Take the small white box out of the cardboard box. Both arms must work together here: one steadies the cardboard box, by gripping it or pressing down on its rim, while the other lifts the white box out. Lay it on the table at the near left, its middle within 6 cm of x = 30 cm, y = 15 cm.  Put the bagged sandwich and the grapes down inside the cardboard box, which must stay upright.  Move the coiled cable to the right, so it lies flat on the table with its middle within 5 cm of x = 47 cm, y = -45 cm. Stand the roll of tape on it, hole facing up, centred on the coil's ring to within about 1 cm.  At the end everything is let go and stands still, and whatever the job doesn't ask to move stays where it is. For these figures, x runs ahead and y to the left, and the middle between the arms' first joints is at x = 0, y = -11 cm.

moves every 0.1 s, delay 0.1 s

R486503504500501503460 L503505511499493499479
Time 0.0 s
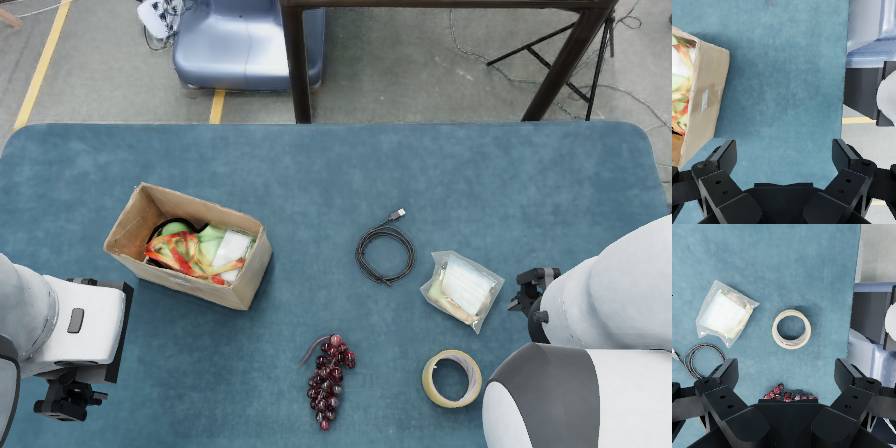C567 R552647271499600500499500400085e552563152 L427650269499600497499497400085e426563153

R471507508501502505460 L506510522497486498479
R469508508501503505460 L506511524497486498481
R462512510500503506464 L508514528495485497500
R458516511499504507480 L508516531494484496500
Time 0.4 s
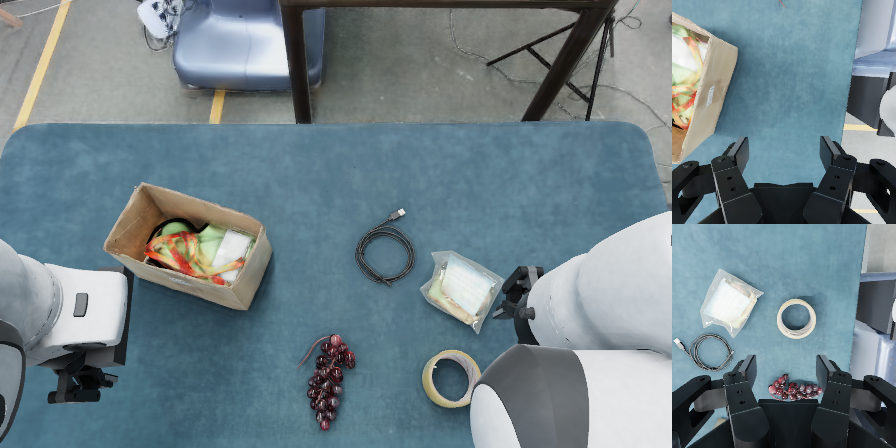C567 R547646273495600503498503400049e552563153 L428650272500600497509497400064e426562156

R454519513499505509489 L509517533494482496500
R465518510498504506500 L506514527495487497500
R464519510498504506500 L506514527495486497500
R461518511498504507500 L507514528496485497500
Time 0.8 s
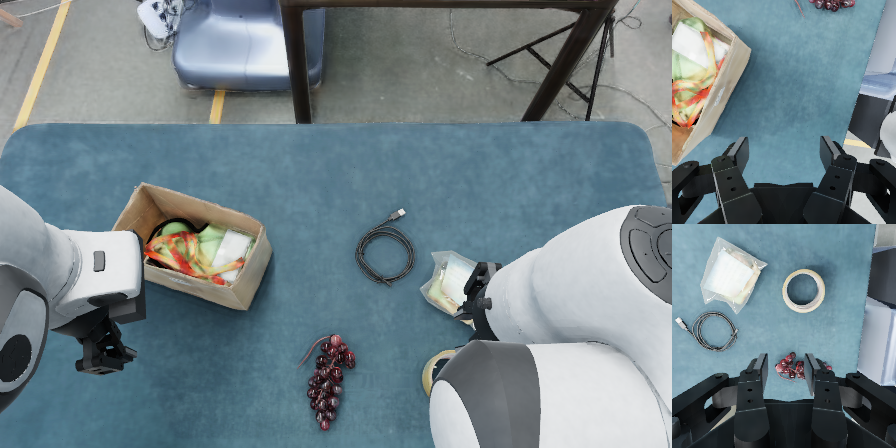C567 R535649276489599504495504400034e553561156 L430654279504600493523492403064e426558168

R455519513499505509500 L507514531496483496500
R465516510499504506500 L506512524496487497500
R464517510499504506500 L506513526496486497500
R461517511499504507500 L507514528496484497500
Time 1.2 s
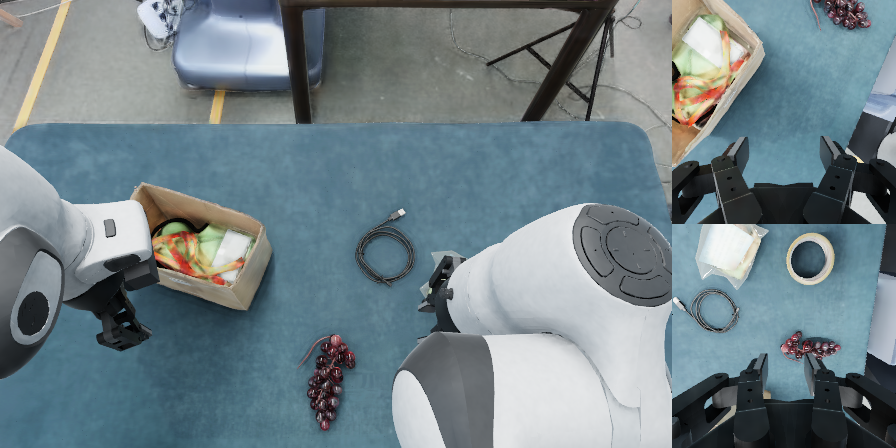C567 R524652279482598506491505400034e554559161 L431657285507599491536489407064e427556177

R455518513499504508500 L508515531496482496500
R465516510498503506500 L506513525496487497500
R464517510498504506500 L506514526496487496500
R460516513498504507500 L507514528496485496500
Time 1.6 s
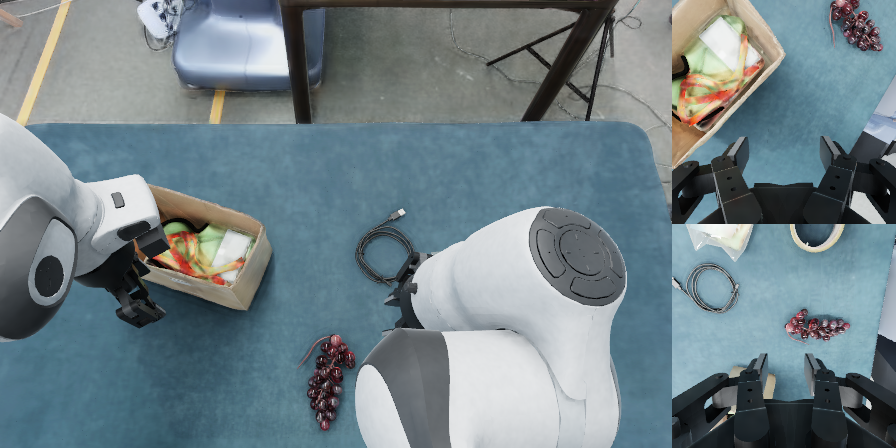C567 R514654282475597508489505401034e554558166 L433659291510599489548486413064e427555186

R454516515499505508500 L508515531496482496500
R463514512498504506500 L506513525496486497500
R462515513498504506500 L507514527496486497500
R459515515498504507500 L507515528496485496500
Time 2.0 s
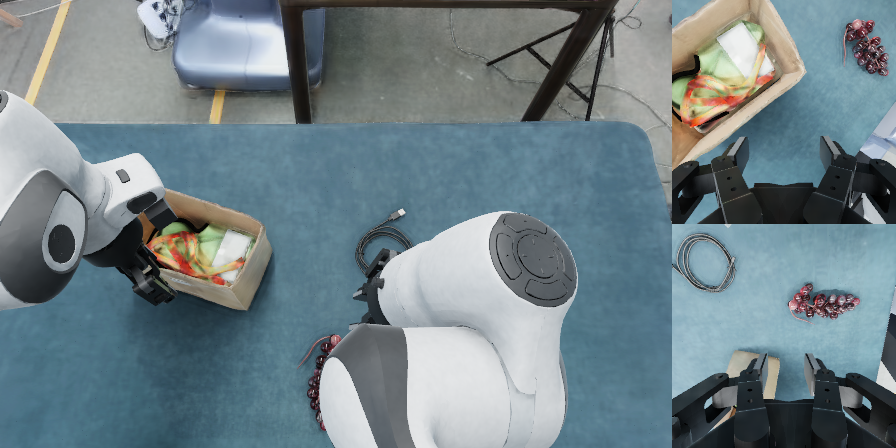C567 R503657284469595510485505401034e553557171 L435662298514598488559482422064e427555194

R453516517499504508500 L508516532496483496500
R463514514498503506500 L506513526497487496500
R461516514498503506500 L507514527496486496500
R459516515498504507500 L508515528496485496500
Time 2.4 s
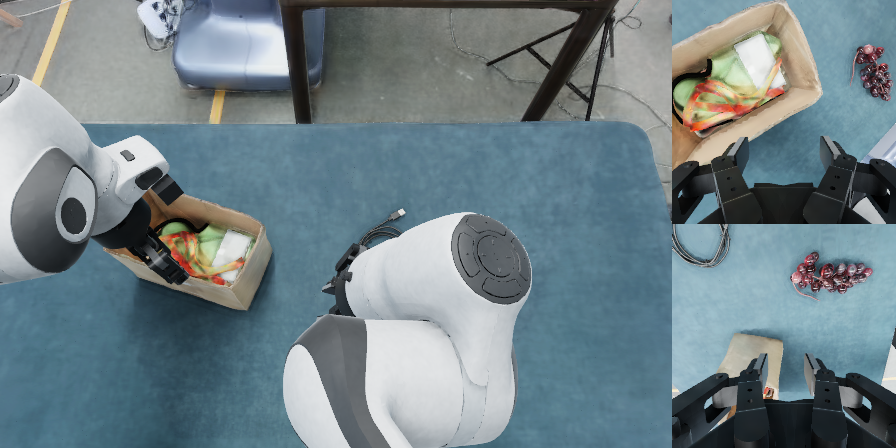C567 R493659287463592511482505402034e551555178 L436665304518598487569479431064e427556202

R453516517499505508500 L509515531496482496500
R463515513499503506500 L507513526497487497500
R461516514499503506500 L507514527497486497500
R459517515499503507500 L508515528496485496500
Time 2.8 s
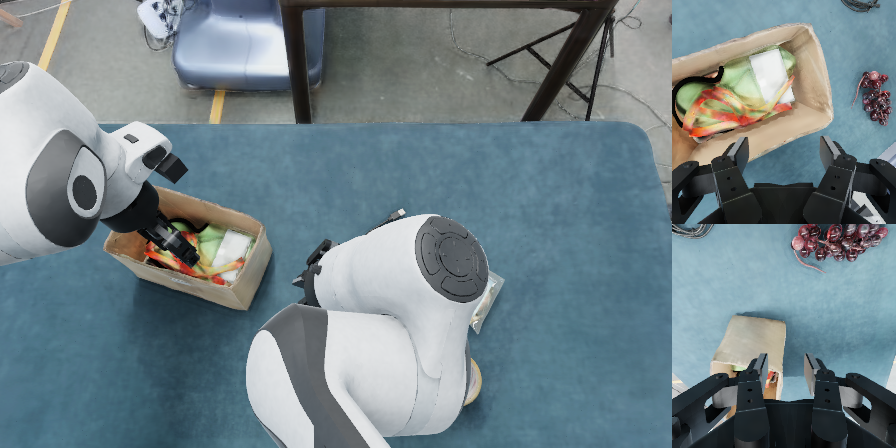C567 R482662290457589513477504403034e549555185 L438668311521597487577475442064e426557209

R453517517500503508500 L509516531496482495500
R463516514500502506500 L507513526497487496500
R462517515500502506500 L506514527497487496500
R462517516500502506500 L506514527497486496500
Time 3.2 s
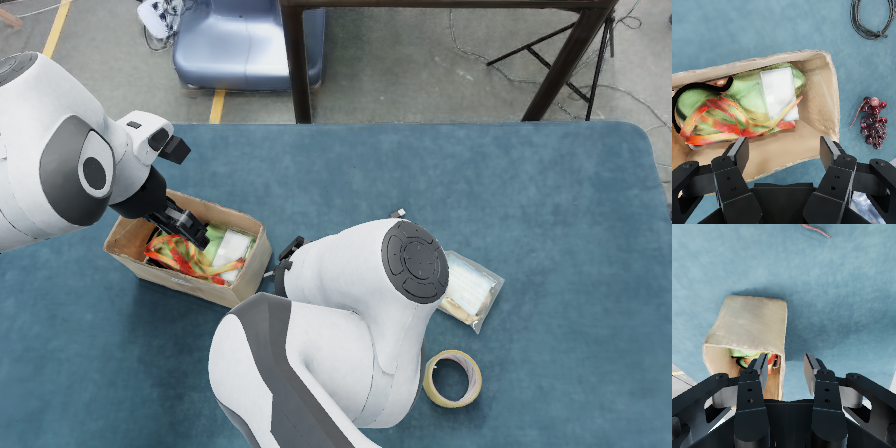C567 R471664293451586516474503404034e545555193 L440670317525596488584472453064e426559216

R461516517500502507500 L507513527497485496500
R463516515500502506500 L506513525497487496500
R467516514500502505500 L505510518498491497500
R472515513500501504500 L503508513498494498500
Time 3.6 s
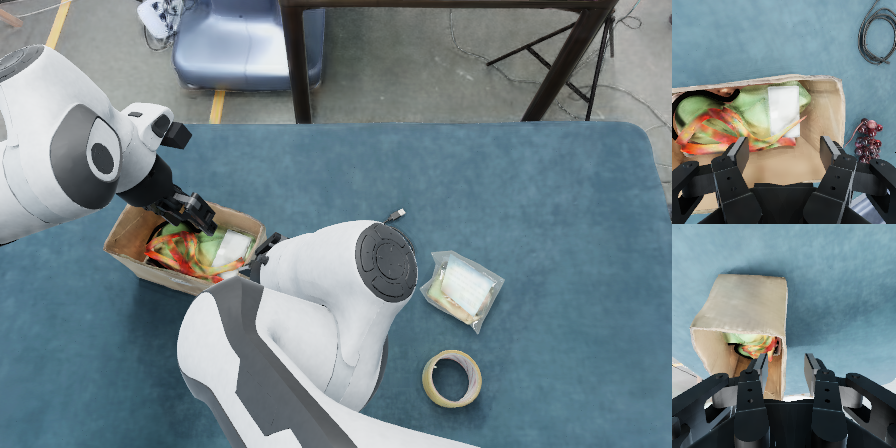C567 R461666296446582517471501404034e541556199 L441673323528595489588470464064e426561221

R476513511500501503500 L503505508499496498500
R480511510501501503500 L503504506499497498500
R483510509 L503503505500497498500
R485510507 L503504505500497498500
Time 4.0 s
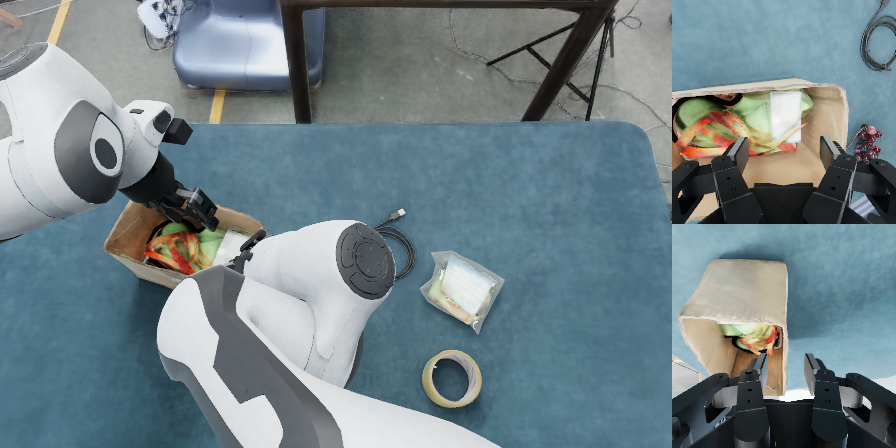C567 R455668298444581518470500405034e538558204 L441674324529595489589469467064e426562223

R485510507500501502500 L502504504
R485510507 L501504503
R486510507 L500503503
R489510506
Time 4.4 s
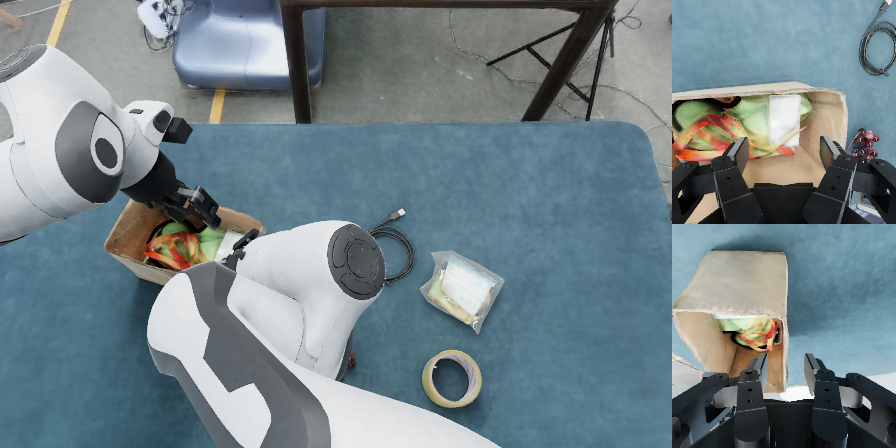C567 R453668299443580519469500405034e537558206 L442675325530595489589468469064e426563224

R492510505
R494509504
R494508504
R495508504
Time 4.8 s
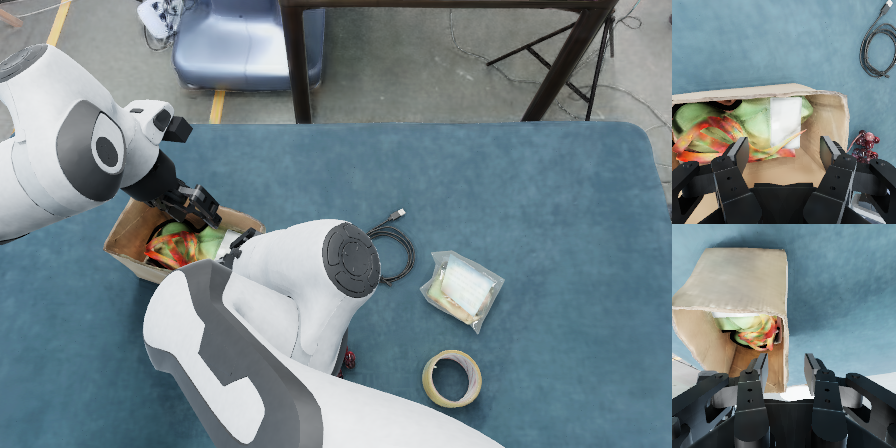C567 R451669300442580519469500405034e536559207 L442675326530595489589468469064e426563224

R495507503
R496506503
R498503502
hold
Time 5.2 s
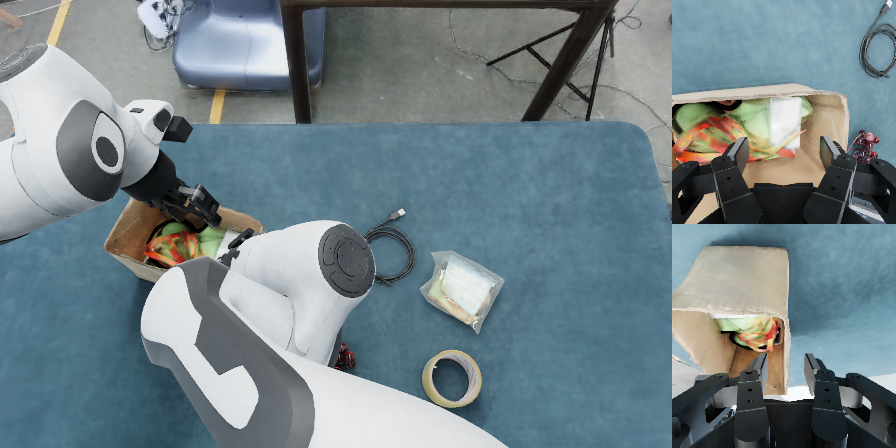C567 R450671301442580519469500405034e535559209 L442675326530595489589468469064e426563224

hold
R501497499
R501498499
R501498498
R501498498
R501498498
R501498498
R501498498
R501498498
R495507500 L504513498500502500500
R489516501500501501500 L508528497
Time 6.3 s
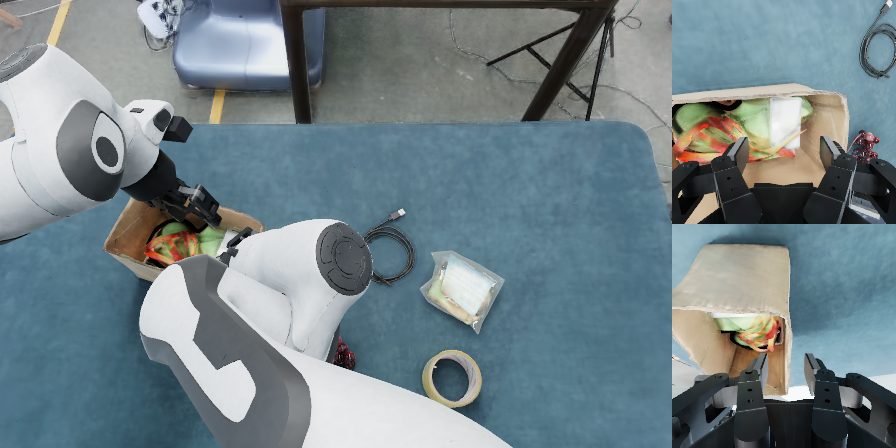C567 R450671301442579519469500405034e534560210 L442675326530595489589468469064e426563225

R489517502 L508529497
R486524505 L511539496499503500500
R484528509 L512543496499503499500
R486524510 L510534497500503499500
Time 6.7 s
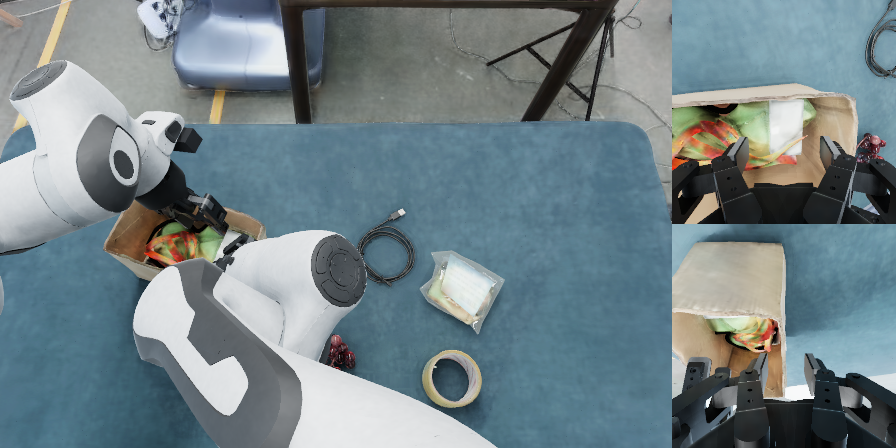C567 R447674300441579520468500405034e533561211 L444682325530595489589468469064e426564227

R485524511 L510533497500503499500
R485523511 L509530497501503500500
R486521511 L509528497501503500500
R488517509 L508522497501503500500
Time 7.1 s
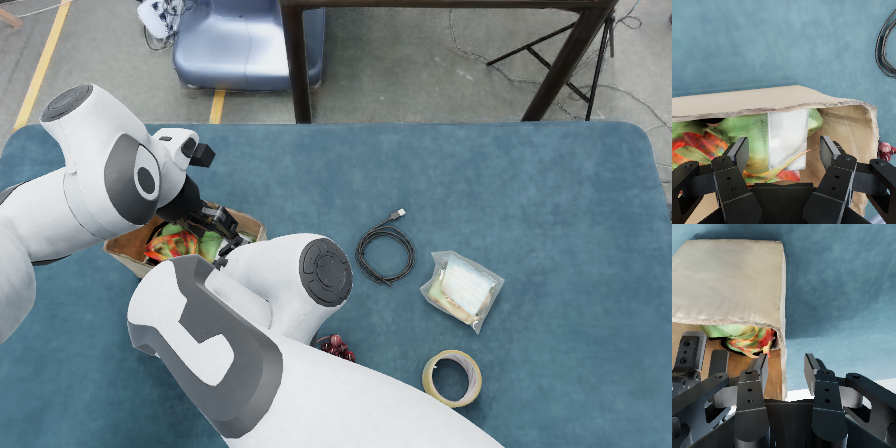C567 R444679301442579519468500405034e530563216 L446691324530595488589468469064e426567231

R491513508 L507520497501503499500
R494509507 L506518497
R495506506 L505518497
R496505506 L505517497
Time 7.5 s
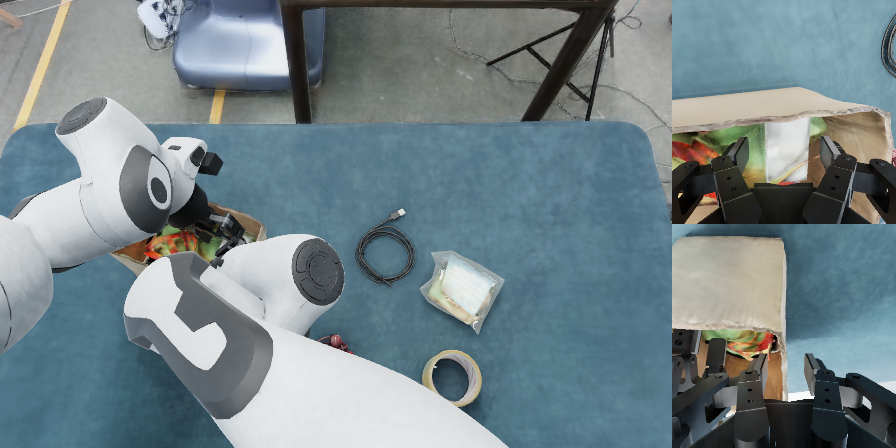C567 R443682302442579519468500405034e528565218 L448695324530595488589468469064e427568233

R496505506 L506517498
R497506505 L506516498
R498506504 L506516498
R498504502 L505514498
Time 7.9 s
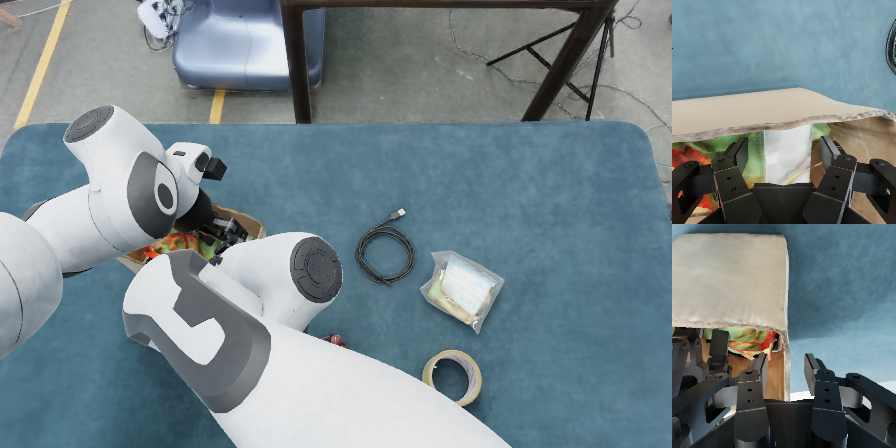C567 R442682303442579519468500405034e528565219 L449699323530595488589467469064e427569234

L504512498
L503509498
R500498499 L502507498
R501498499 L502506498
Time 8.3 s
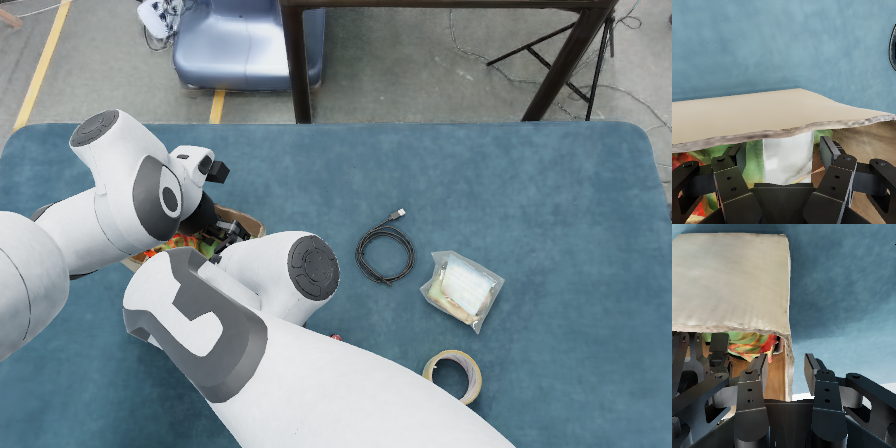C567 R442684303442579519468500405034e527566221 L449700323530595488589467469064e427569235

R501498499 L502506498
R502498499 L502506499
R502498499 L501505499
R502498499 L500503500
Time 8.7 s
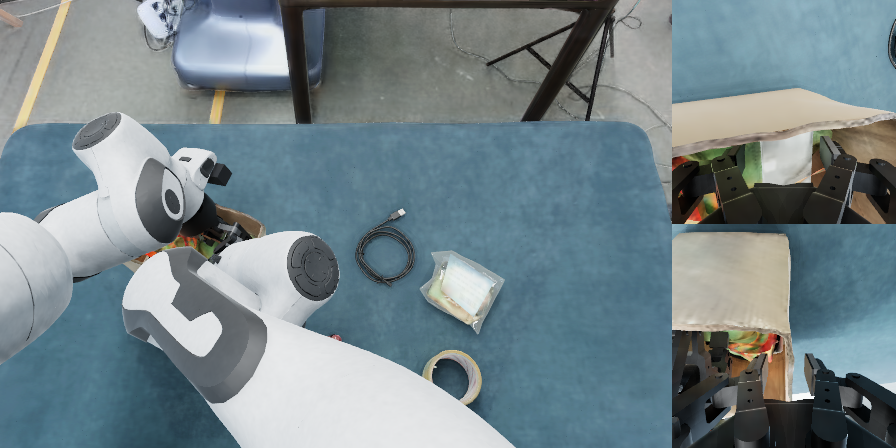C567 R442684303442579519468500405034e527566221 L450701323531594488588467467064e427570236

R502498499
R502498499 L498499501
R502498499 L498498501
R502498499
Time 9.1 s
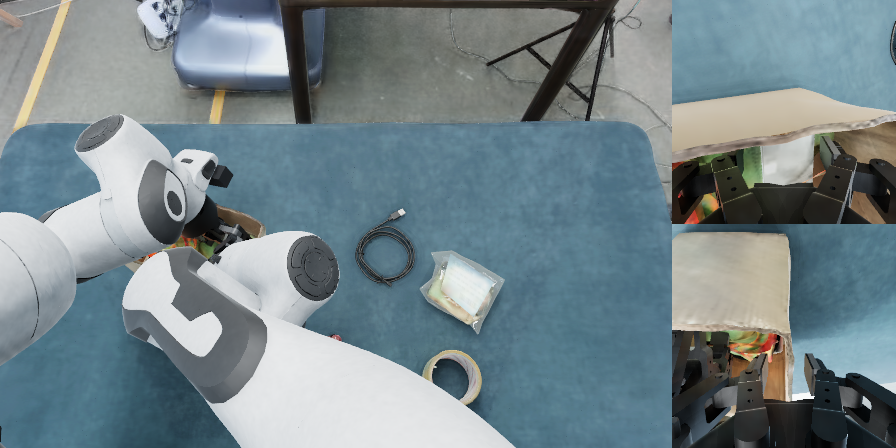C567 R442684303442579519468500405034e527566221 L450702322531595488588467466064e428570236

R502498499
R502498499 L501498500
R502499498 L501498500
R502500498
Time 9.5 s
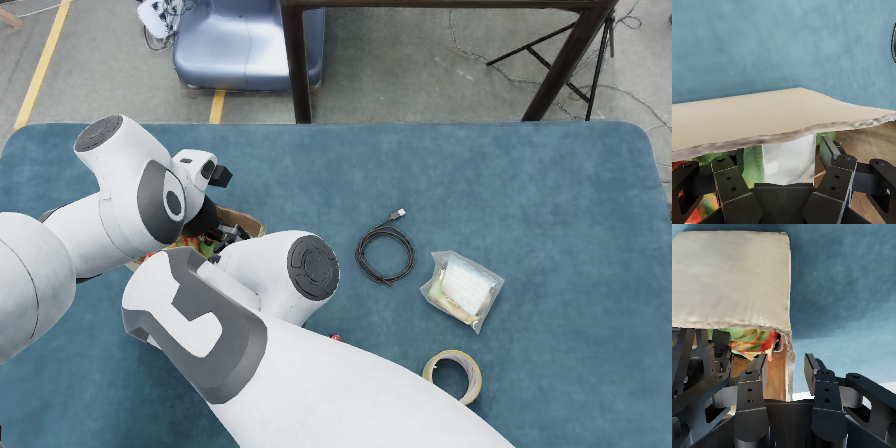C567 R441683304442579520468500405034e527566220 L450702322530595488588467466064e428570236

R502501498
R502501498
R502501498
R501500499
R501500499
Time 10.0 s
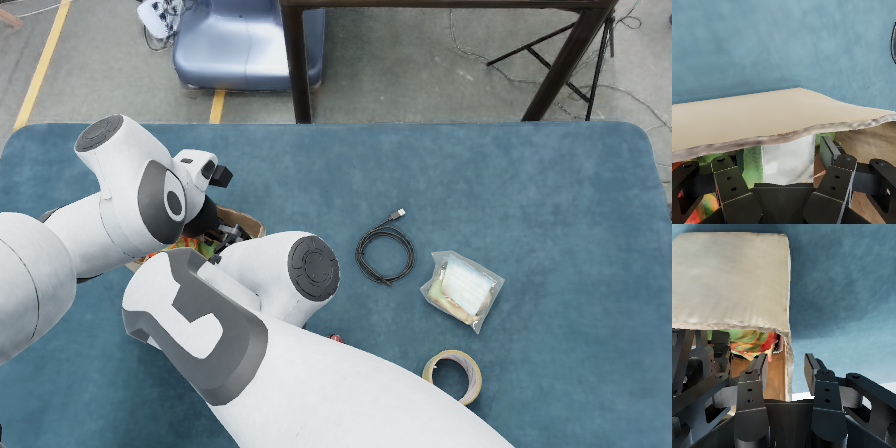C567 R442683303442579520468500405034e527566220 L450702322530595488588467466064e428570236

hold
hold
hold
hold
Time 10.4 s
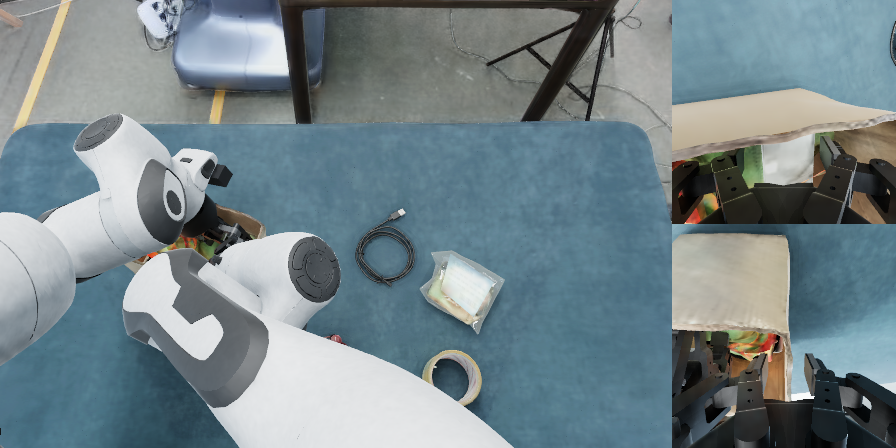C567 R442683303442579520468500405034e527566220 L450702323530595489588467466064e428570236

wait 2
R500500500500500500466 L500500499499500500460
R500500500500500500466 L500500500499500500460
R500500500500500500467 L500500499499500500460
R500500500500500500482 L500500499499500500460
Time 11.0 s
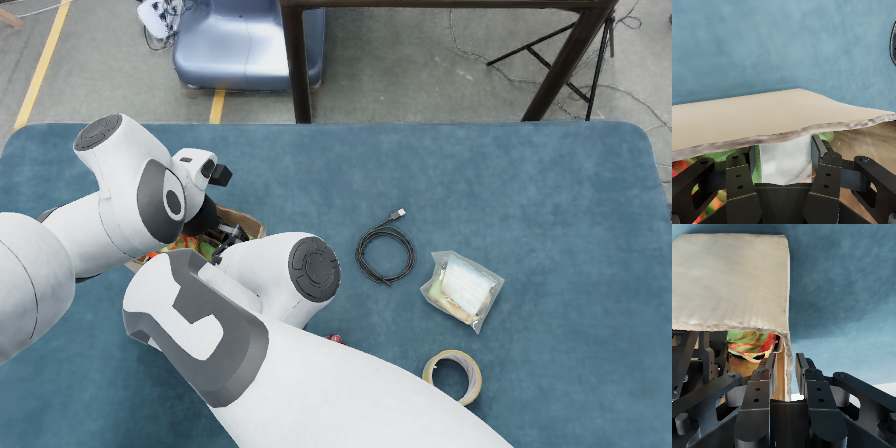C567 R442683303442579520468500405012e527566220 L450702323531595489588467466046e428570236

L500501499499500500460
R500500500500500500495 L500501500499500500460
R500500500500500500495 L500501500500500500460
hold
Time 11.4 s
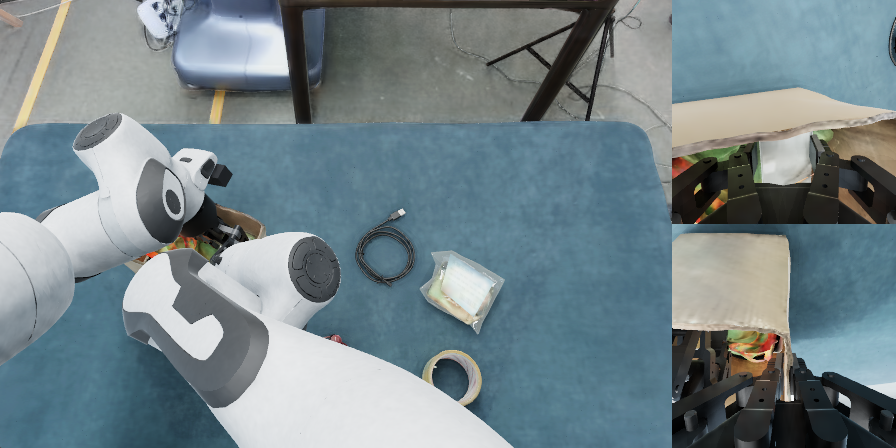C567 R442683303442579520468500405005e527566220 L450702322531594488588467466044e428570236

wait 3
L495489502
L491477504
L479468506
L469463506
L468468504
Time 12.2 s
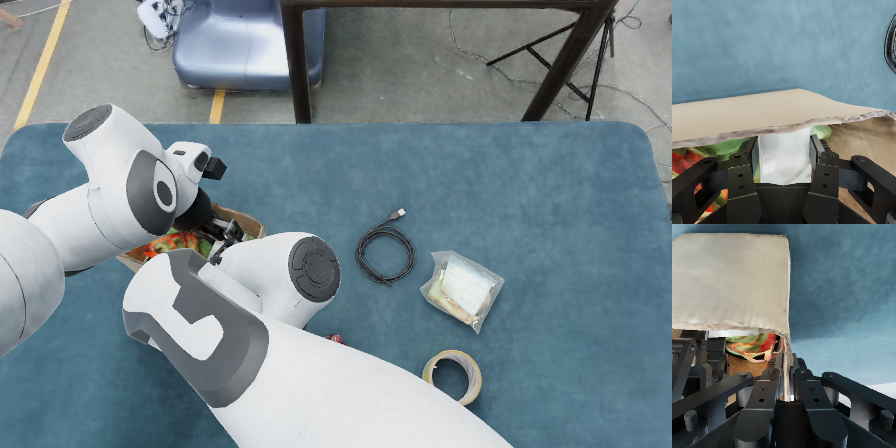C567 R442683303442579520468500405005e527566220 L448697324531594488588466467044e427569234

L465468504
L465468502
L468470501500503502490
L473464499500503502490
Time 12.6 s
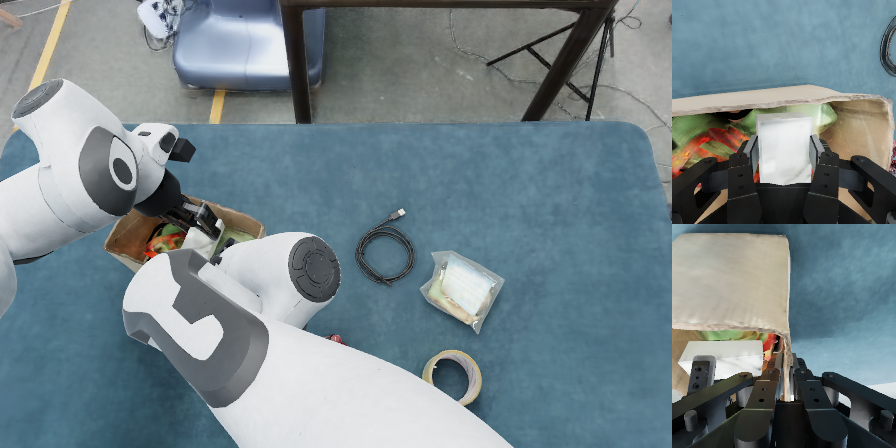C567 R442683303442579520468500405005e527566220 L439688326532594489588466468044e425566231

L478459497500503502490
L482454495500503502490
L486463494500502502490
L484467484500502503490
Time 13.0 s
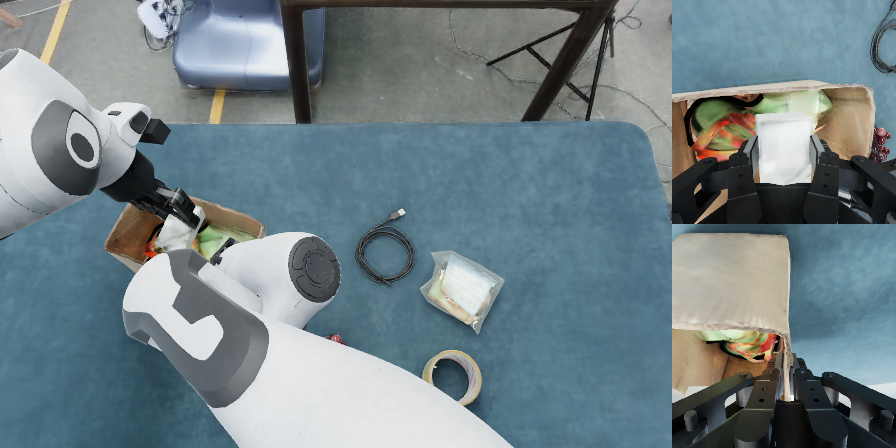C567 R442683303442579520468500405005e527566220 L433676327533594489588465467044e424564226

L482472474499501503490
L481475468499501503490
L482478466499501503490
L484483467500501503490
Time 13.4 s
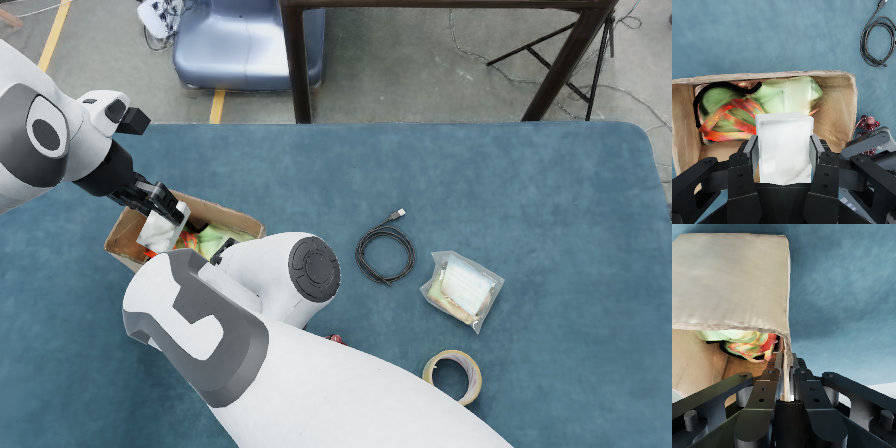C567 R442683303442579520468500405005e527566220 L430667323533594488588465467044e423561221

L486487469500501503490
L487491472500502503490
L488493475500502503490
L489495478500502503490
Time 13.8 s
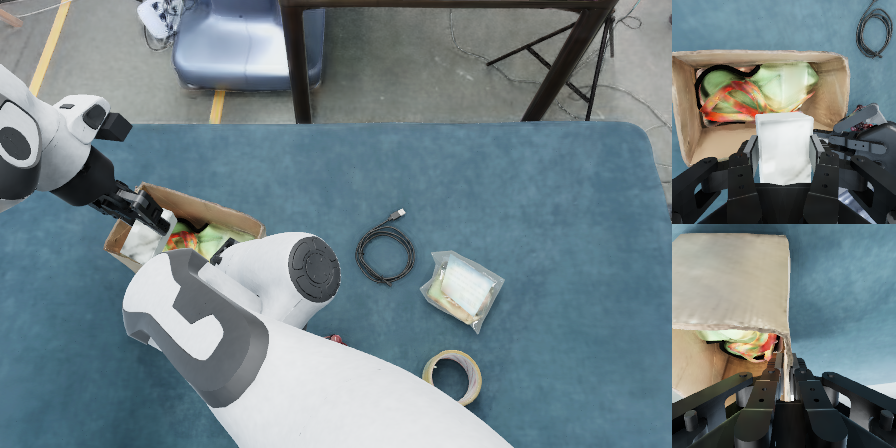C567 R442683303442579520468500405005e527566220 L428662318533594489588465468044e423559214

L490496480500502502490
L490496480500502502490
L489496481500502503490
L490496481500502503490
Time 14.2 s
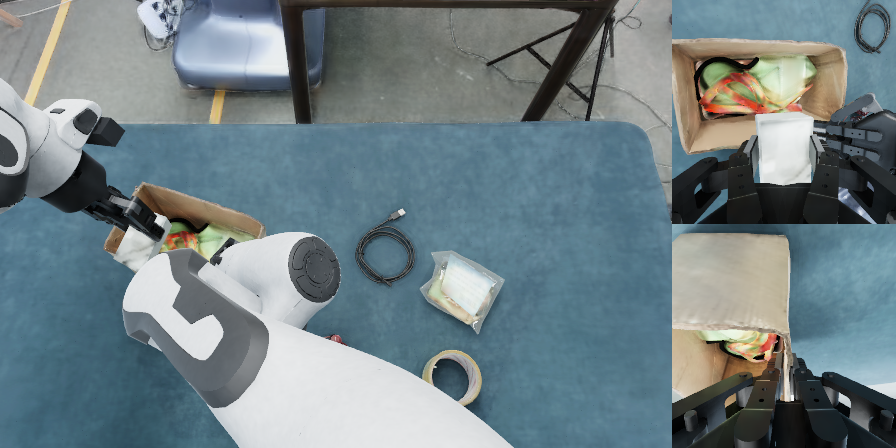C567 R442683303442579520468500405005e527566220 L427661315533594488588465468044e423558211

L491497483500502503490
L492499486500502503490
L492500487500502503490
L492501488500502502490
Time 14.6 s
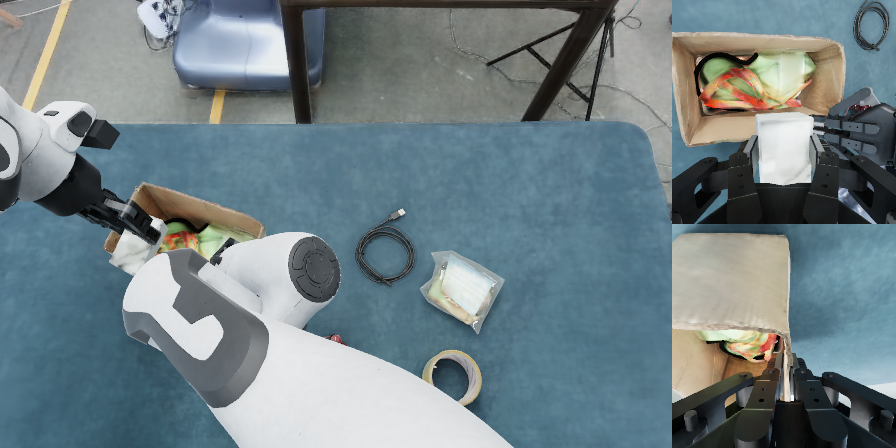C567 R442683303442579520468500405005e527566220 L426659313533594489588465468044e423557209

L492502489500502502490
L492502489500502502490
L494501491
L497500493
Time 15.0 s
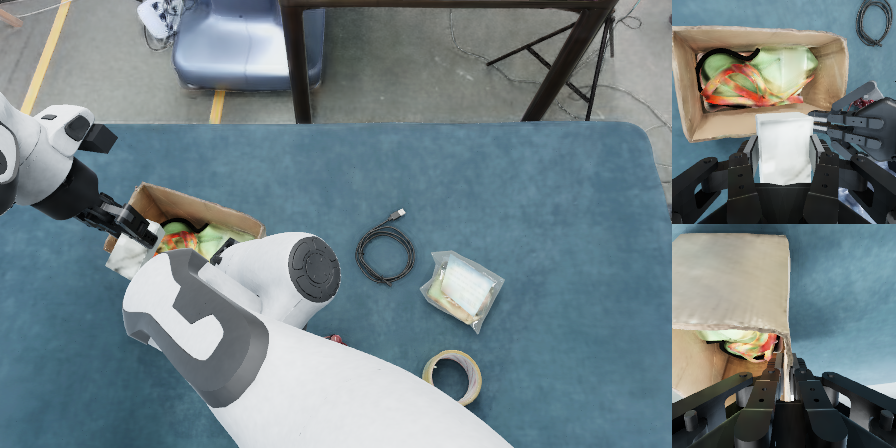C567 R442683303442579520468500405005e527566220 L425660312532594488588466467044e423557208

L499499497
hold
hold
L501501502
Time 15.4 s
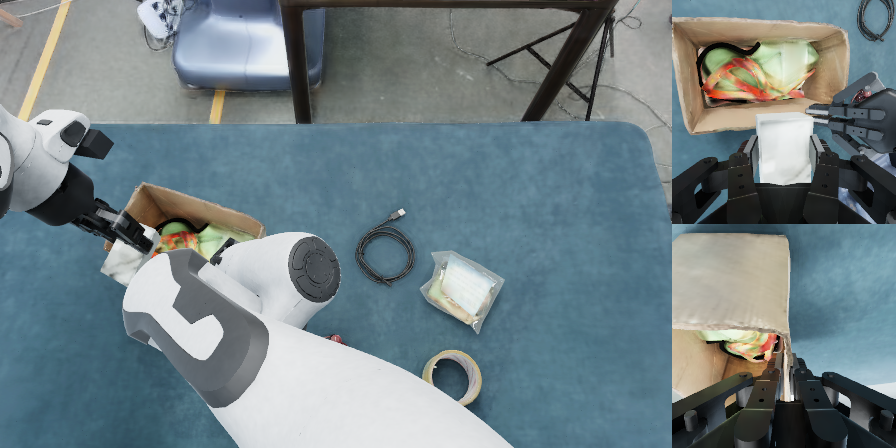C567 R442683303442579520468500405005e527566220 L424659310531594488588467467044e424557207

L500502502
L500502502
L499501502
L500501502
L500501502
L500501502
R500500500500500500529 L500501502
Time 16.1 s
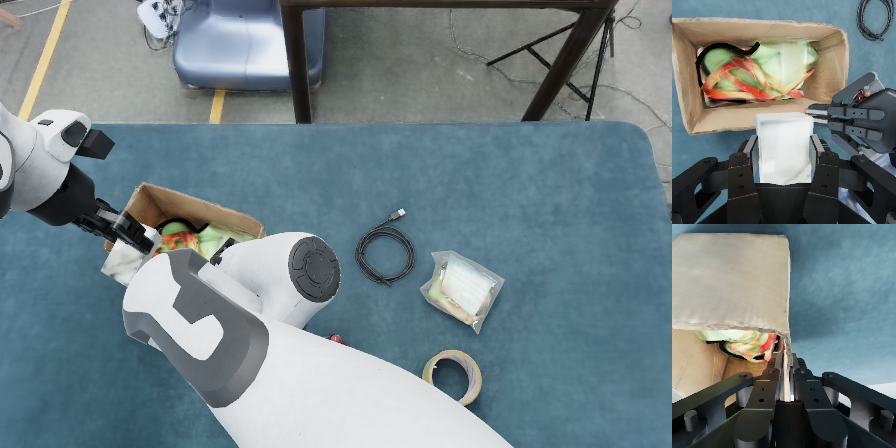C567 R442683303442579520468500405005e527566220 L424659310531594488588467467044e424557207

R500500500500500500529 L500501502
R500500500500500500529 L500501502
R500500500500500500518 L500501502
R499500500500500500505 L500501502
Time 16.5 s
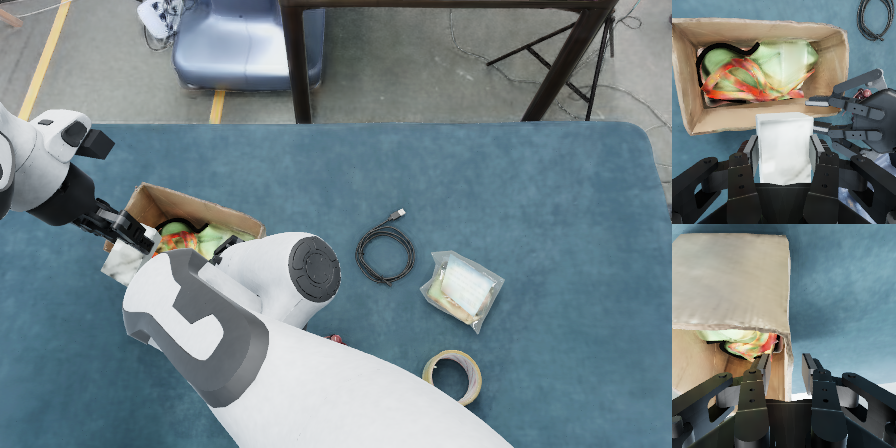C567 R442683303442579520468500405032e527566220 L424659310531594488588467466044e424557207

L500501502
L500501502
L500501502
hold
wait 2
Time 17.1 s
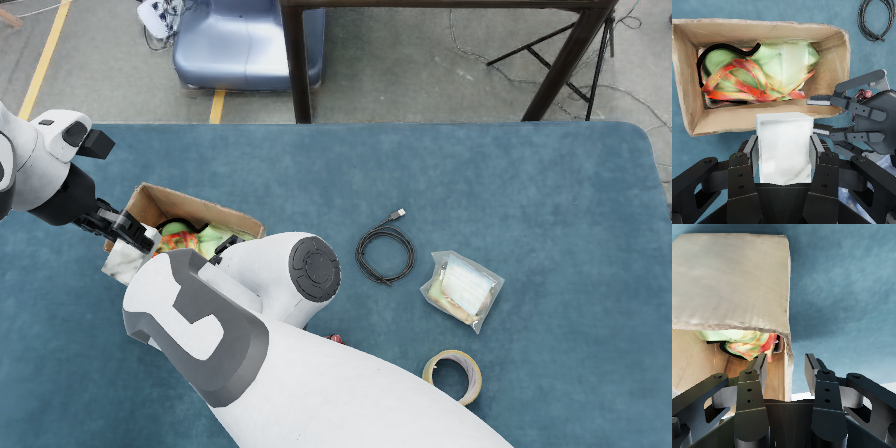C567 R442683303442579520468500405034e527565220 L424660310531594488588467467044e424557207

hold
R506487498 L501503488
R514474495 L501508476
R516471494 L501509472
R529472490499500498500 L501514462
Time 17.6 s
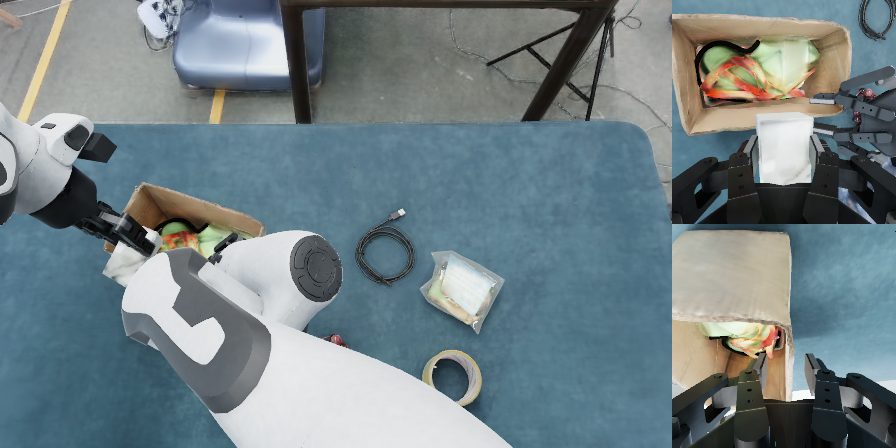C567 R443680303441578520468500405034e529564218 L424662309531594487588467467044e424557206

R539478486497501495500 L501515456
R548483483496501493500 L501517450
R538489485497501494500 L501511459
R540494485497501494500 L501515462
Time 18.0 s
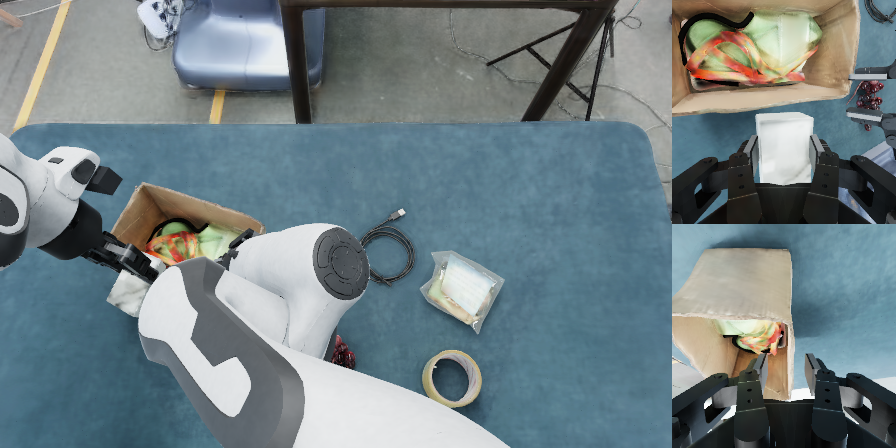C567 R451673301444580520467500406034e534560210 L424668299530594486589467468044e424556202

R542499485496502493500 L501520464
R548502485495503492500 L501527463
R540502488496502493500 L501522469
R542503492496502493540 L502523469
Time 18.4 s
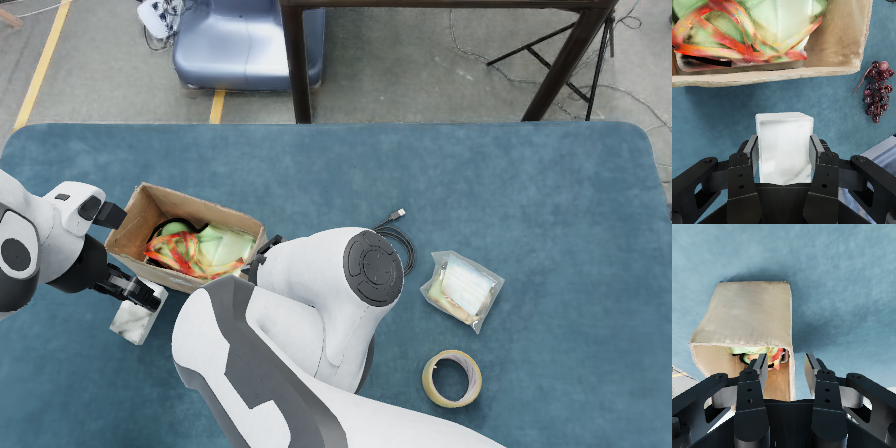C567 R463672298449584519464499407034e539557203 L424675291529595486589468467044e425555198

R544504495496502492540 L503524469503500498490
R549507497495503491540 L503527467503500498490
R539506498496503493537 L504520472503499498490
R540508500496503493525 L505521471503499497490
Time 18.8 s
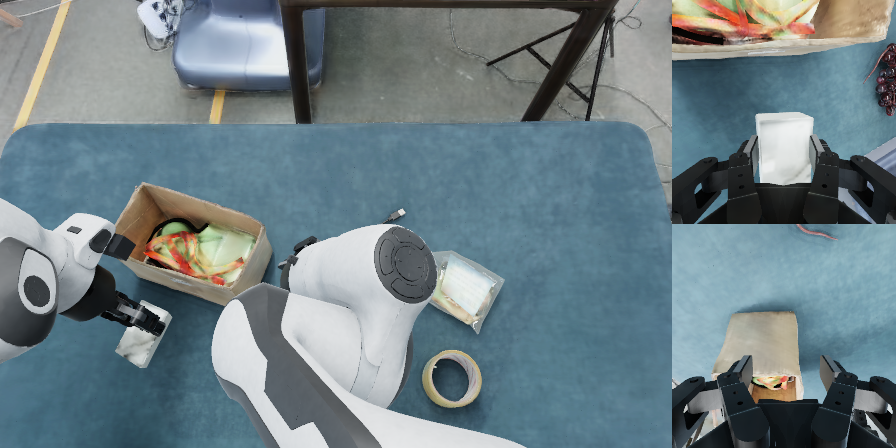C567 R475673297455588517462499408067e542556199 L424684284528595486589469466044e425555197

R541510502496503493512 L505523471503499497490
R546512504496503492500 L505527469503499497490
R537509503497502493500 L505521473502498497490
R538510503496502493500 L504523475502498497490
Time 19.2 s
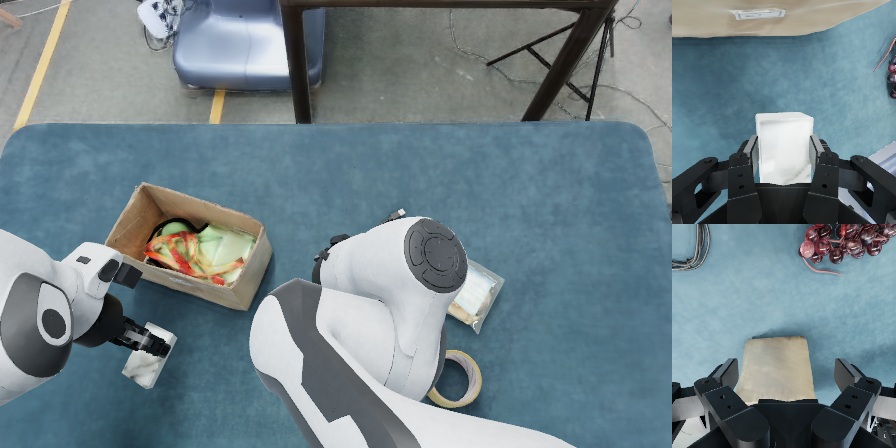C567 R487676298461591516459498409085e544556199 L424692277528595486589469466044e425555197

R540510503496503492500 L504526477502499497490
R545512504496503491500 L504531476502499498490
R537509503496503493500 L504527480
R538510504496503493500 L504527484
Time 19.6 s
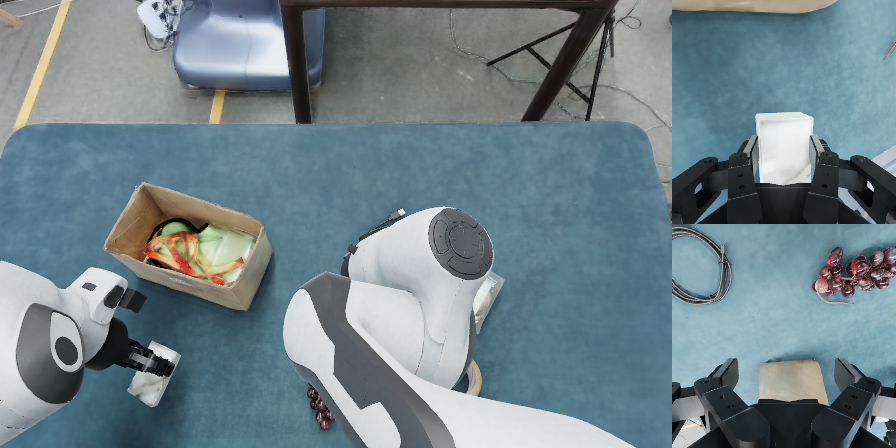C567 R498679300467593514457498410085e545556199 L424699271528595487589469466044e425555198

R540511505496503492500 L505527489
R545514506496503491500 L505528491
R536512505496502493500 L504523492
R538514506496503493500 L504524493
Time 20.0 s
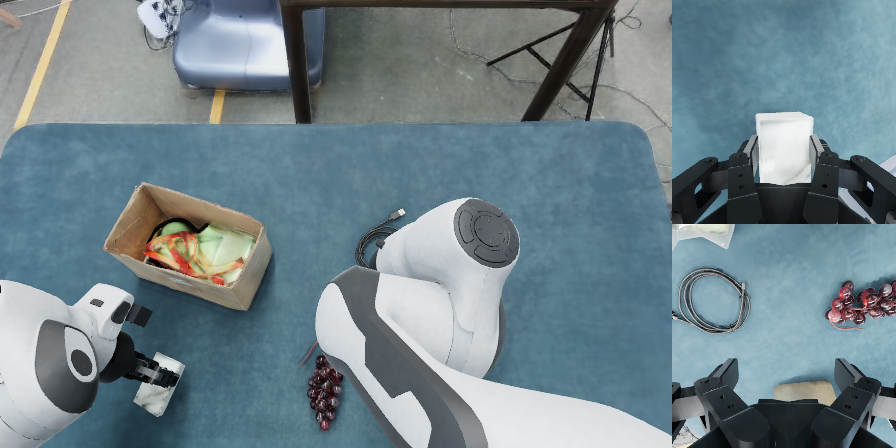C567 R509681301473595512454498411085e547556200 L424706268529595488589469466044e424556203

R540516507495503492500 L503525495
R545519509495503491500 L503527496
R536517508495502493500 L503523496
R537518510495503492500 L503516497
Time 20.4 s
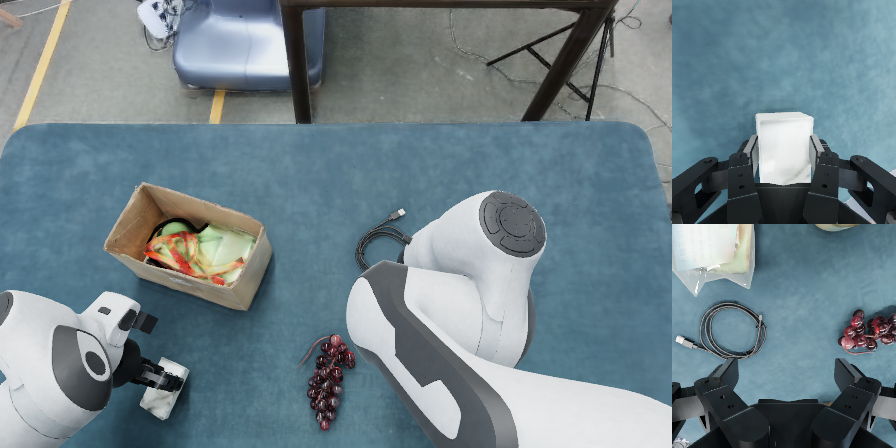C567 R521684302479597510452499413085e548556201 L424713267529595488589469466044e424558210

R539518511495503492500 L504508500
R544519514495503491500 L504503502
R535516514496502493500 L504501504
R537516515495503492500 L503501502
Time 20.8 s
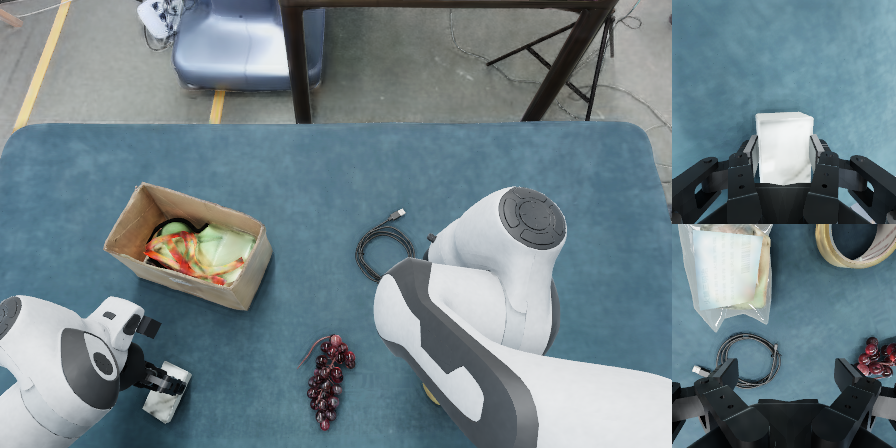C567 R532688302485599508449499414085e549557204 L424715266529595488588468466043e424559214

R538517515495503492500
R539517515495503492500
R537516515495502492500 L499501499
R532515514496502493500 L498501499
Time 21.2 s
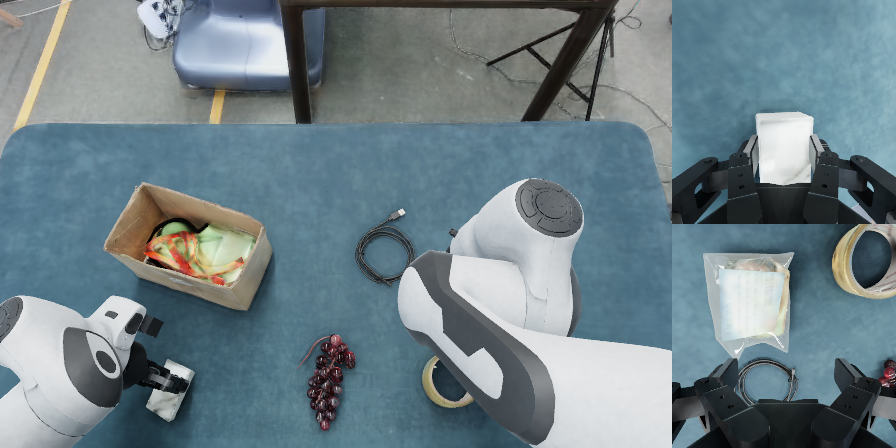C567 R543691304491599505447500415085e550557208 L425715267530595488588468466043e424559214

R527514513496502494500
R522512512496502494500
R519511511497501495500
R517509511497501495500
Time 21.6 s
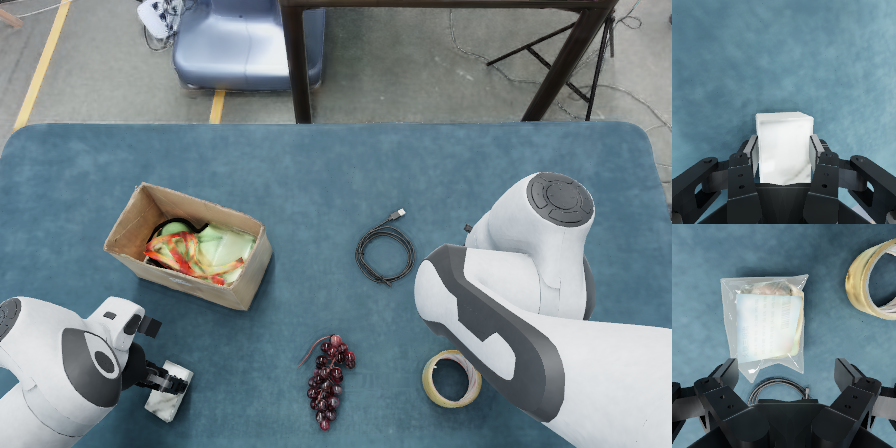C567 R550693305495600503445500416085e551558211 L425716266530595488588468466043e424559214

R516509510497501495500
R516509510497501495500
R516509510497501495500
R516509510498501496500
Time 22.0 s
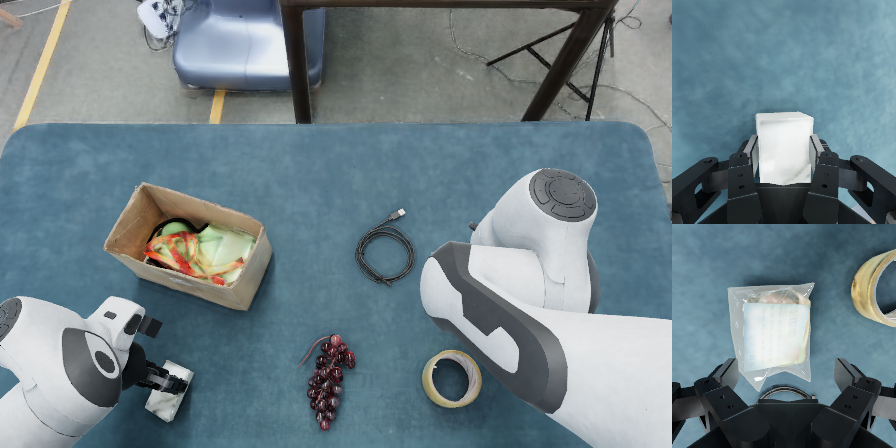C567 R552694306497600502445500417085e552559213 L425716266530595488588468466043e424559214

R513508509498501496500
R511507508498500496500
R508506508498500497500
R507506508498500497500
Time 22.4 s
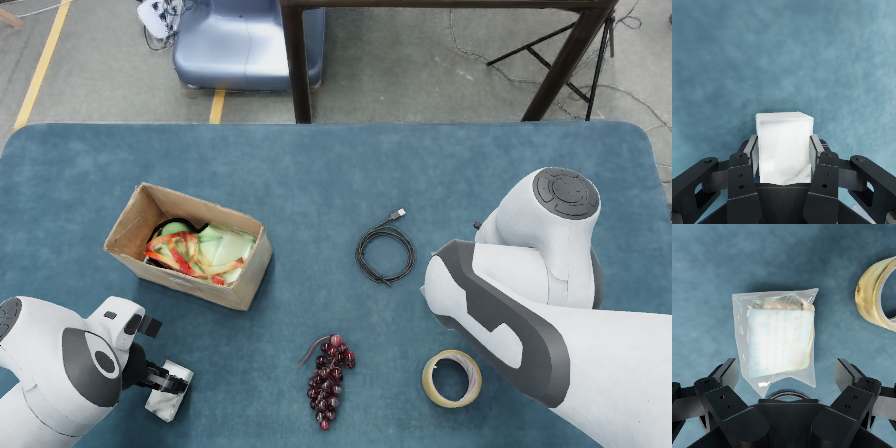C567 R554694306497600501444500417085e552559214 L425716266530595488588468466043e424559214

R507506508498500497500
R507506508498500497500
R506506507
R504505506
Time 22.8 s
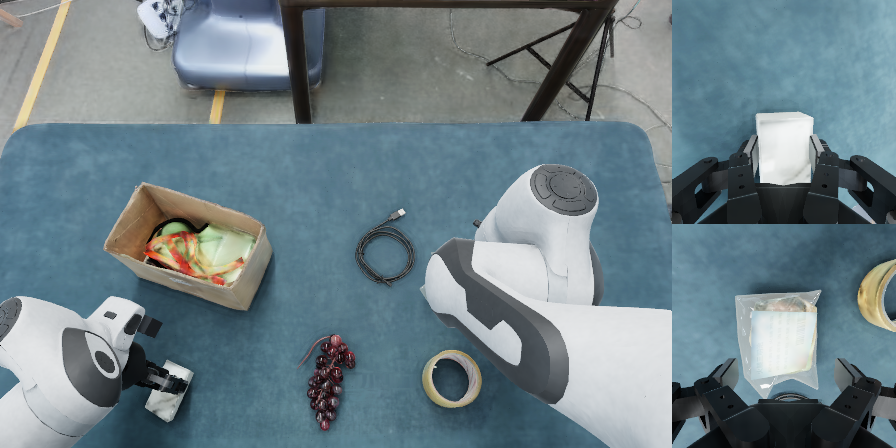C567 R555695307499600500444500417085e552560215 L425716266530595488588468466043e424559214

R502503503
hold
hold
R500497498
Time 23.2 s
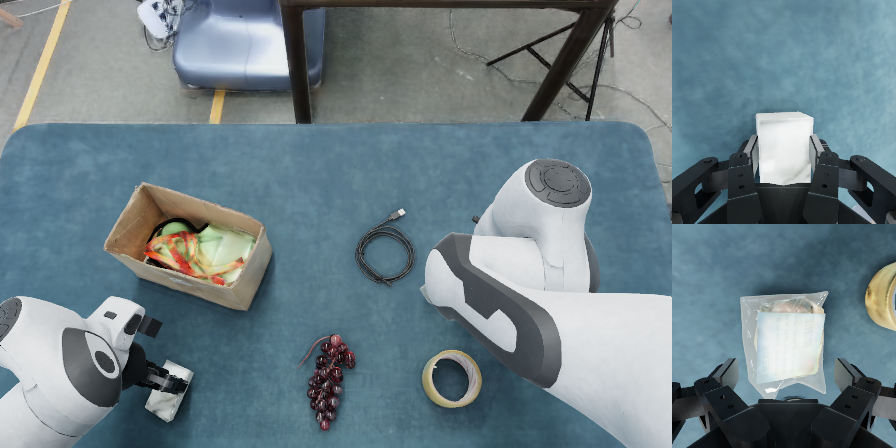C567 R556697309500600499444499417085e552561218 L425716266530595488588468466043e424559214

R500497498
R500497498
R500497498
R500497498
R500497498
R500497498
R500497498
R499498498
R499499498
R500500498
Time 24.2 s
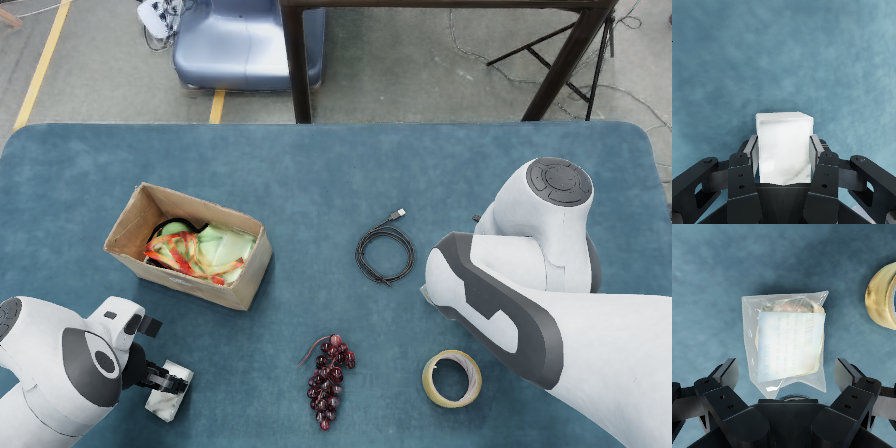C567 R556696309500600500444500417085e552560217 L425716266530595488588468466043e424559214

R500501498
R500501498
R500513497 L500500500500500500527
R500525498500501500500 L500500500500500500527
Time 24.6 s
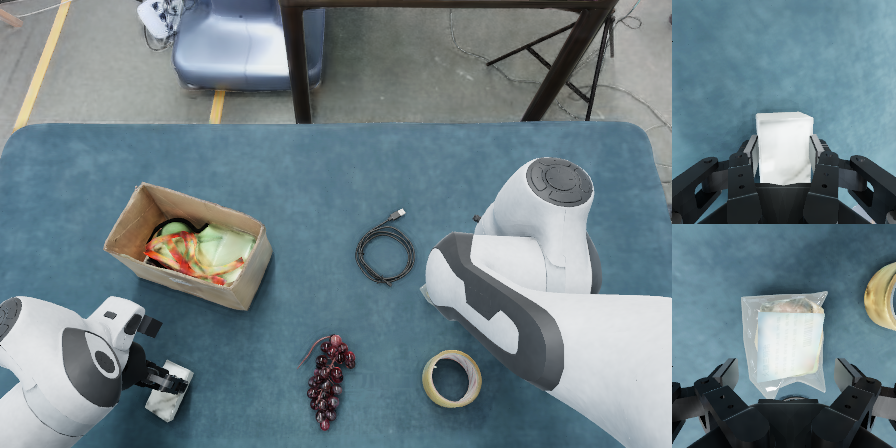C567 R556696308500600499444499417085e552560217 L425716266530595488588468466043e424559214

R500536499 L496487502500500500540
R500545503 L492474503500500500535
R500549506 L488461504500500499523
R500549508 L486449504500499499510
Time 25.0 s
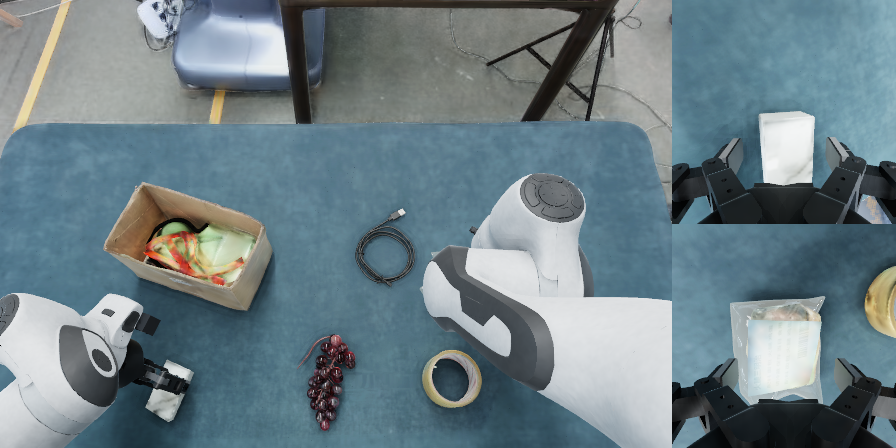C567 R556702306501600499444499417085e552562220 L424714268529595488588468466080e423558212

R499538509 L489455501
R498525510 L488454498
R497514511 L489457496
R497508512502502501500 L489460495
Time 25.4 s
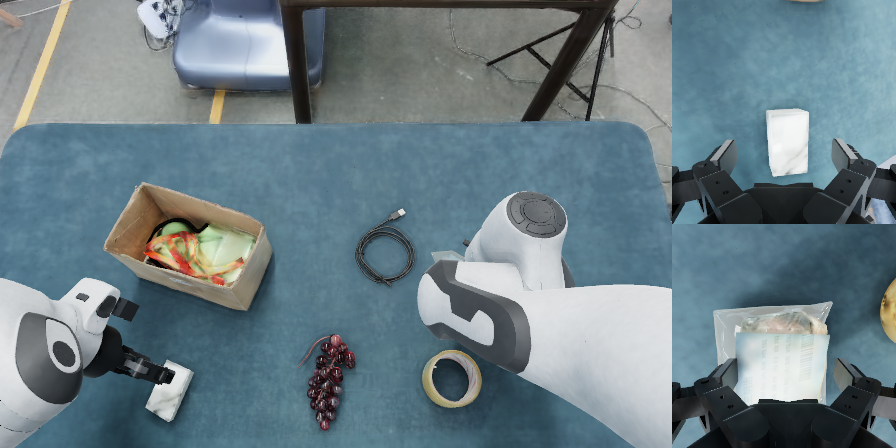C567 R557712305501600498444499417085e551565227 L420702271531595489588467466085e423556202

R497506513502502502500 L489463495
R497506512502501502500 L490468495
R497507511 L491473494
R498507508 L492478493
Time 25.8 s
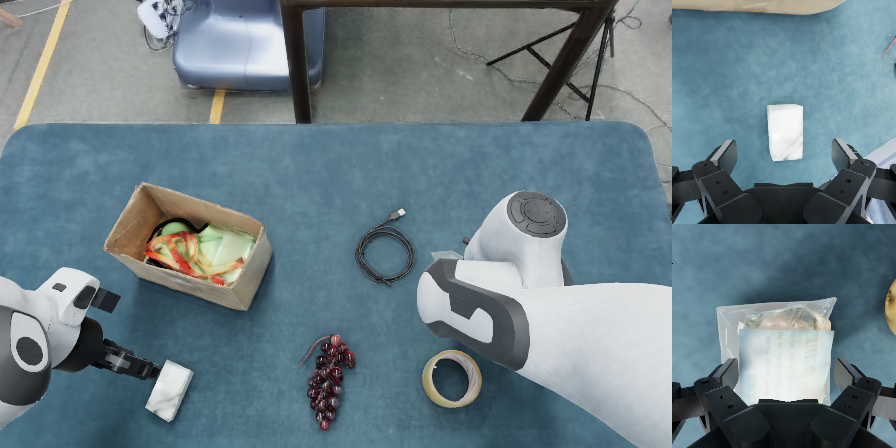C567 R557712306501600499443500418085e551565228 L418693272531594490588467466085e424555193

R499506505 L493482493
R500504502 L493484492
L493484492
L493484492
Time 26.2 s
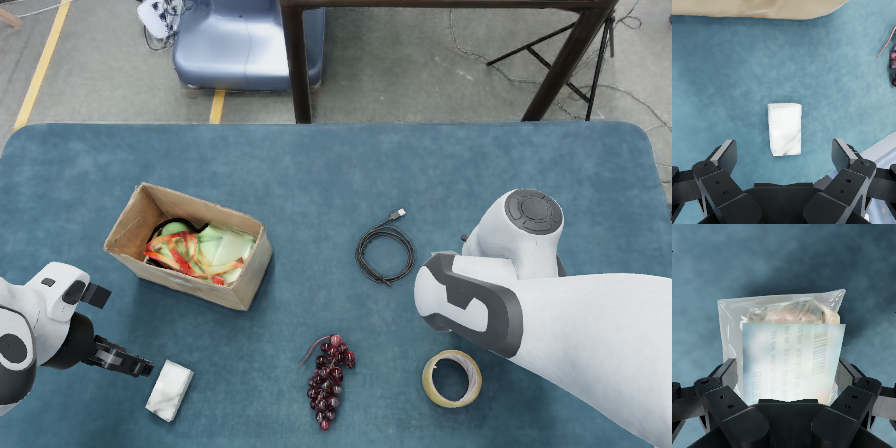C567 R556714308500600500443500418085e551567230 L417689272531594490588467466085e424555190

R500497499 L493483492
R500497499 L494486492
R500497498 L495489491
R500497498 L495491491
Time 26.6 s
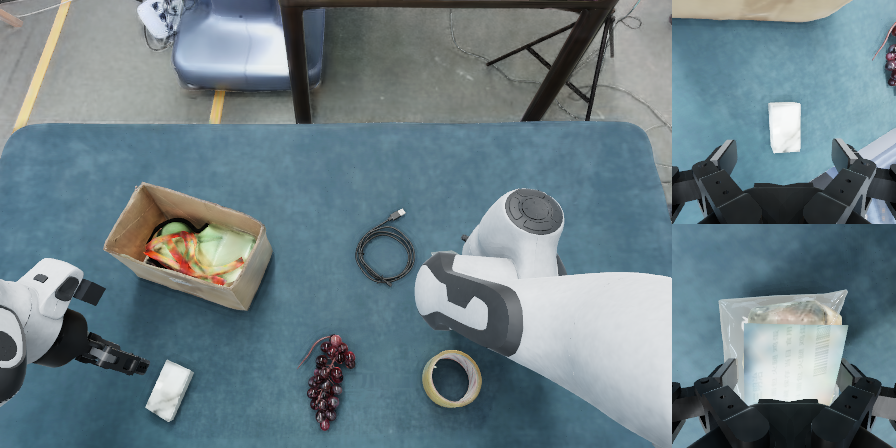C567 R556714308500600500443500418085e551567231 L416687273532594490588467466085e424555189

R500497498 L496493490
R500497498 L496493490
R500497498 L496493490
R500497498 L497493492
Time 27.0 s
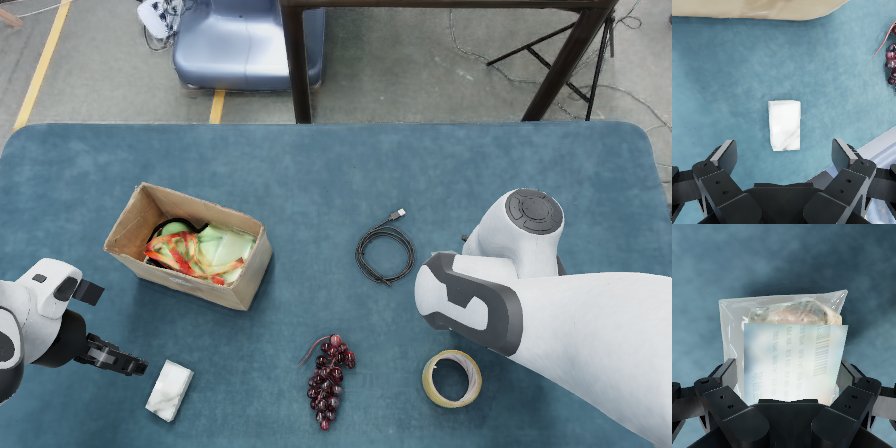C567 R556714308500600500443500418085e551567231 L416686272531594489588467466085e424555188

R500497498 L498495495
R500498498 L500498497
R500499497 L501501497
R499500497 L501503497
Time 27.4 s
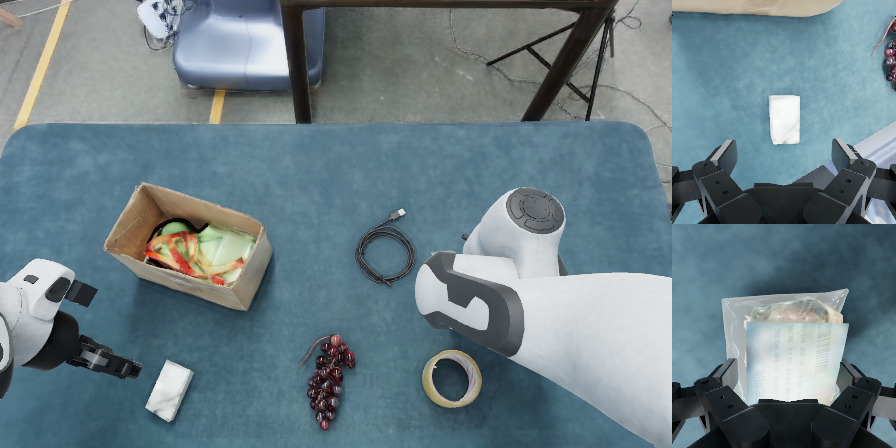C567 R556713309500600500443500418085e551567230 L415684271531595489588467467085e425555185

R499500496 L501503498
R499500497 L501503499
R500500498
hold
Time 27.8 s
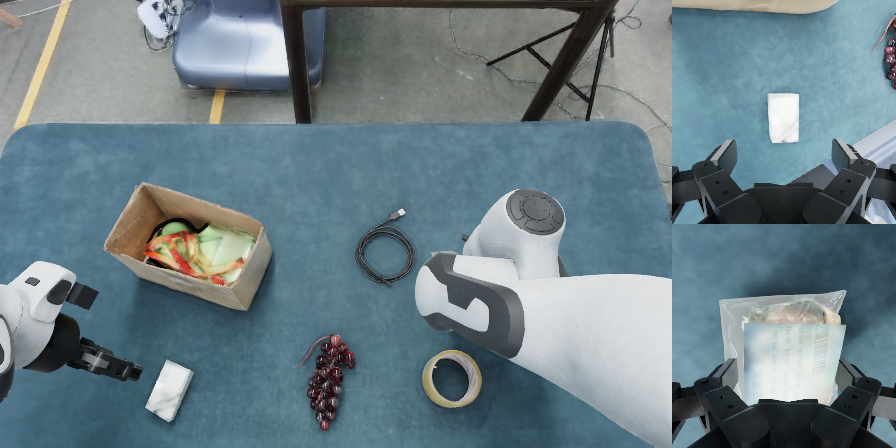C567 R556714308500600500443500418085e551567230 L415685270531594488588467467085e425555185

hold
hold
hold
hold
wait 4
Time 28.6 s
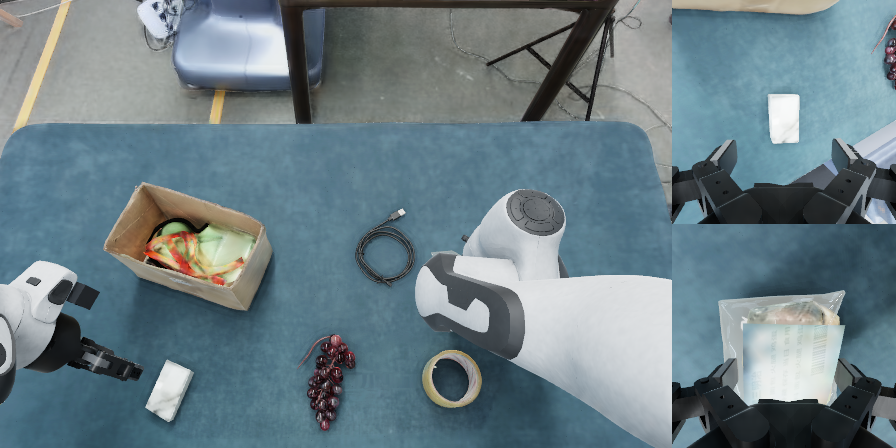C567 R556713308500600500443500418085e551567230 L415685270530595488588468466085e425555185

hold
R500500500500500500460
R500500500500500500460
R500500500500500500460
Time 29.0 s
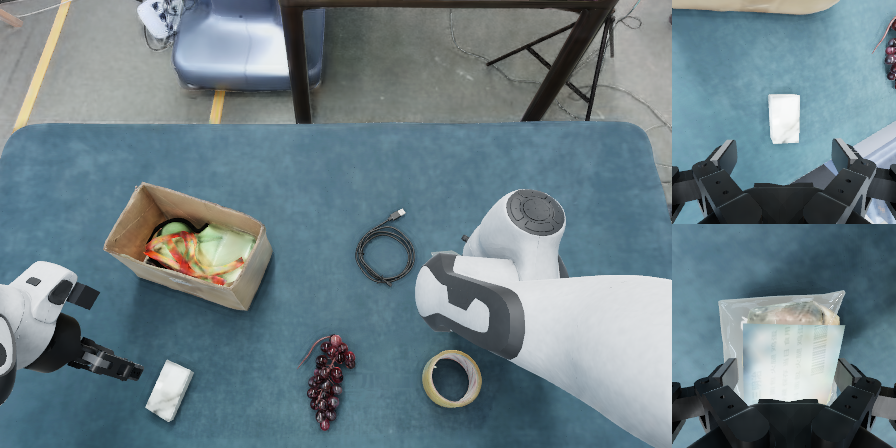C567 R556713308500600500443500418077e551567230 L415685270530595488588468466085e425555185

R500500500500500500460
R500500500500500500460
R500500500500500500460
R500501499500500499463
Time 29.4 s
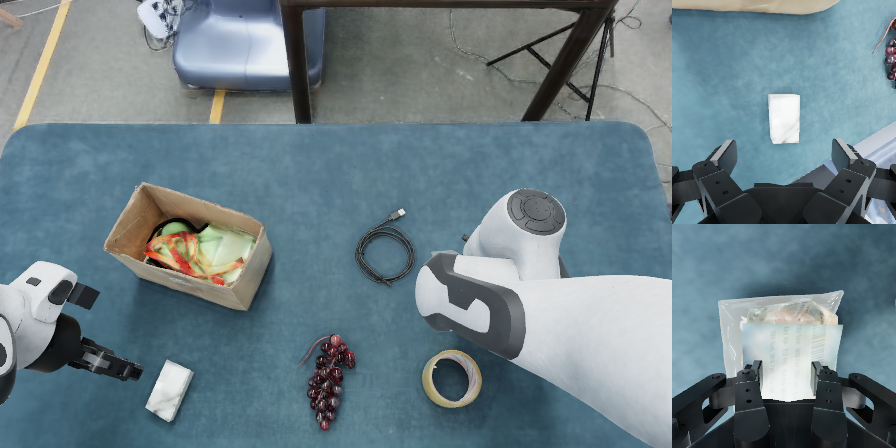C567 R556713308500600500443500418037e551566230 L415685270530595488588468466085e425555185

R500502499500500499463
R500501500500500499463
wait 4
R498484500
R495466501
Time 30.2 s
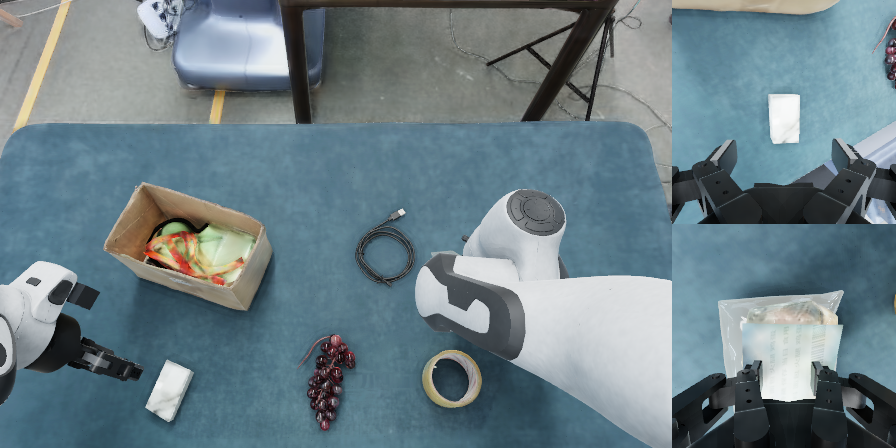C567 R556713308500600500443500418037e551566229 L415685270530595488588468466085e425555185

R479450503500499500490
R465437505500498500490
R450436507501496499490
R440441509501496499490
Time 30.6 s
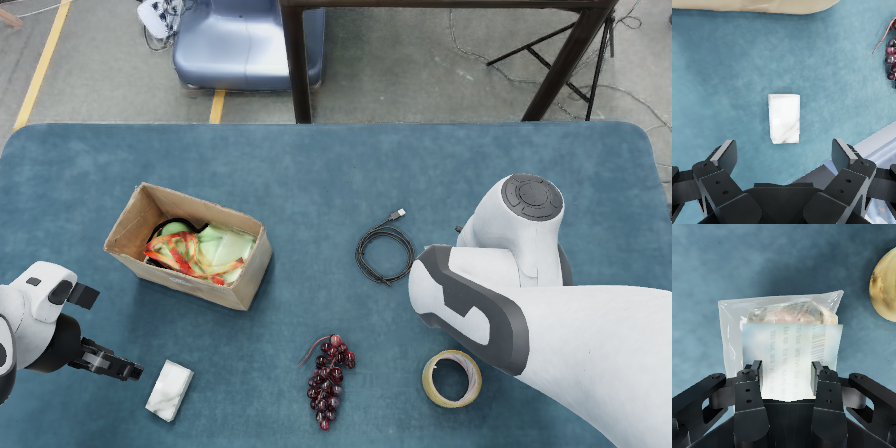C567 R550702308499600499445499417037e550563222 L415685270530595488588468466085e425555185

R436448510501495499490
R436453511500495499490
R439456513500495499490
R440456514500495498490
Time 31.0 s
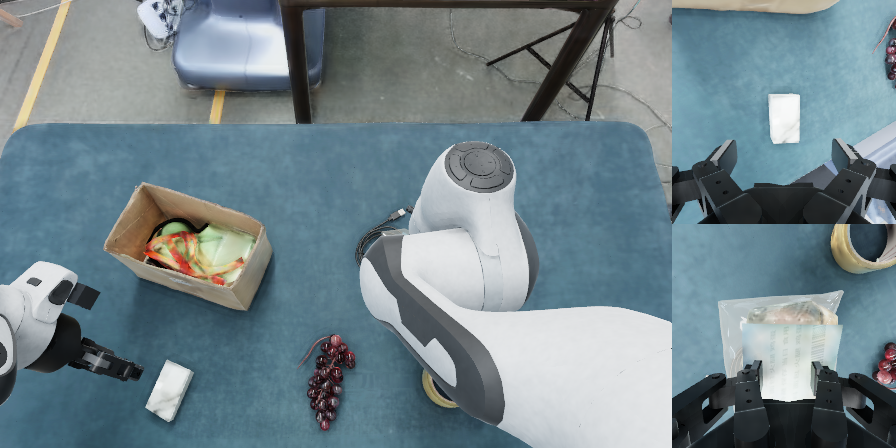C567 R529687310499600500449499414037e547559213 L415685270530595488588468466085e425555186

R440456515500495498490
R439455515500496498490
R444457514500496498490
R449460514500496498490
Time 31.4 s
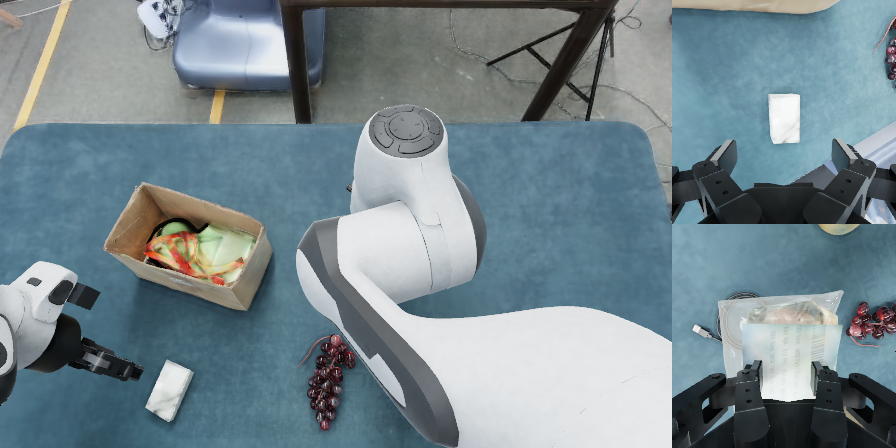C567 R509674312499600500454499411037e544559211 L415685270530595488588468466085e425555186

R468474513
R485486512
R497496511
R502501510
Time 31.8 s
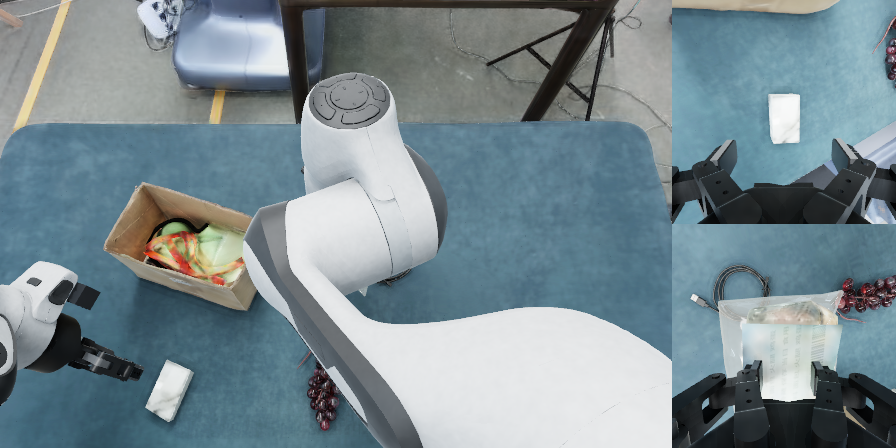C567 R498666313499600500457500410037e542559210 L415685270530595488588468466085e425555186

R502502510
R501501509
R500500508
R499499504
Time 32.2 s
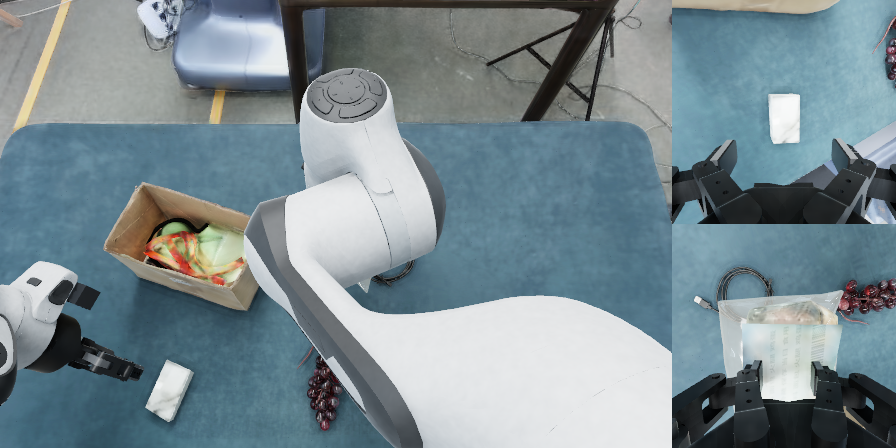C567 R499666315500600500457500410037e542559212 L415685270530595488588468466085e425555186

R499498501
R498498499
R499498497
R500499497
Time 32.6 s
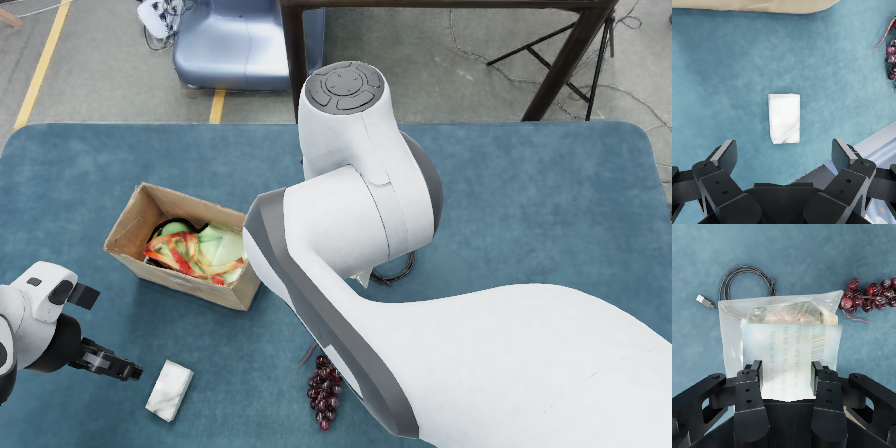C567 R499666316500600500456500410037e542560213 L415685270530595488588468466085e425555186

R501499498
R502499498
R502499498
R501499498
R501499498
R501499498
R486499500
R471499501500499500490
R467499502
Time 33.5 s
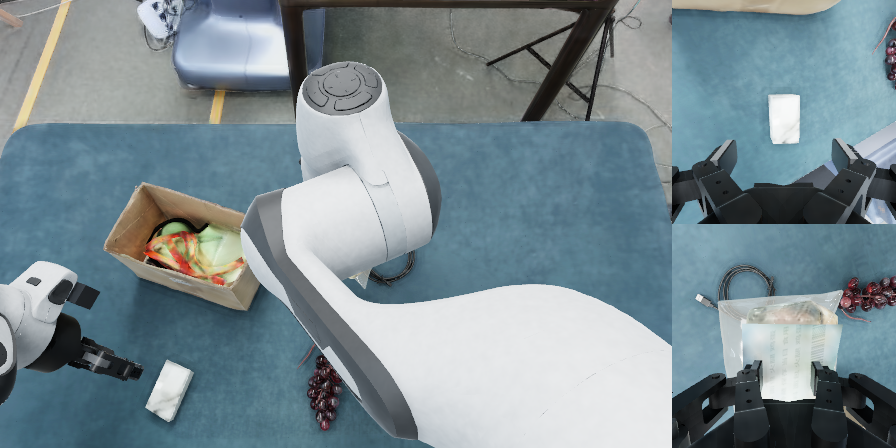C567 R497666316500600500457500410037e541560213 L415685270530595488589468467085e425555186

R459500506500498500490
R454503510
R450505513499497500490
R459507513
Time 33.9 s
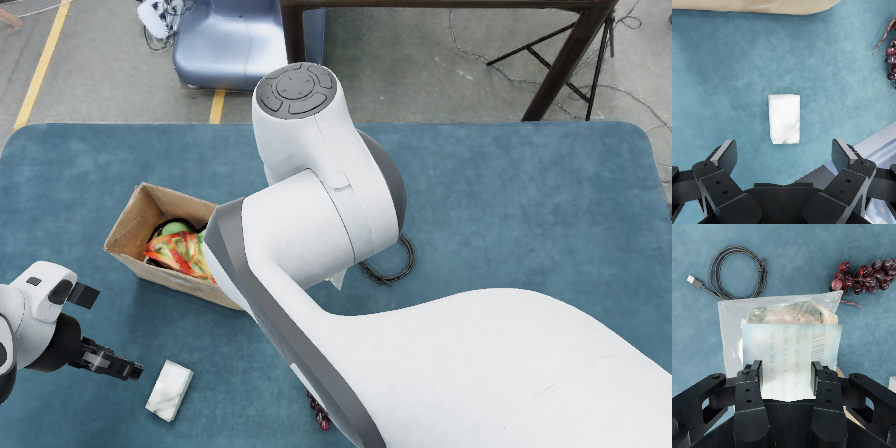C567 R487664315500600501458501409037e539560215 L415685270530595488589468467085e425555186

R458508514
R456507514499498500490
R451506514
R459505512
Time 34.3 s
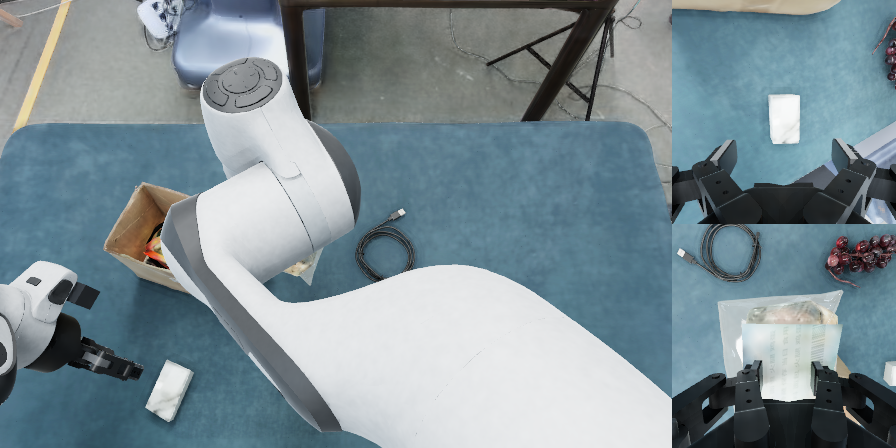C567 R475665317500600500460500408037e535563220 L415685270530595488589468467085e425555186

R457505512499498500490
R455506513
R450505514499498500490
R457506512
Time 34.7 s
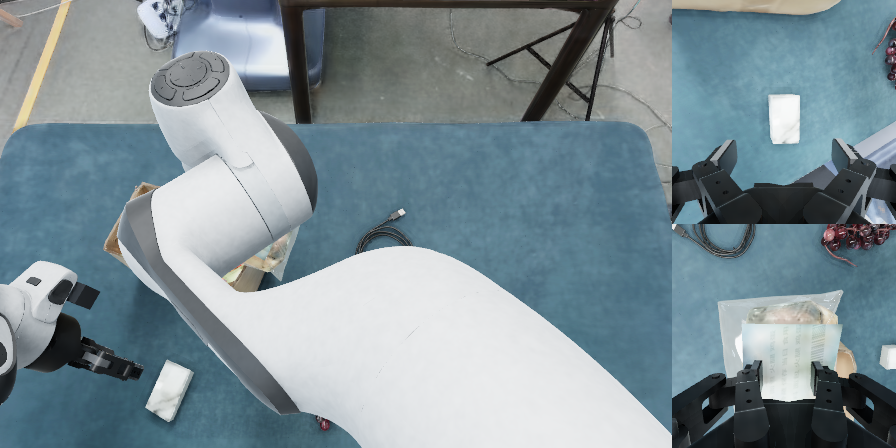C567 R464665318500600500462500408037e531567224 L415685270530595488589468467085e425555186

R455507512499498500490
R453507513500498499490
R448506513500497499490
R456506512
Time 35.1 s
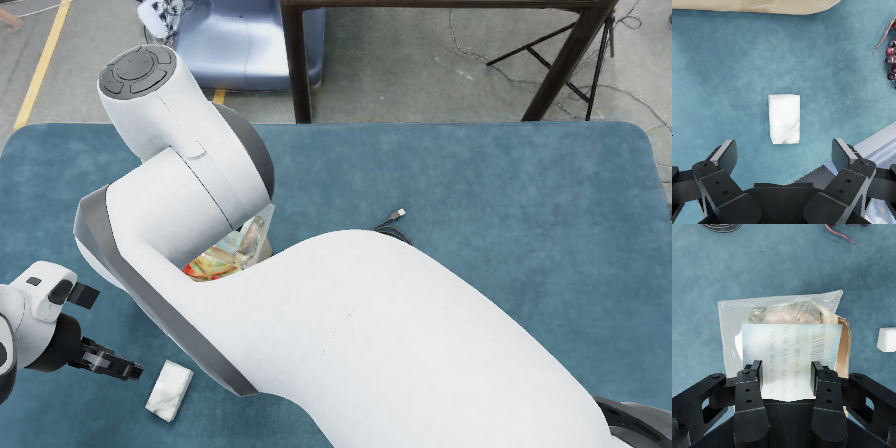C567 R453665320500600500464500407037e526571229 L415685270530595488589468467085e425555186

R454510511
R453513512499498500490
R448515513499497500490
R457514511
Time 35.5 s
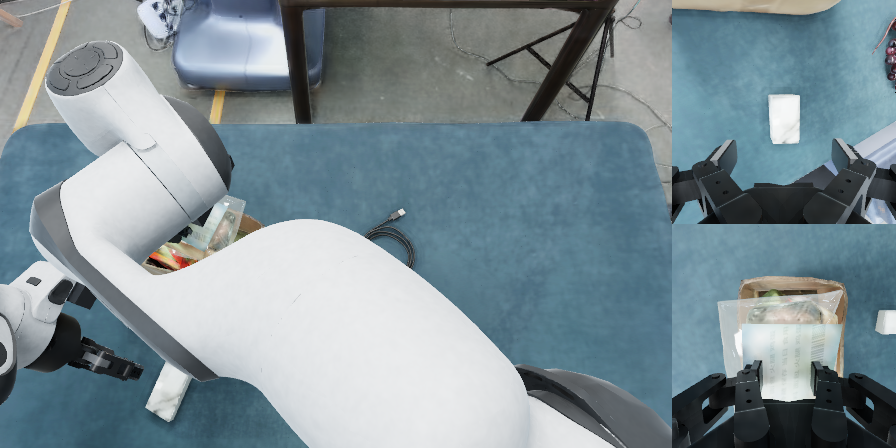C567 R441665321500600500466500406037e520577234 L415685270530595488589468467085e425555186

R461524510
R465534509
R470537508
R475543507
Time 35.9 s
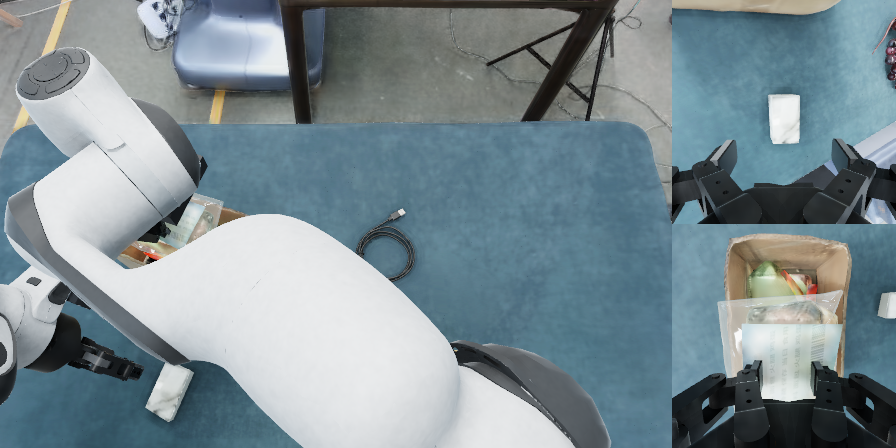C567 R432671323501600499467500406037e514585238 L415685270530595488589468467085e425555186

R480544507
R484542507
R487533506
R488528506
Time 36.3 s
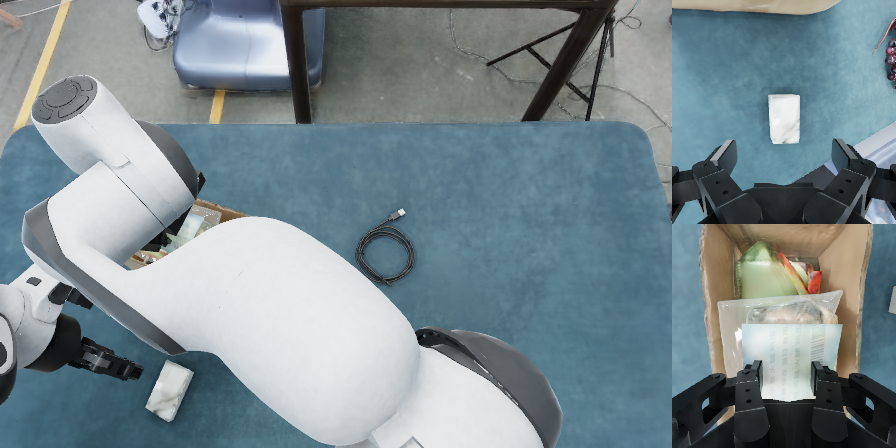C567 R429682323501600498467498406037e511591242 L415685270530595488589468467085e425555186

R489523505
R490520505
R490519504
R490518504
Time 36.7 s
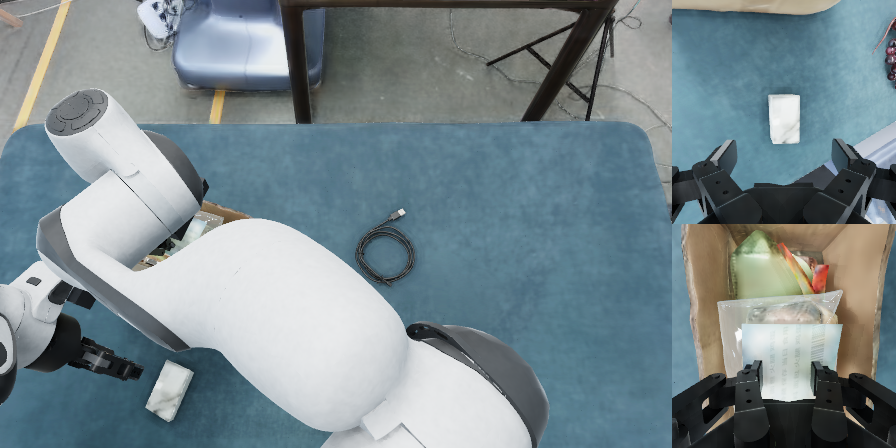C567 R429688324501600498467498406037e510593243 L415685270530595488588468467085e425555186

R491518503
R491518503
R491518503
R491517503
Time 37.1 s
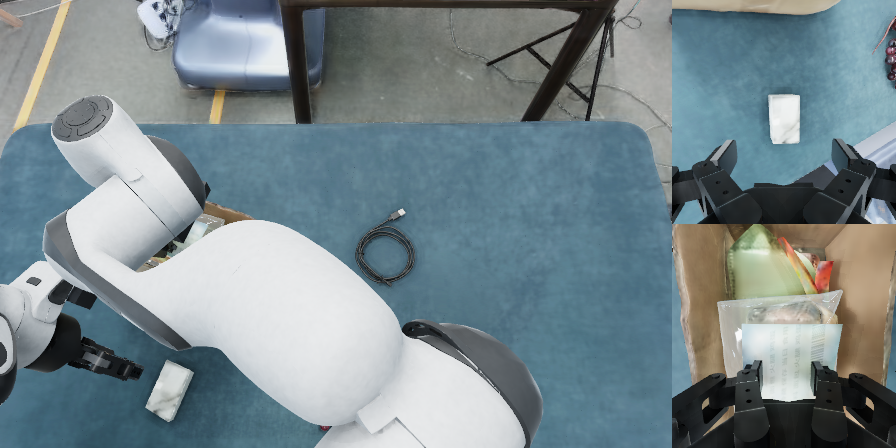C567 R429691324501600498467498406037e510594244 L415685270530595488588468466085e425555186

R492514502
R492511502
R492509502
R492508502
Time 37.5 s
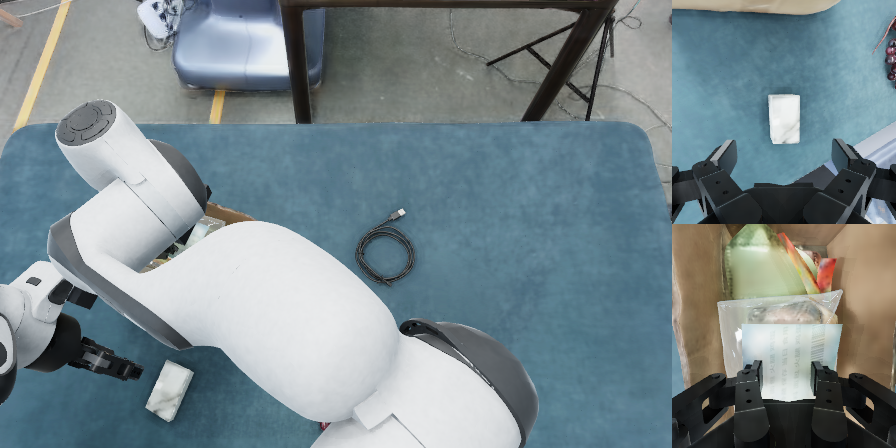C567 R429693324501600498467498406037e509595244 L415685270530595488588468466085e425555186

R492508502
R493507502
R495506501
R497506501
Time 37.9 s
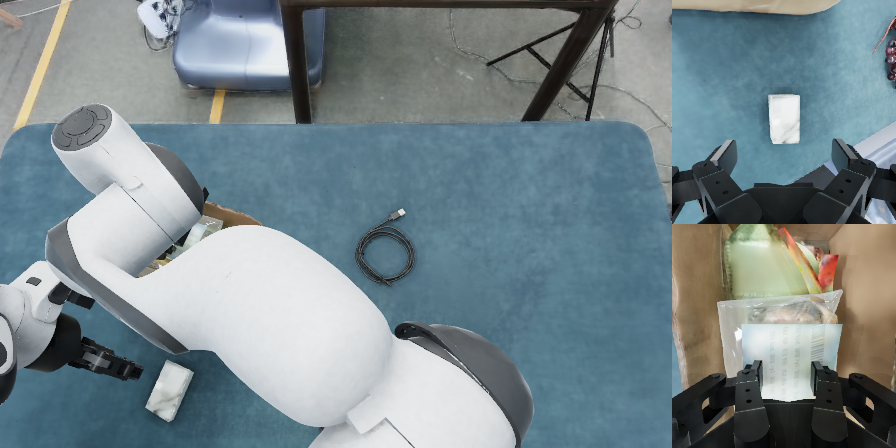C567 R427693324501600500467500405037e508595244 L415685270530595488588468466085e425555186

R498506501
R499505502
R499505501
R499505501
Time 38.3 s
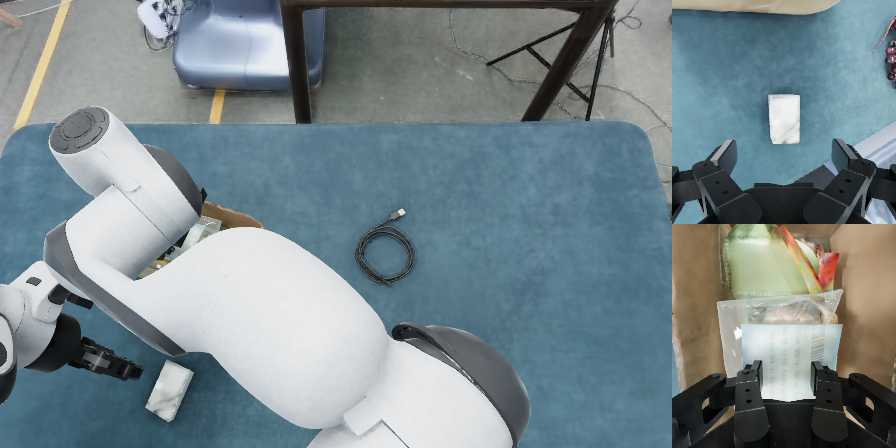C567 R427693324501600500468500405037e508596243 L415685270530595488588468466085e425555186

R500504501
R500502501
hold
hold
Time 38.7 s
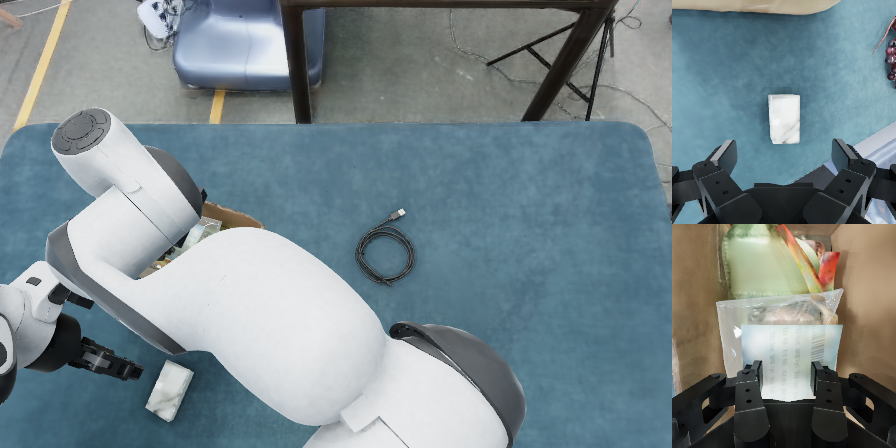C567 R426695325501600500467500405037e508597244 L415685270530595488588468466085e425555186

hold
hold
R501499500500500500514
R501499500500500500508
R501499500500500500508
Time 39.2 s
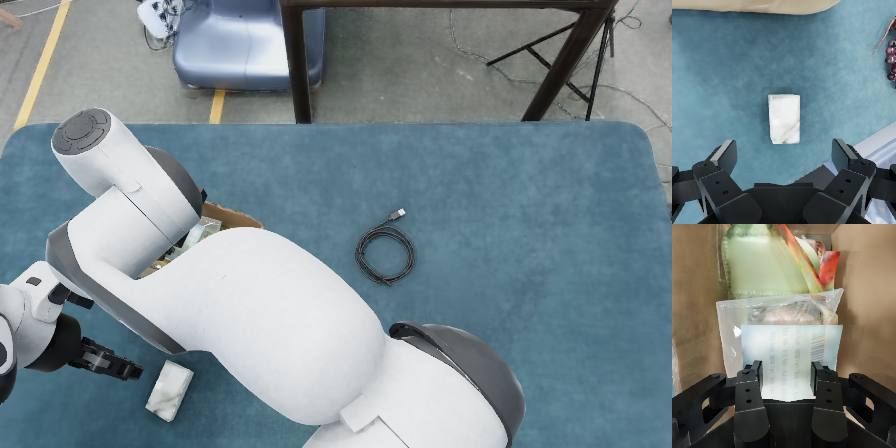C567 R426695325500600500467500405039e508597244 L415685270530595488588468466085e425555186

R501499500500500500505
R501497499
R501495499
R501494499
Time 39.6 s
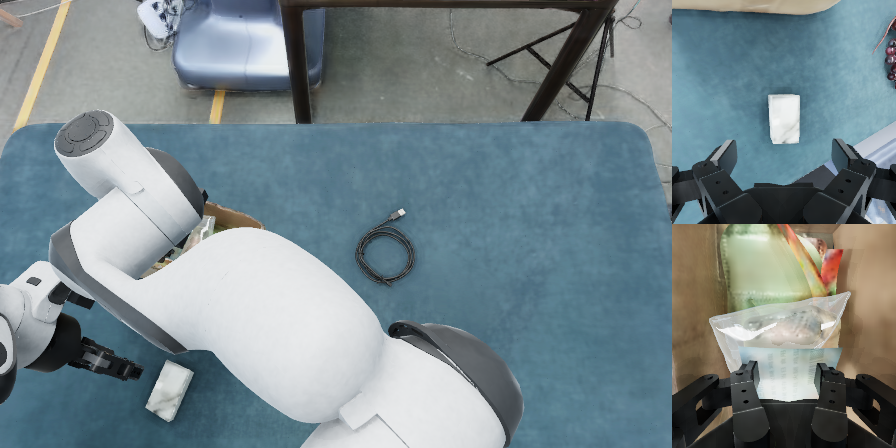C567 R426696325500600500467500405045e507597244 L415685270530595488588468466085e425555186

R501494499
R501494499
R501495499
R501495499
R501495498
R501483498
R502472498
R502460497499497500500
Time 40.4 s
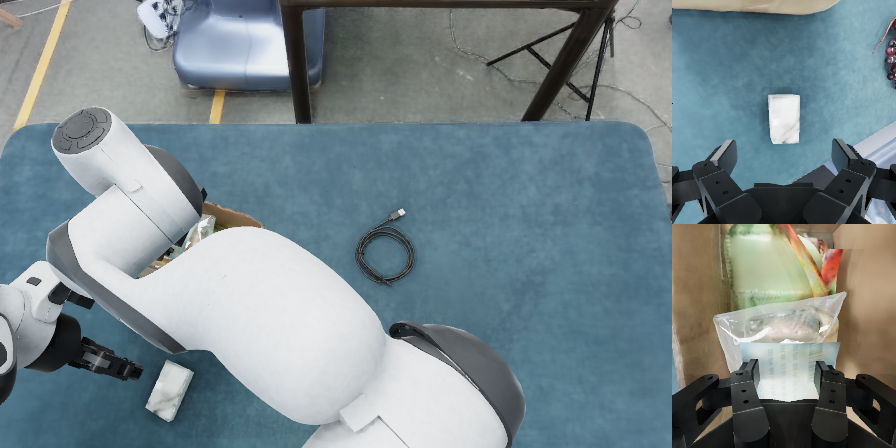C567 R426694325500600500467500406045e508596244 L415685270530595488588468466085e425555186

R501454497499494500500
R502451495499487499500
R503452493499480499500
R514465485500475499540
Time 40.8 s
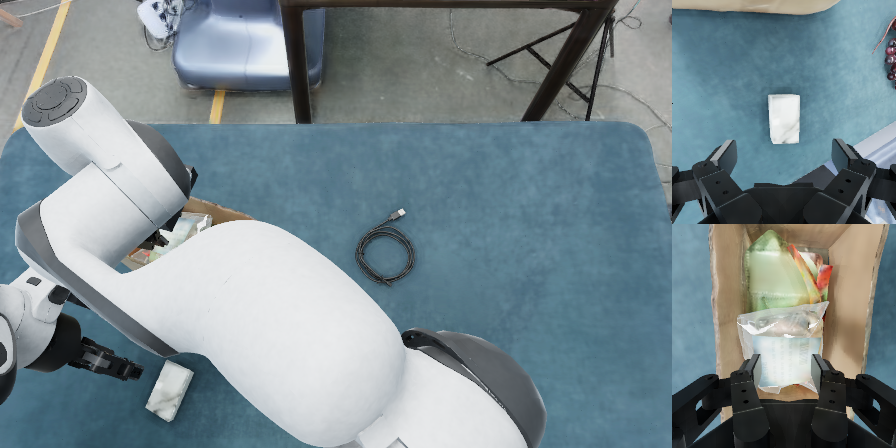C567 R427679325501600501474501404045e510591241 L415685270530595488588468466085e425555186

R524478478500473498540
R535494470500474498540
R542503463500475497527
R538507466500480498514
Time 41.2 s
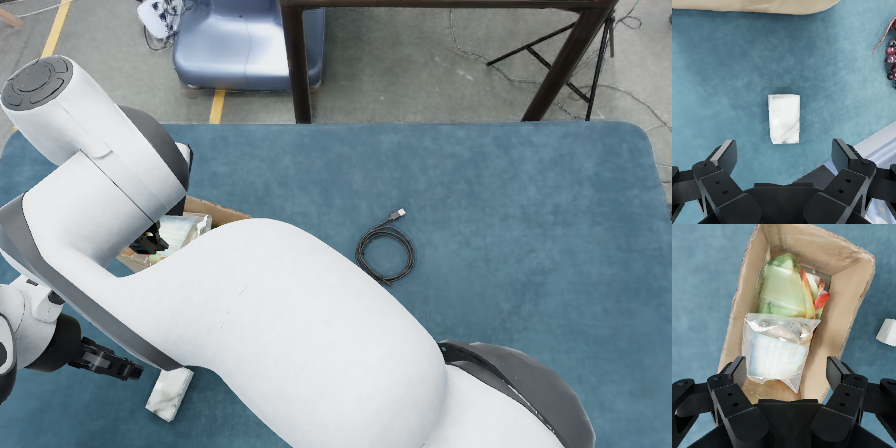C567 R431670321501600501499502400078e514584237 L415685270530595488588468466085e425555186

R539508464501480498500
R540507463501479499500
R535506467501481499500
R538506466501481499500
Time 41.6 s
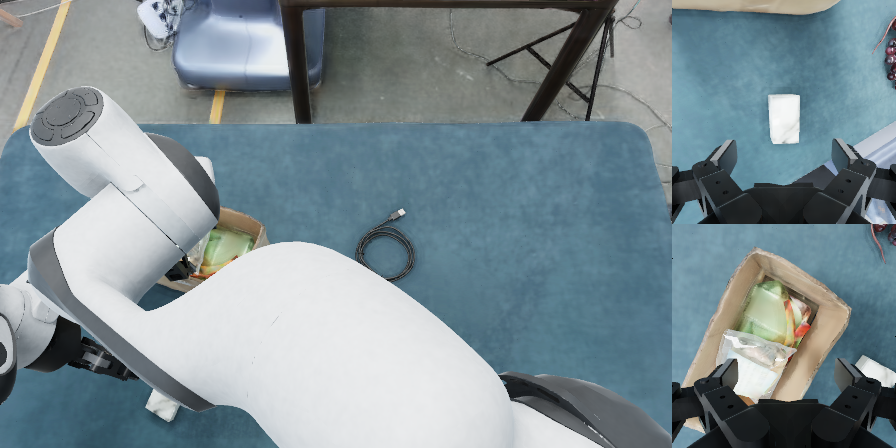C567 R441671313503600502519501402085e521575231 L415685270530595488588468466085e425555186

R540505465502480499500
R535505469502482500500
R538505467501481500500
R540505465501480500500
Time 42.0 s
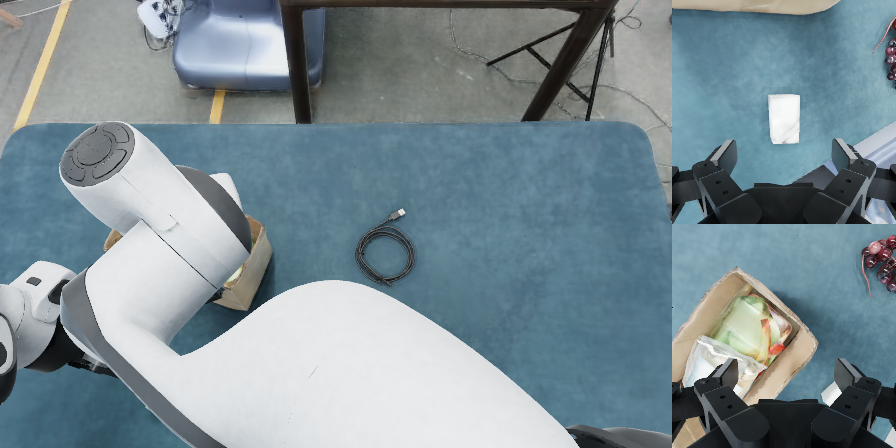C567 R450672305504600503537502407085e527568224 L415685270530595488588468466085e425555186

R535505469501483500500
R537506467501482500500
R538506465500481501500
R533506468500483501500
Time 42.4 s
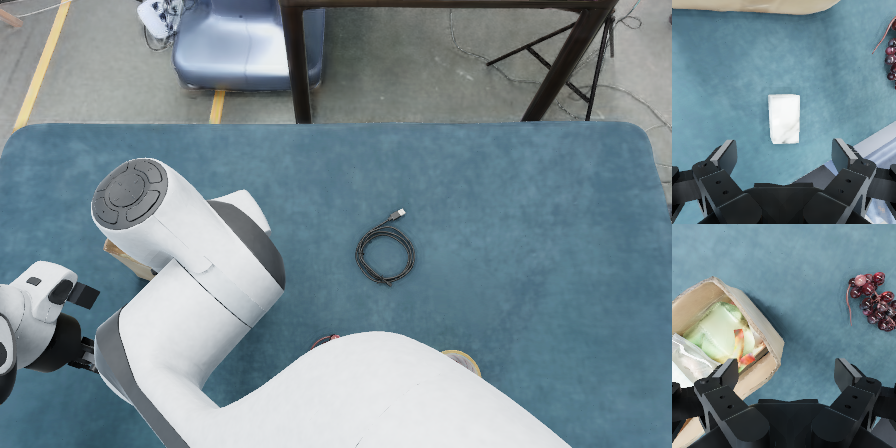C567 R459673298506600506554502416085e532562216 L415685270530595488588468466085e425555186

R534509467500483502500
R535513465500481502500
R530513469499484502500
R531517469499483502500
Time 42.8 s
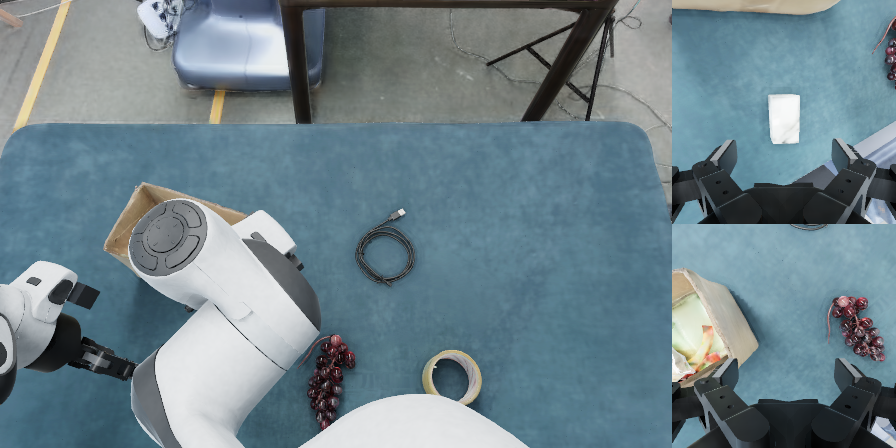C567 R468675290506600507569501428085e536559207 L415685270530595488588468466085e425555186

R532520469499482502500
R527519473500485502500
R530522472500484502500
R531524471500482502500
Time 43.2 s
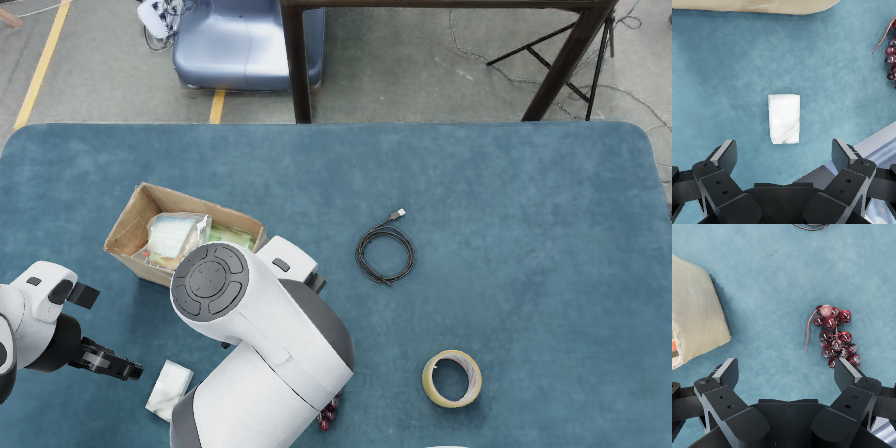C567 R476680283506600508581500442085e539557201 L415685270530595488588468466085e425555186

R528521475500484502500
R529522475500485502500
R528520476500486502500
R527519478500486502500
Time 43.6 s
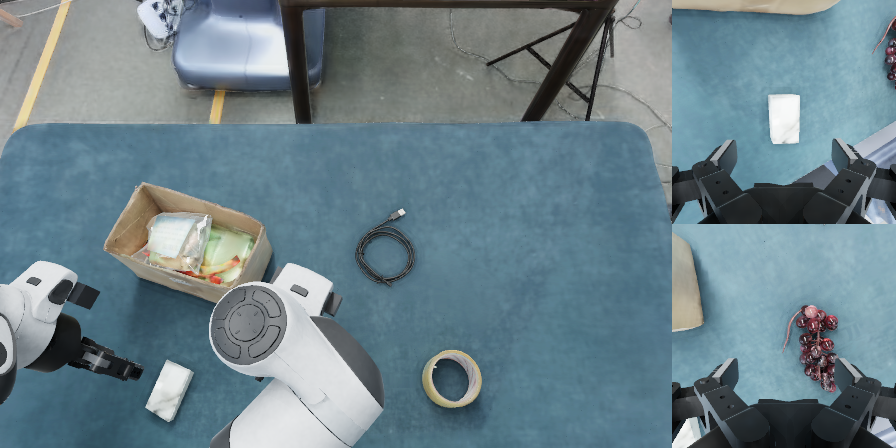C567 R483687276505599509591499458085e541556198 L415685270530595488588468466085e425555186

R522514482500490502500
R519512484500492502500
R516509486500493502500
R514508488501493502500
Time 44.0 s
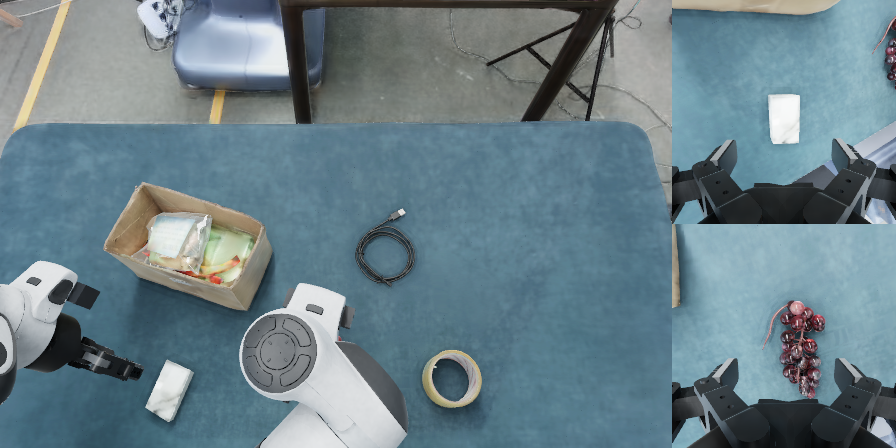C567 R488692272505599509595498469085e542556196 L415685270530595488588468466085e425555186

R513507489501494502500
R512507490501495502500
R512506491500496502500
R512506491500496502500
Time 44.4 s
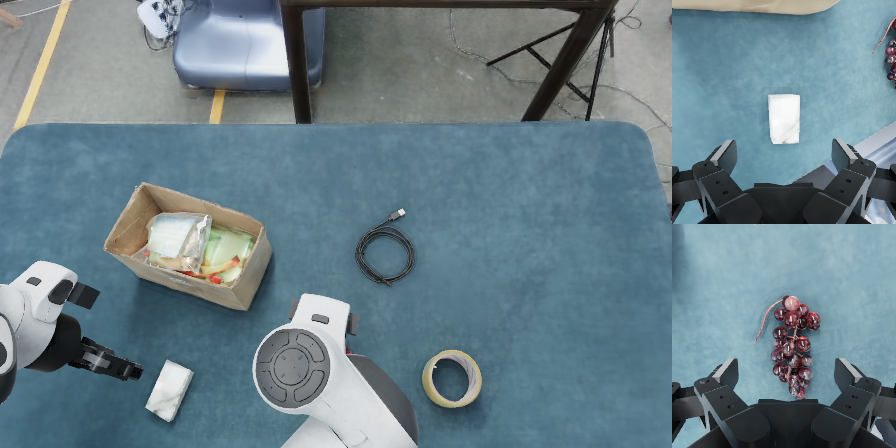C567 R491694270504599510597498476085e542556195 L415685270530595488588468466085e425555186

R512506491500496502500
R510504492501497502500
R508503493
R506501495
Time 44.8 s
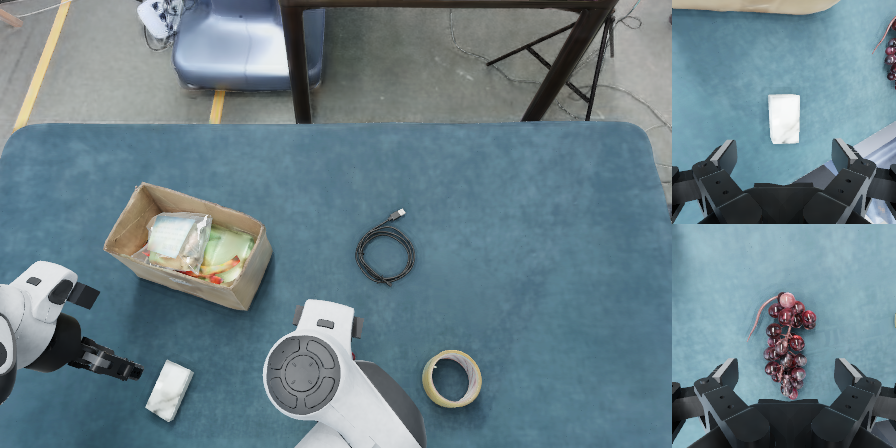C567 R492696268504599510598498479085e542556195 L415685270530595488588468466085e425555186

R506500496
R505499497
R505500496
R505500496
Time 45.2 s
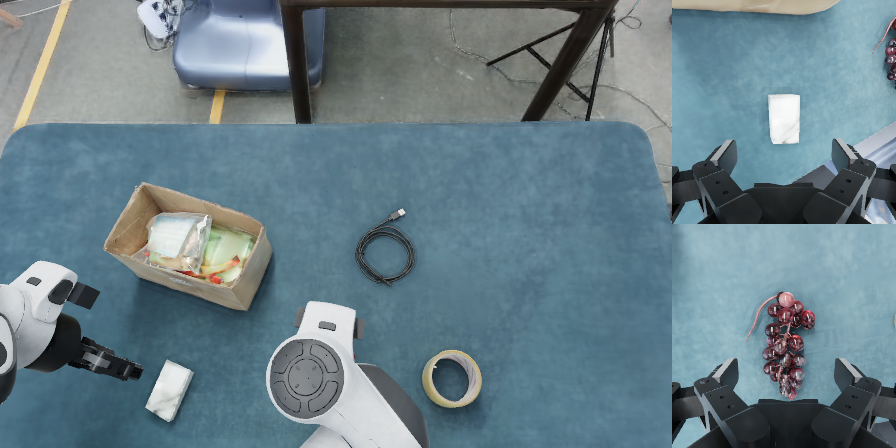C567 R493696268503599510598499480085e543556194 L415685270530595488588468466085e425555186

R503500496
R501499497
R499499499
R498500500
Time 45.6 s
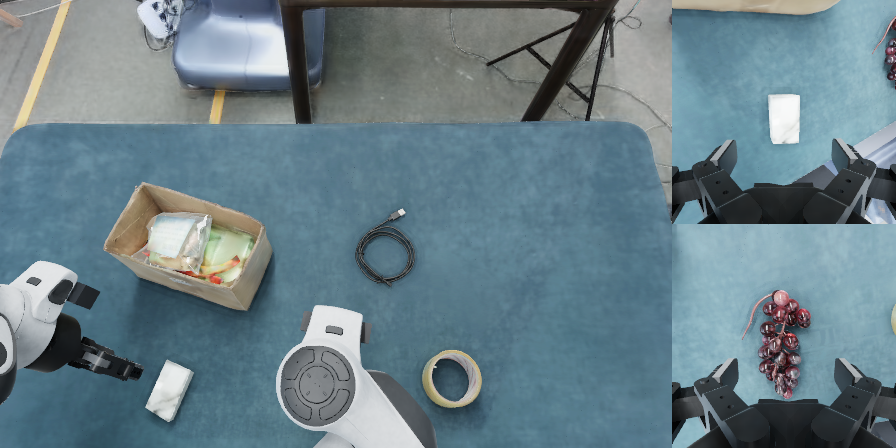C567 R494696267503599511598500480085e543555192 L415685270530595488588468466085e425555186

hold
hold
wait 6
R498515503
R498528506
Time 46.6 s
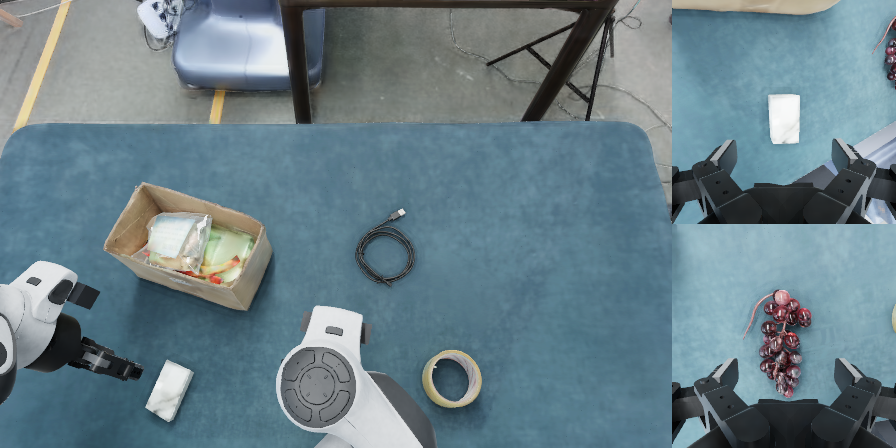C567 R494695267502599511598500480085e543555193 L415685270530595488588468466085e425555186

R498528505
R500535506499502499500
R500535506
R498532508
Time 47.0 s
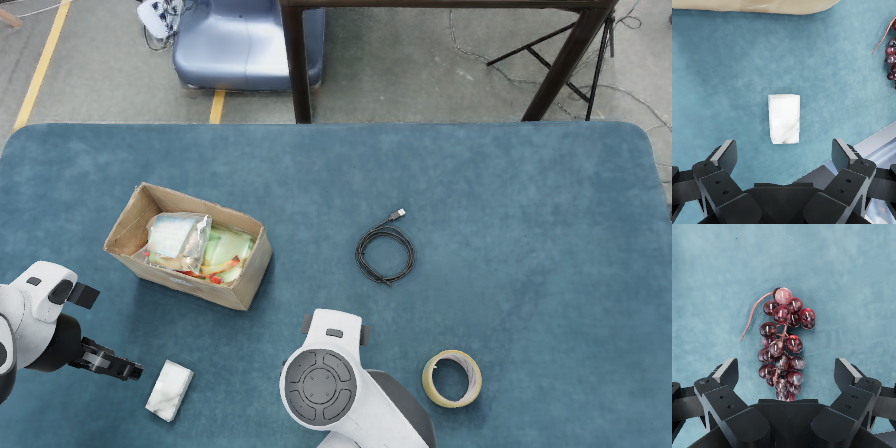C567 R494702267502599511598500480085e541556199 L415685270530595488588468466085e425555186

R497525508
R497521509
R497518510
R497516509
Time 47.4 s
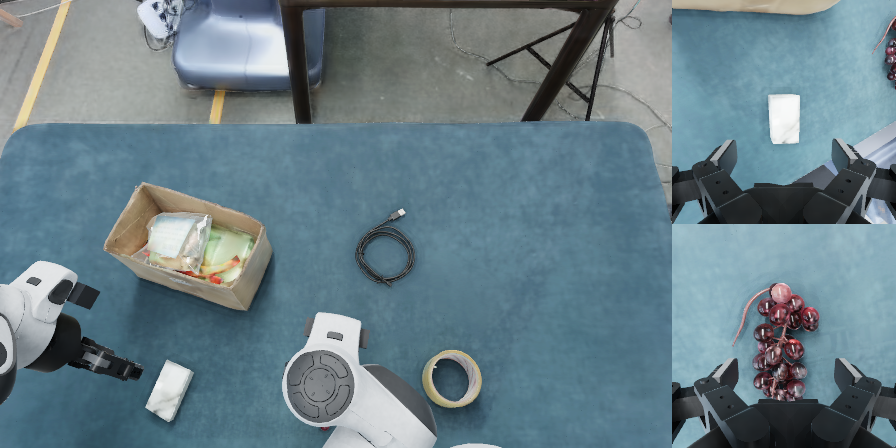C567 R494709267502599510598500479085e539558208 L415685270530595488588468466085e425555186

R497516508
R497515507
R497515507
R496515507
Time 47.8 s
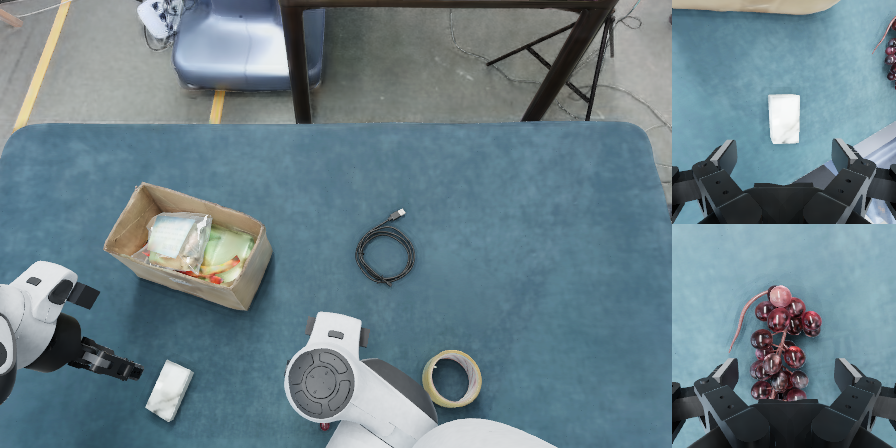C567 R495712268502599510598500479085e538560212 L415685270530595488588468466085e425555186

R496513506
R495510505
R495507504
R495505504
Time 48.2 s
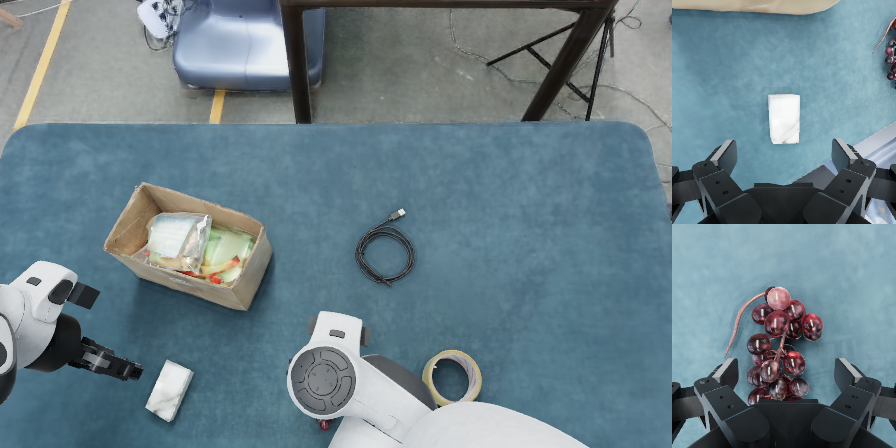C567 R495714269502599510598500479085e537561215 L415685270530595488588468466085e425555186

R495504504
R495504504
R496504504
R497504503
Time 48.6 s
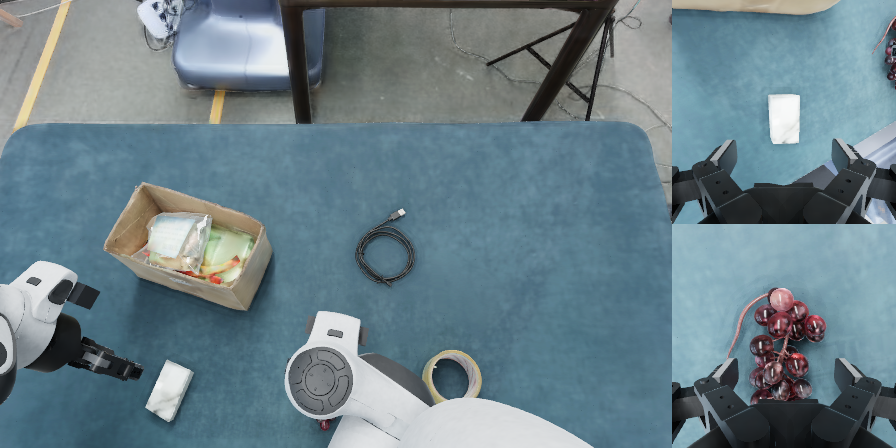C567 R494715269502599510598500479085e537561216 L415685270530595488588468466085e425555186

R499503502
hold
hold
hold
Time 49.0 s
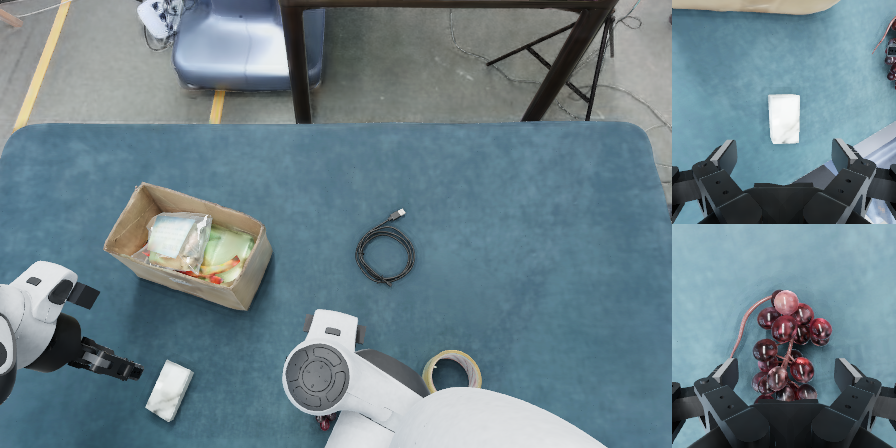C567 R494716270503599510598500479085e536562218 L415685270530595488588468466085e425555186

R500498499
R500498499
R500498499
R501498499
R501498499
R501498499
R501498499
R501498499500500500460
R501498499500500500460
R501498499500500500460
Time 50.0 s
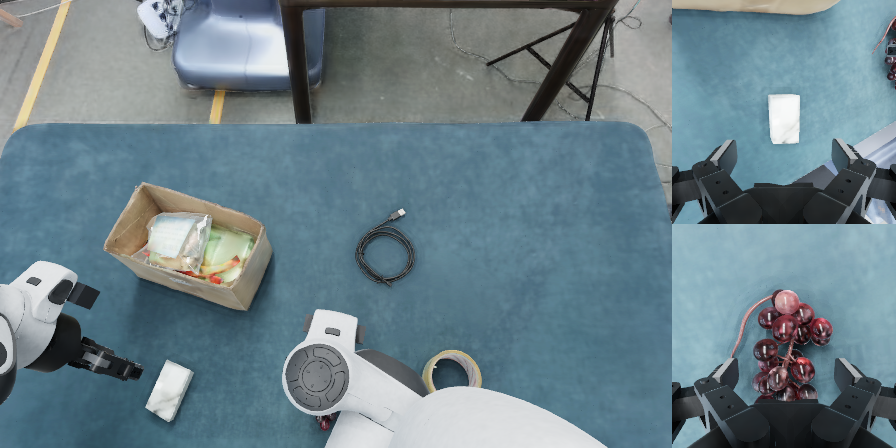C567 R494716270502599510598500479077e536562218 L415685270530595488588468466085e425555186

R501498499500500500460
R501498499500500500460
R501498499500500500460
R501498499500500500460
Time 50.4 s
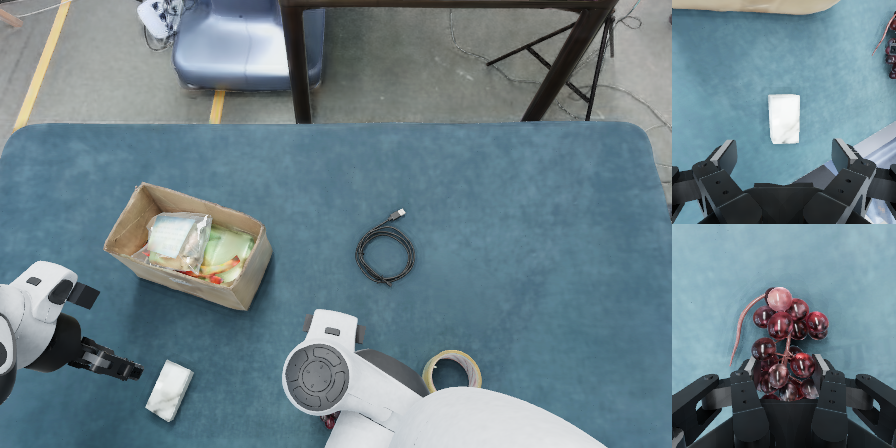C567 R493716270502599510598500479045e536562218 L415685270530595488588468466085e425555186

R501499499500500500460
R502499499
R502499499
R502499499
hold
R501483500
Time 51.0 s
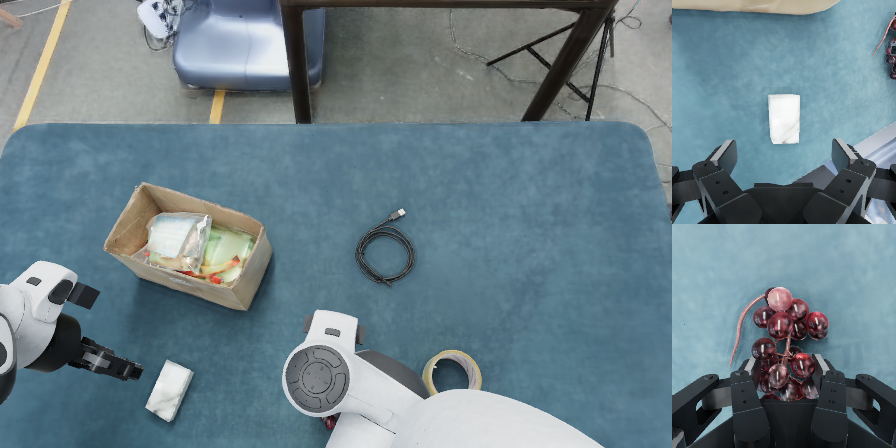C567 R493716270502599511598500479045e537562217 L415685270530595488588468466085e425555186

R500467501
R499455503500504500490
R499449505500509500490
R497450505500515501490
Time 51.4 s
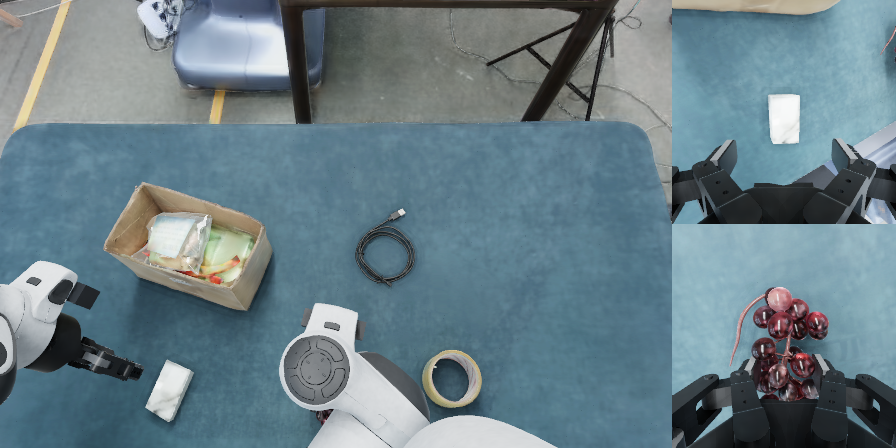C567 R492708270501600509597501475045e538559210 L415685270530595488588468466085e425555186

R495455506499520502490
R492459507499523502490
R489461508498525503490
R484462510497526503490
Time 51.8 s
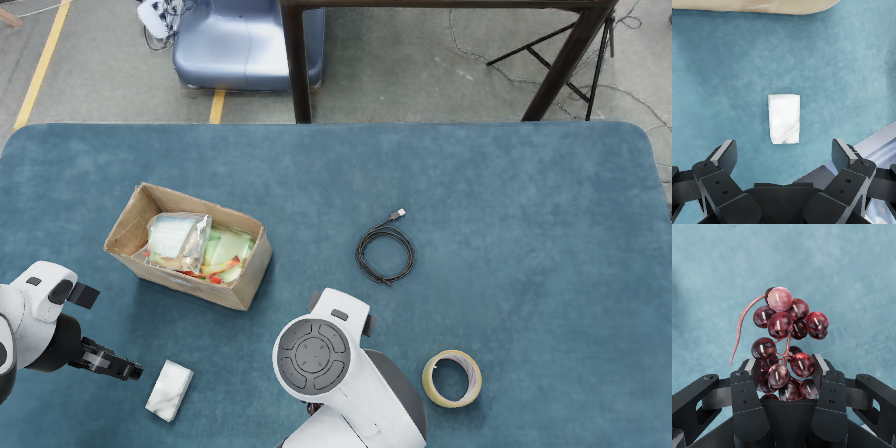C567 R492694272502600509590503456045e542556196 L415685270530595488588468466085e425555186

R482461511497527504490
R480460511497527504490
R480460511497527504490
R480460510497527504490
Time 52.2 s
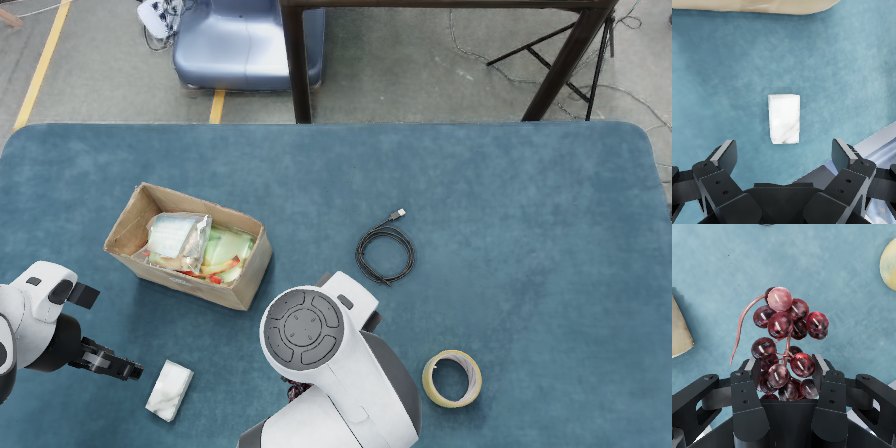C567 R490683275501600507575504434045e543555189 L415685270530595488588468466085e425555186

R481460510497527504490
R482460511496527504490
R483460511496527504490
R487472510497519503490
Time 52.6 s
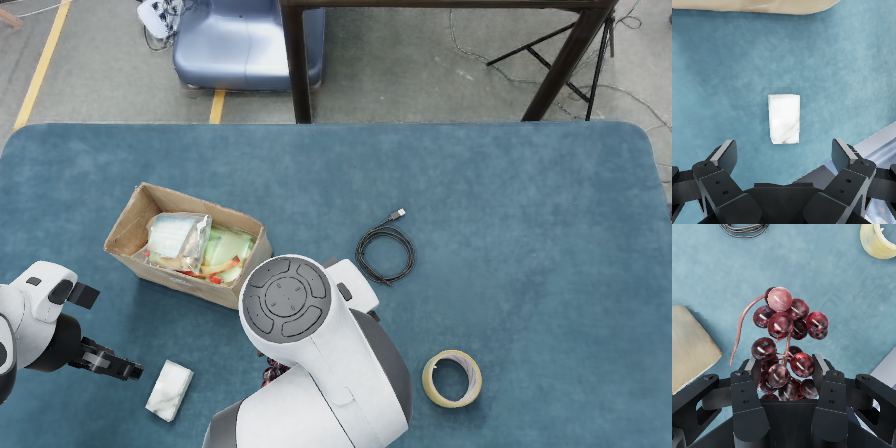C567 R486671277499600506554505416045e545555185 L415685270530595488588468466085e425555186

R490483507498511502490
R493493504498506501490
R494498502498504501490
R494499502498503501490
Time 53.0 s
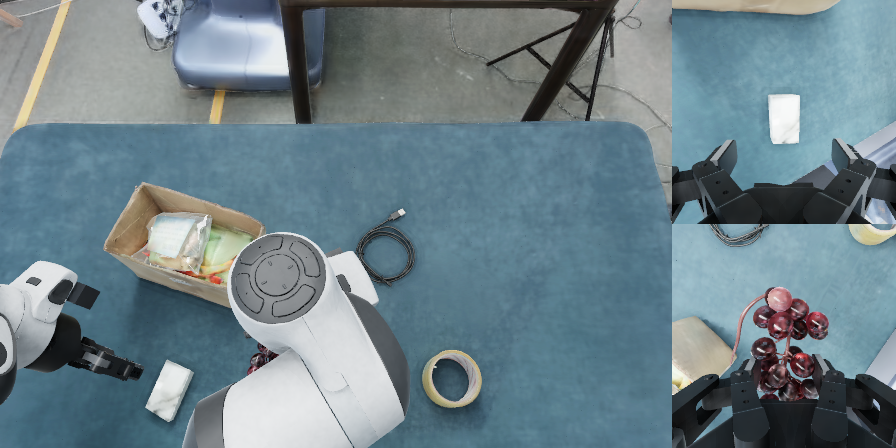C567 R484666279498600506544506410045e545555184 L415685270530595488588468466085e425555186

R494499502498502501490
R495498502
R495499503
R496500503
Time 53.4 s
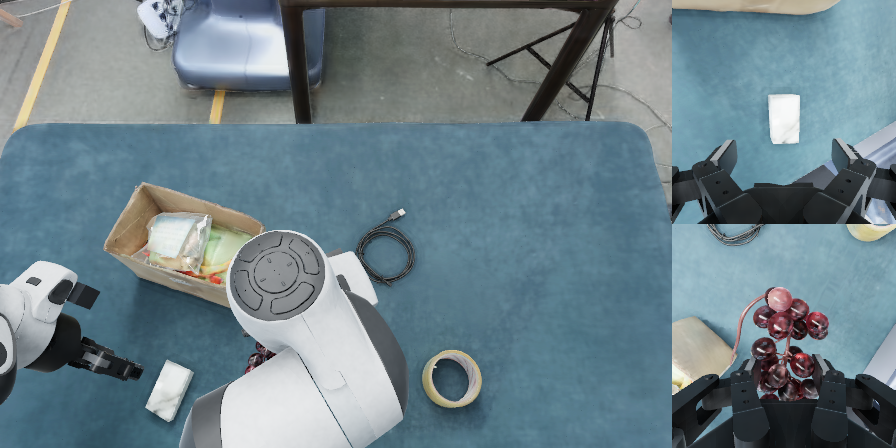C567 R484666279498600505542505409045e545555184 L415685270530595488588468466085e425555186

R497502502
R498504502
R498504501
R499503501
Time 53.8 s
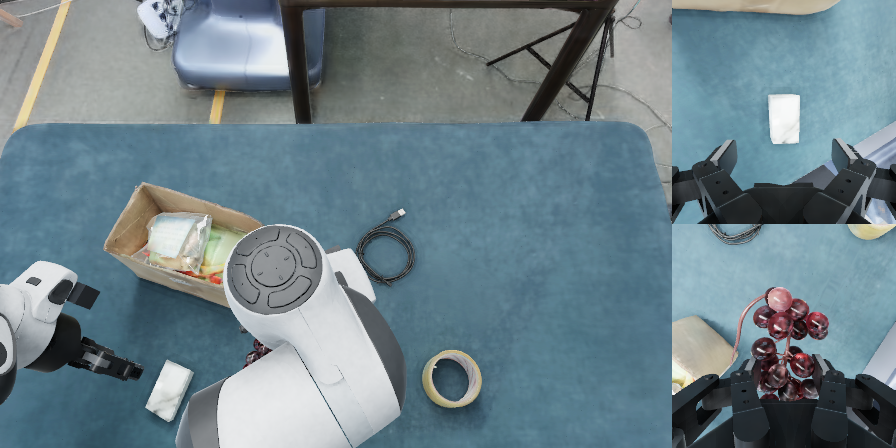C567 R483665279497600504542505409045e544555185 L415685270530595488588468466085e425555186

hold
hold
hold
hold
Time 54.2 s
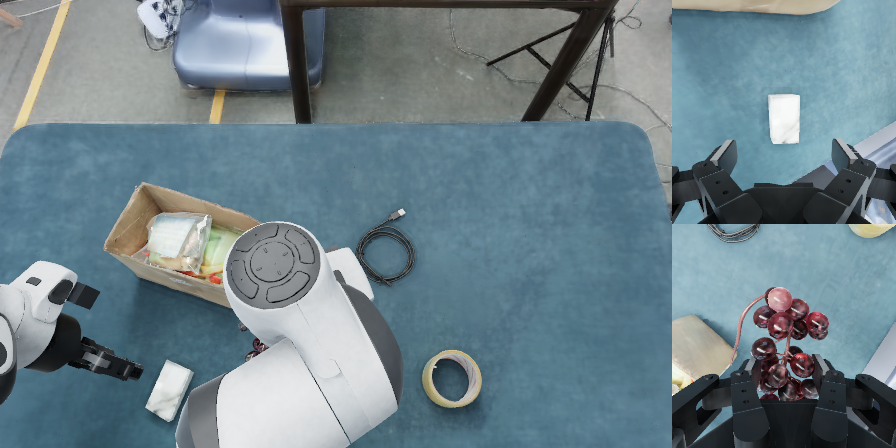C567 R483666279497600503542504409045e544555186 L415685270530595488588468466085e425555186

hold
R490499510500505501490
R479499520500511501490
R476500523499511502490
R470503529499513501490
R468505534498514501490
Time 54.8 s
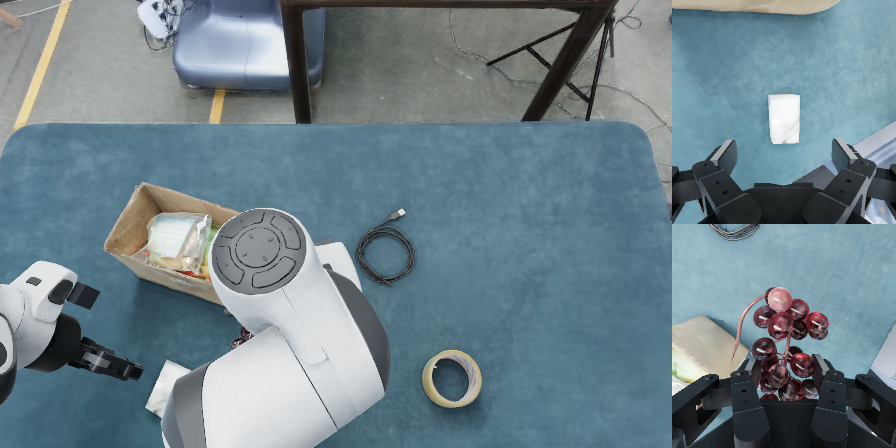C567 R478665283495600504532505405045e543555190 L415685270530595488588468466085e425555186

R466505538499515500490
R475505530499511499490
R475504530499511499490
R474503531499512499490
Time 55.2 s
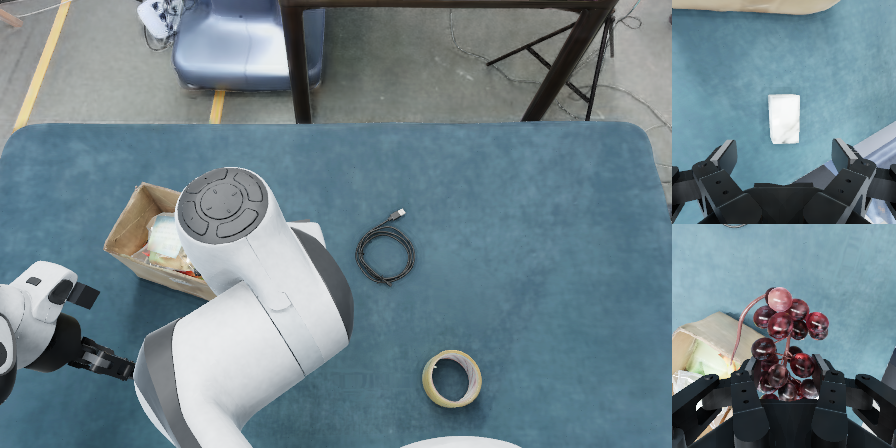C567 R468665291493600503517504402045e539557202 L415685270530595488588468466085e425555186

R470501534499515499490
R477501526500510499490
R475502528500511499490
R472503529499512498490
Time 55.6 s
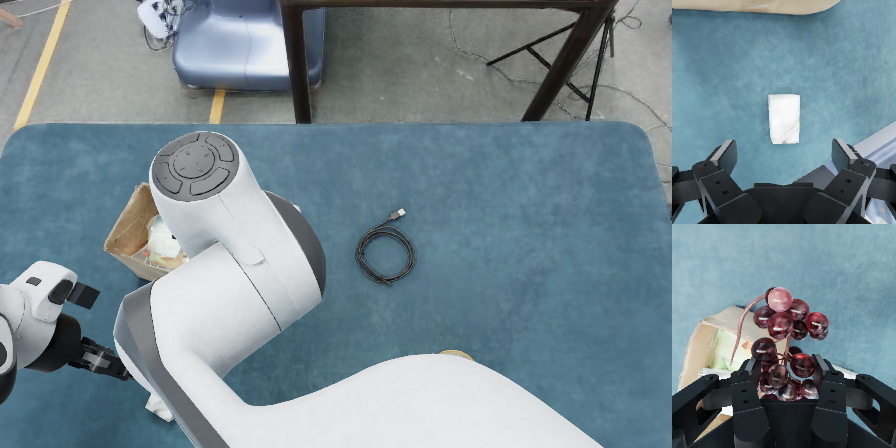C567 R460665300491600502503503400045e537560212 L415685270530595488588468466085e425555186

R467502532499514498490
R474502525500510498490
R472505527500511498490
R472508530500514498490
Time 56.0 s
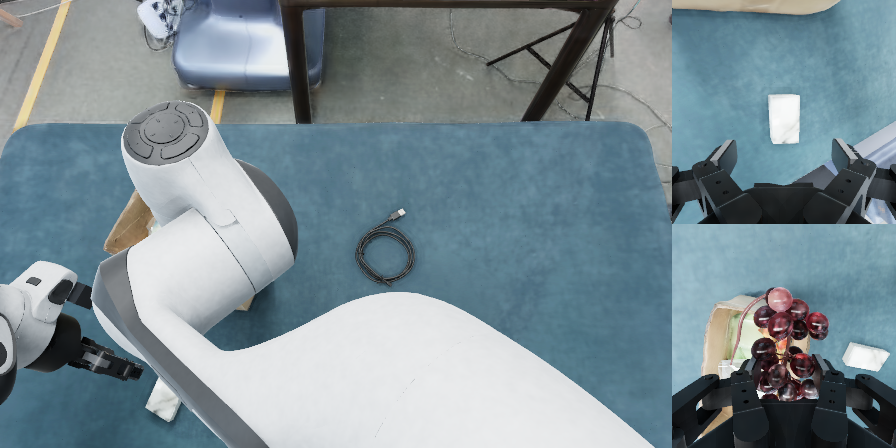C567 R452665307489599502488501401045e533564221 L415685270530595488588468466085e425555186

R472507530500514498490
R472517530500513498490
R473526530500511498490
R479527524501508497490
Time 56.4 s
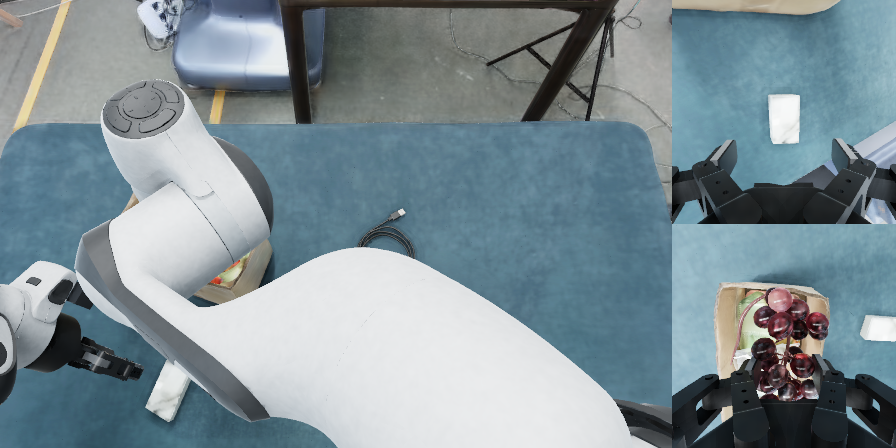C567 R444668314488599502473498404045e529570229 L415685270530595488588468466085e425555186

R485534518502504497490
R489535513502501497490
R492534510503500497490
R494526509504499497490
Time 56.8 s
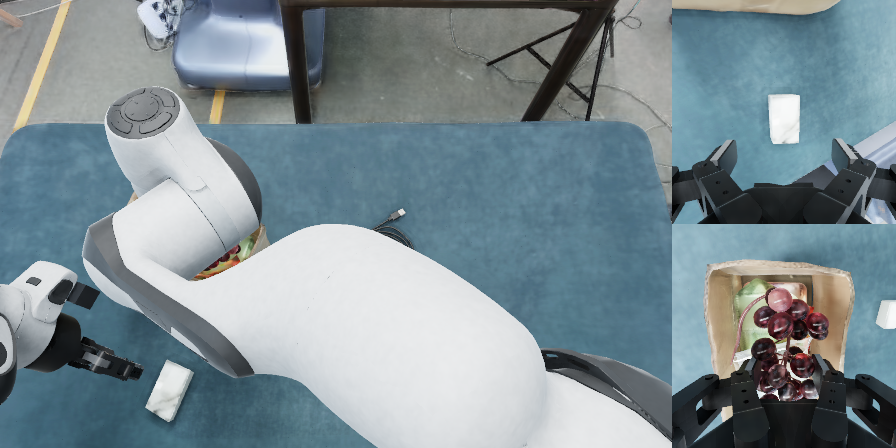C567 R440678318488599500467496406045e525576236 L415685270530595488588468466085e425555186

R495522507505499497490
R496517506505499498490
R497515505505498498490
R498513505504498498490
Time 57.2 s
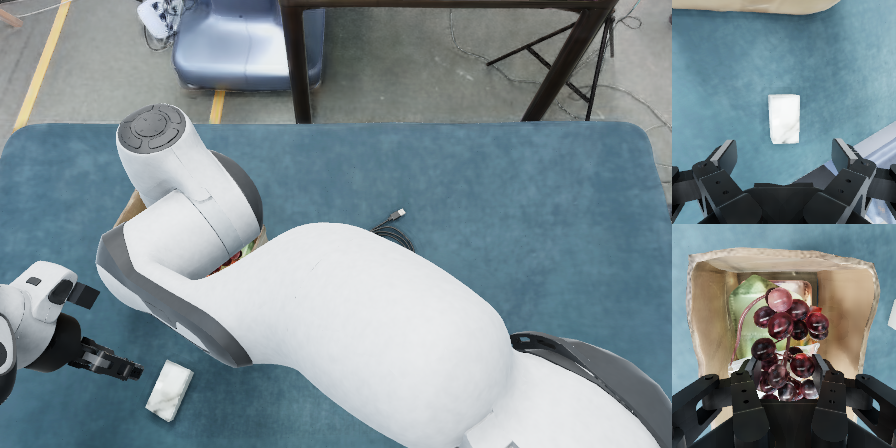C567 R439686319488599500466496406045e524580239 L415685270530595488588468466085e425555186

R499512504504498497490
R499511504504498497490
R499511504505498497490
R498510504505498497490
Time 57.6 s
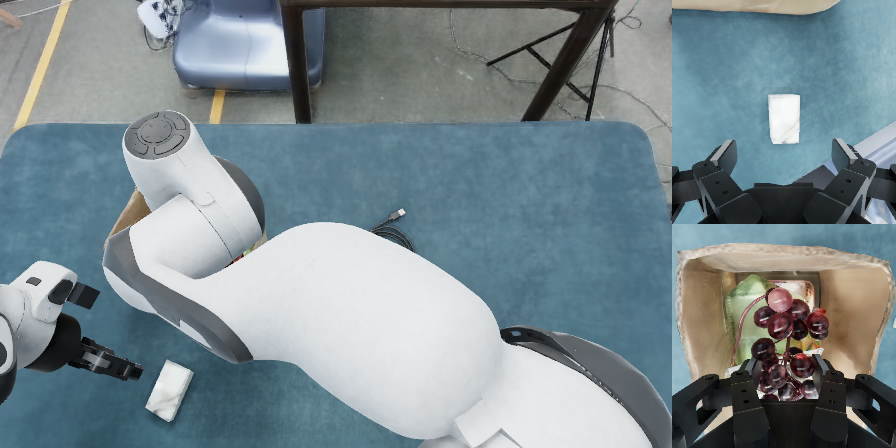C567 R439689320488599499466495406045e523581240 L415685270530595488588468466085e425555186

R498509503505498497490
R499507503504498498490
R499504503504498498490
R499502503504498498490
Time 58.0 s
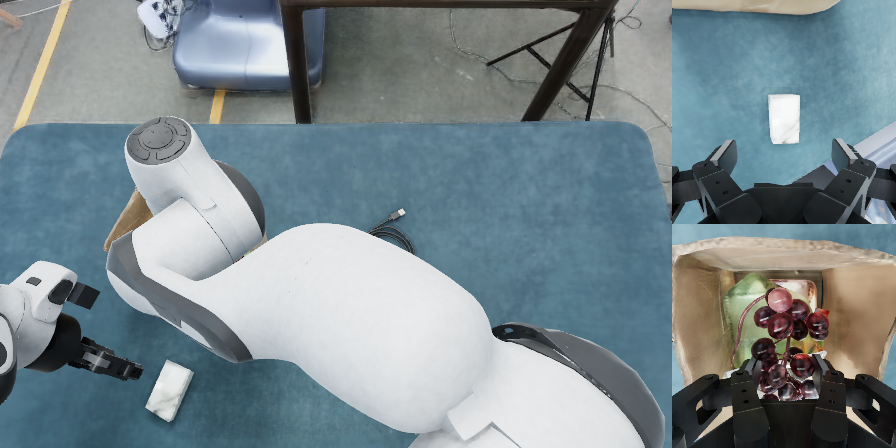C567 R439691320488599500466496406045e522582241 L415685270530595488588468466085e425555186

R499502503504498498490
R499502503504498498490
R499502503504498498490
R500502502504498498490
R500501500503499498490
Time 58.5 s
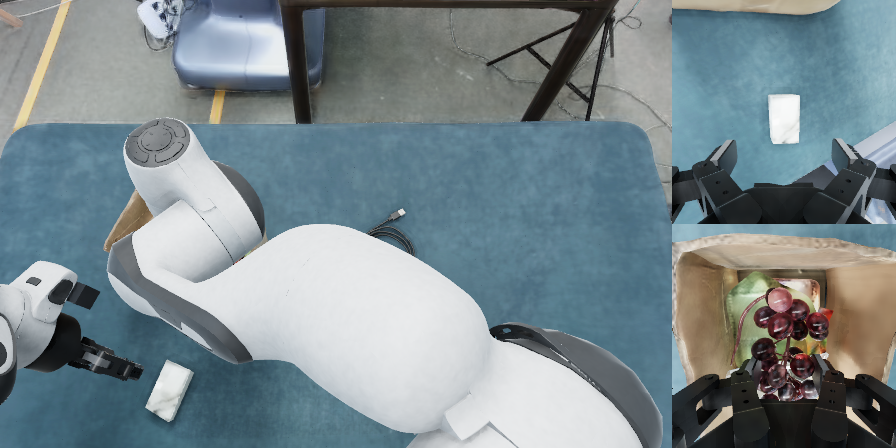C567 R439692320489599502467498406045e522582241 L415685270530595488588468466085e425555186

hold
hold
hold
R502499500
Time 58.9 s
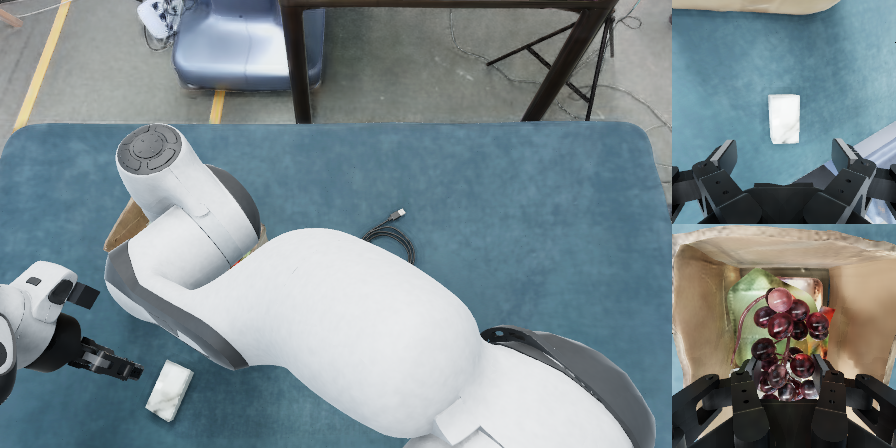C567 R438692320490599503468500405045e521582240 L415685270530595488588468466085e425555186

R502499500
R502499499
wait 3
R501498499
R501498499
R501498499500500500514
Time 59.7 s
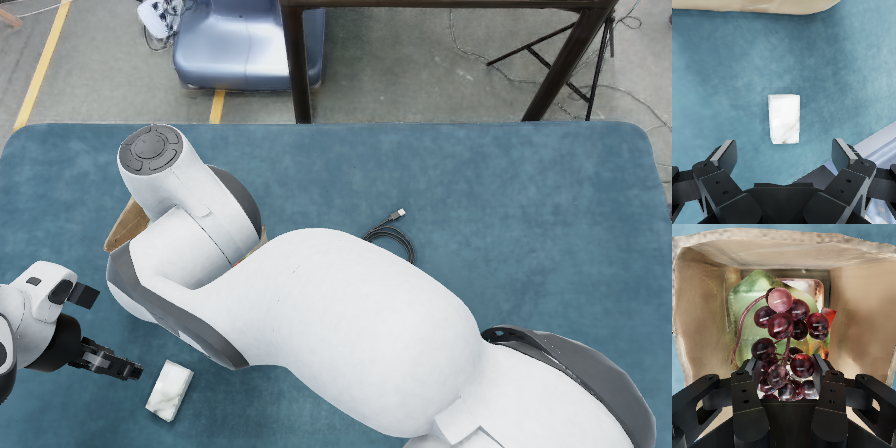C567 R439692321490599504468500405045e521582240 L415685270530595488588468466085e425555186

R501498499500500500508
R501498499500500500508
R501499499500500500505
hold
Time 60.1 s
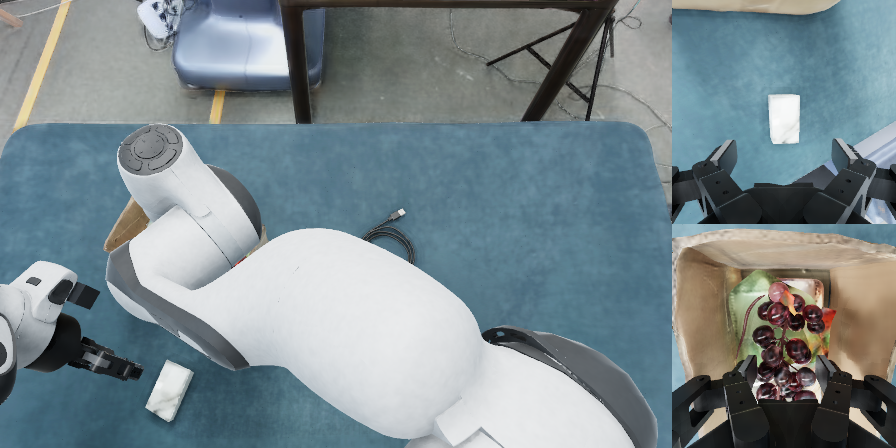C567 R439692321490599504468500405053e521582240 L415685270530595488588468466085e425555186

hold
hold
hold
hold
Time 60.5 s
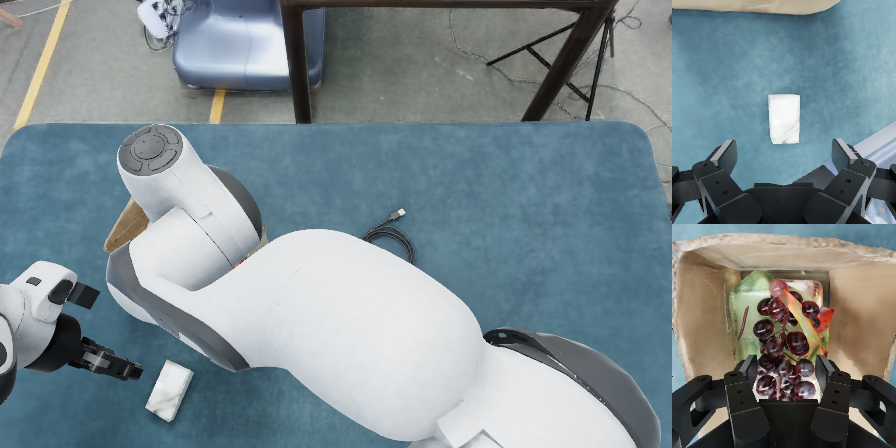C567 R439692320490599504468500405052e522581240 L415685270530595488588468466085e425555186

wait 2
R499487500
R499475500
R499459500499497500500
R500448499499494499500
R516447497498489498488
R531451497498484498488
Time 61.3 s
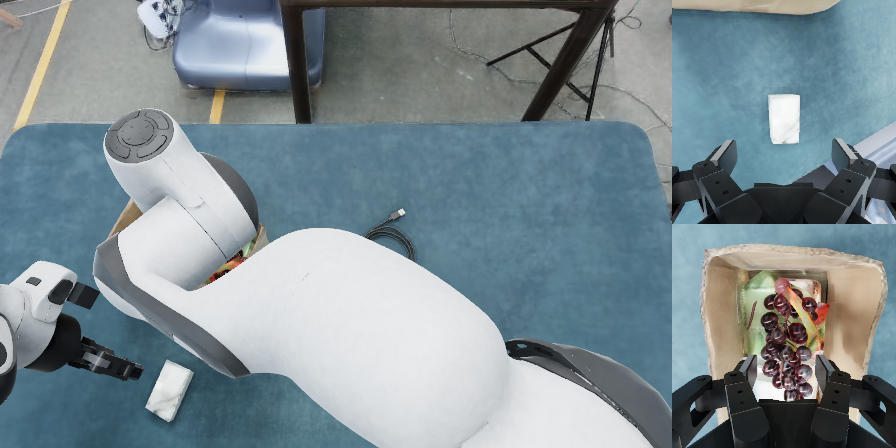C567 R440682321491599505470502405052e524578237 L415685270530595488588468466085e425555186

R543470496497484498488
R549487493496486499500
R550500488496487500500
R533504486496491500500
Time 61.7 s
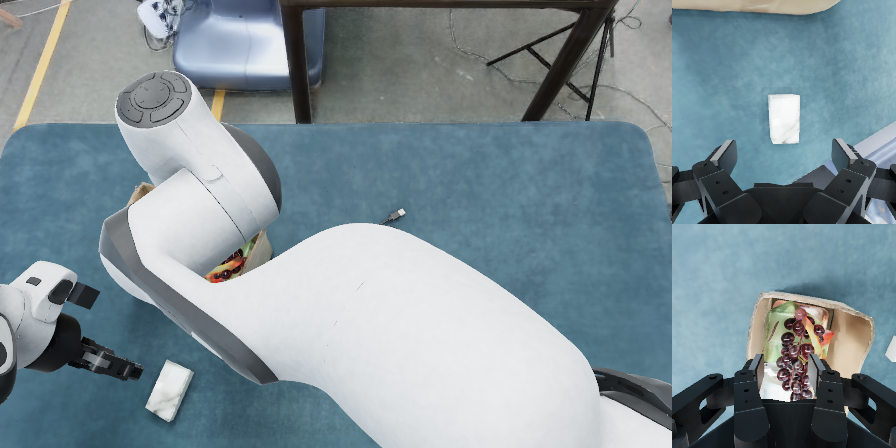C567 R452671322494600505484504401040e529572232 L415685270530595488588468466085e425555186

R531503487496491501500
R531501488497491502500
R536500489497489502500
R528499491498492503500
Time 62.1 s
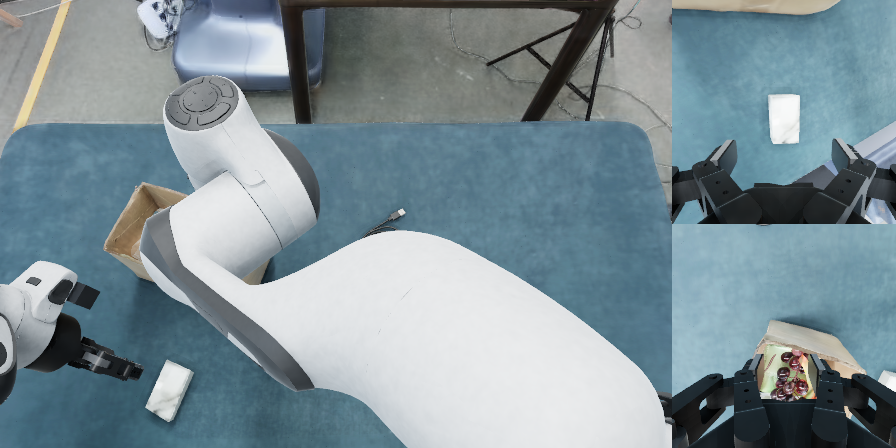C567 R464673320496600503492503400040e534568229 L415685270530595488588468466085e425555186

R530501491498492503500
R532504491498491502500
R537507490498489502500
R527505492498492503500
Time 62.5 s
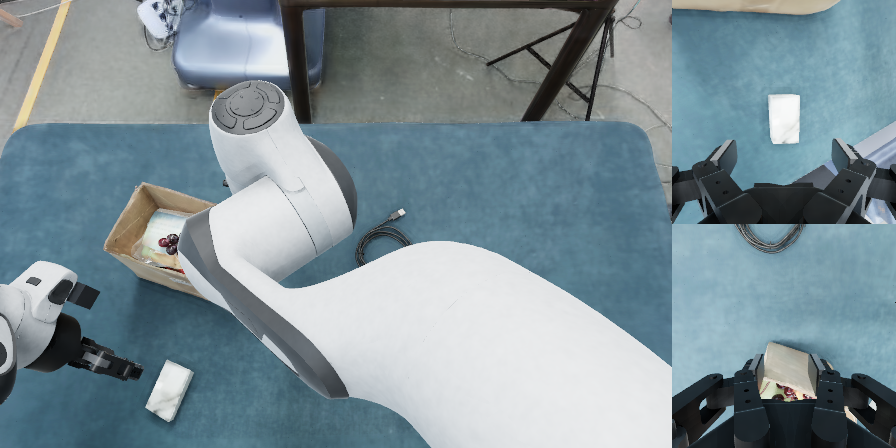C567 R475675319498600502501502400040e537566226 L415685270530595488588468466085e425555186

R528508493498492503500
R530511493499491503500
R534514494499490502500
R526511494499492502500
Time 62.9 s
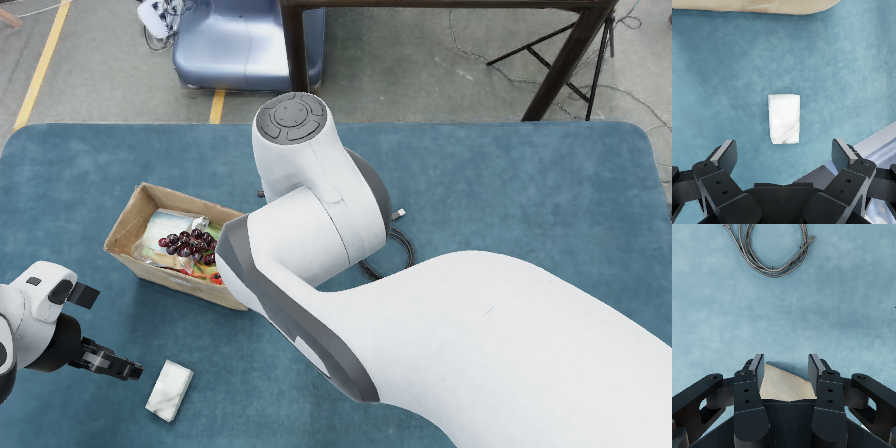C567 R486679318498600502510502400040e540564224 L415685270530595488588468466085e425555186

R527512495498492502500
R528514495499491502500
R533517496499490502500
R525513497499493502500
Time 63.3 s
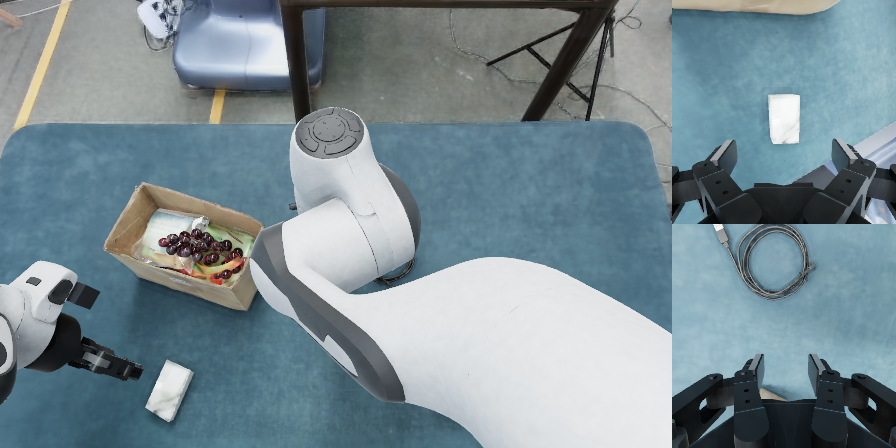C567 R496684317499600501518501402040e542564223 L415685270530595488588468466085e425555186

R527514497499493502500
R529515497499491502500
R534518497500490502500
R526513498500492502500
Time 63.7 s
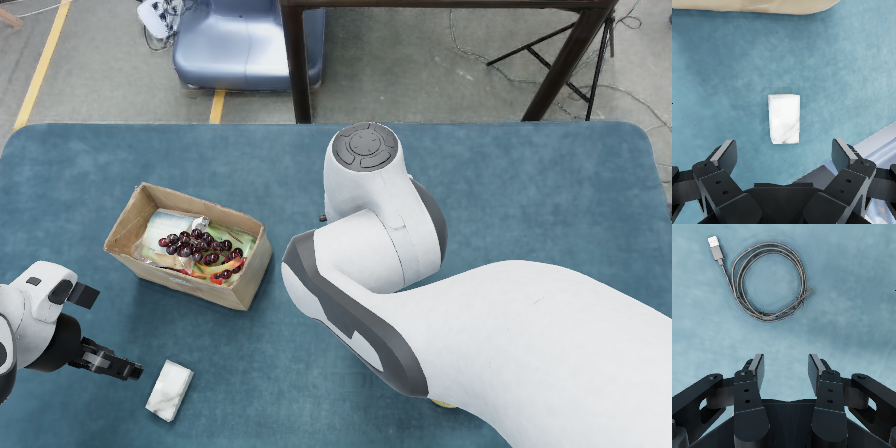C567 R505690316500600500526500403040e544564223 L415685270530595488588468466085e425555186

R528514498500492501500
R528514499500492501500
R529515499500491501500
R528515500500492500500
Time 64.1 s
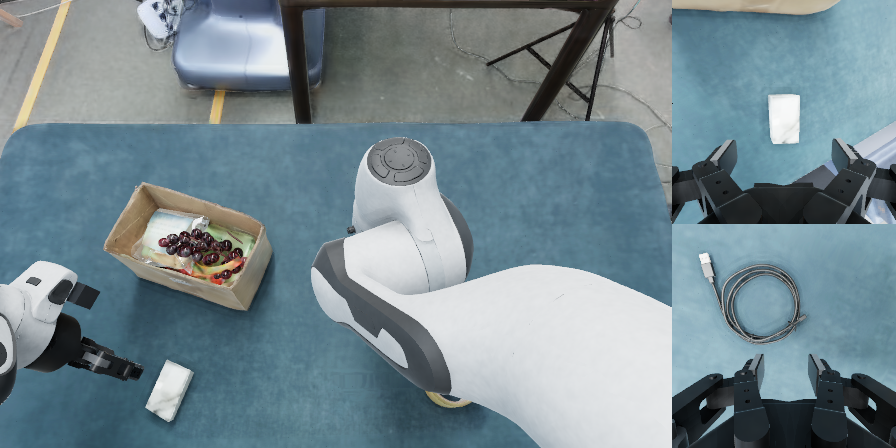C567 R514695315500600500533500405040e546564224 L415685270530595488588468466085e425555186

R524514501500493500500
R519512503500494500500
R515510504500494500500
R513509505500495500500
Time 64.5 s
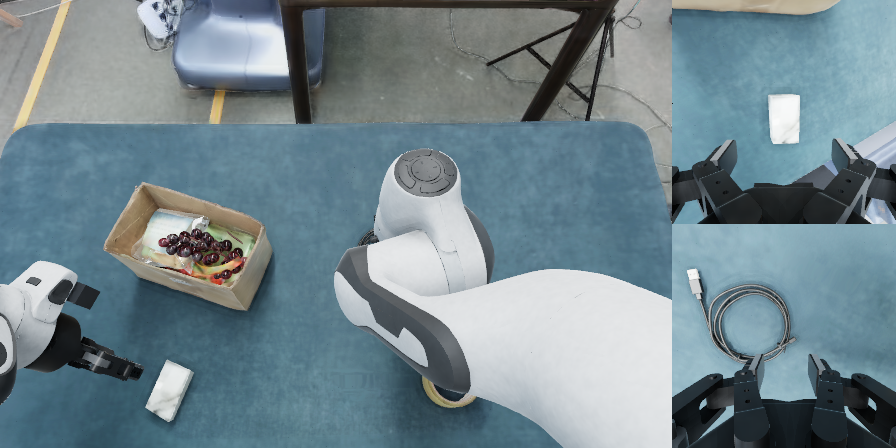C567 R522698313500600500538500407040e548564224 L415685270530595488588468466085e425555186

R511509505500495500500
R510509505500496500500
R510510505499496501500
R510510506499496501500
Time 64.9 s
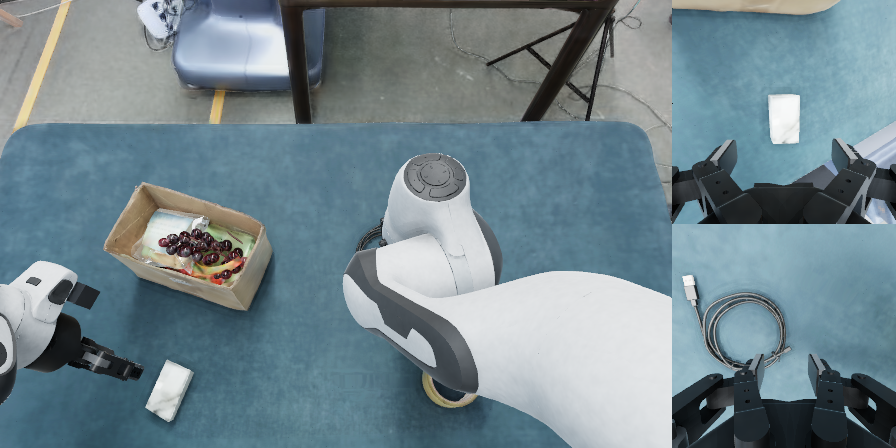C567 R525699313501600500540500409040e548564224 L415685270530595488588468466085e425555186

R509510507500496501500
R506509507500497501500
R503508507
R501507506
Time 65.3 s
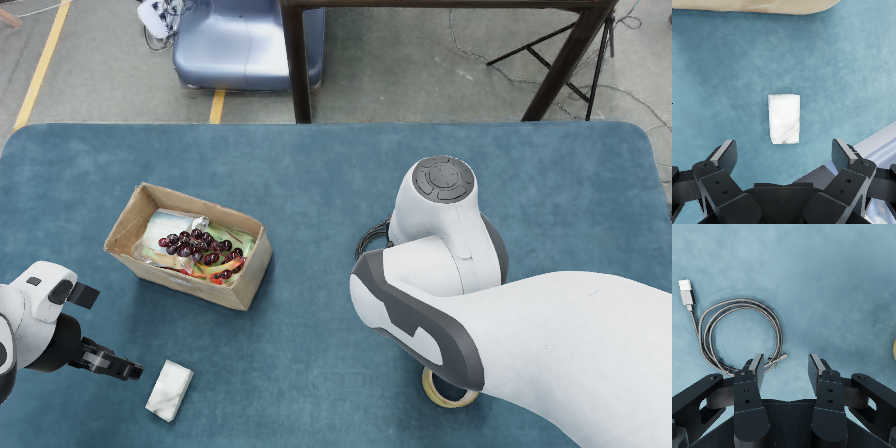C567 R527700313501600500542500409040e549564225 L415685270530595488588468466085e425555186

R501506507
R501506507
R501505507
R500504506
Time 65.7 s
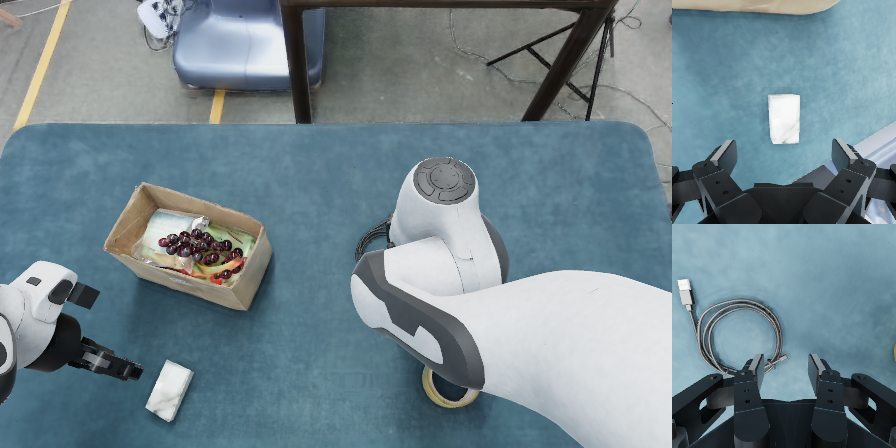C567 R527701313500600500543500410040e549564225 L415685270530595488588468466085e425555186

R499502506
R498500505
R498499503
R498498501
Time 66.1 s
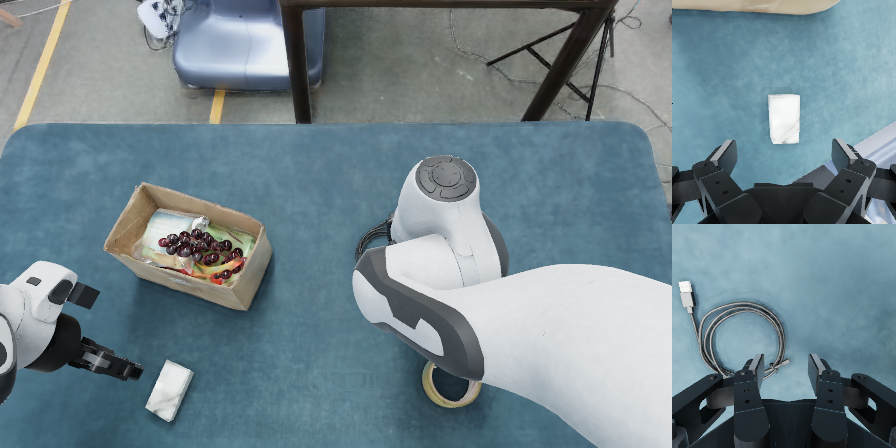C567 R528702314500600500544500410040e549565227 L415685270530595488588468466085e425555186

R499498499
R499499498
R499499498
R500499498
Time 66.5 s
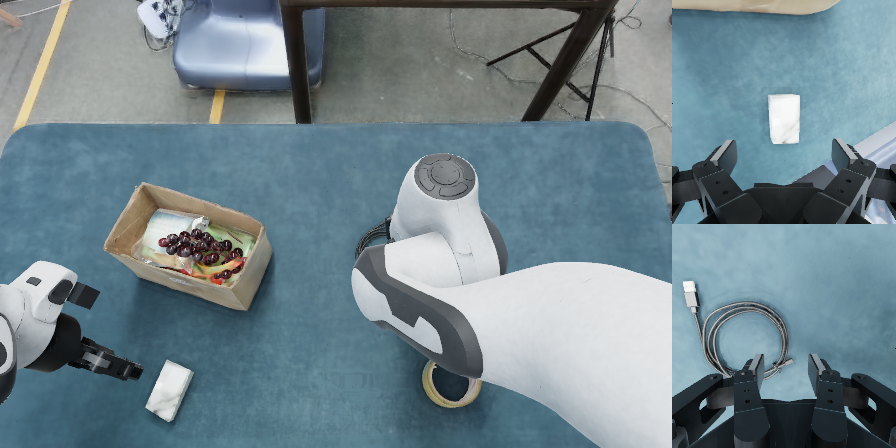C567 R527702315500600501544501410040e549565227 L415685270530595488588468466085e425555186

R500499498
R501499498
R501499498
hold
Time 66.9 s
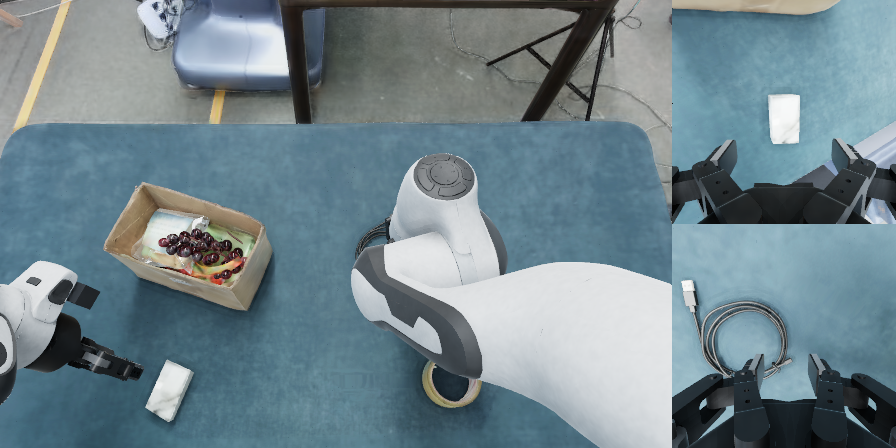C567 R527702314500600500544500410040e549565227 L415685270530595488588468466085e425555186

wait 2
R499509500
R499520501
R499520501
R499526503
R499528505
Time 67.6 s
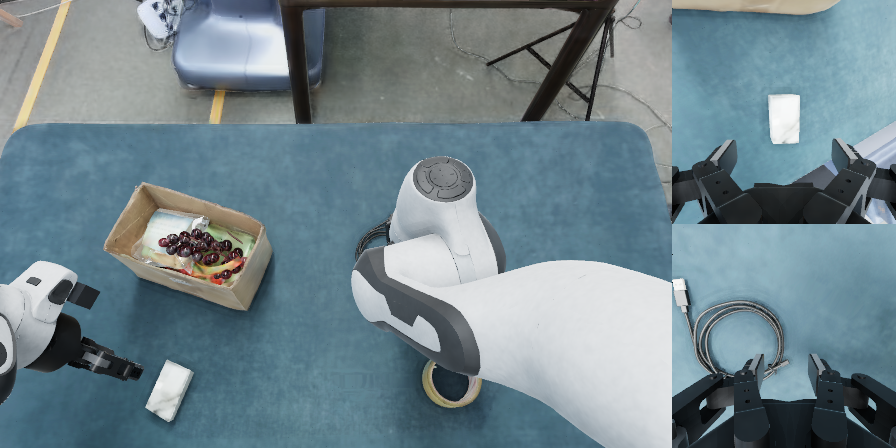C567 R527705313500600499544499410040e549566229 L415685270530595488588468466085e425555186

R499528506
R499523506
R499520507
R499517507
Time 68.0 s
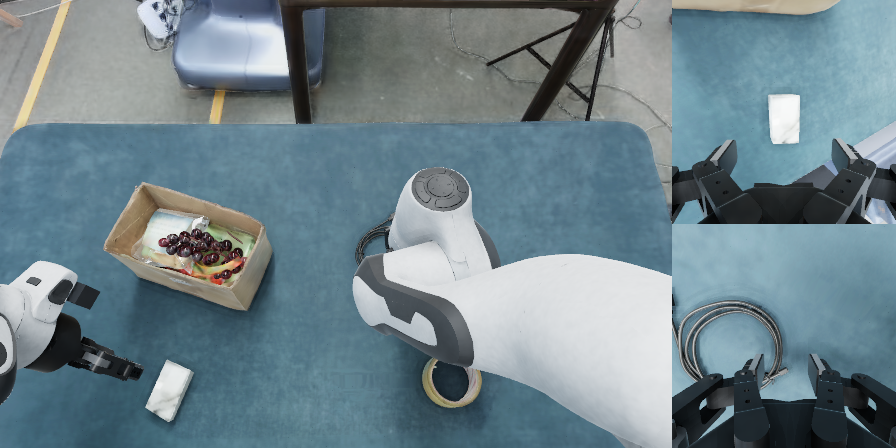C567 R528712313499600498544498410040e549569233 L415685270530595488588468466085e425555186

R499515507
R499514507
R499514506
R498515506
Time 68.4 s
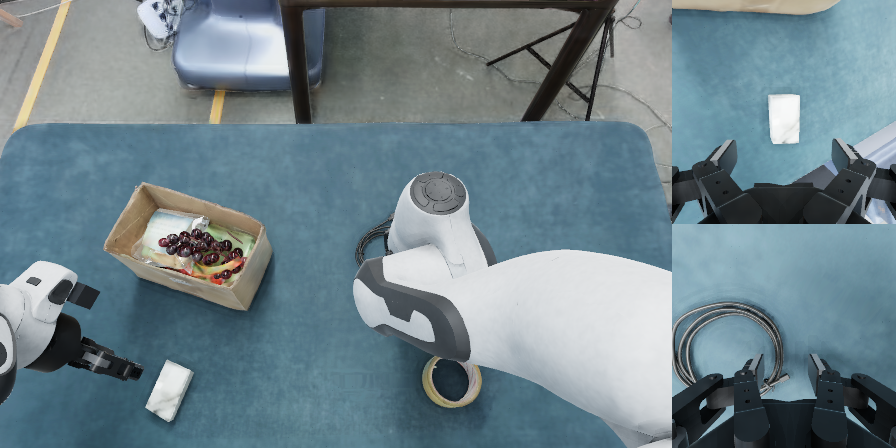C567 R528715313500600498544498410040e549570235 L415685270530595488588468466085e425555186

R498513506
R498511506
R499508506
R499506506
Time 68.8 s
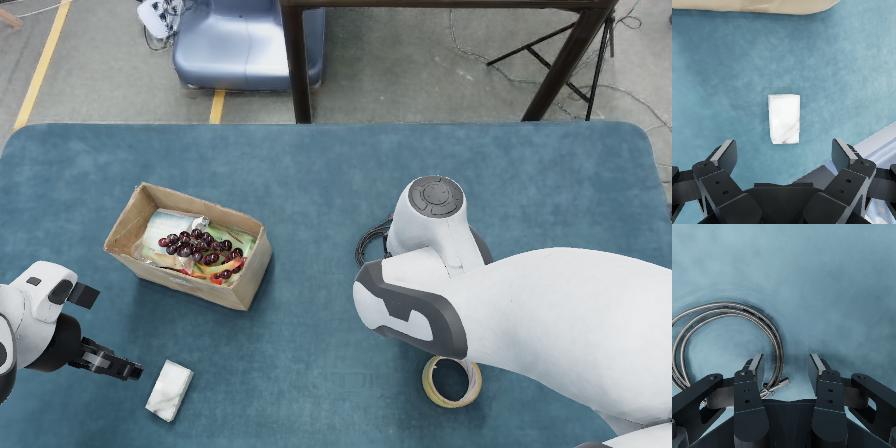C567 R528717313500600498544498410040e549571237 L415685270530595488588468466085e425555186

R499505506
R499504506
R499504504
R499504503
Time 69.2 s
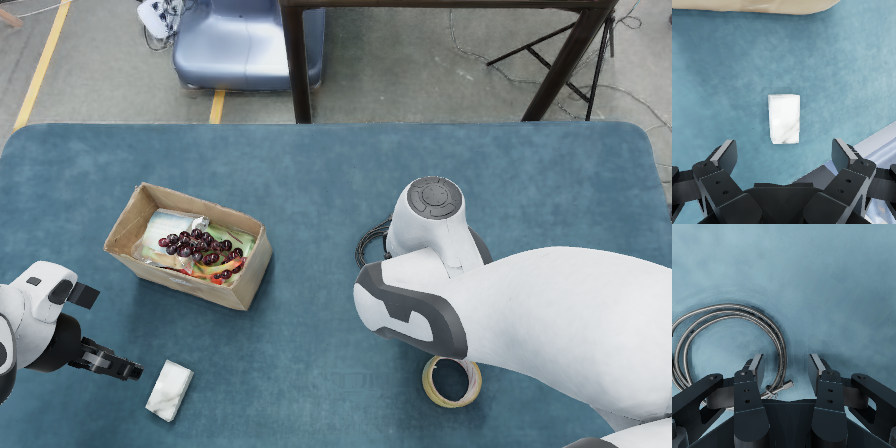C567 R527717314500600499544499410040e549572237 L415685270530595488588468466085e425555186

R500502502
hold
hold
hold
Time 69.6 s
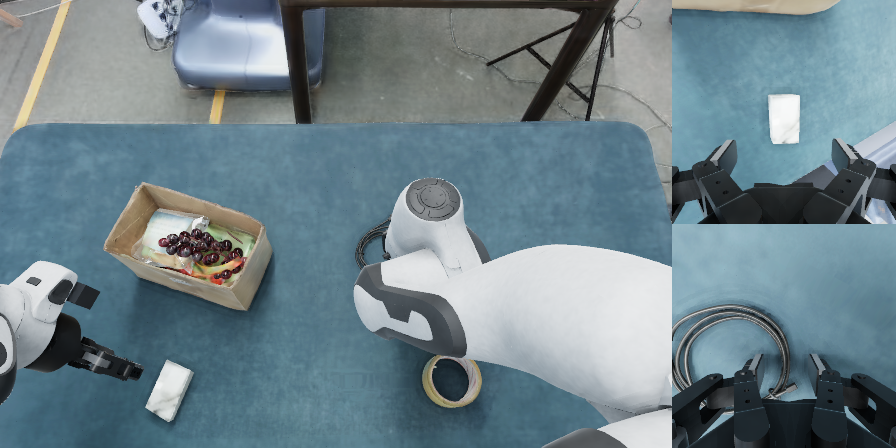C567 R527719315500600500544500410040e549573238 L415685270530595488588468466085e425555186

hold
hold
hold
R500499499500500500460
R500499499500500500460
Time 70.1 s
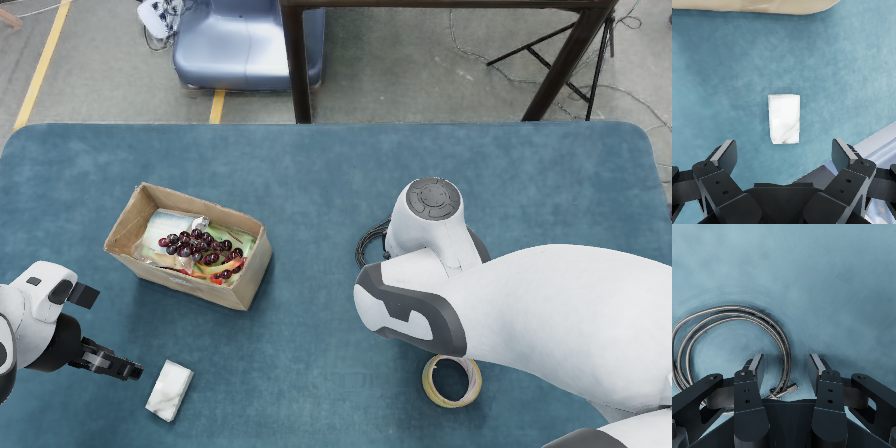C567 R527718315500600500544500410040e549573238 L415685270530595488588468466085e425555186

R500499499500500500460
R500499499500500500475
R500499499500500500490
R500499499500500500490
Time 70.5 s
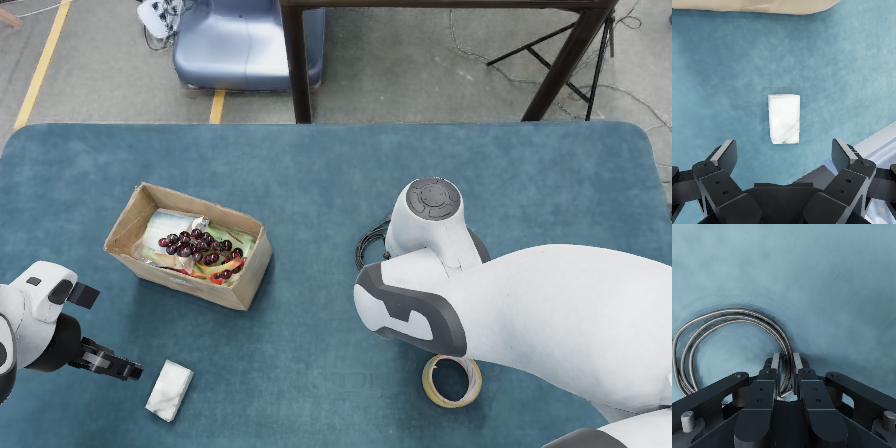C567 R527718315500600500544500410010e549572238 L415685270530595488588468466085e425555186

R500499499500500500491
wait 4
R507484496
R515469493
R528460487
R539455480
R531466479
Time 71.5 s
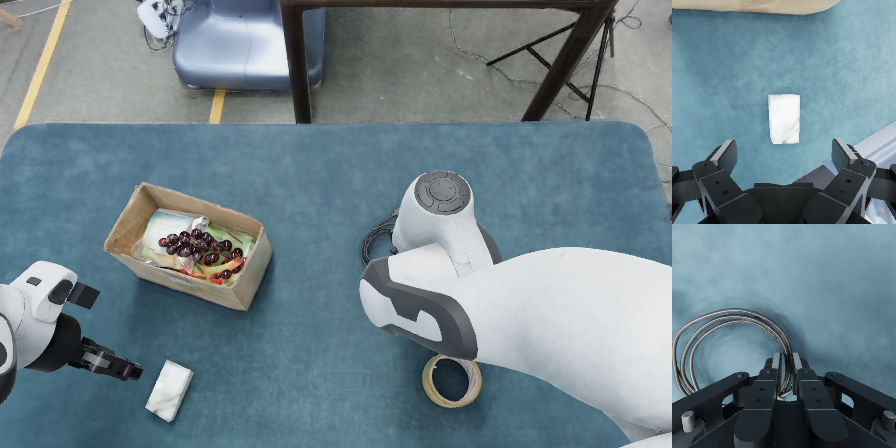C567 R532713316501600501543501410009e550570235 L415685270530595488588468466085e425555186

R518478480
R504490484
R495497487497499502491
R494500490497499503491
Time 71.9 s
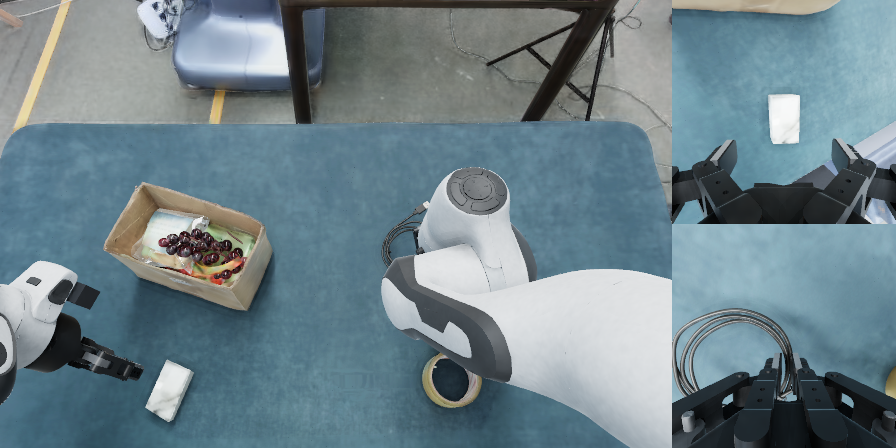C567 R539706313502600502543501410009e552565227 L415685270530595488588468466085e425555186

R495500492498499503491
R498499495
R500498496
R501497498
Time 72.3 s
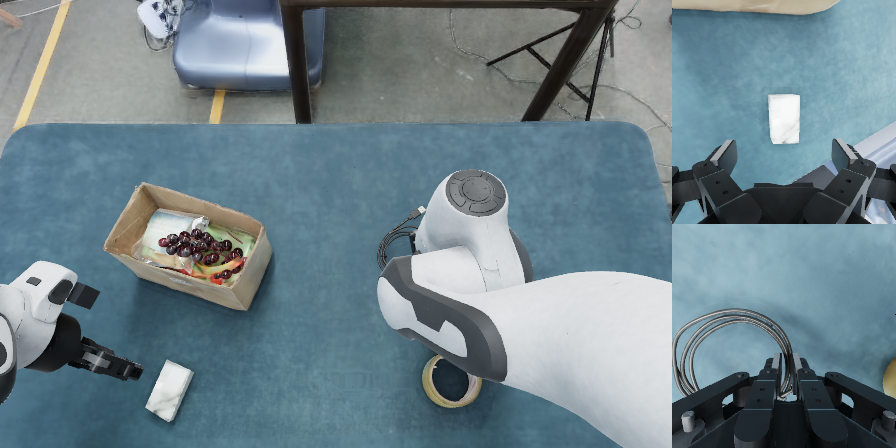C567 R537706311500600500544500410009e552565227 L415685270530595488588468466085e425555186

R501497499
R501498499
hold
hold
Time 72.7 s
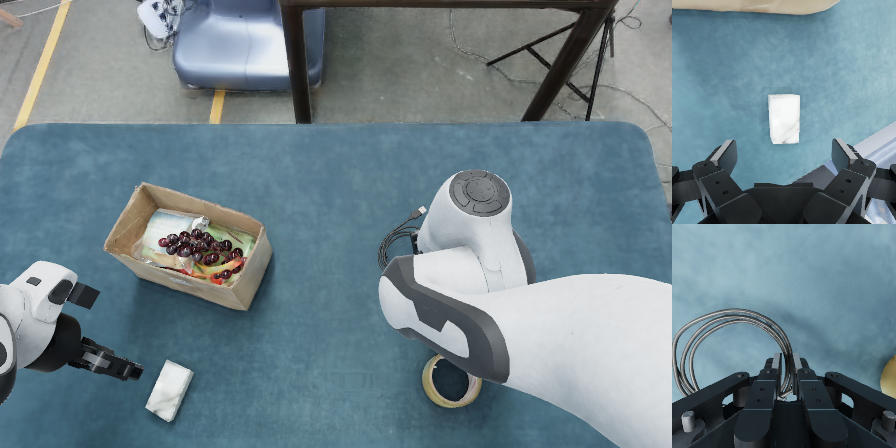C567 R538706311500600500544500410009e552565226 L415685270530595488588468466085e425555186

hold
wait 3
R513501496
R526501491
R539501486
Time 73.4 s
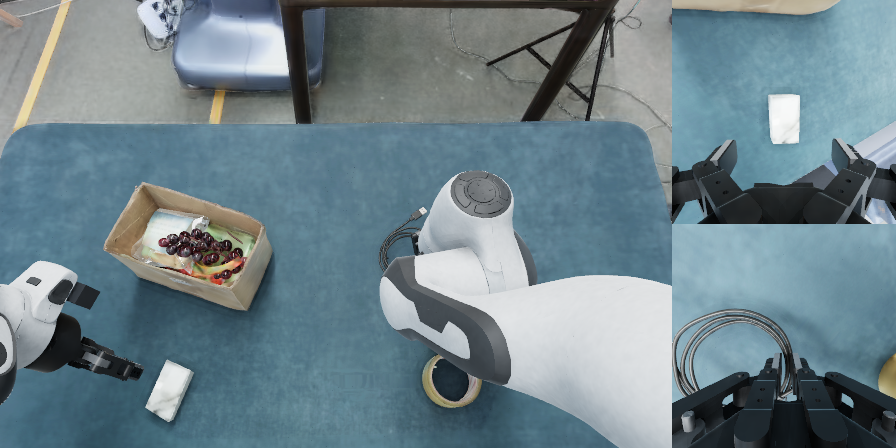C567 R539706310500600500544500410009e552564226 L415685270530595488588468466085e425555186

R546500483
R544500484
R543499484
R542500484
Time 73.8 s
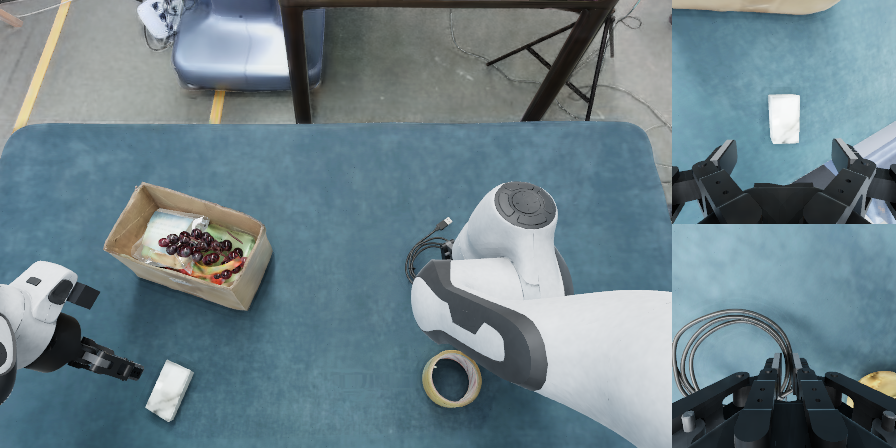C567 R552706305499600498544499410009e555563223 L415685270530595488588468466085e425555186

R539500486
R541501486
R542502486
R539502487
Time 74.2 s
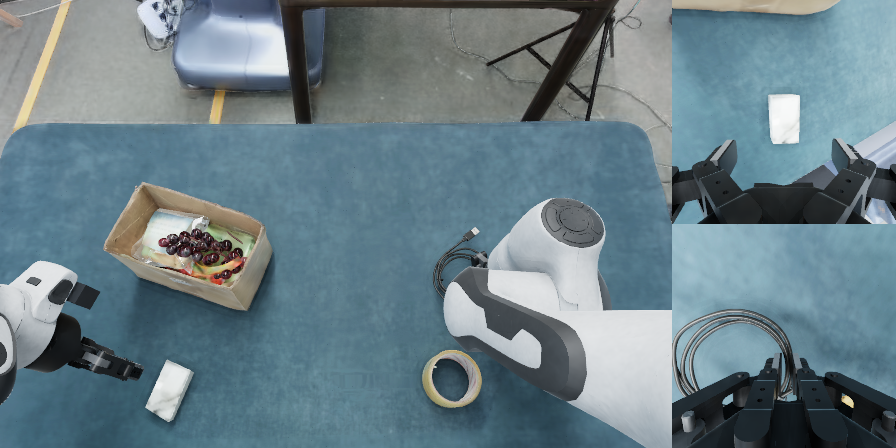C567 R564707300499600498544499410009e558562220 L415685270530595488588468466085e425555186

R533509489
R526513492
R519516495
R513516499
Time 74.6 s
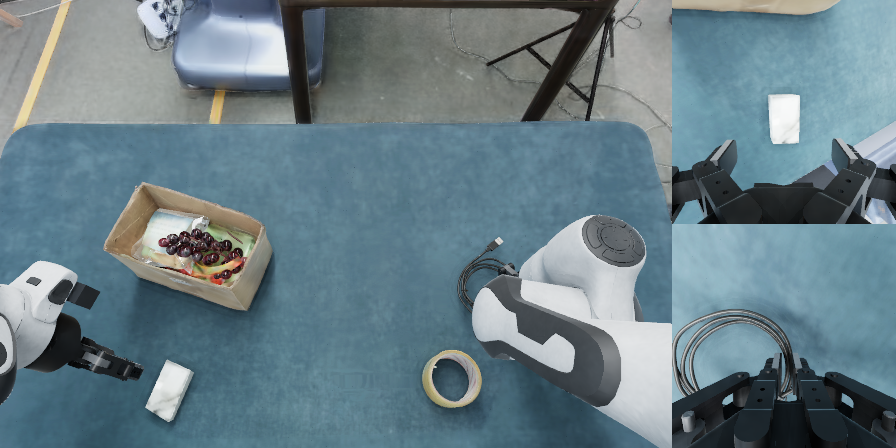C567 R575708295499600499544499410009e560562219 L415685270530595488588468466085e425555186

R508518502
R505520504
R504521505
R504521506
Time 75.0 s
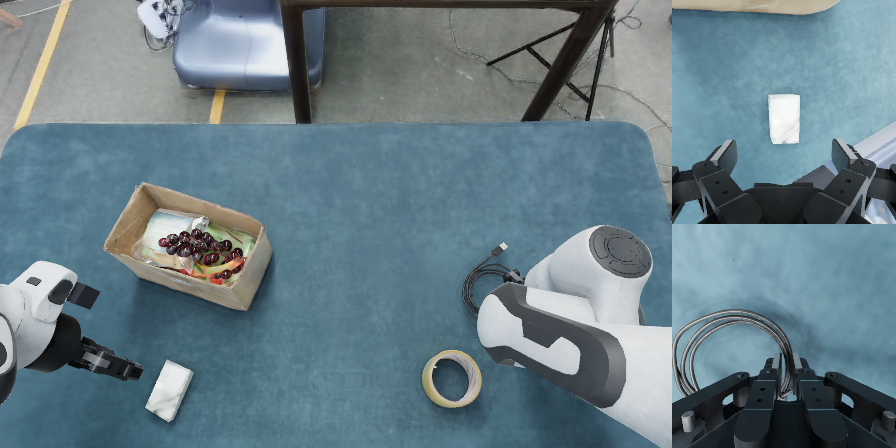C567 R577711294499600499544500410009e561562220 L415685270530595488588468466085e425555186

R505520506
R505520506
R506519507
R505516507
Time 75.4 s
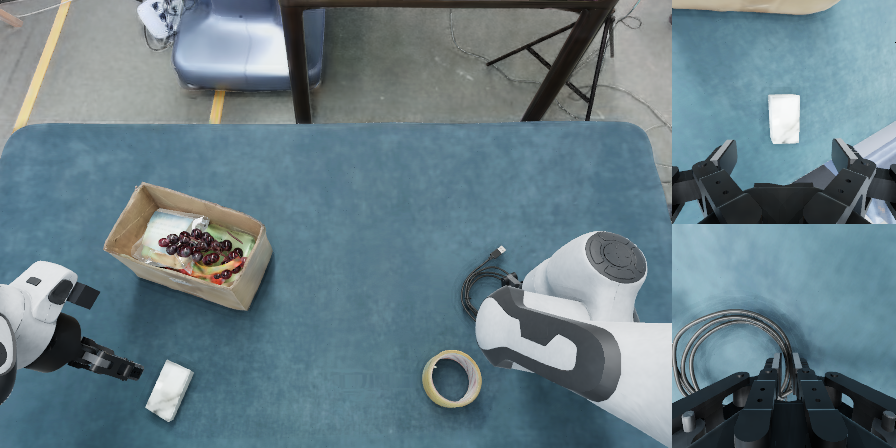C567 R577714293499600499543500410009e562563222 L415685270530595488588468466085e425555186

R505513507
R505511508
R505509508
R505509509
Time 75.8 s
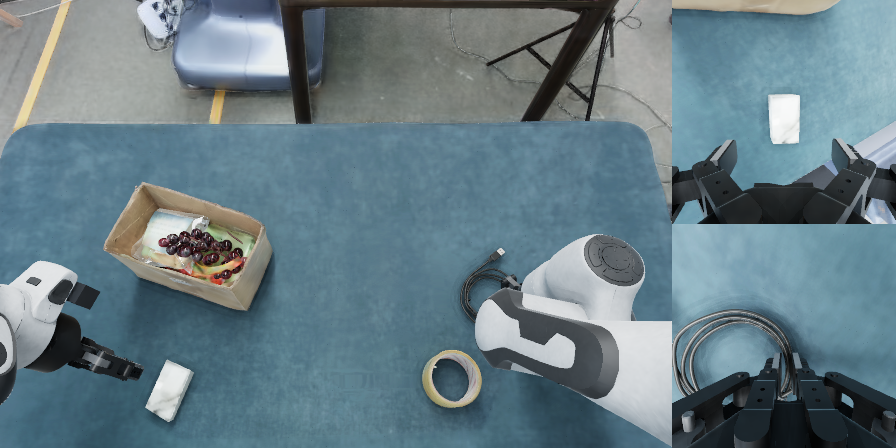C567 R577716293499600499543500410009e563564224 L415685270530595488588468466085e425555186

R504509508
R504509508
R502507507
R501504506
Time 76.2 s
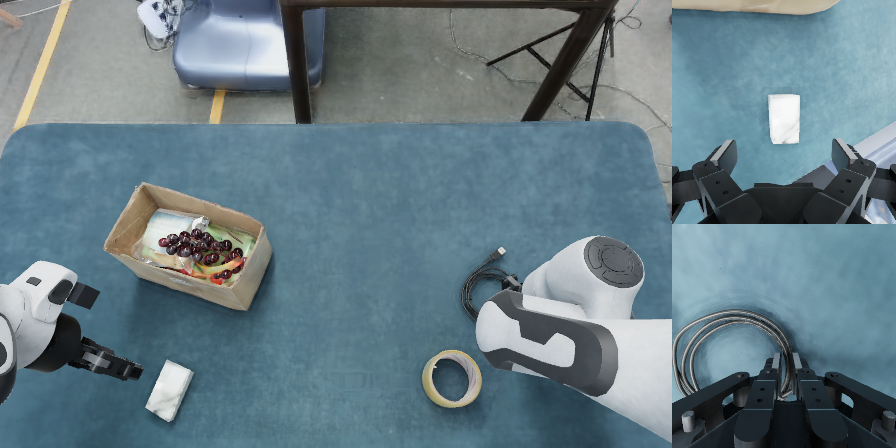C567 R578717294499600500544501410009e564565225 L415685270530595488588468466085e425555186

R500501504
R499499502
R499497500
R499497498
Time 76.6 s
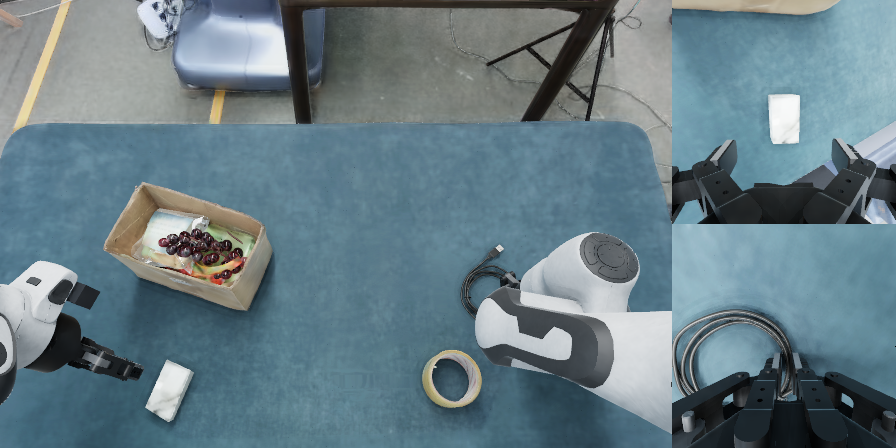C567 R578718295500600500545500411009e564566227 L415685270530595488588468466085e425555186

R499498498
R500498498
R500498498
R500498498
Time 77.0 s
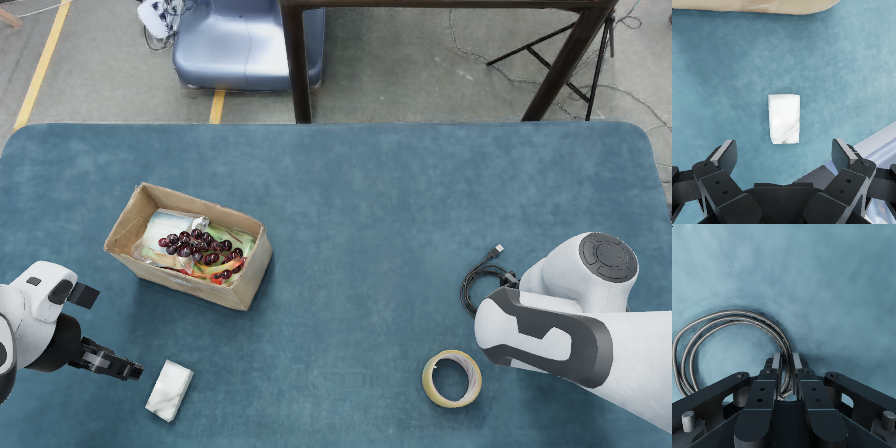C567 R578718295500600500544500410009e564566227 L415685270530595488588468466085e425555186

R500498498
R500498498
R500498498500500500531
R500498498500500500531
R500498498500500500531
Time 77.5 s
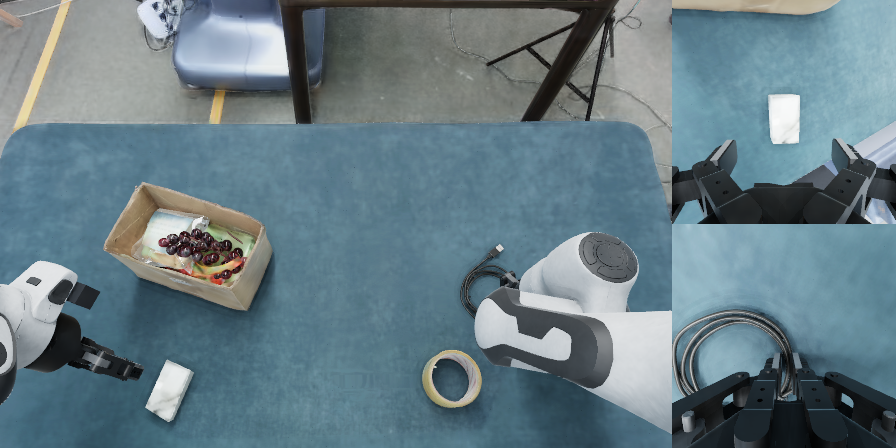C567 R578718295500600500544500410014e564566227 L415685270530595488588468466085e425555186

R500498498500500500521
R500498498500500500508
R500498497
R499499497
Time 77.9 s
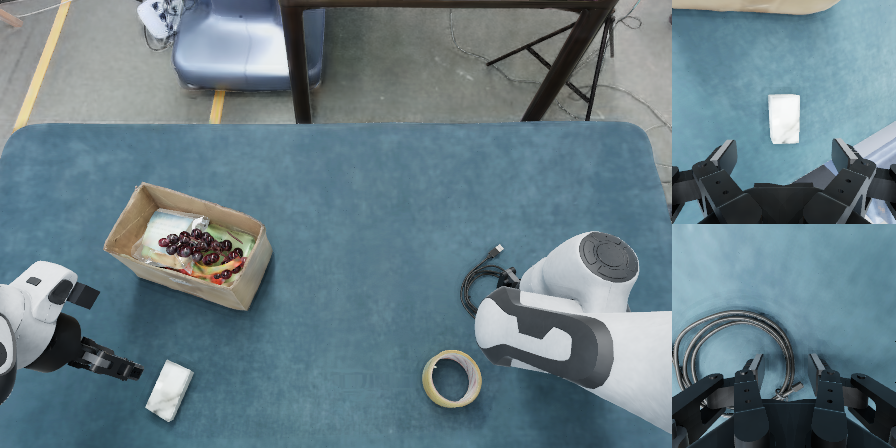C567 R578718296500600500544500410040e564566227 L415685270530595488588468466085e425555186

R499499497
R500500498
hold
hold
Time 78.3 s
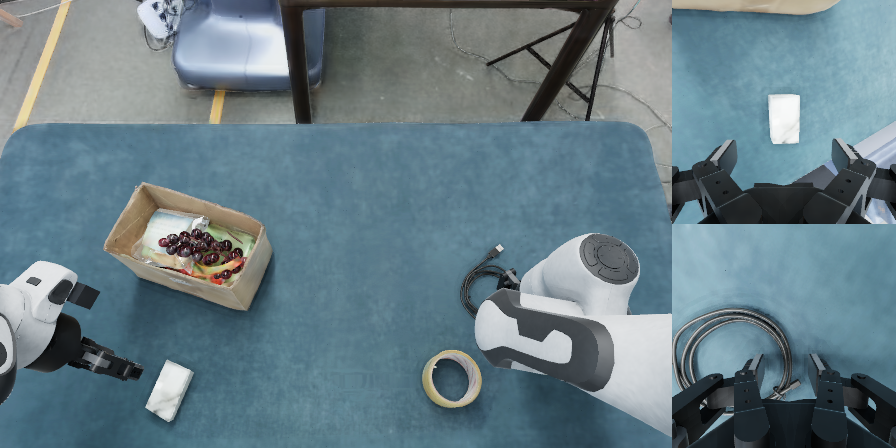C567 R578718295500600500544500410040e564566226 L415685270530595488588468466085e425555186

hold
R500483500
R499465500
R486449493
R472440486
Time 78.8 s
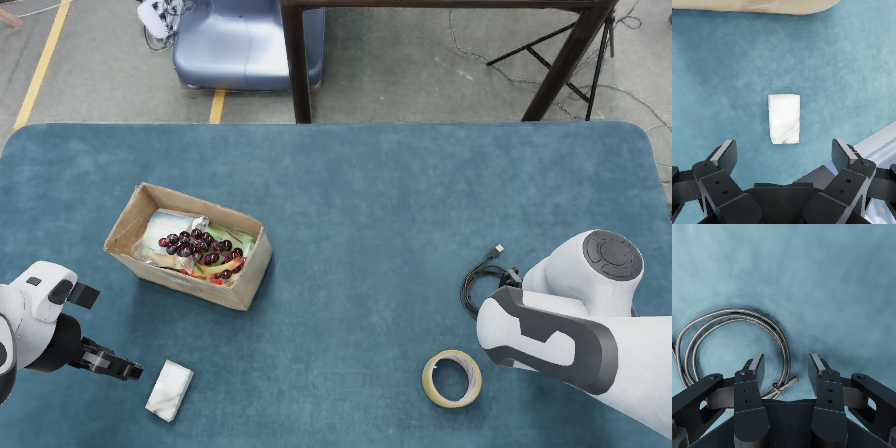C567 R578714295500600500544499410040e562564223 L415685270530595488588468466085e425555186

R459452479
R452467473
R449482471
R460493477
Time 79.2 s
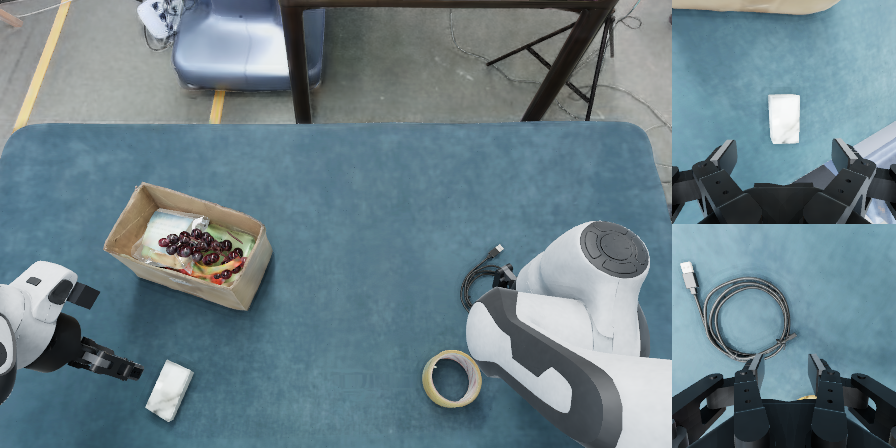C567 R569700290502600500545499411040e555558208 L415685270530595488588468466085e425555186

R462496479
R463496482
R462495483
R463494484
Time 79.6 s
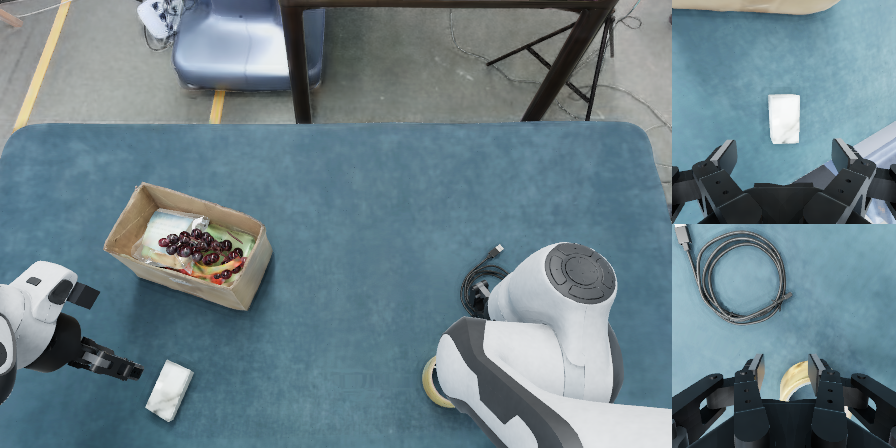C567 R558699284502600500545499411040e551556200 L415685270530595488588468466085e425555186

R467493486
R472493488
R477494490
R480495492
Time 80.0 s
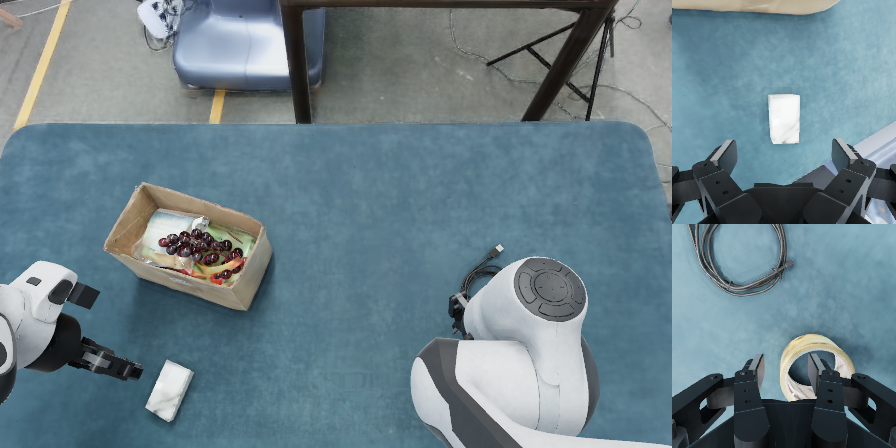C567 R550698280502600500545499411040e548555196 L415685270530595488588468466085e425555186

R482496493
R483497494
R484497495
R484497495
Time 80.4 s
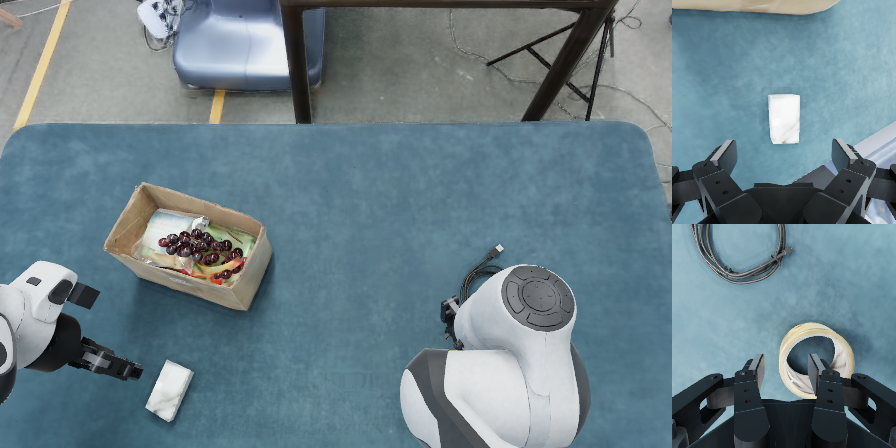C567 R547697278502600500545499411040e547555193 L415685270530595488588468466085e425555186

R484497496
R486497497
R488497498
R490497499
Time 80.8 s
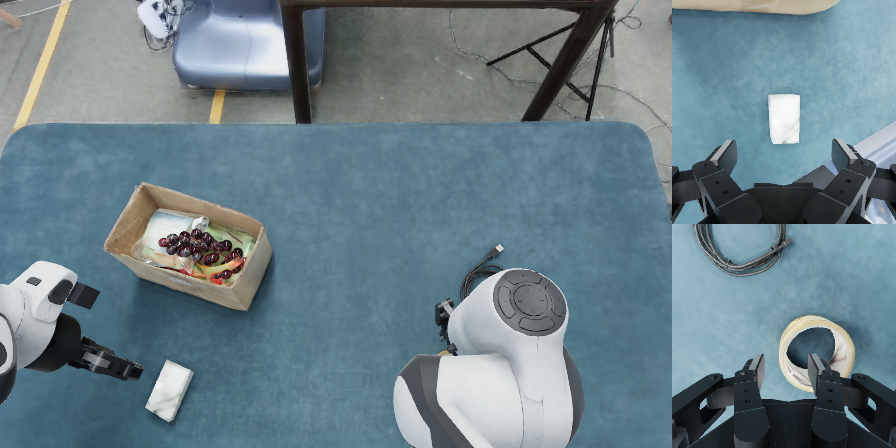C567 R544697277502600500545499411040e546555192 L415685270530595488588468466085e425555186

R491498499
R493498499
R496499500
hold
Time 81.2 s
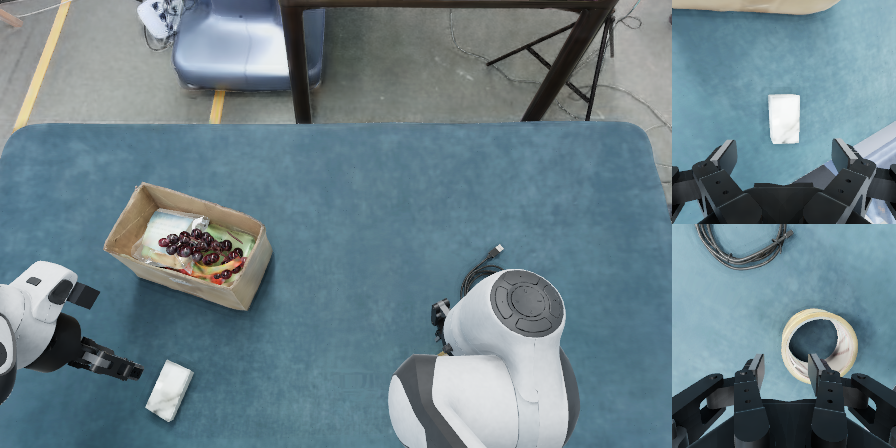C567 R542696276500600500544500410040e546555191 L415685270530595488588468466085e425555186

hold
hold
hold
R501511500
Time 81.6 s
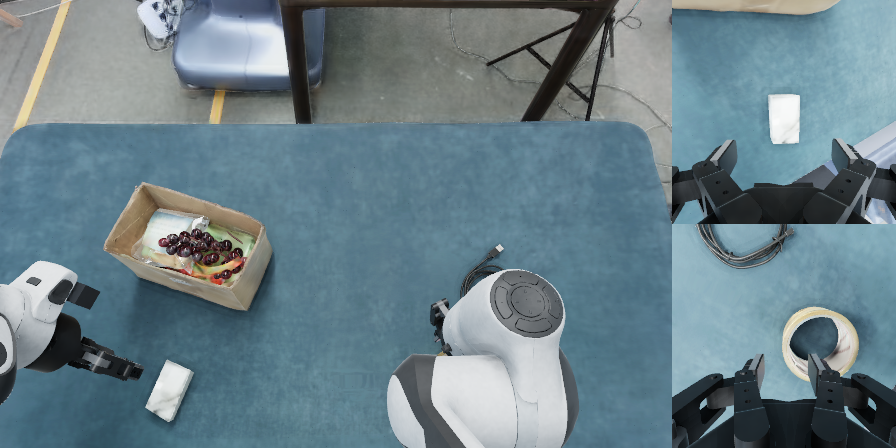C567 R542696276500600500543500410040e546555191 L415685270530595488588468466085e425555186

R501520500
R502527501
R501526503
R501527504
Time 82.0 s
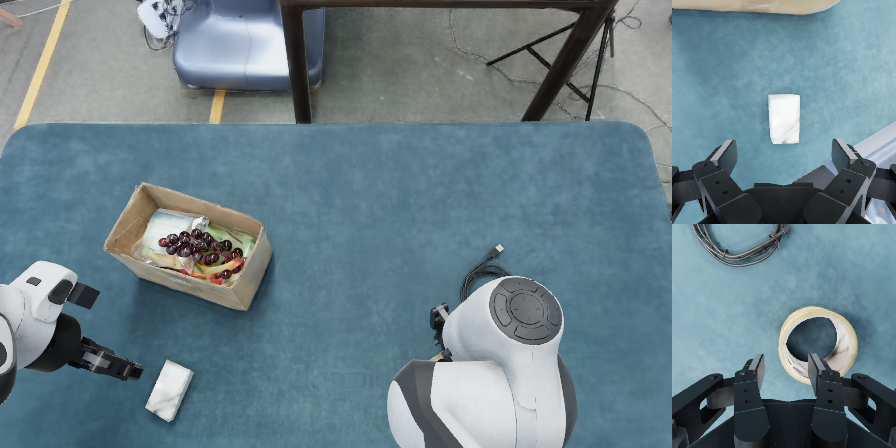C567 R542698275500600501544501410040e546555192 L415685270530595488588468466085e425555186

R501526506
R502524507
R502523507
R502521507
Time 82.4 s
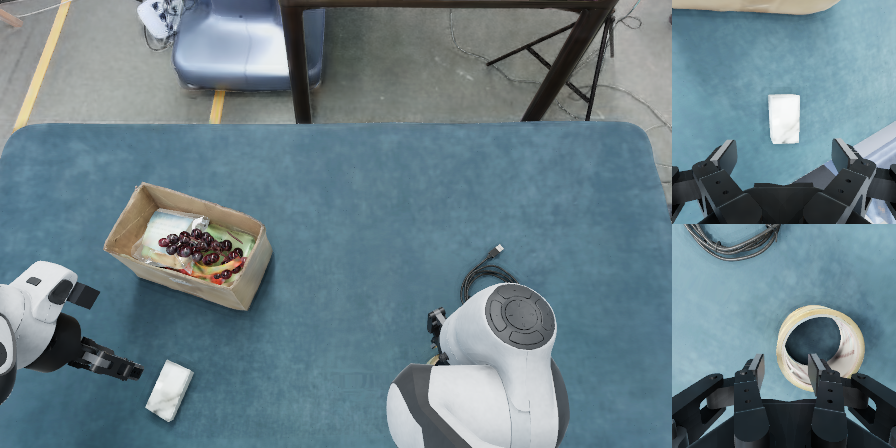C567 R542703275499600500544501410040e547556197 L415685270530595488588468466085e425555186

R502520507
R501520507
R501519508
R501516508
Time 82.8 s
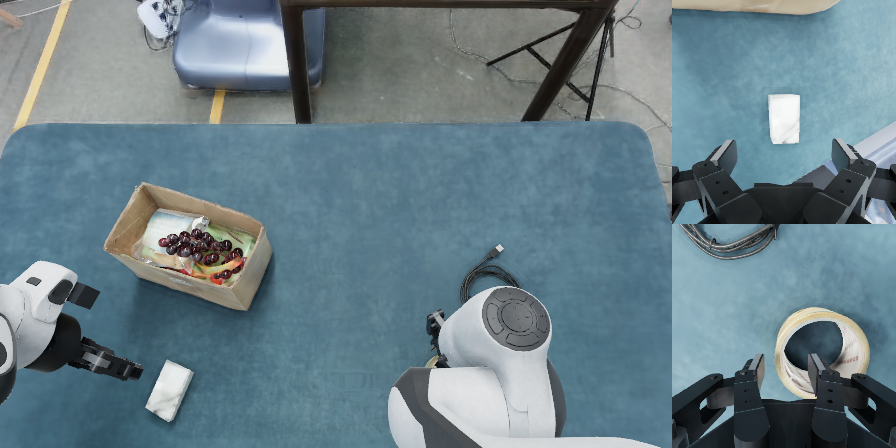C567 R542706275499600500544500410040e548556201 L415685270530595488588468466085e425555186

R500513508
R500511508
R500509508
R500509509
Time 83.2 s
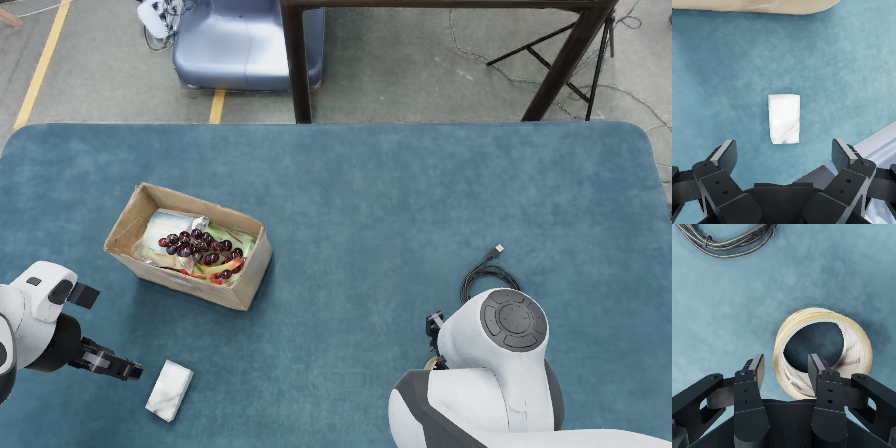C567 R542708274499600500544500410040e548556204 L415685270530595488588468466085e425555186

R500509509
R500509507
R499508506
R499505504
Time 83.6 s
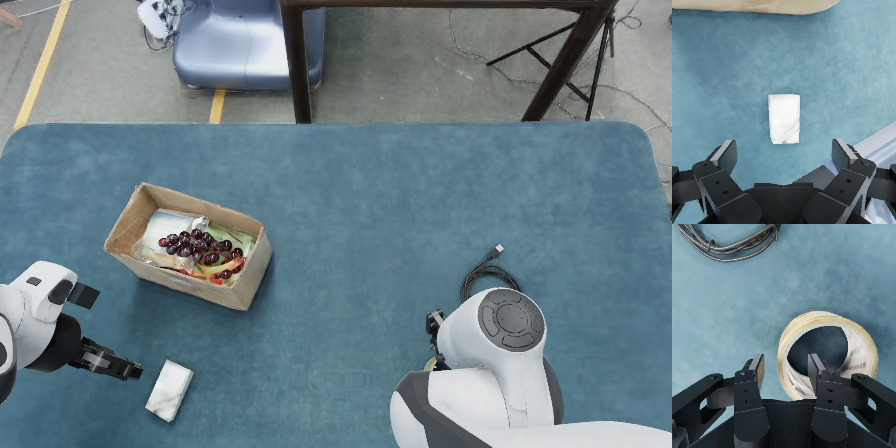C567 R543709276500600501544501410040e549557206 L415685270530595488588468466085e425555186

R499502502
hold
R500498500
R501497499
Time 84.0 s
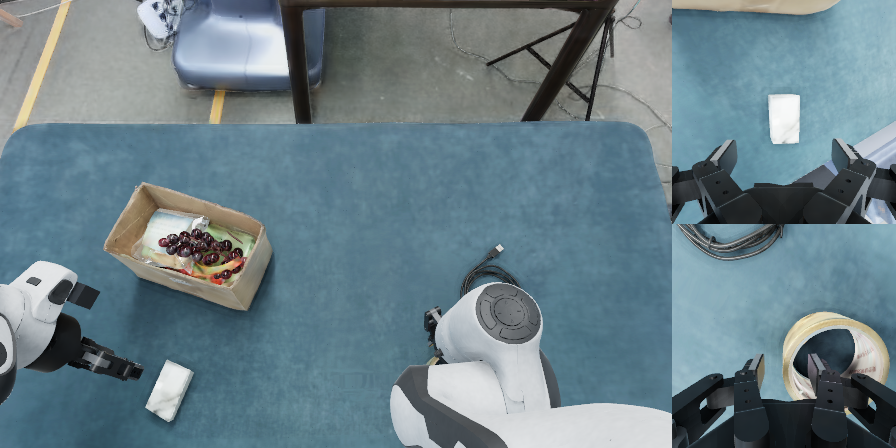C567 R542711277499600500544500410040e550558209 L415685270530595488588468466085e425555186

R501497499
R501497499
R501497499
R501497499
R501497499
R501497499
R501497499500500499460
R501498498500500499460
R501498498500500499460
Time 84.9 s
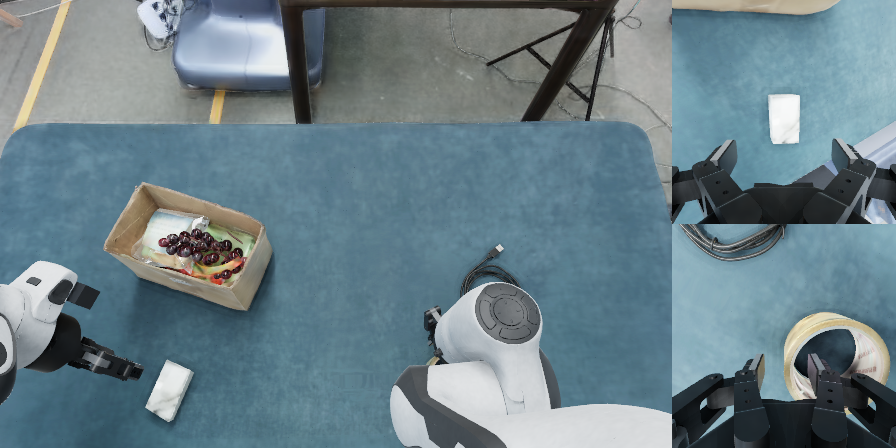C567 R542710277500600500544500410032e550558209 L415685270530595488588468466085e425555186

R501499497499500500475
R501500496499500500490
R501500496499500500490
R501500497499500500490
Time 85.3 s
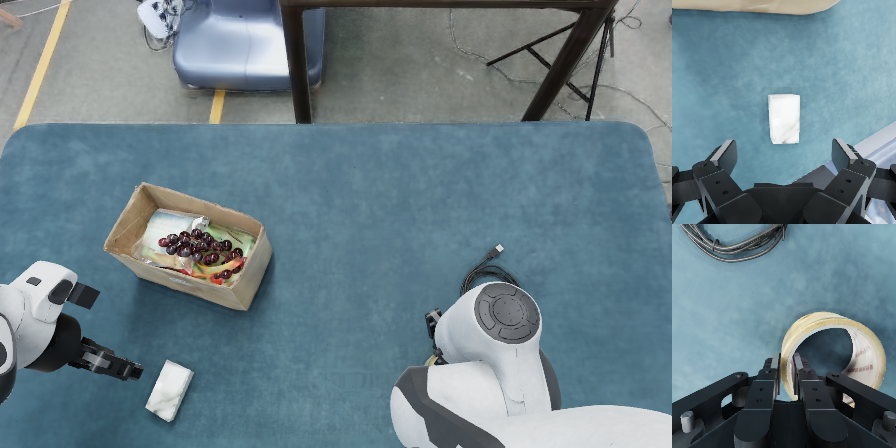C567 R542710277500600500544500410010e549558208 L415685270530595488588468466085e425555186

R501500497
hold
hold
hold
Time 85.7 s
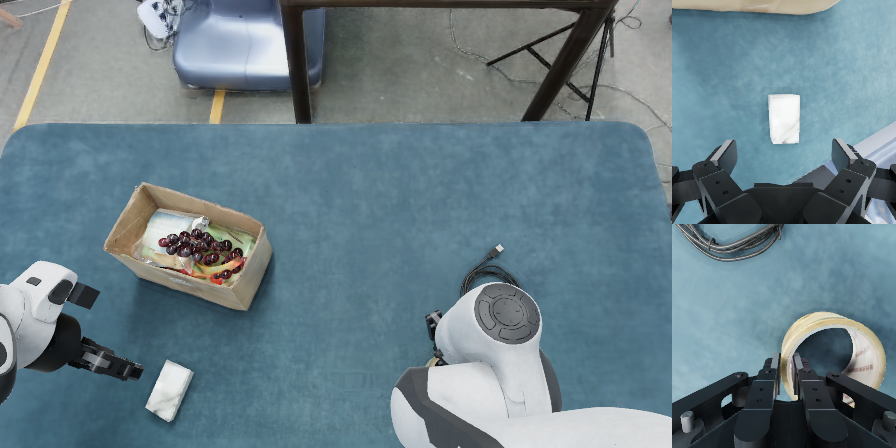C567 R542710276500600500544500410010e549557208 L415685270530595488588468466085e425555186

R502484504
R504467508
R511465521
R517468535
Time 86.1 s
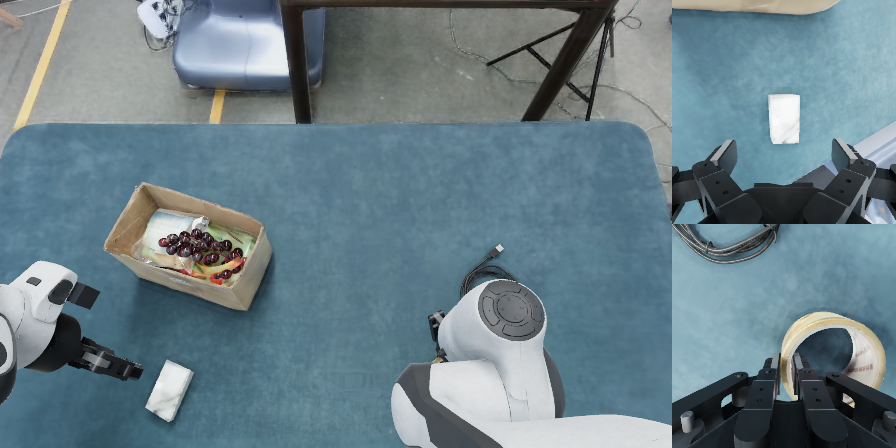C567 R544707276501600498544498410010e549557205 L415685270530595488588468466085e425555186

R522477543
R517490535
R519500537
R520507540
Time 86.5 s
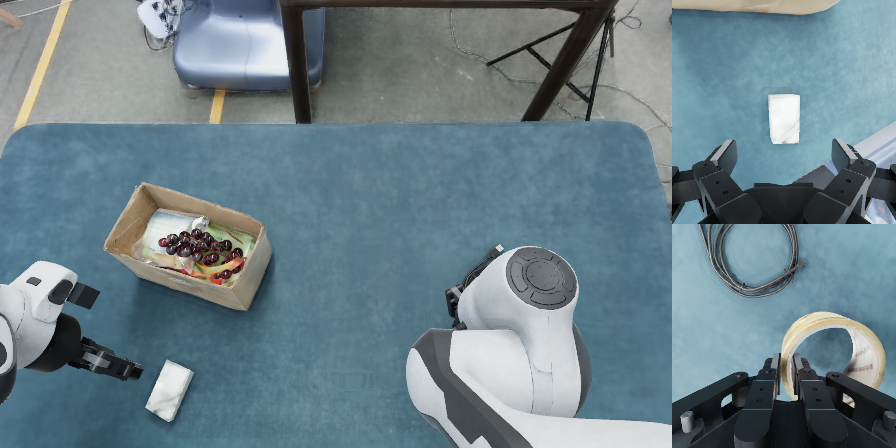C567 R549698285501600501543501410010e549556200 L415685270530595488588468466085e425555186

R523511546
R519513540
R520514543
R521514544
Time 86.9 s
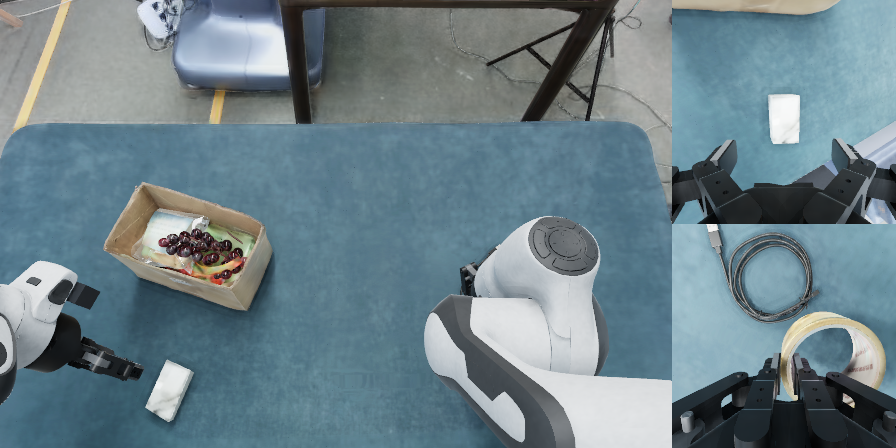C567 R555697293501600502542501409010e551557206 L415685270530595488588468466085e425555186

R522513545
R521512542
R518512538
R515513533
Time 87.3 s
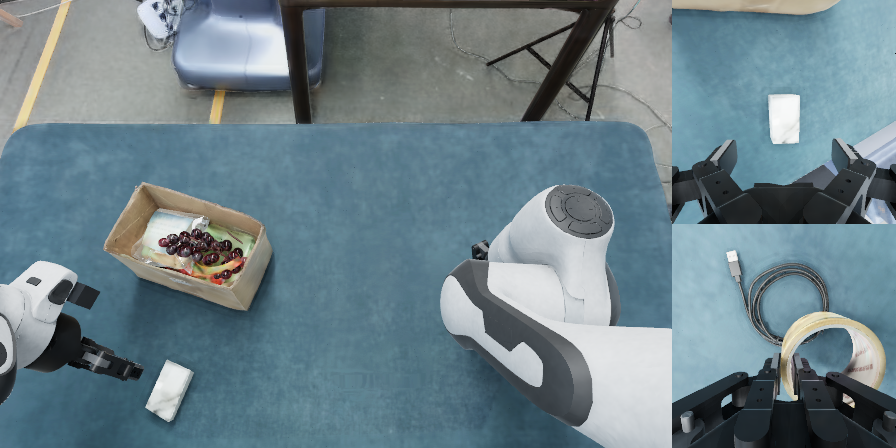C567 R561697303500600501542501409010e555559213 L415685270530595488588468466085e425555186

R513512528
R511512524
R510511522
R509511520
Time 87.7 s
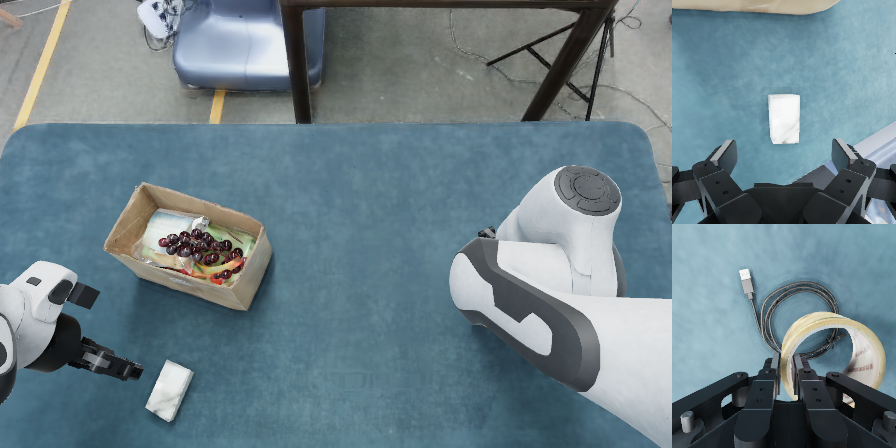C567 R564697308500600501542501409010e557561218 L415685270530595488588468466085e425555186

R509511519
R509511519
R509511518
R508511516
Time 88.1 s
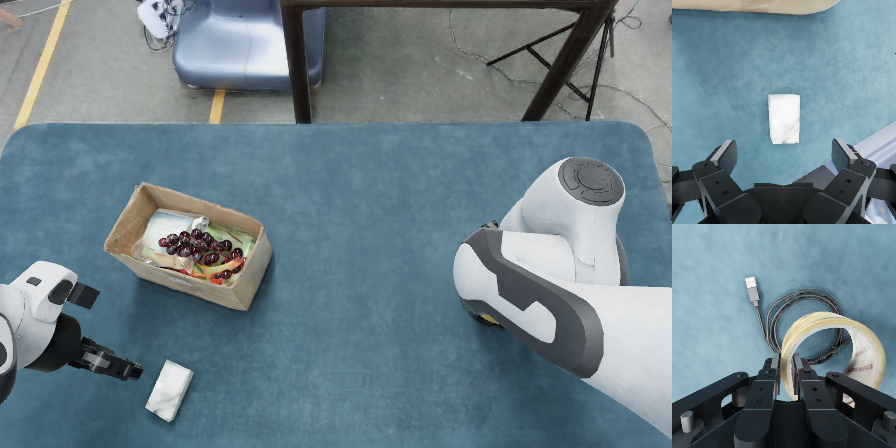C567 R566697311500600501542501409010e557561219 L415685270530595488588468466085e425555186

R506512514
R505512512
R504511511
R504511510
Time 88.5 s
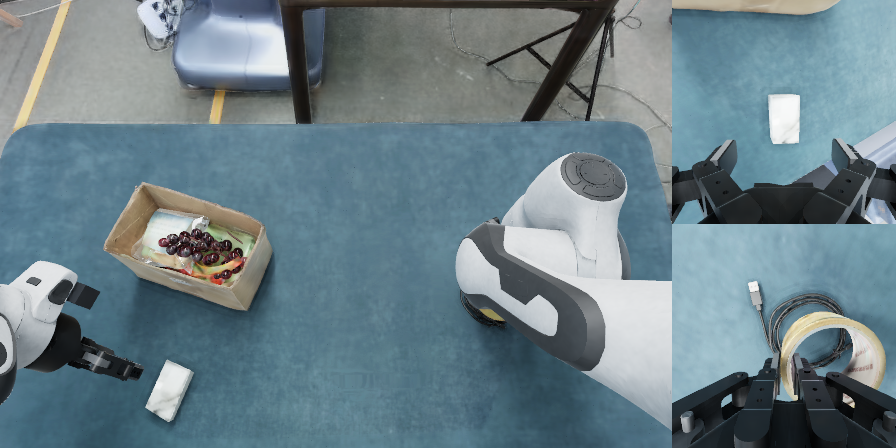C567 R566697312500600501542501409010e558562221 L415685270530595488588468466085e425555186

R504510510
R504510509
R503509507
R502506504
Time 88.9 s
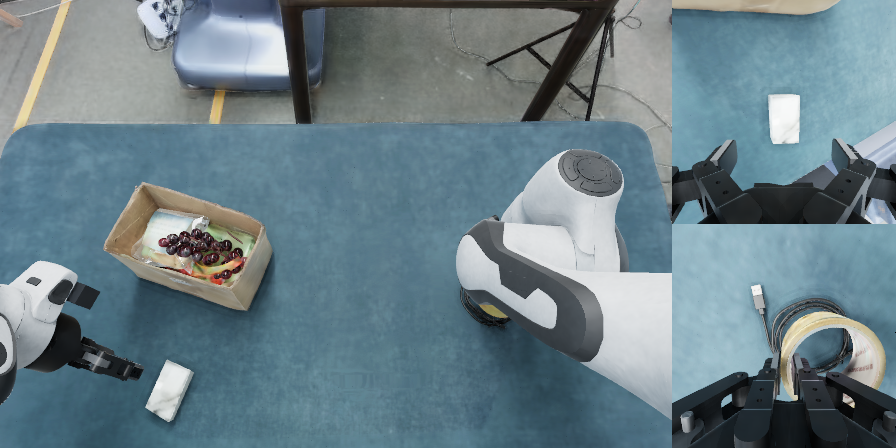C567 R567699314500600500544500410010e559563223 L415685270530595488588468466085e425555186

R500502502
R499498500
R499496498
R499496498
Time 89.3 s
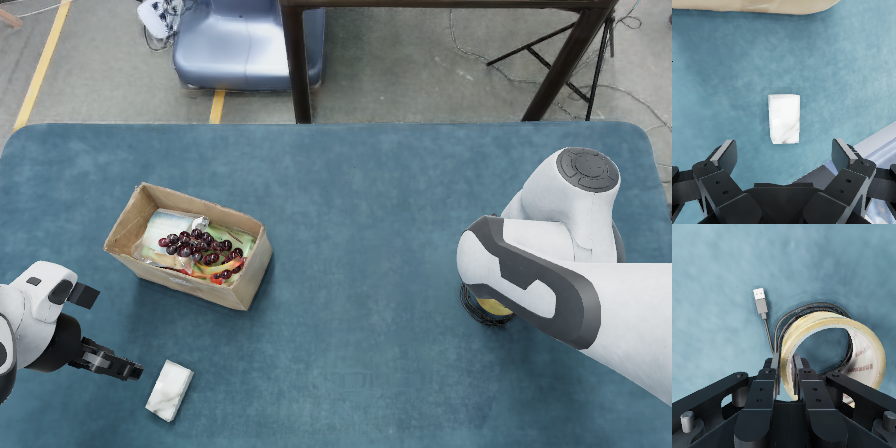C567 R568701315500600499544499410010e560564225 L415685270530595488588468466085e425555186

R499496497
R499496497
R499496497
R499496497
R499497497
R498498496
R498499496
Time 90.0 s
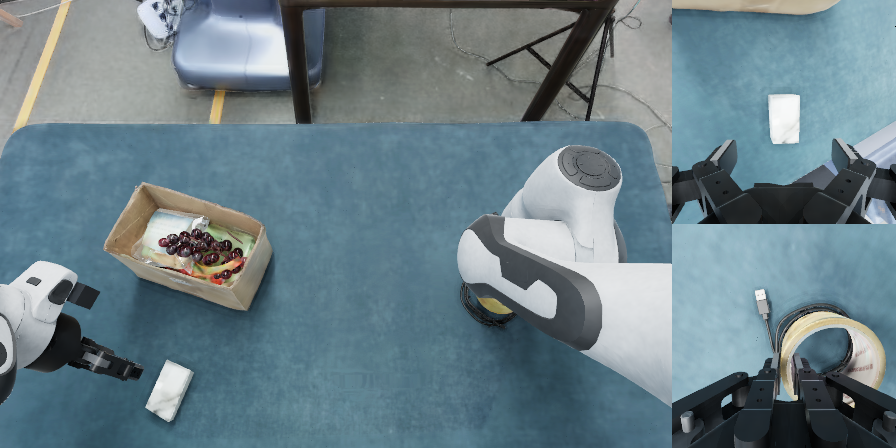C567 R568700315500600500544500410010e560564225 L415685270530595488588468466085e425555186

R498500496
R499501497
hold
hold
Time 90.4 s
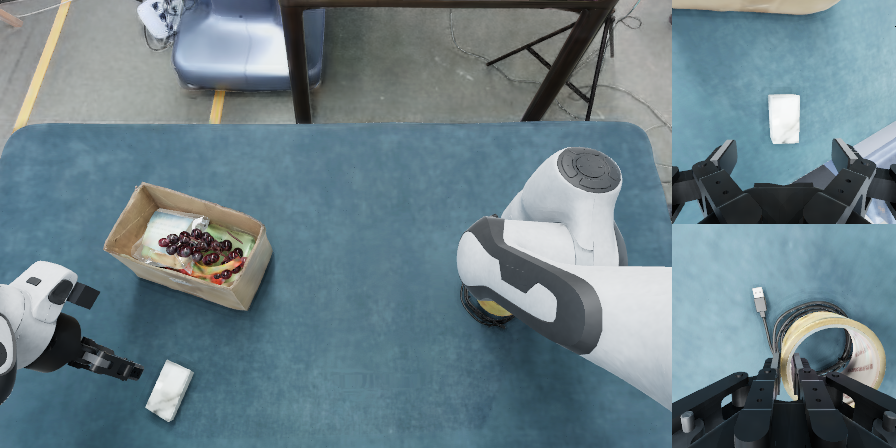C567 R568700314500600499544499410010e559564224 L415685270530595488588468466085e425555186

hold
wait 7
R499506502
R498511501
R498515500
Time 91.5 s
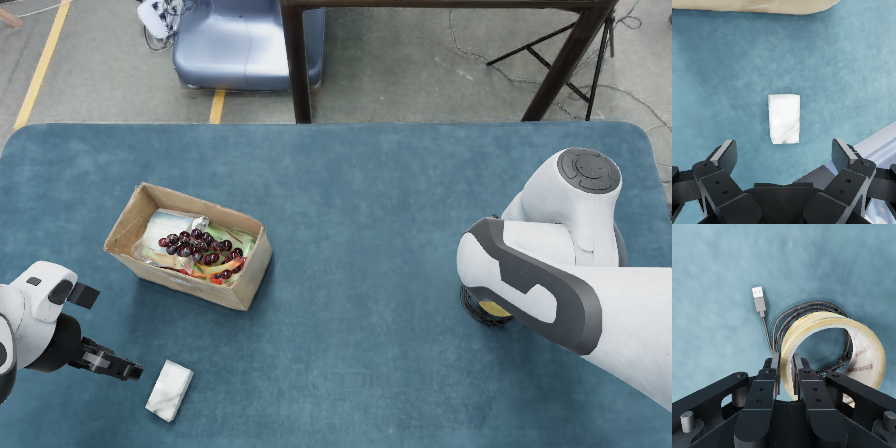C567 R567700314500600500544500410010e559564224 L415685270530595488588468466085e425555186

R498518500
R499517501
R499517502
R500516503
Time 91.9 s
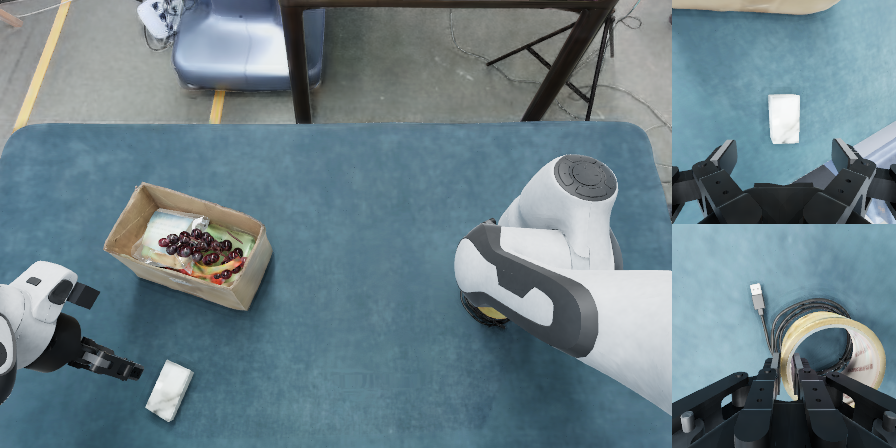C567 R567702313500600500544500410010e559564225 L415685270530595488588468466085e425555186

R500515503
R501515503
R501516503
R501516503
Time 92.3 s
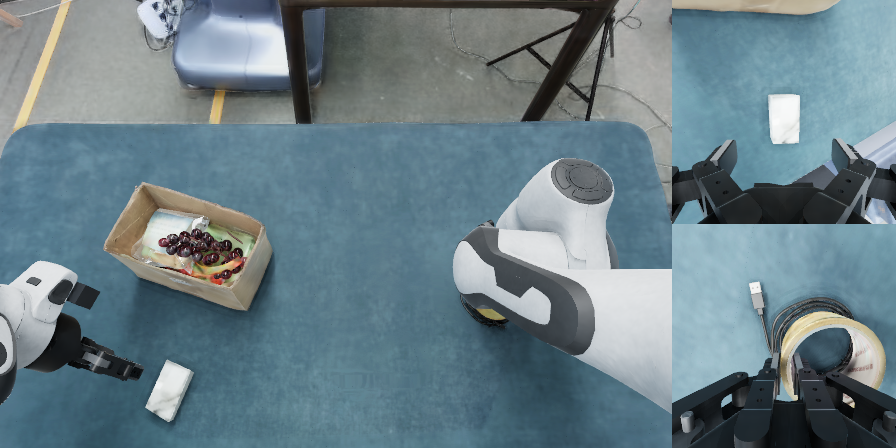C567 R567704313499600500545500410010e560565226 L415685270530595488588468466085e425555186

R501514503
R501512503
R502510503
R502509504
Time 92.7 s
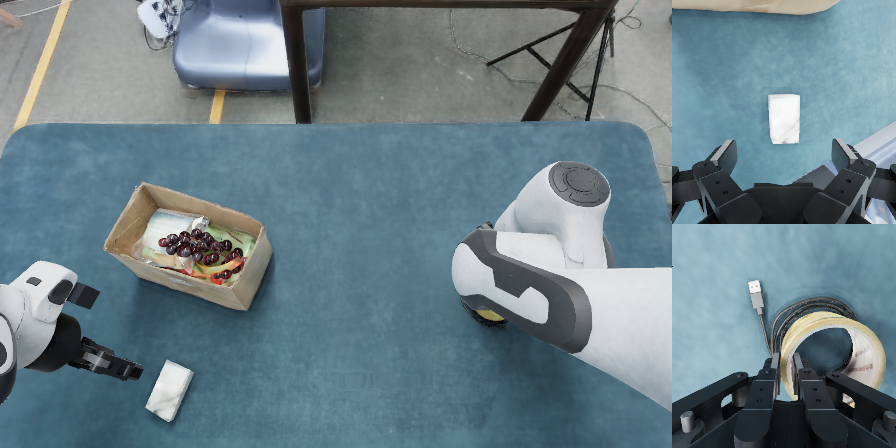C567 R566706313499600500545500411010e560565227 L415685270530595488588468466085e425555186

R501508504
R501506504
R500504504
R501501504
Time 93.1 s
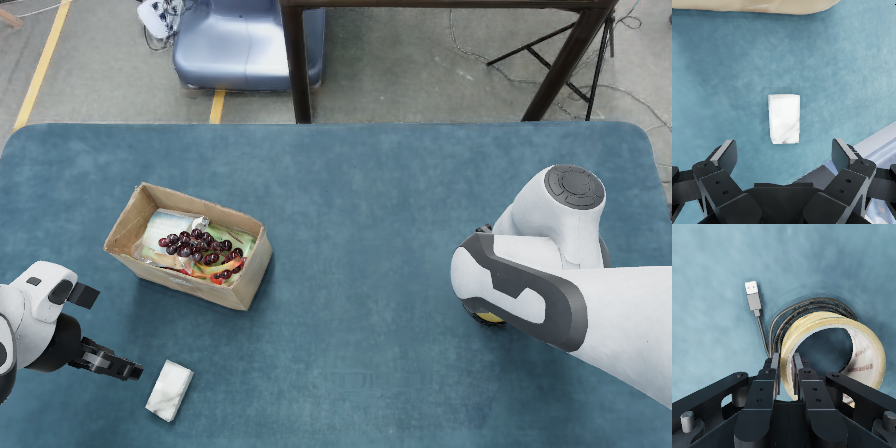C567 R567708313500600500544500410010e560566228 L415685270530595488588468466085e425555186

R501499504
R501498502
hold
hold
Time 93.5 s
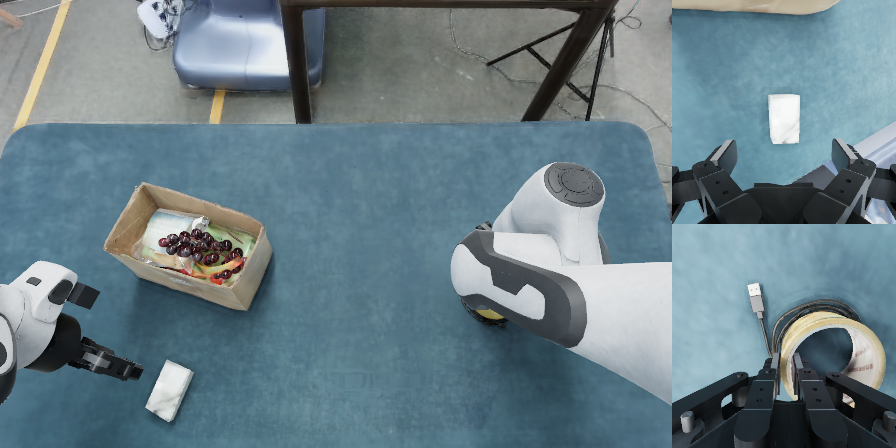C567 R567708315500600500544500410010e561567229 L415685270530595488588468466085e425555186

hold
R500500498
R500500498
hold
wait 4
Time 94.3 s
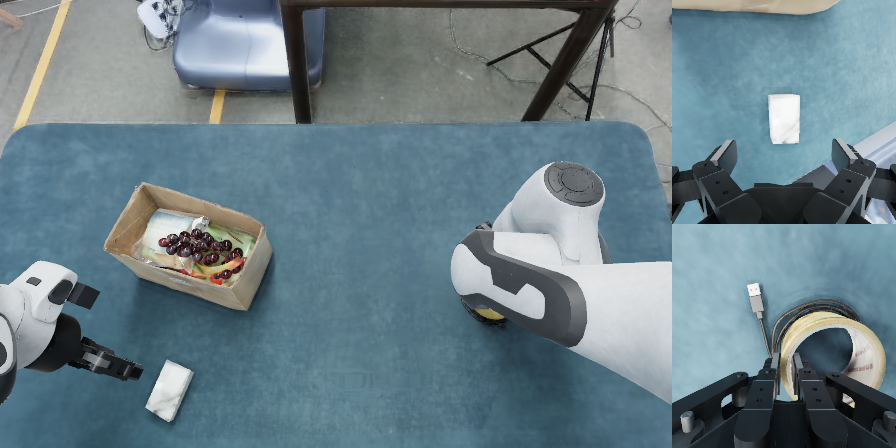C567 R567708314500600500544500410010e561567229 L415685270530595488588468466085e425555186

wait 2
R500499500500500500530
R500499500500500500530
R500499500500500500530
R500499500500500500520
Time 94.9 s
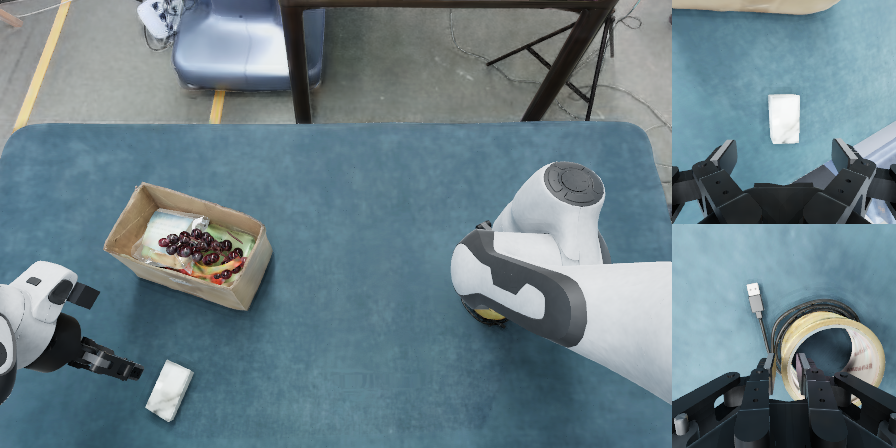C567 R567708314500600499544500410027e561567229 L415685270530595488588468466085e425555186

R500499499500500500507
R500500499
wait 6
R500488499
R500477499
R500465500501500500540
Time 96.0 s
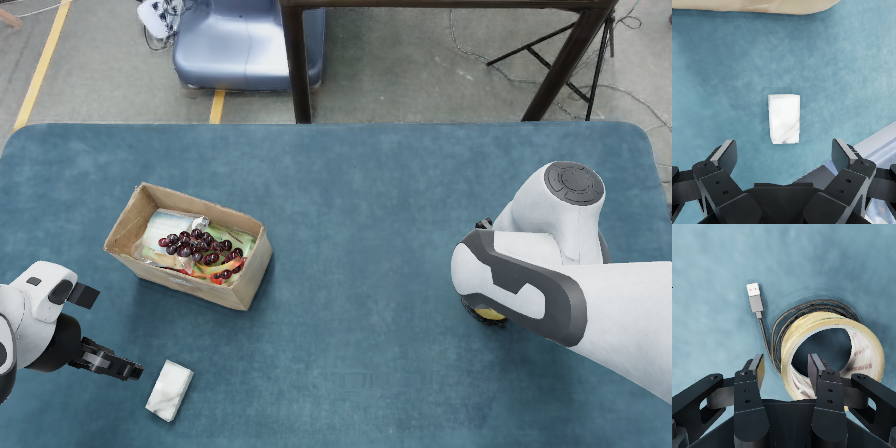C567 R567707314500600499544499410040e560566228 L415685270530595488588468466085e425555186

R499457500501500500540
R497447500501500501540
R496441499501500501532
R495442499501500502519
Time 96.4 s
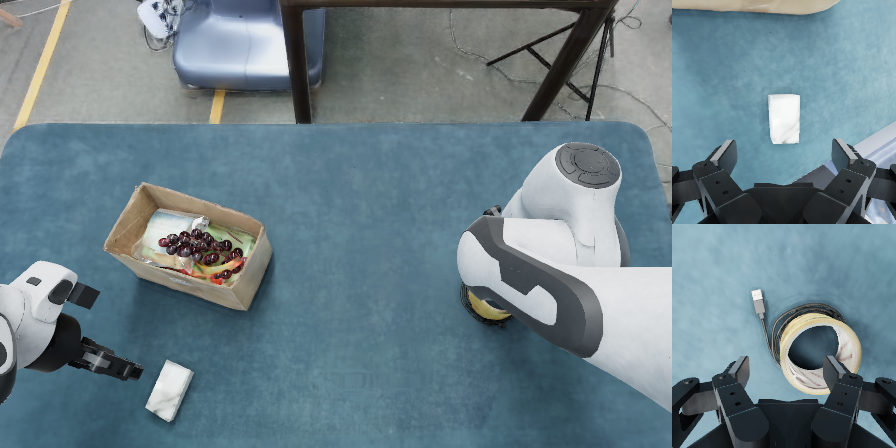C567 R568696315502600499544498410072e558563222 L415685270530595488588468466085e425555186

R494445498501500503506
R494464498501500504500
R493481498501500504500
R493495499500500504500
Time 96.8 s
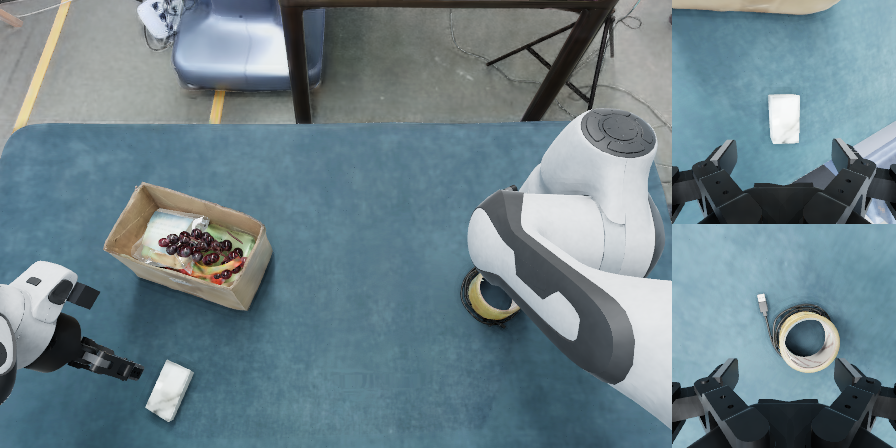C567 R569681315504600500543498410085e555559213 L415685270530595488588468466085e425555186

R493501499500500504500
R493503499500500504500
R493502500500500504500
R494502500500500504500
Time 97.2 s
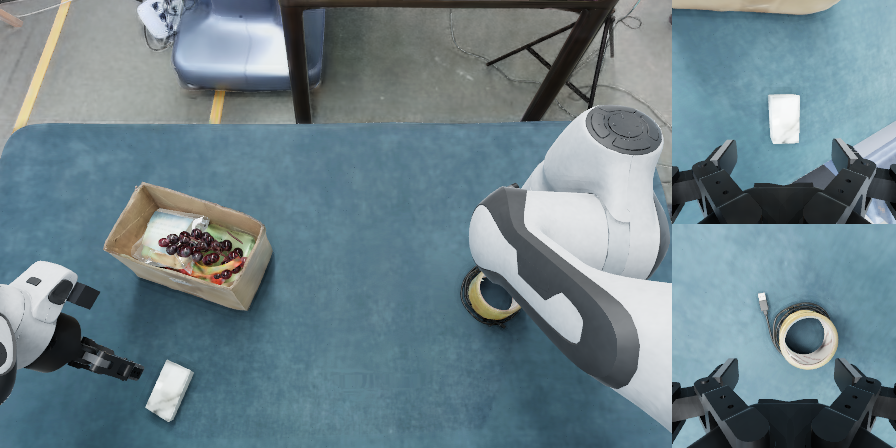C567 R568680314503600500543499410085e555559212 L415685270530595488588468466085e425555186

R497502500
R499502500
R500502500
R500502500
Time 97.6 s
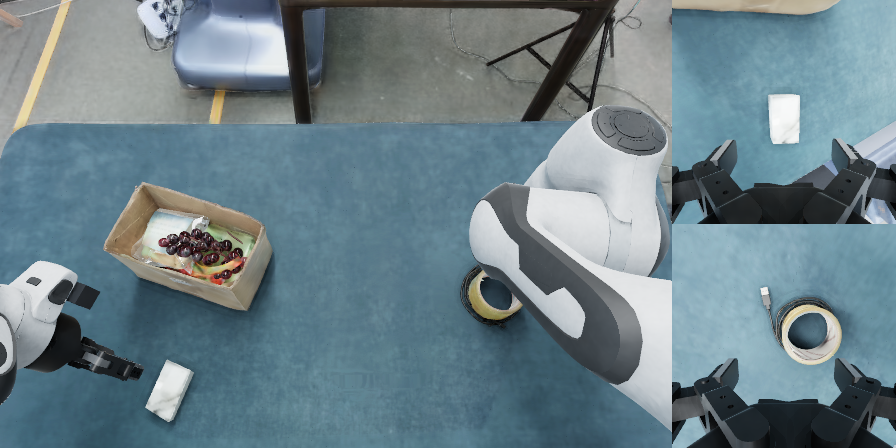C567 R567680314500600500543500410085e555559212 L415685270530595488588468466085e425555186

hold
hold
hold
hold
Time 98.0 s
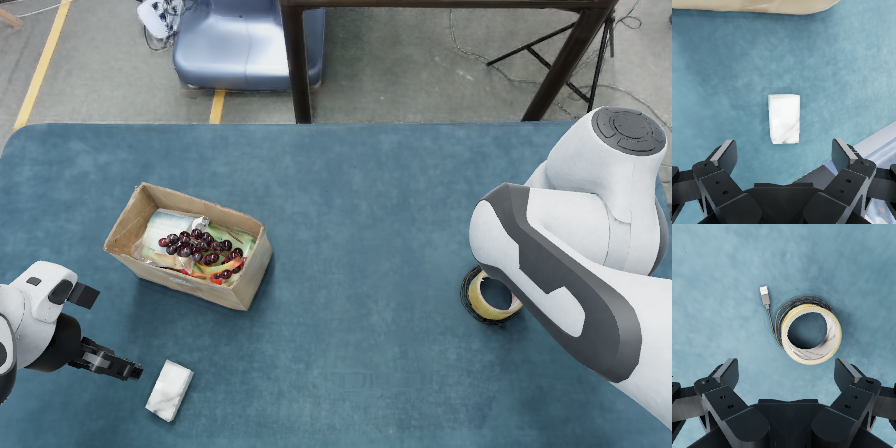C567 R567680314500600499543500410085e555559212 L415685270530595488588468466085e425555186

hold
hold
hold
hold
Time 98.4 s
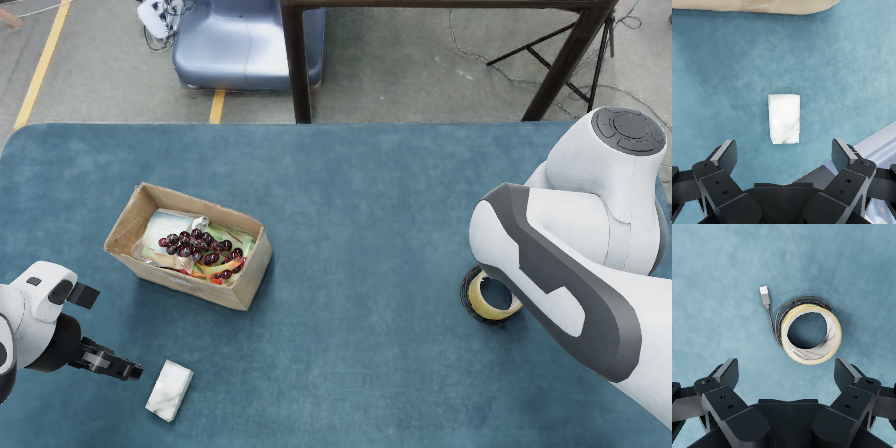C567 R567680314500600499543500410085e555559212 L415685270530595488588468466085e425555186

hold
hold
hold
hold
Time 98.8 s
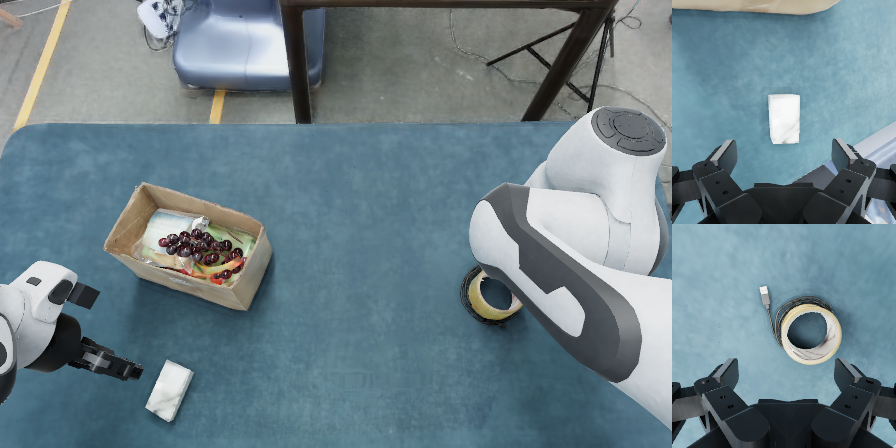C567 R567680314500600499543500410085e555559212 L415685270530595488588468466085e425555186

hold
hold
hold
hold
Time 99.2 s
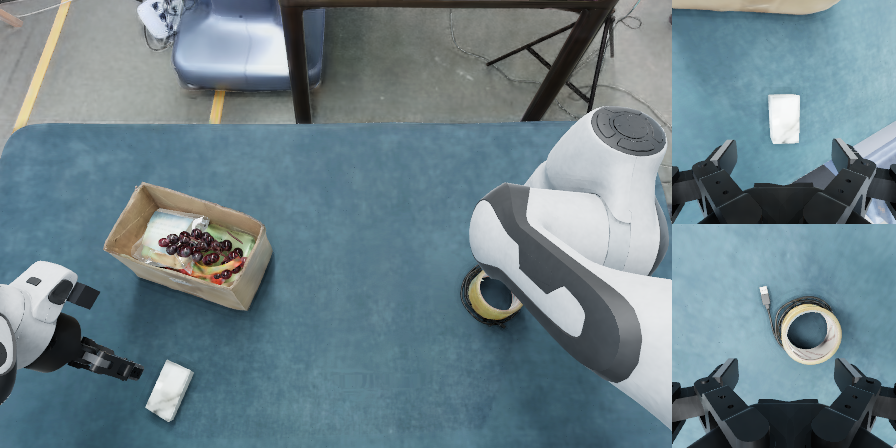C567 R567680314500600499543500410085e555559212 L415685270530595488588468466085e425555186

done
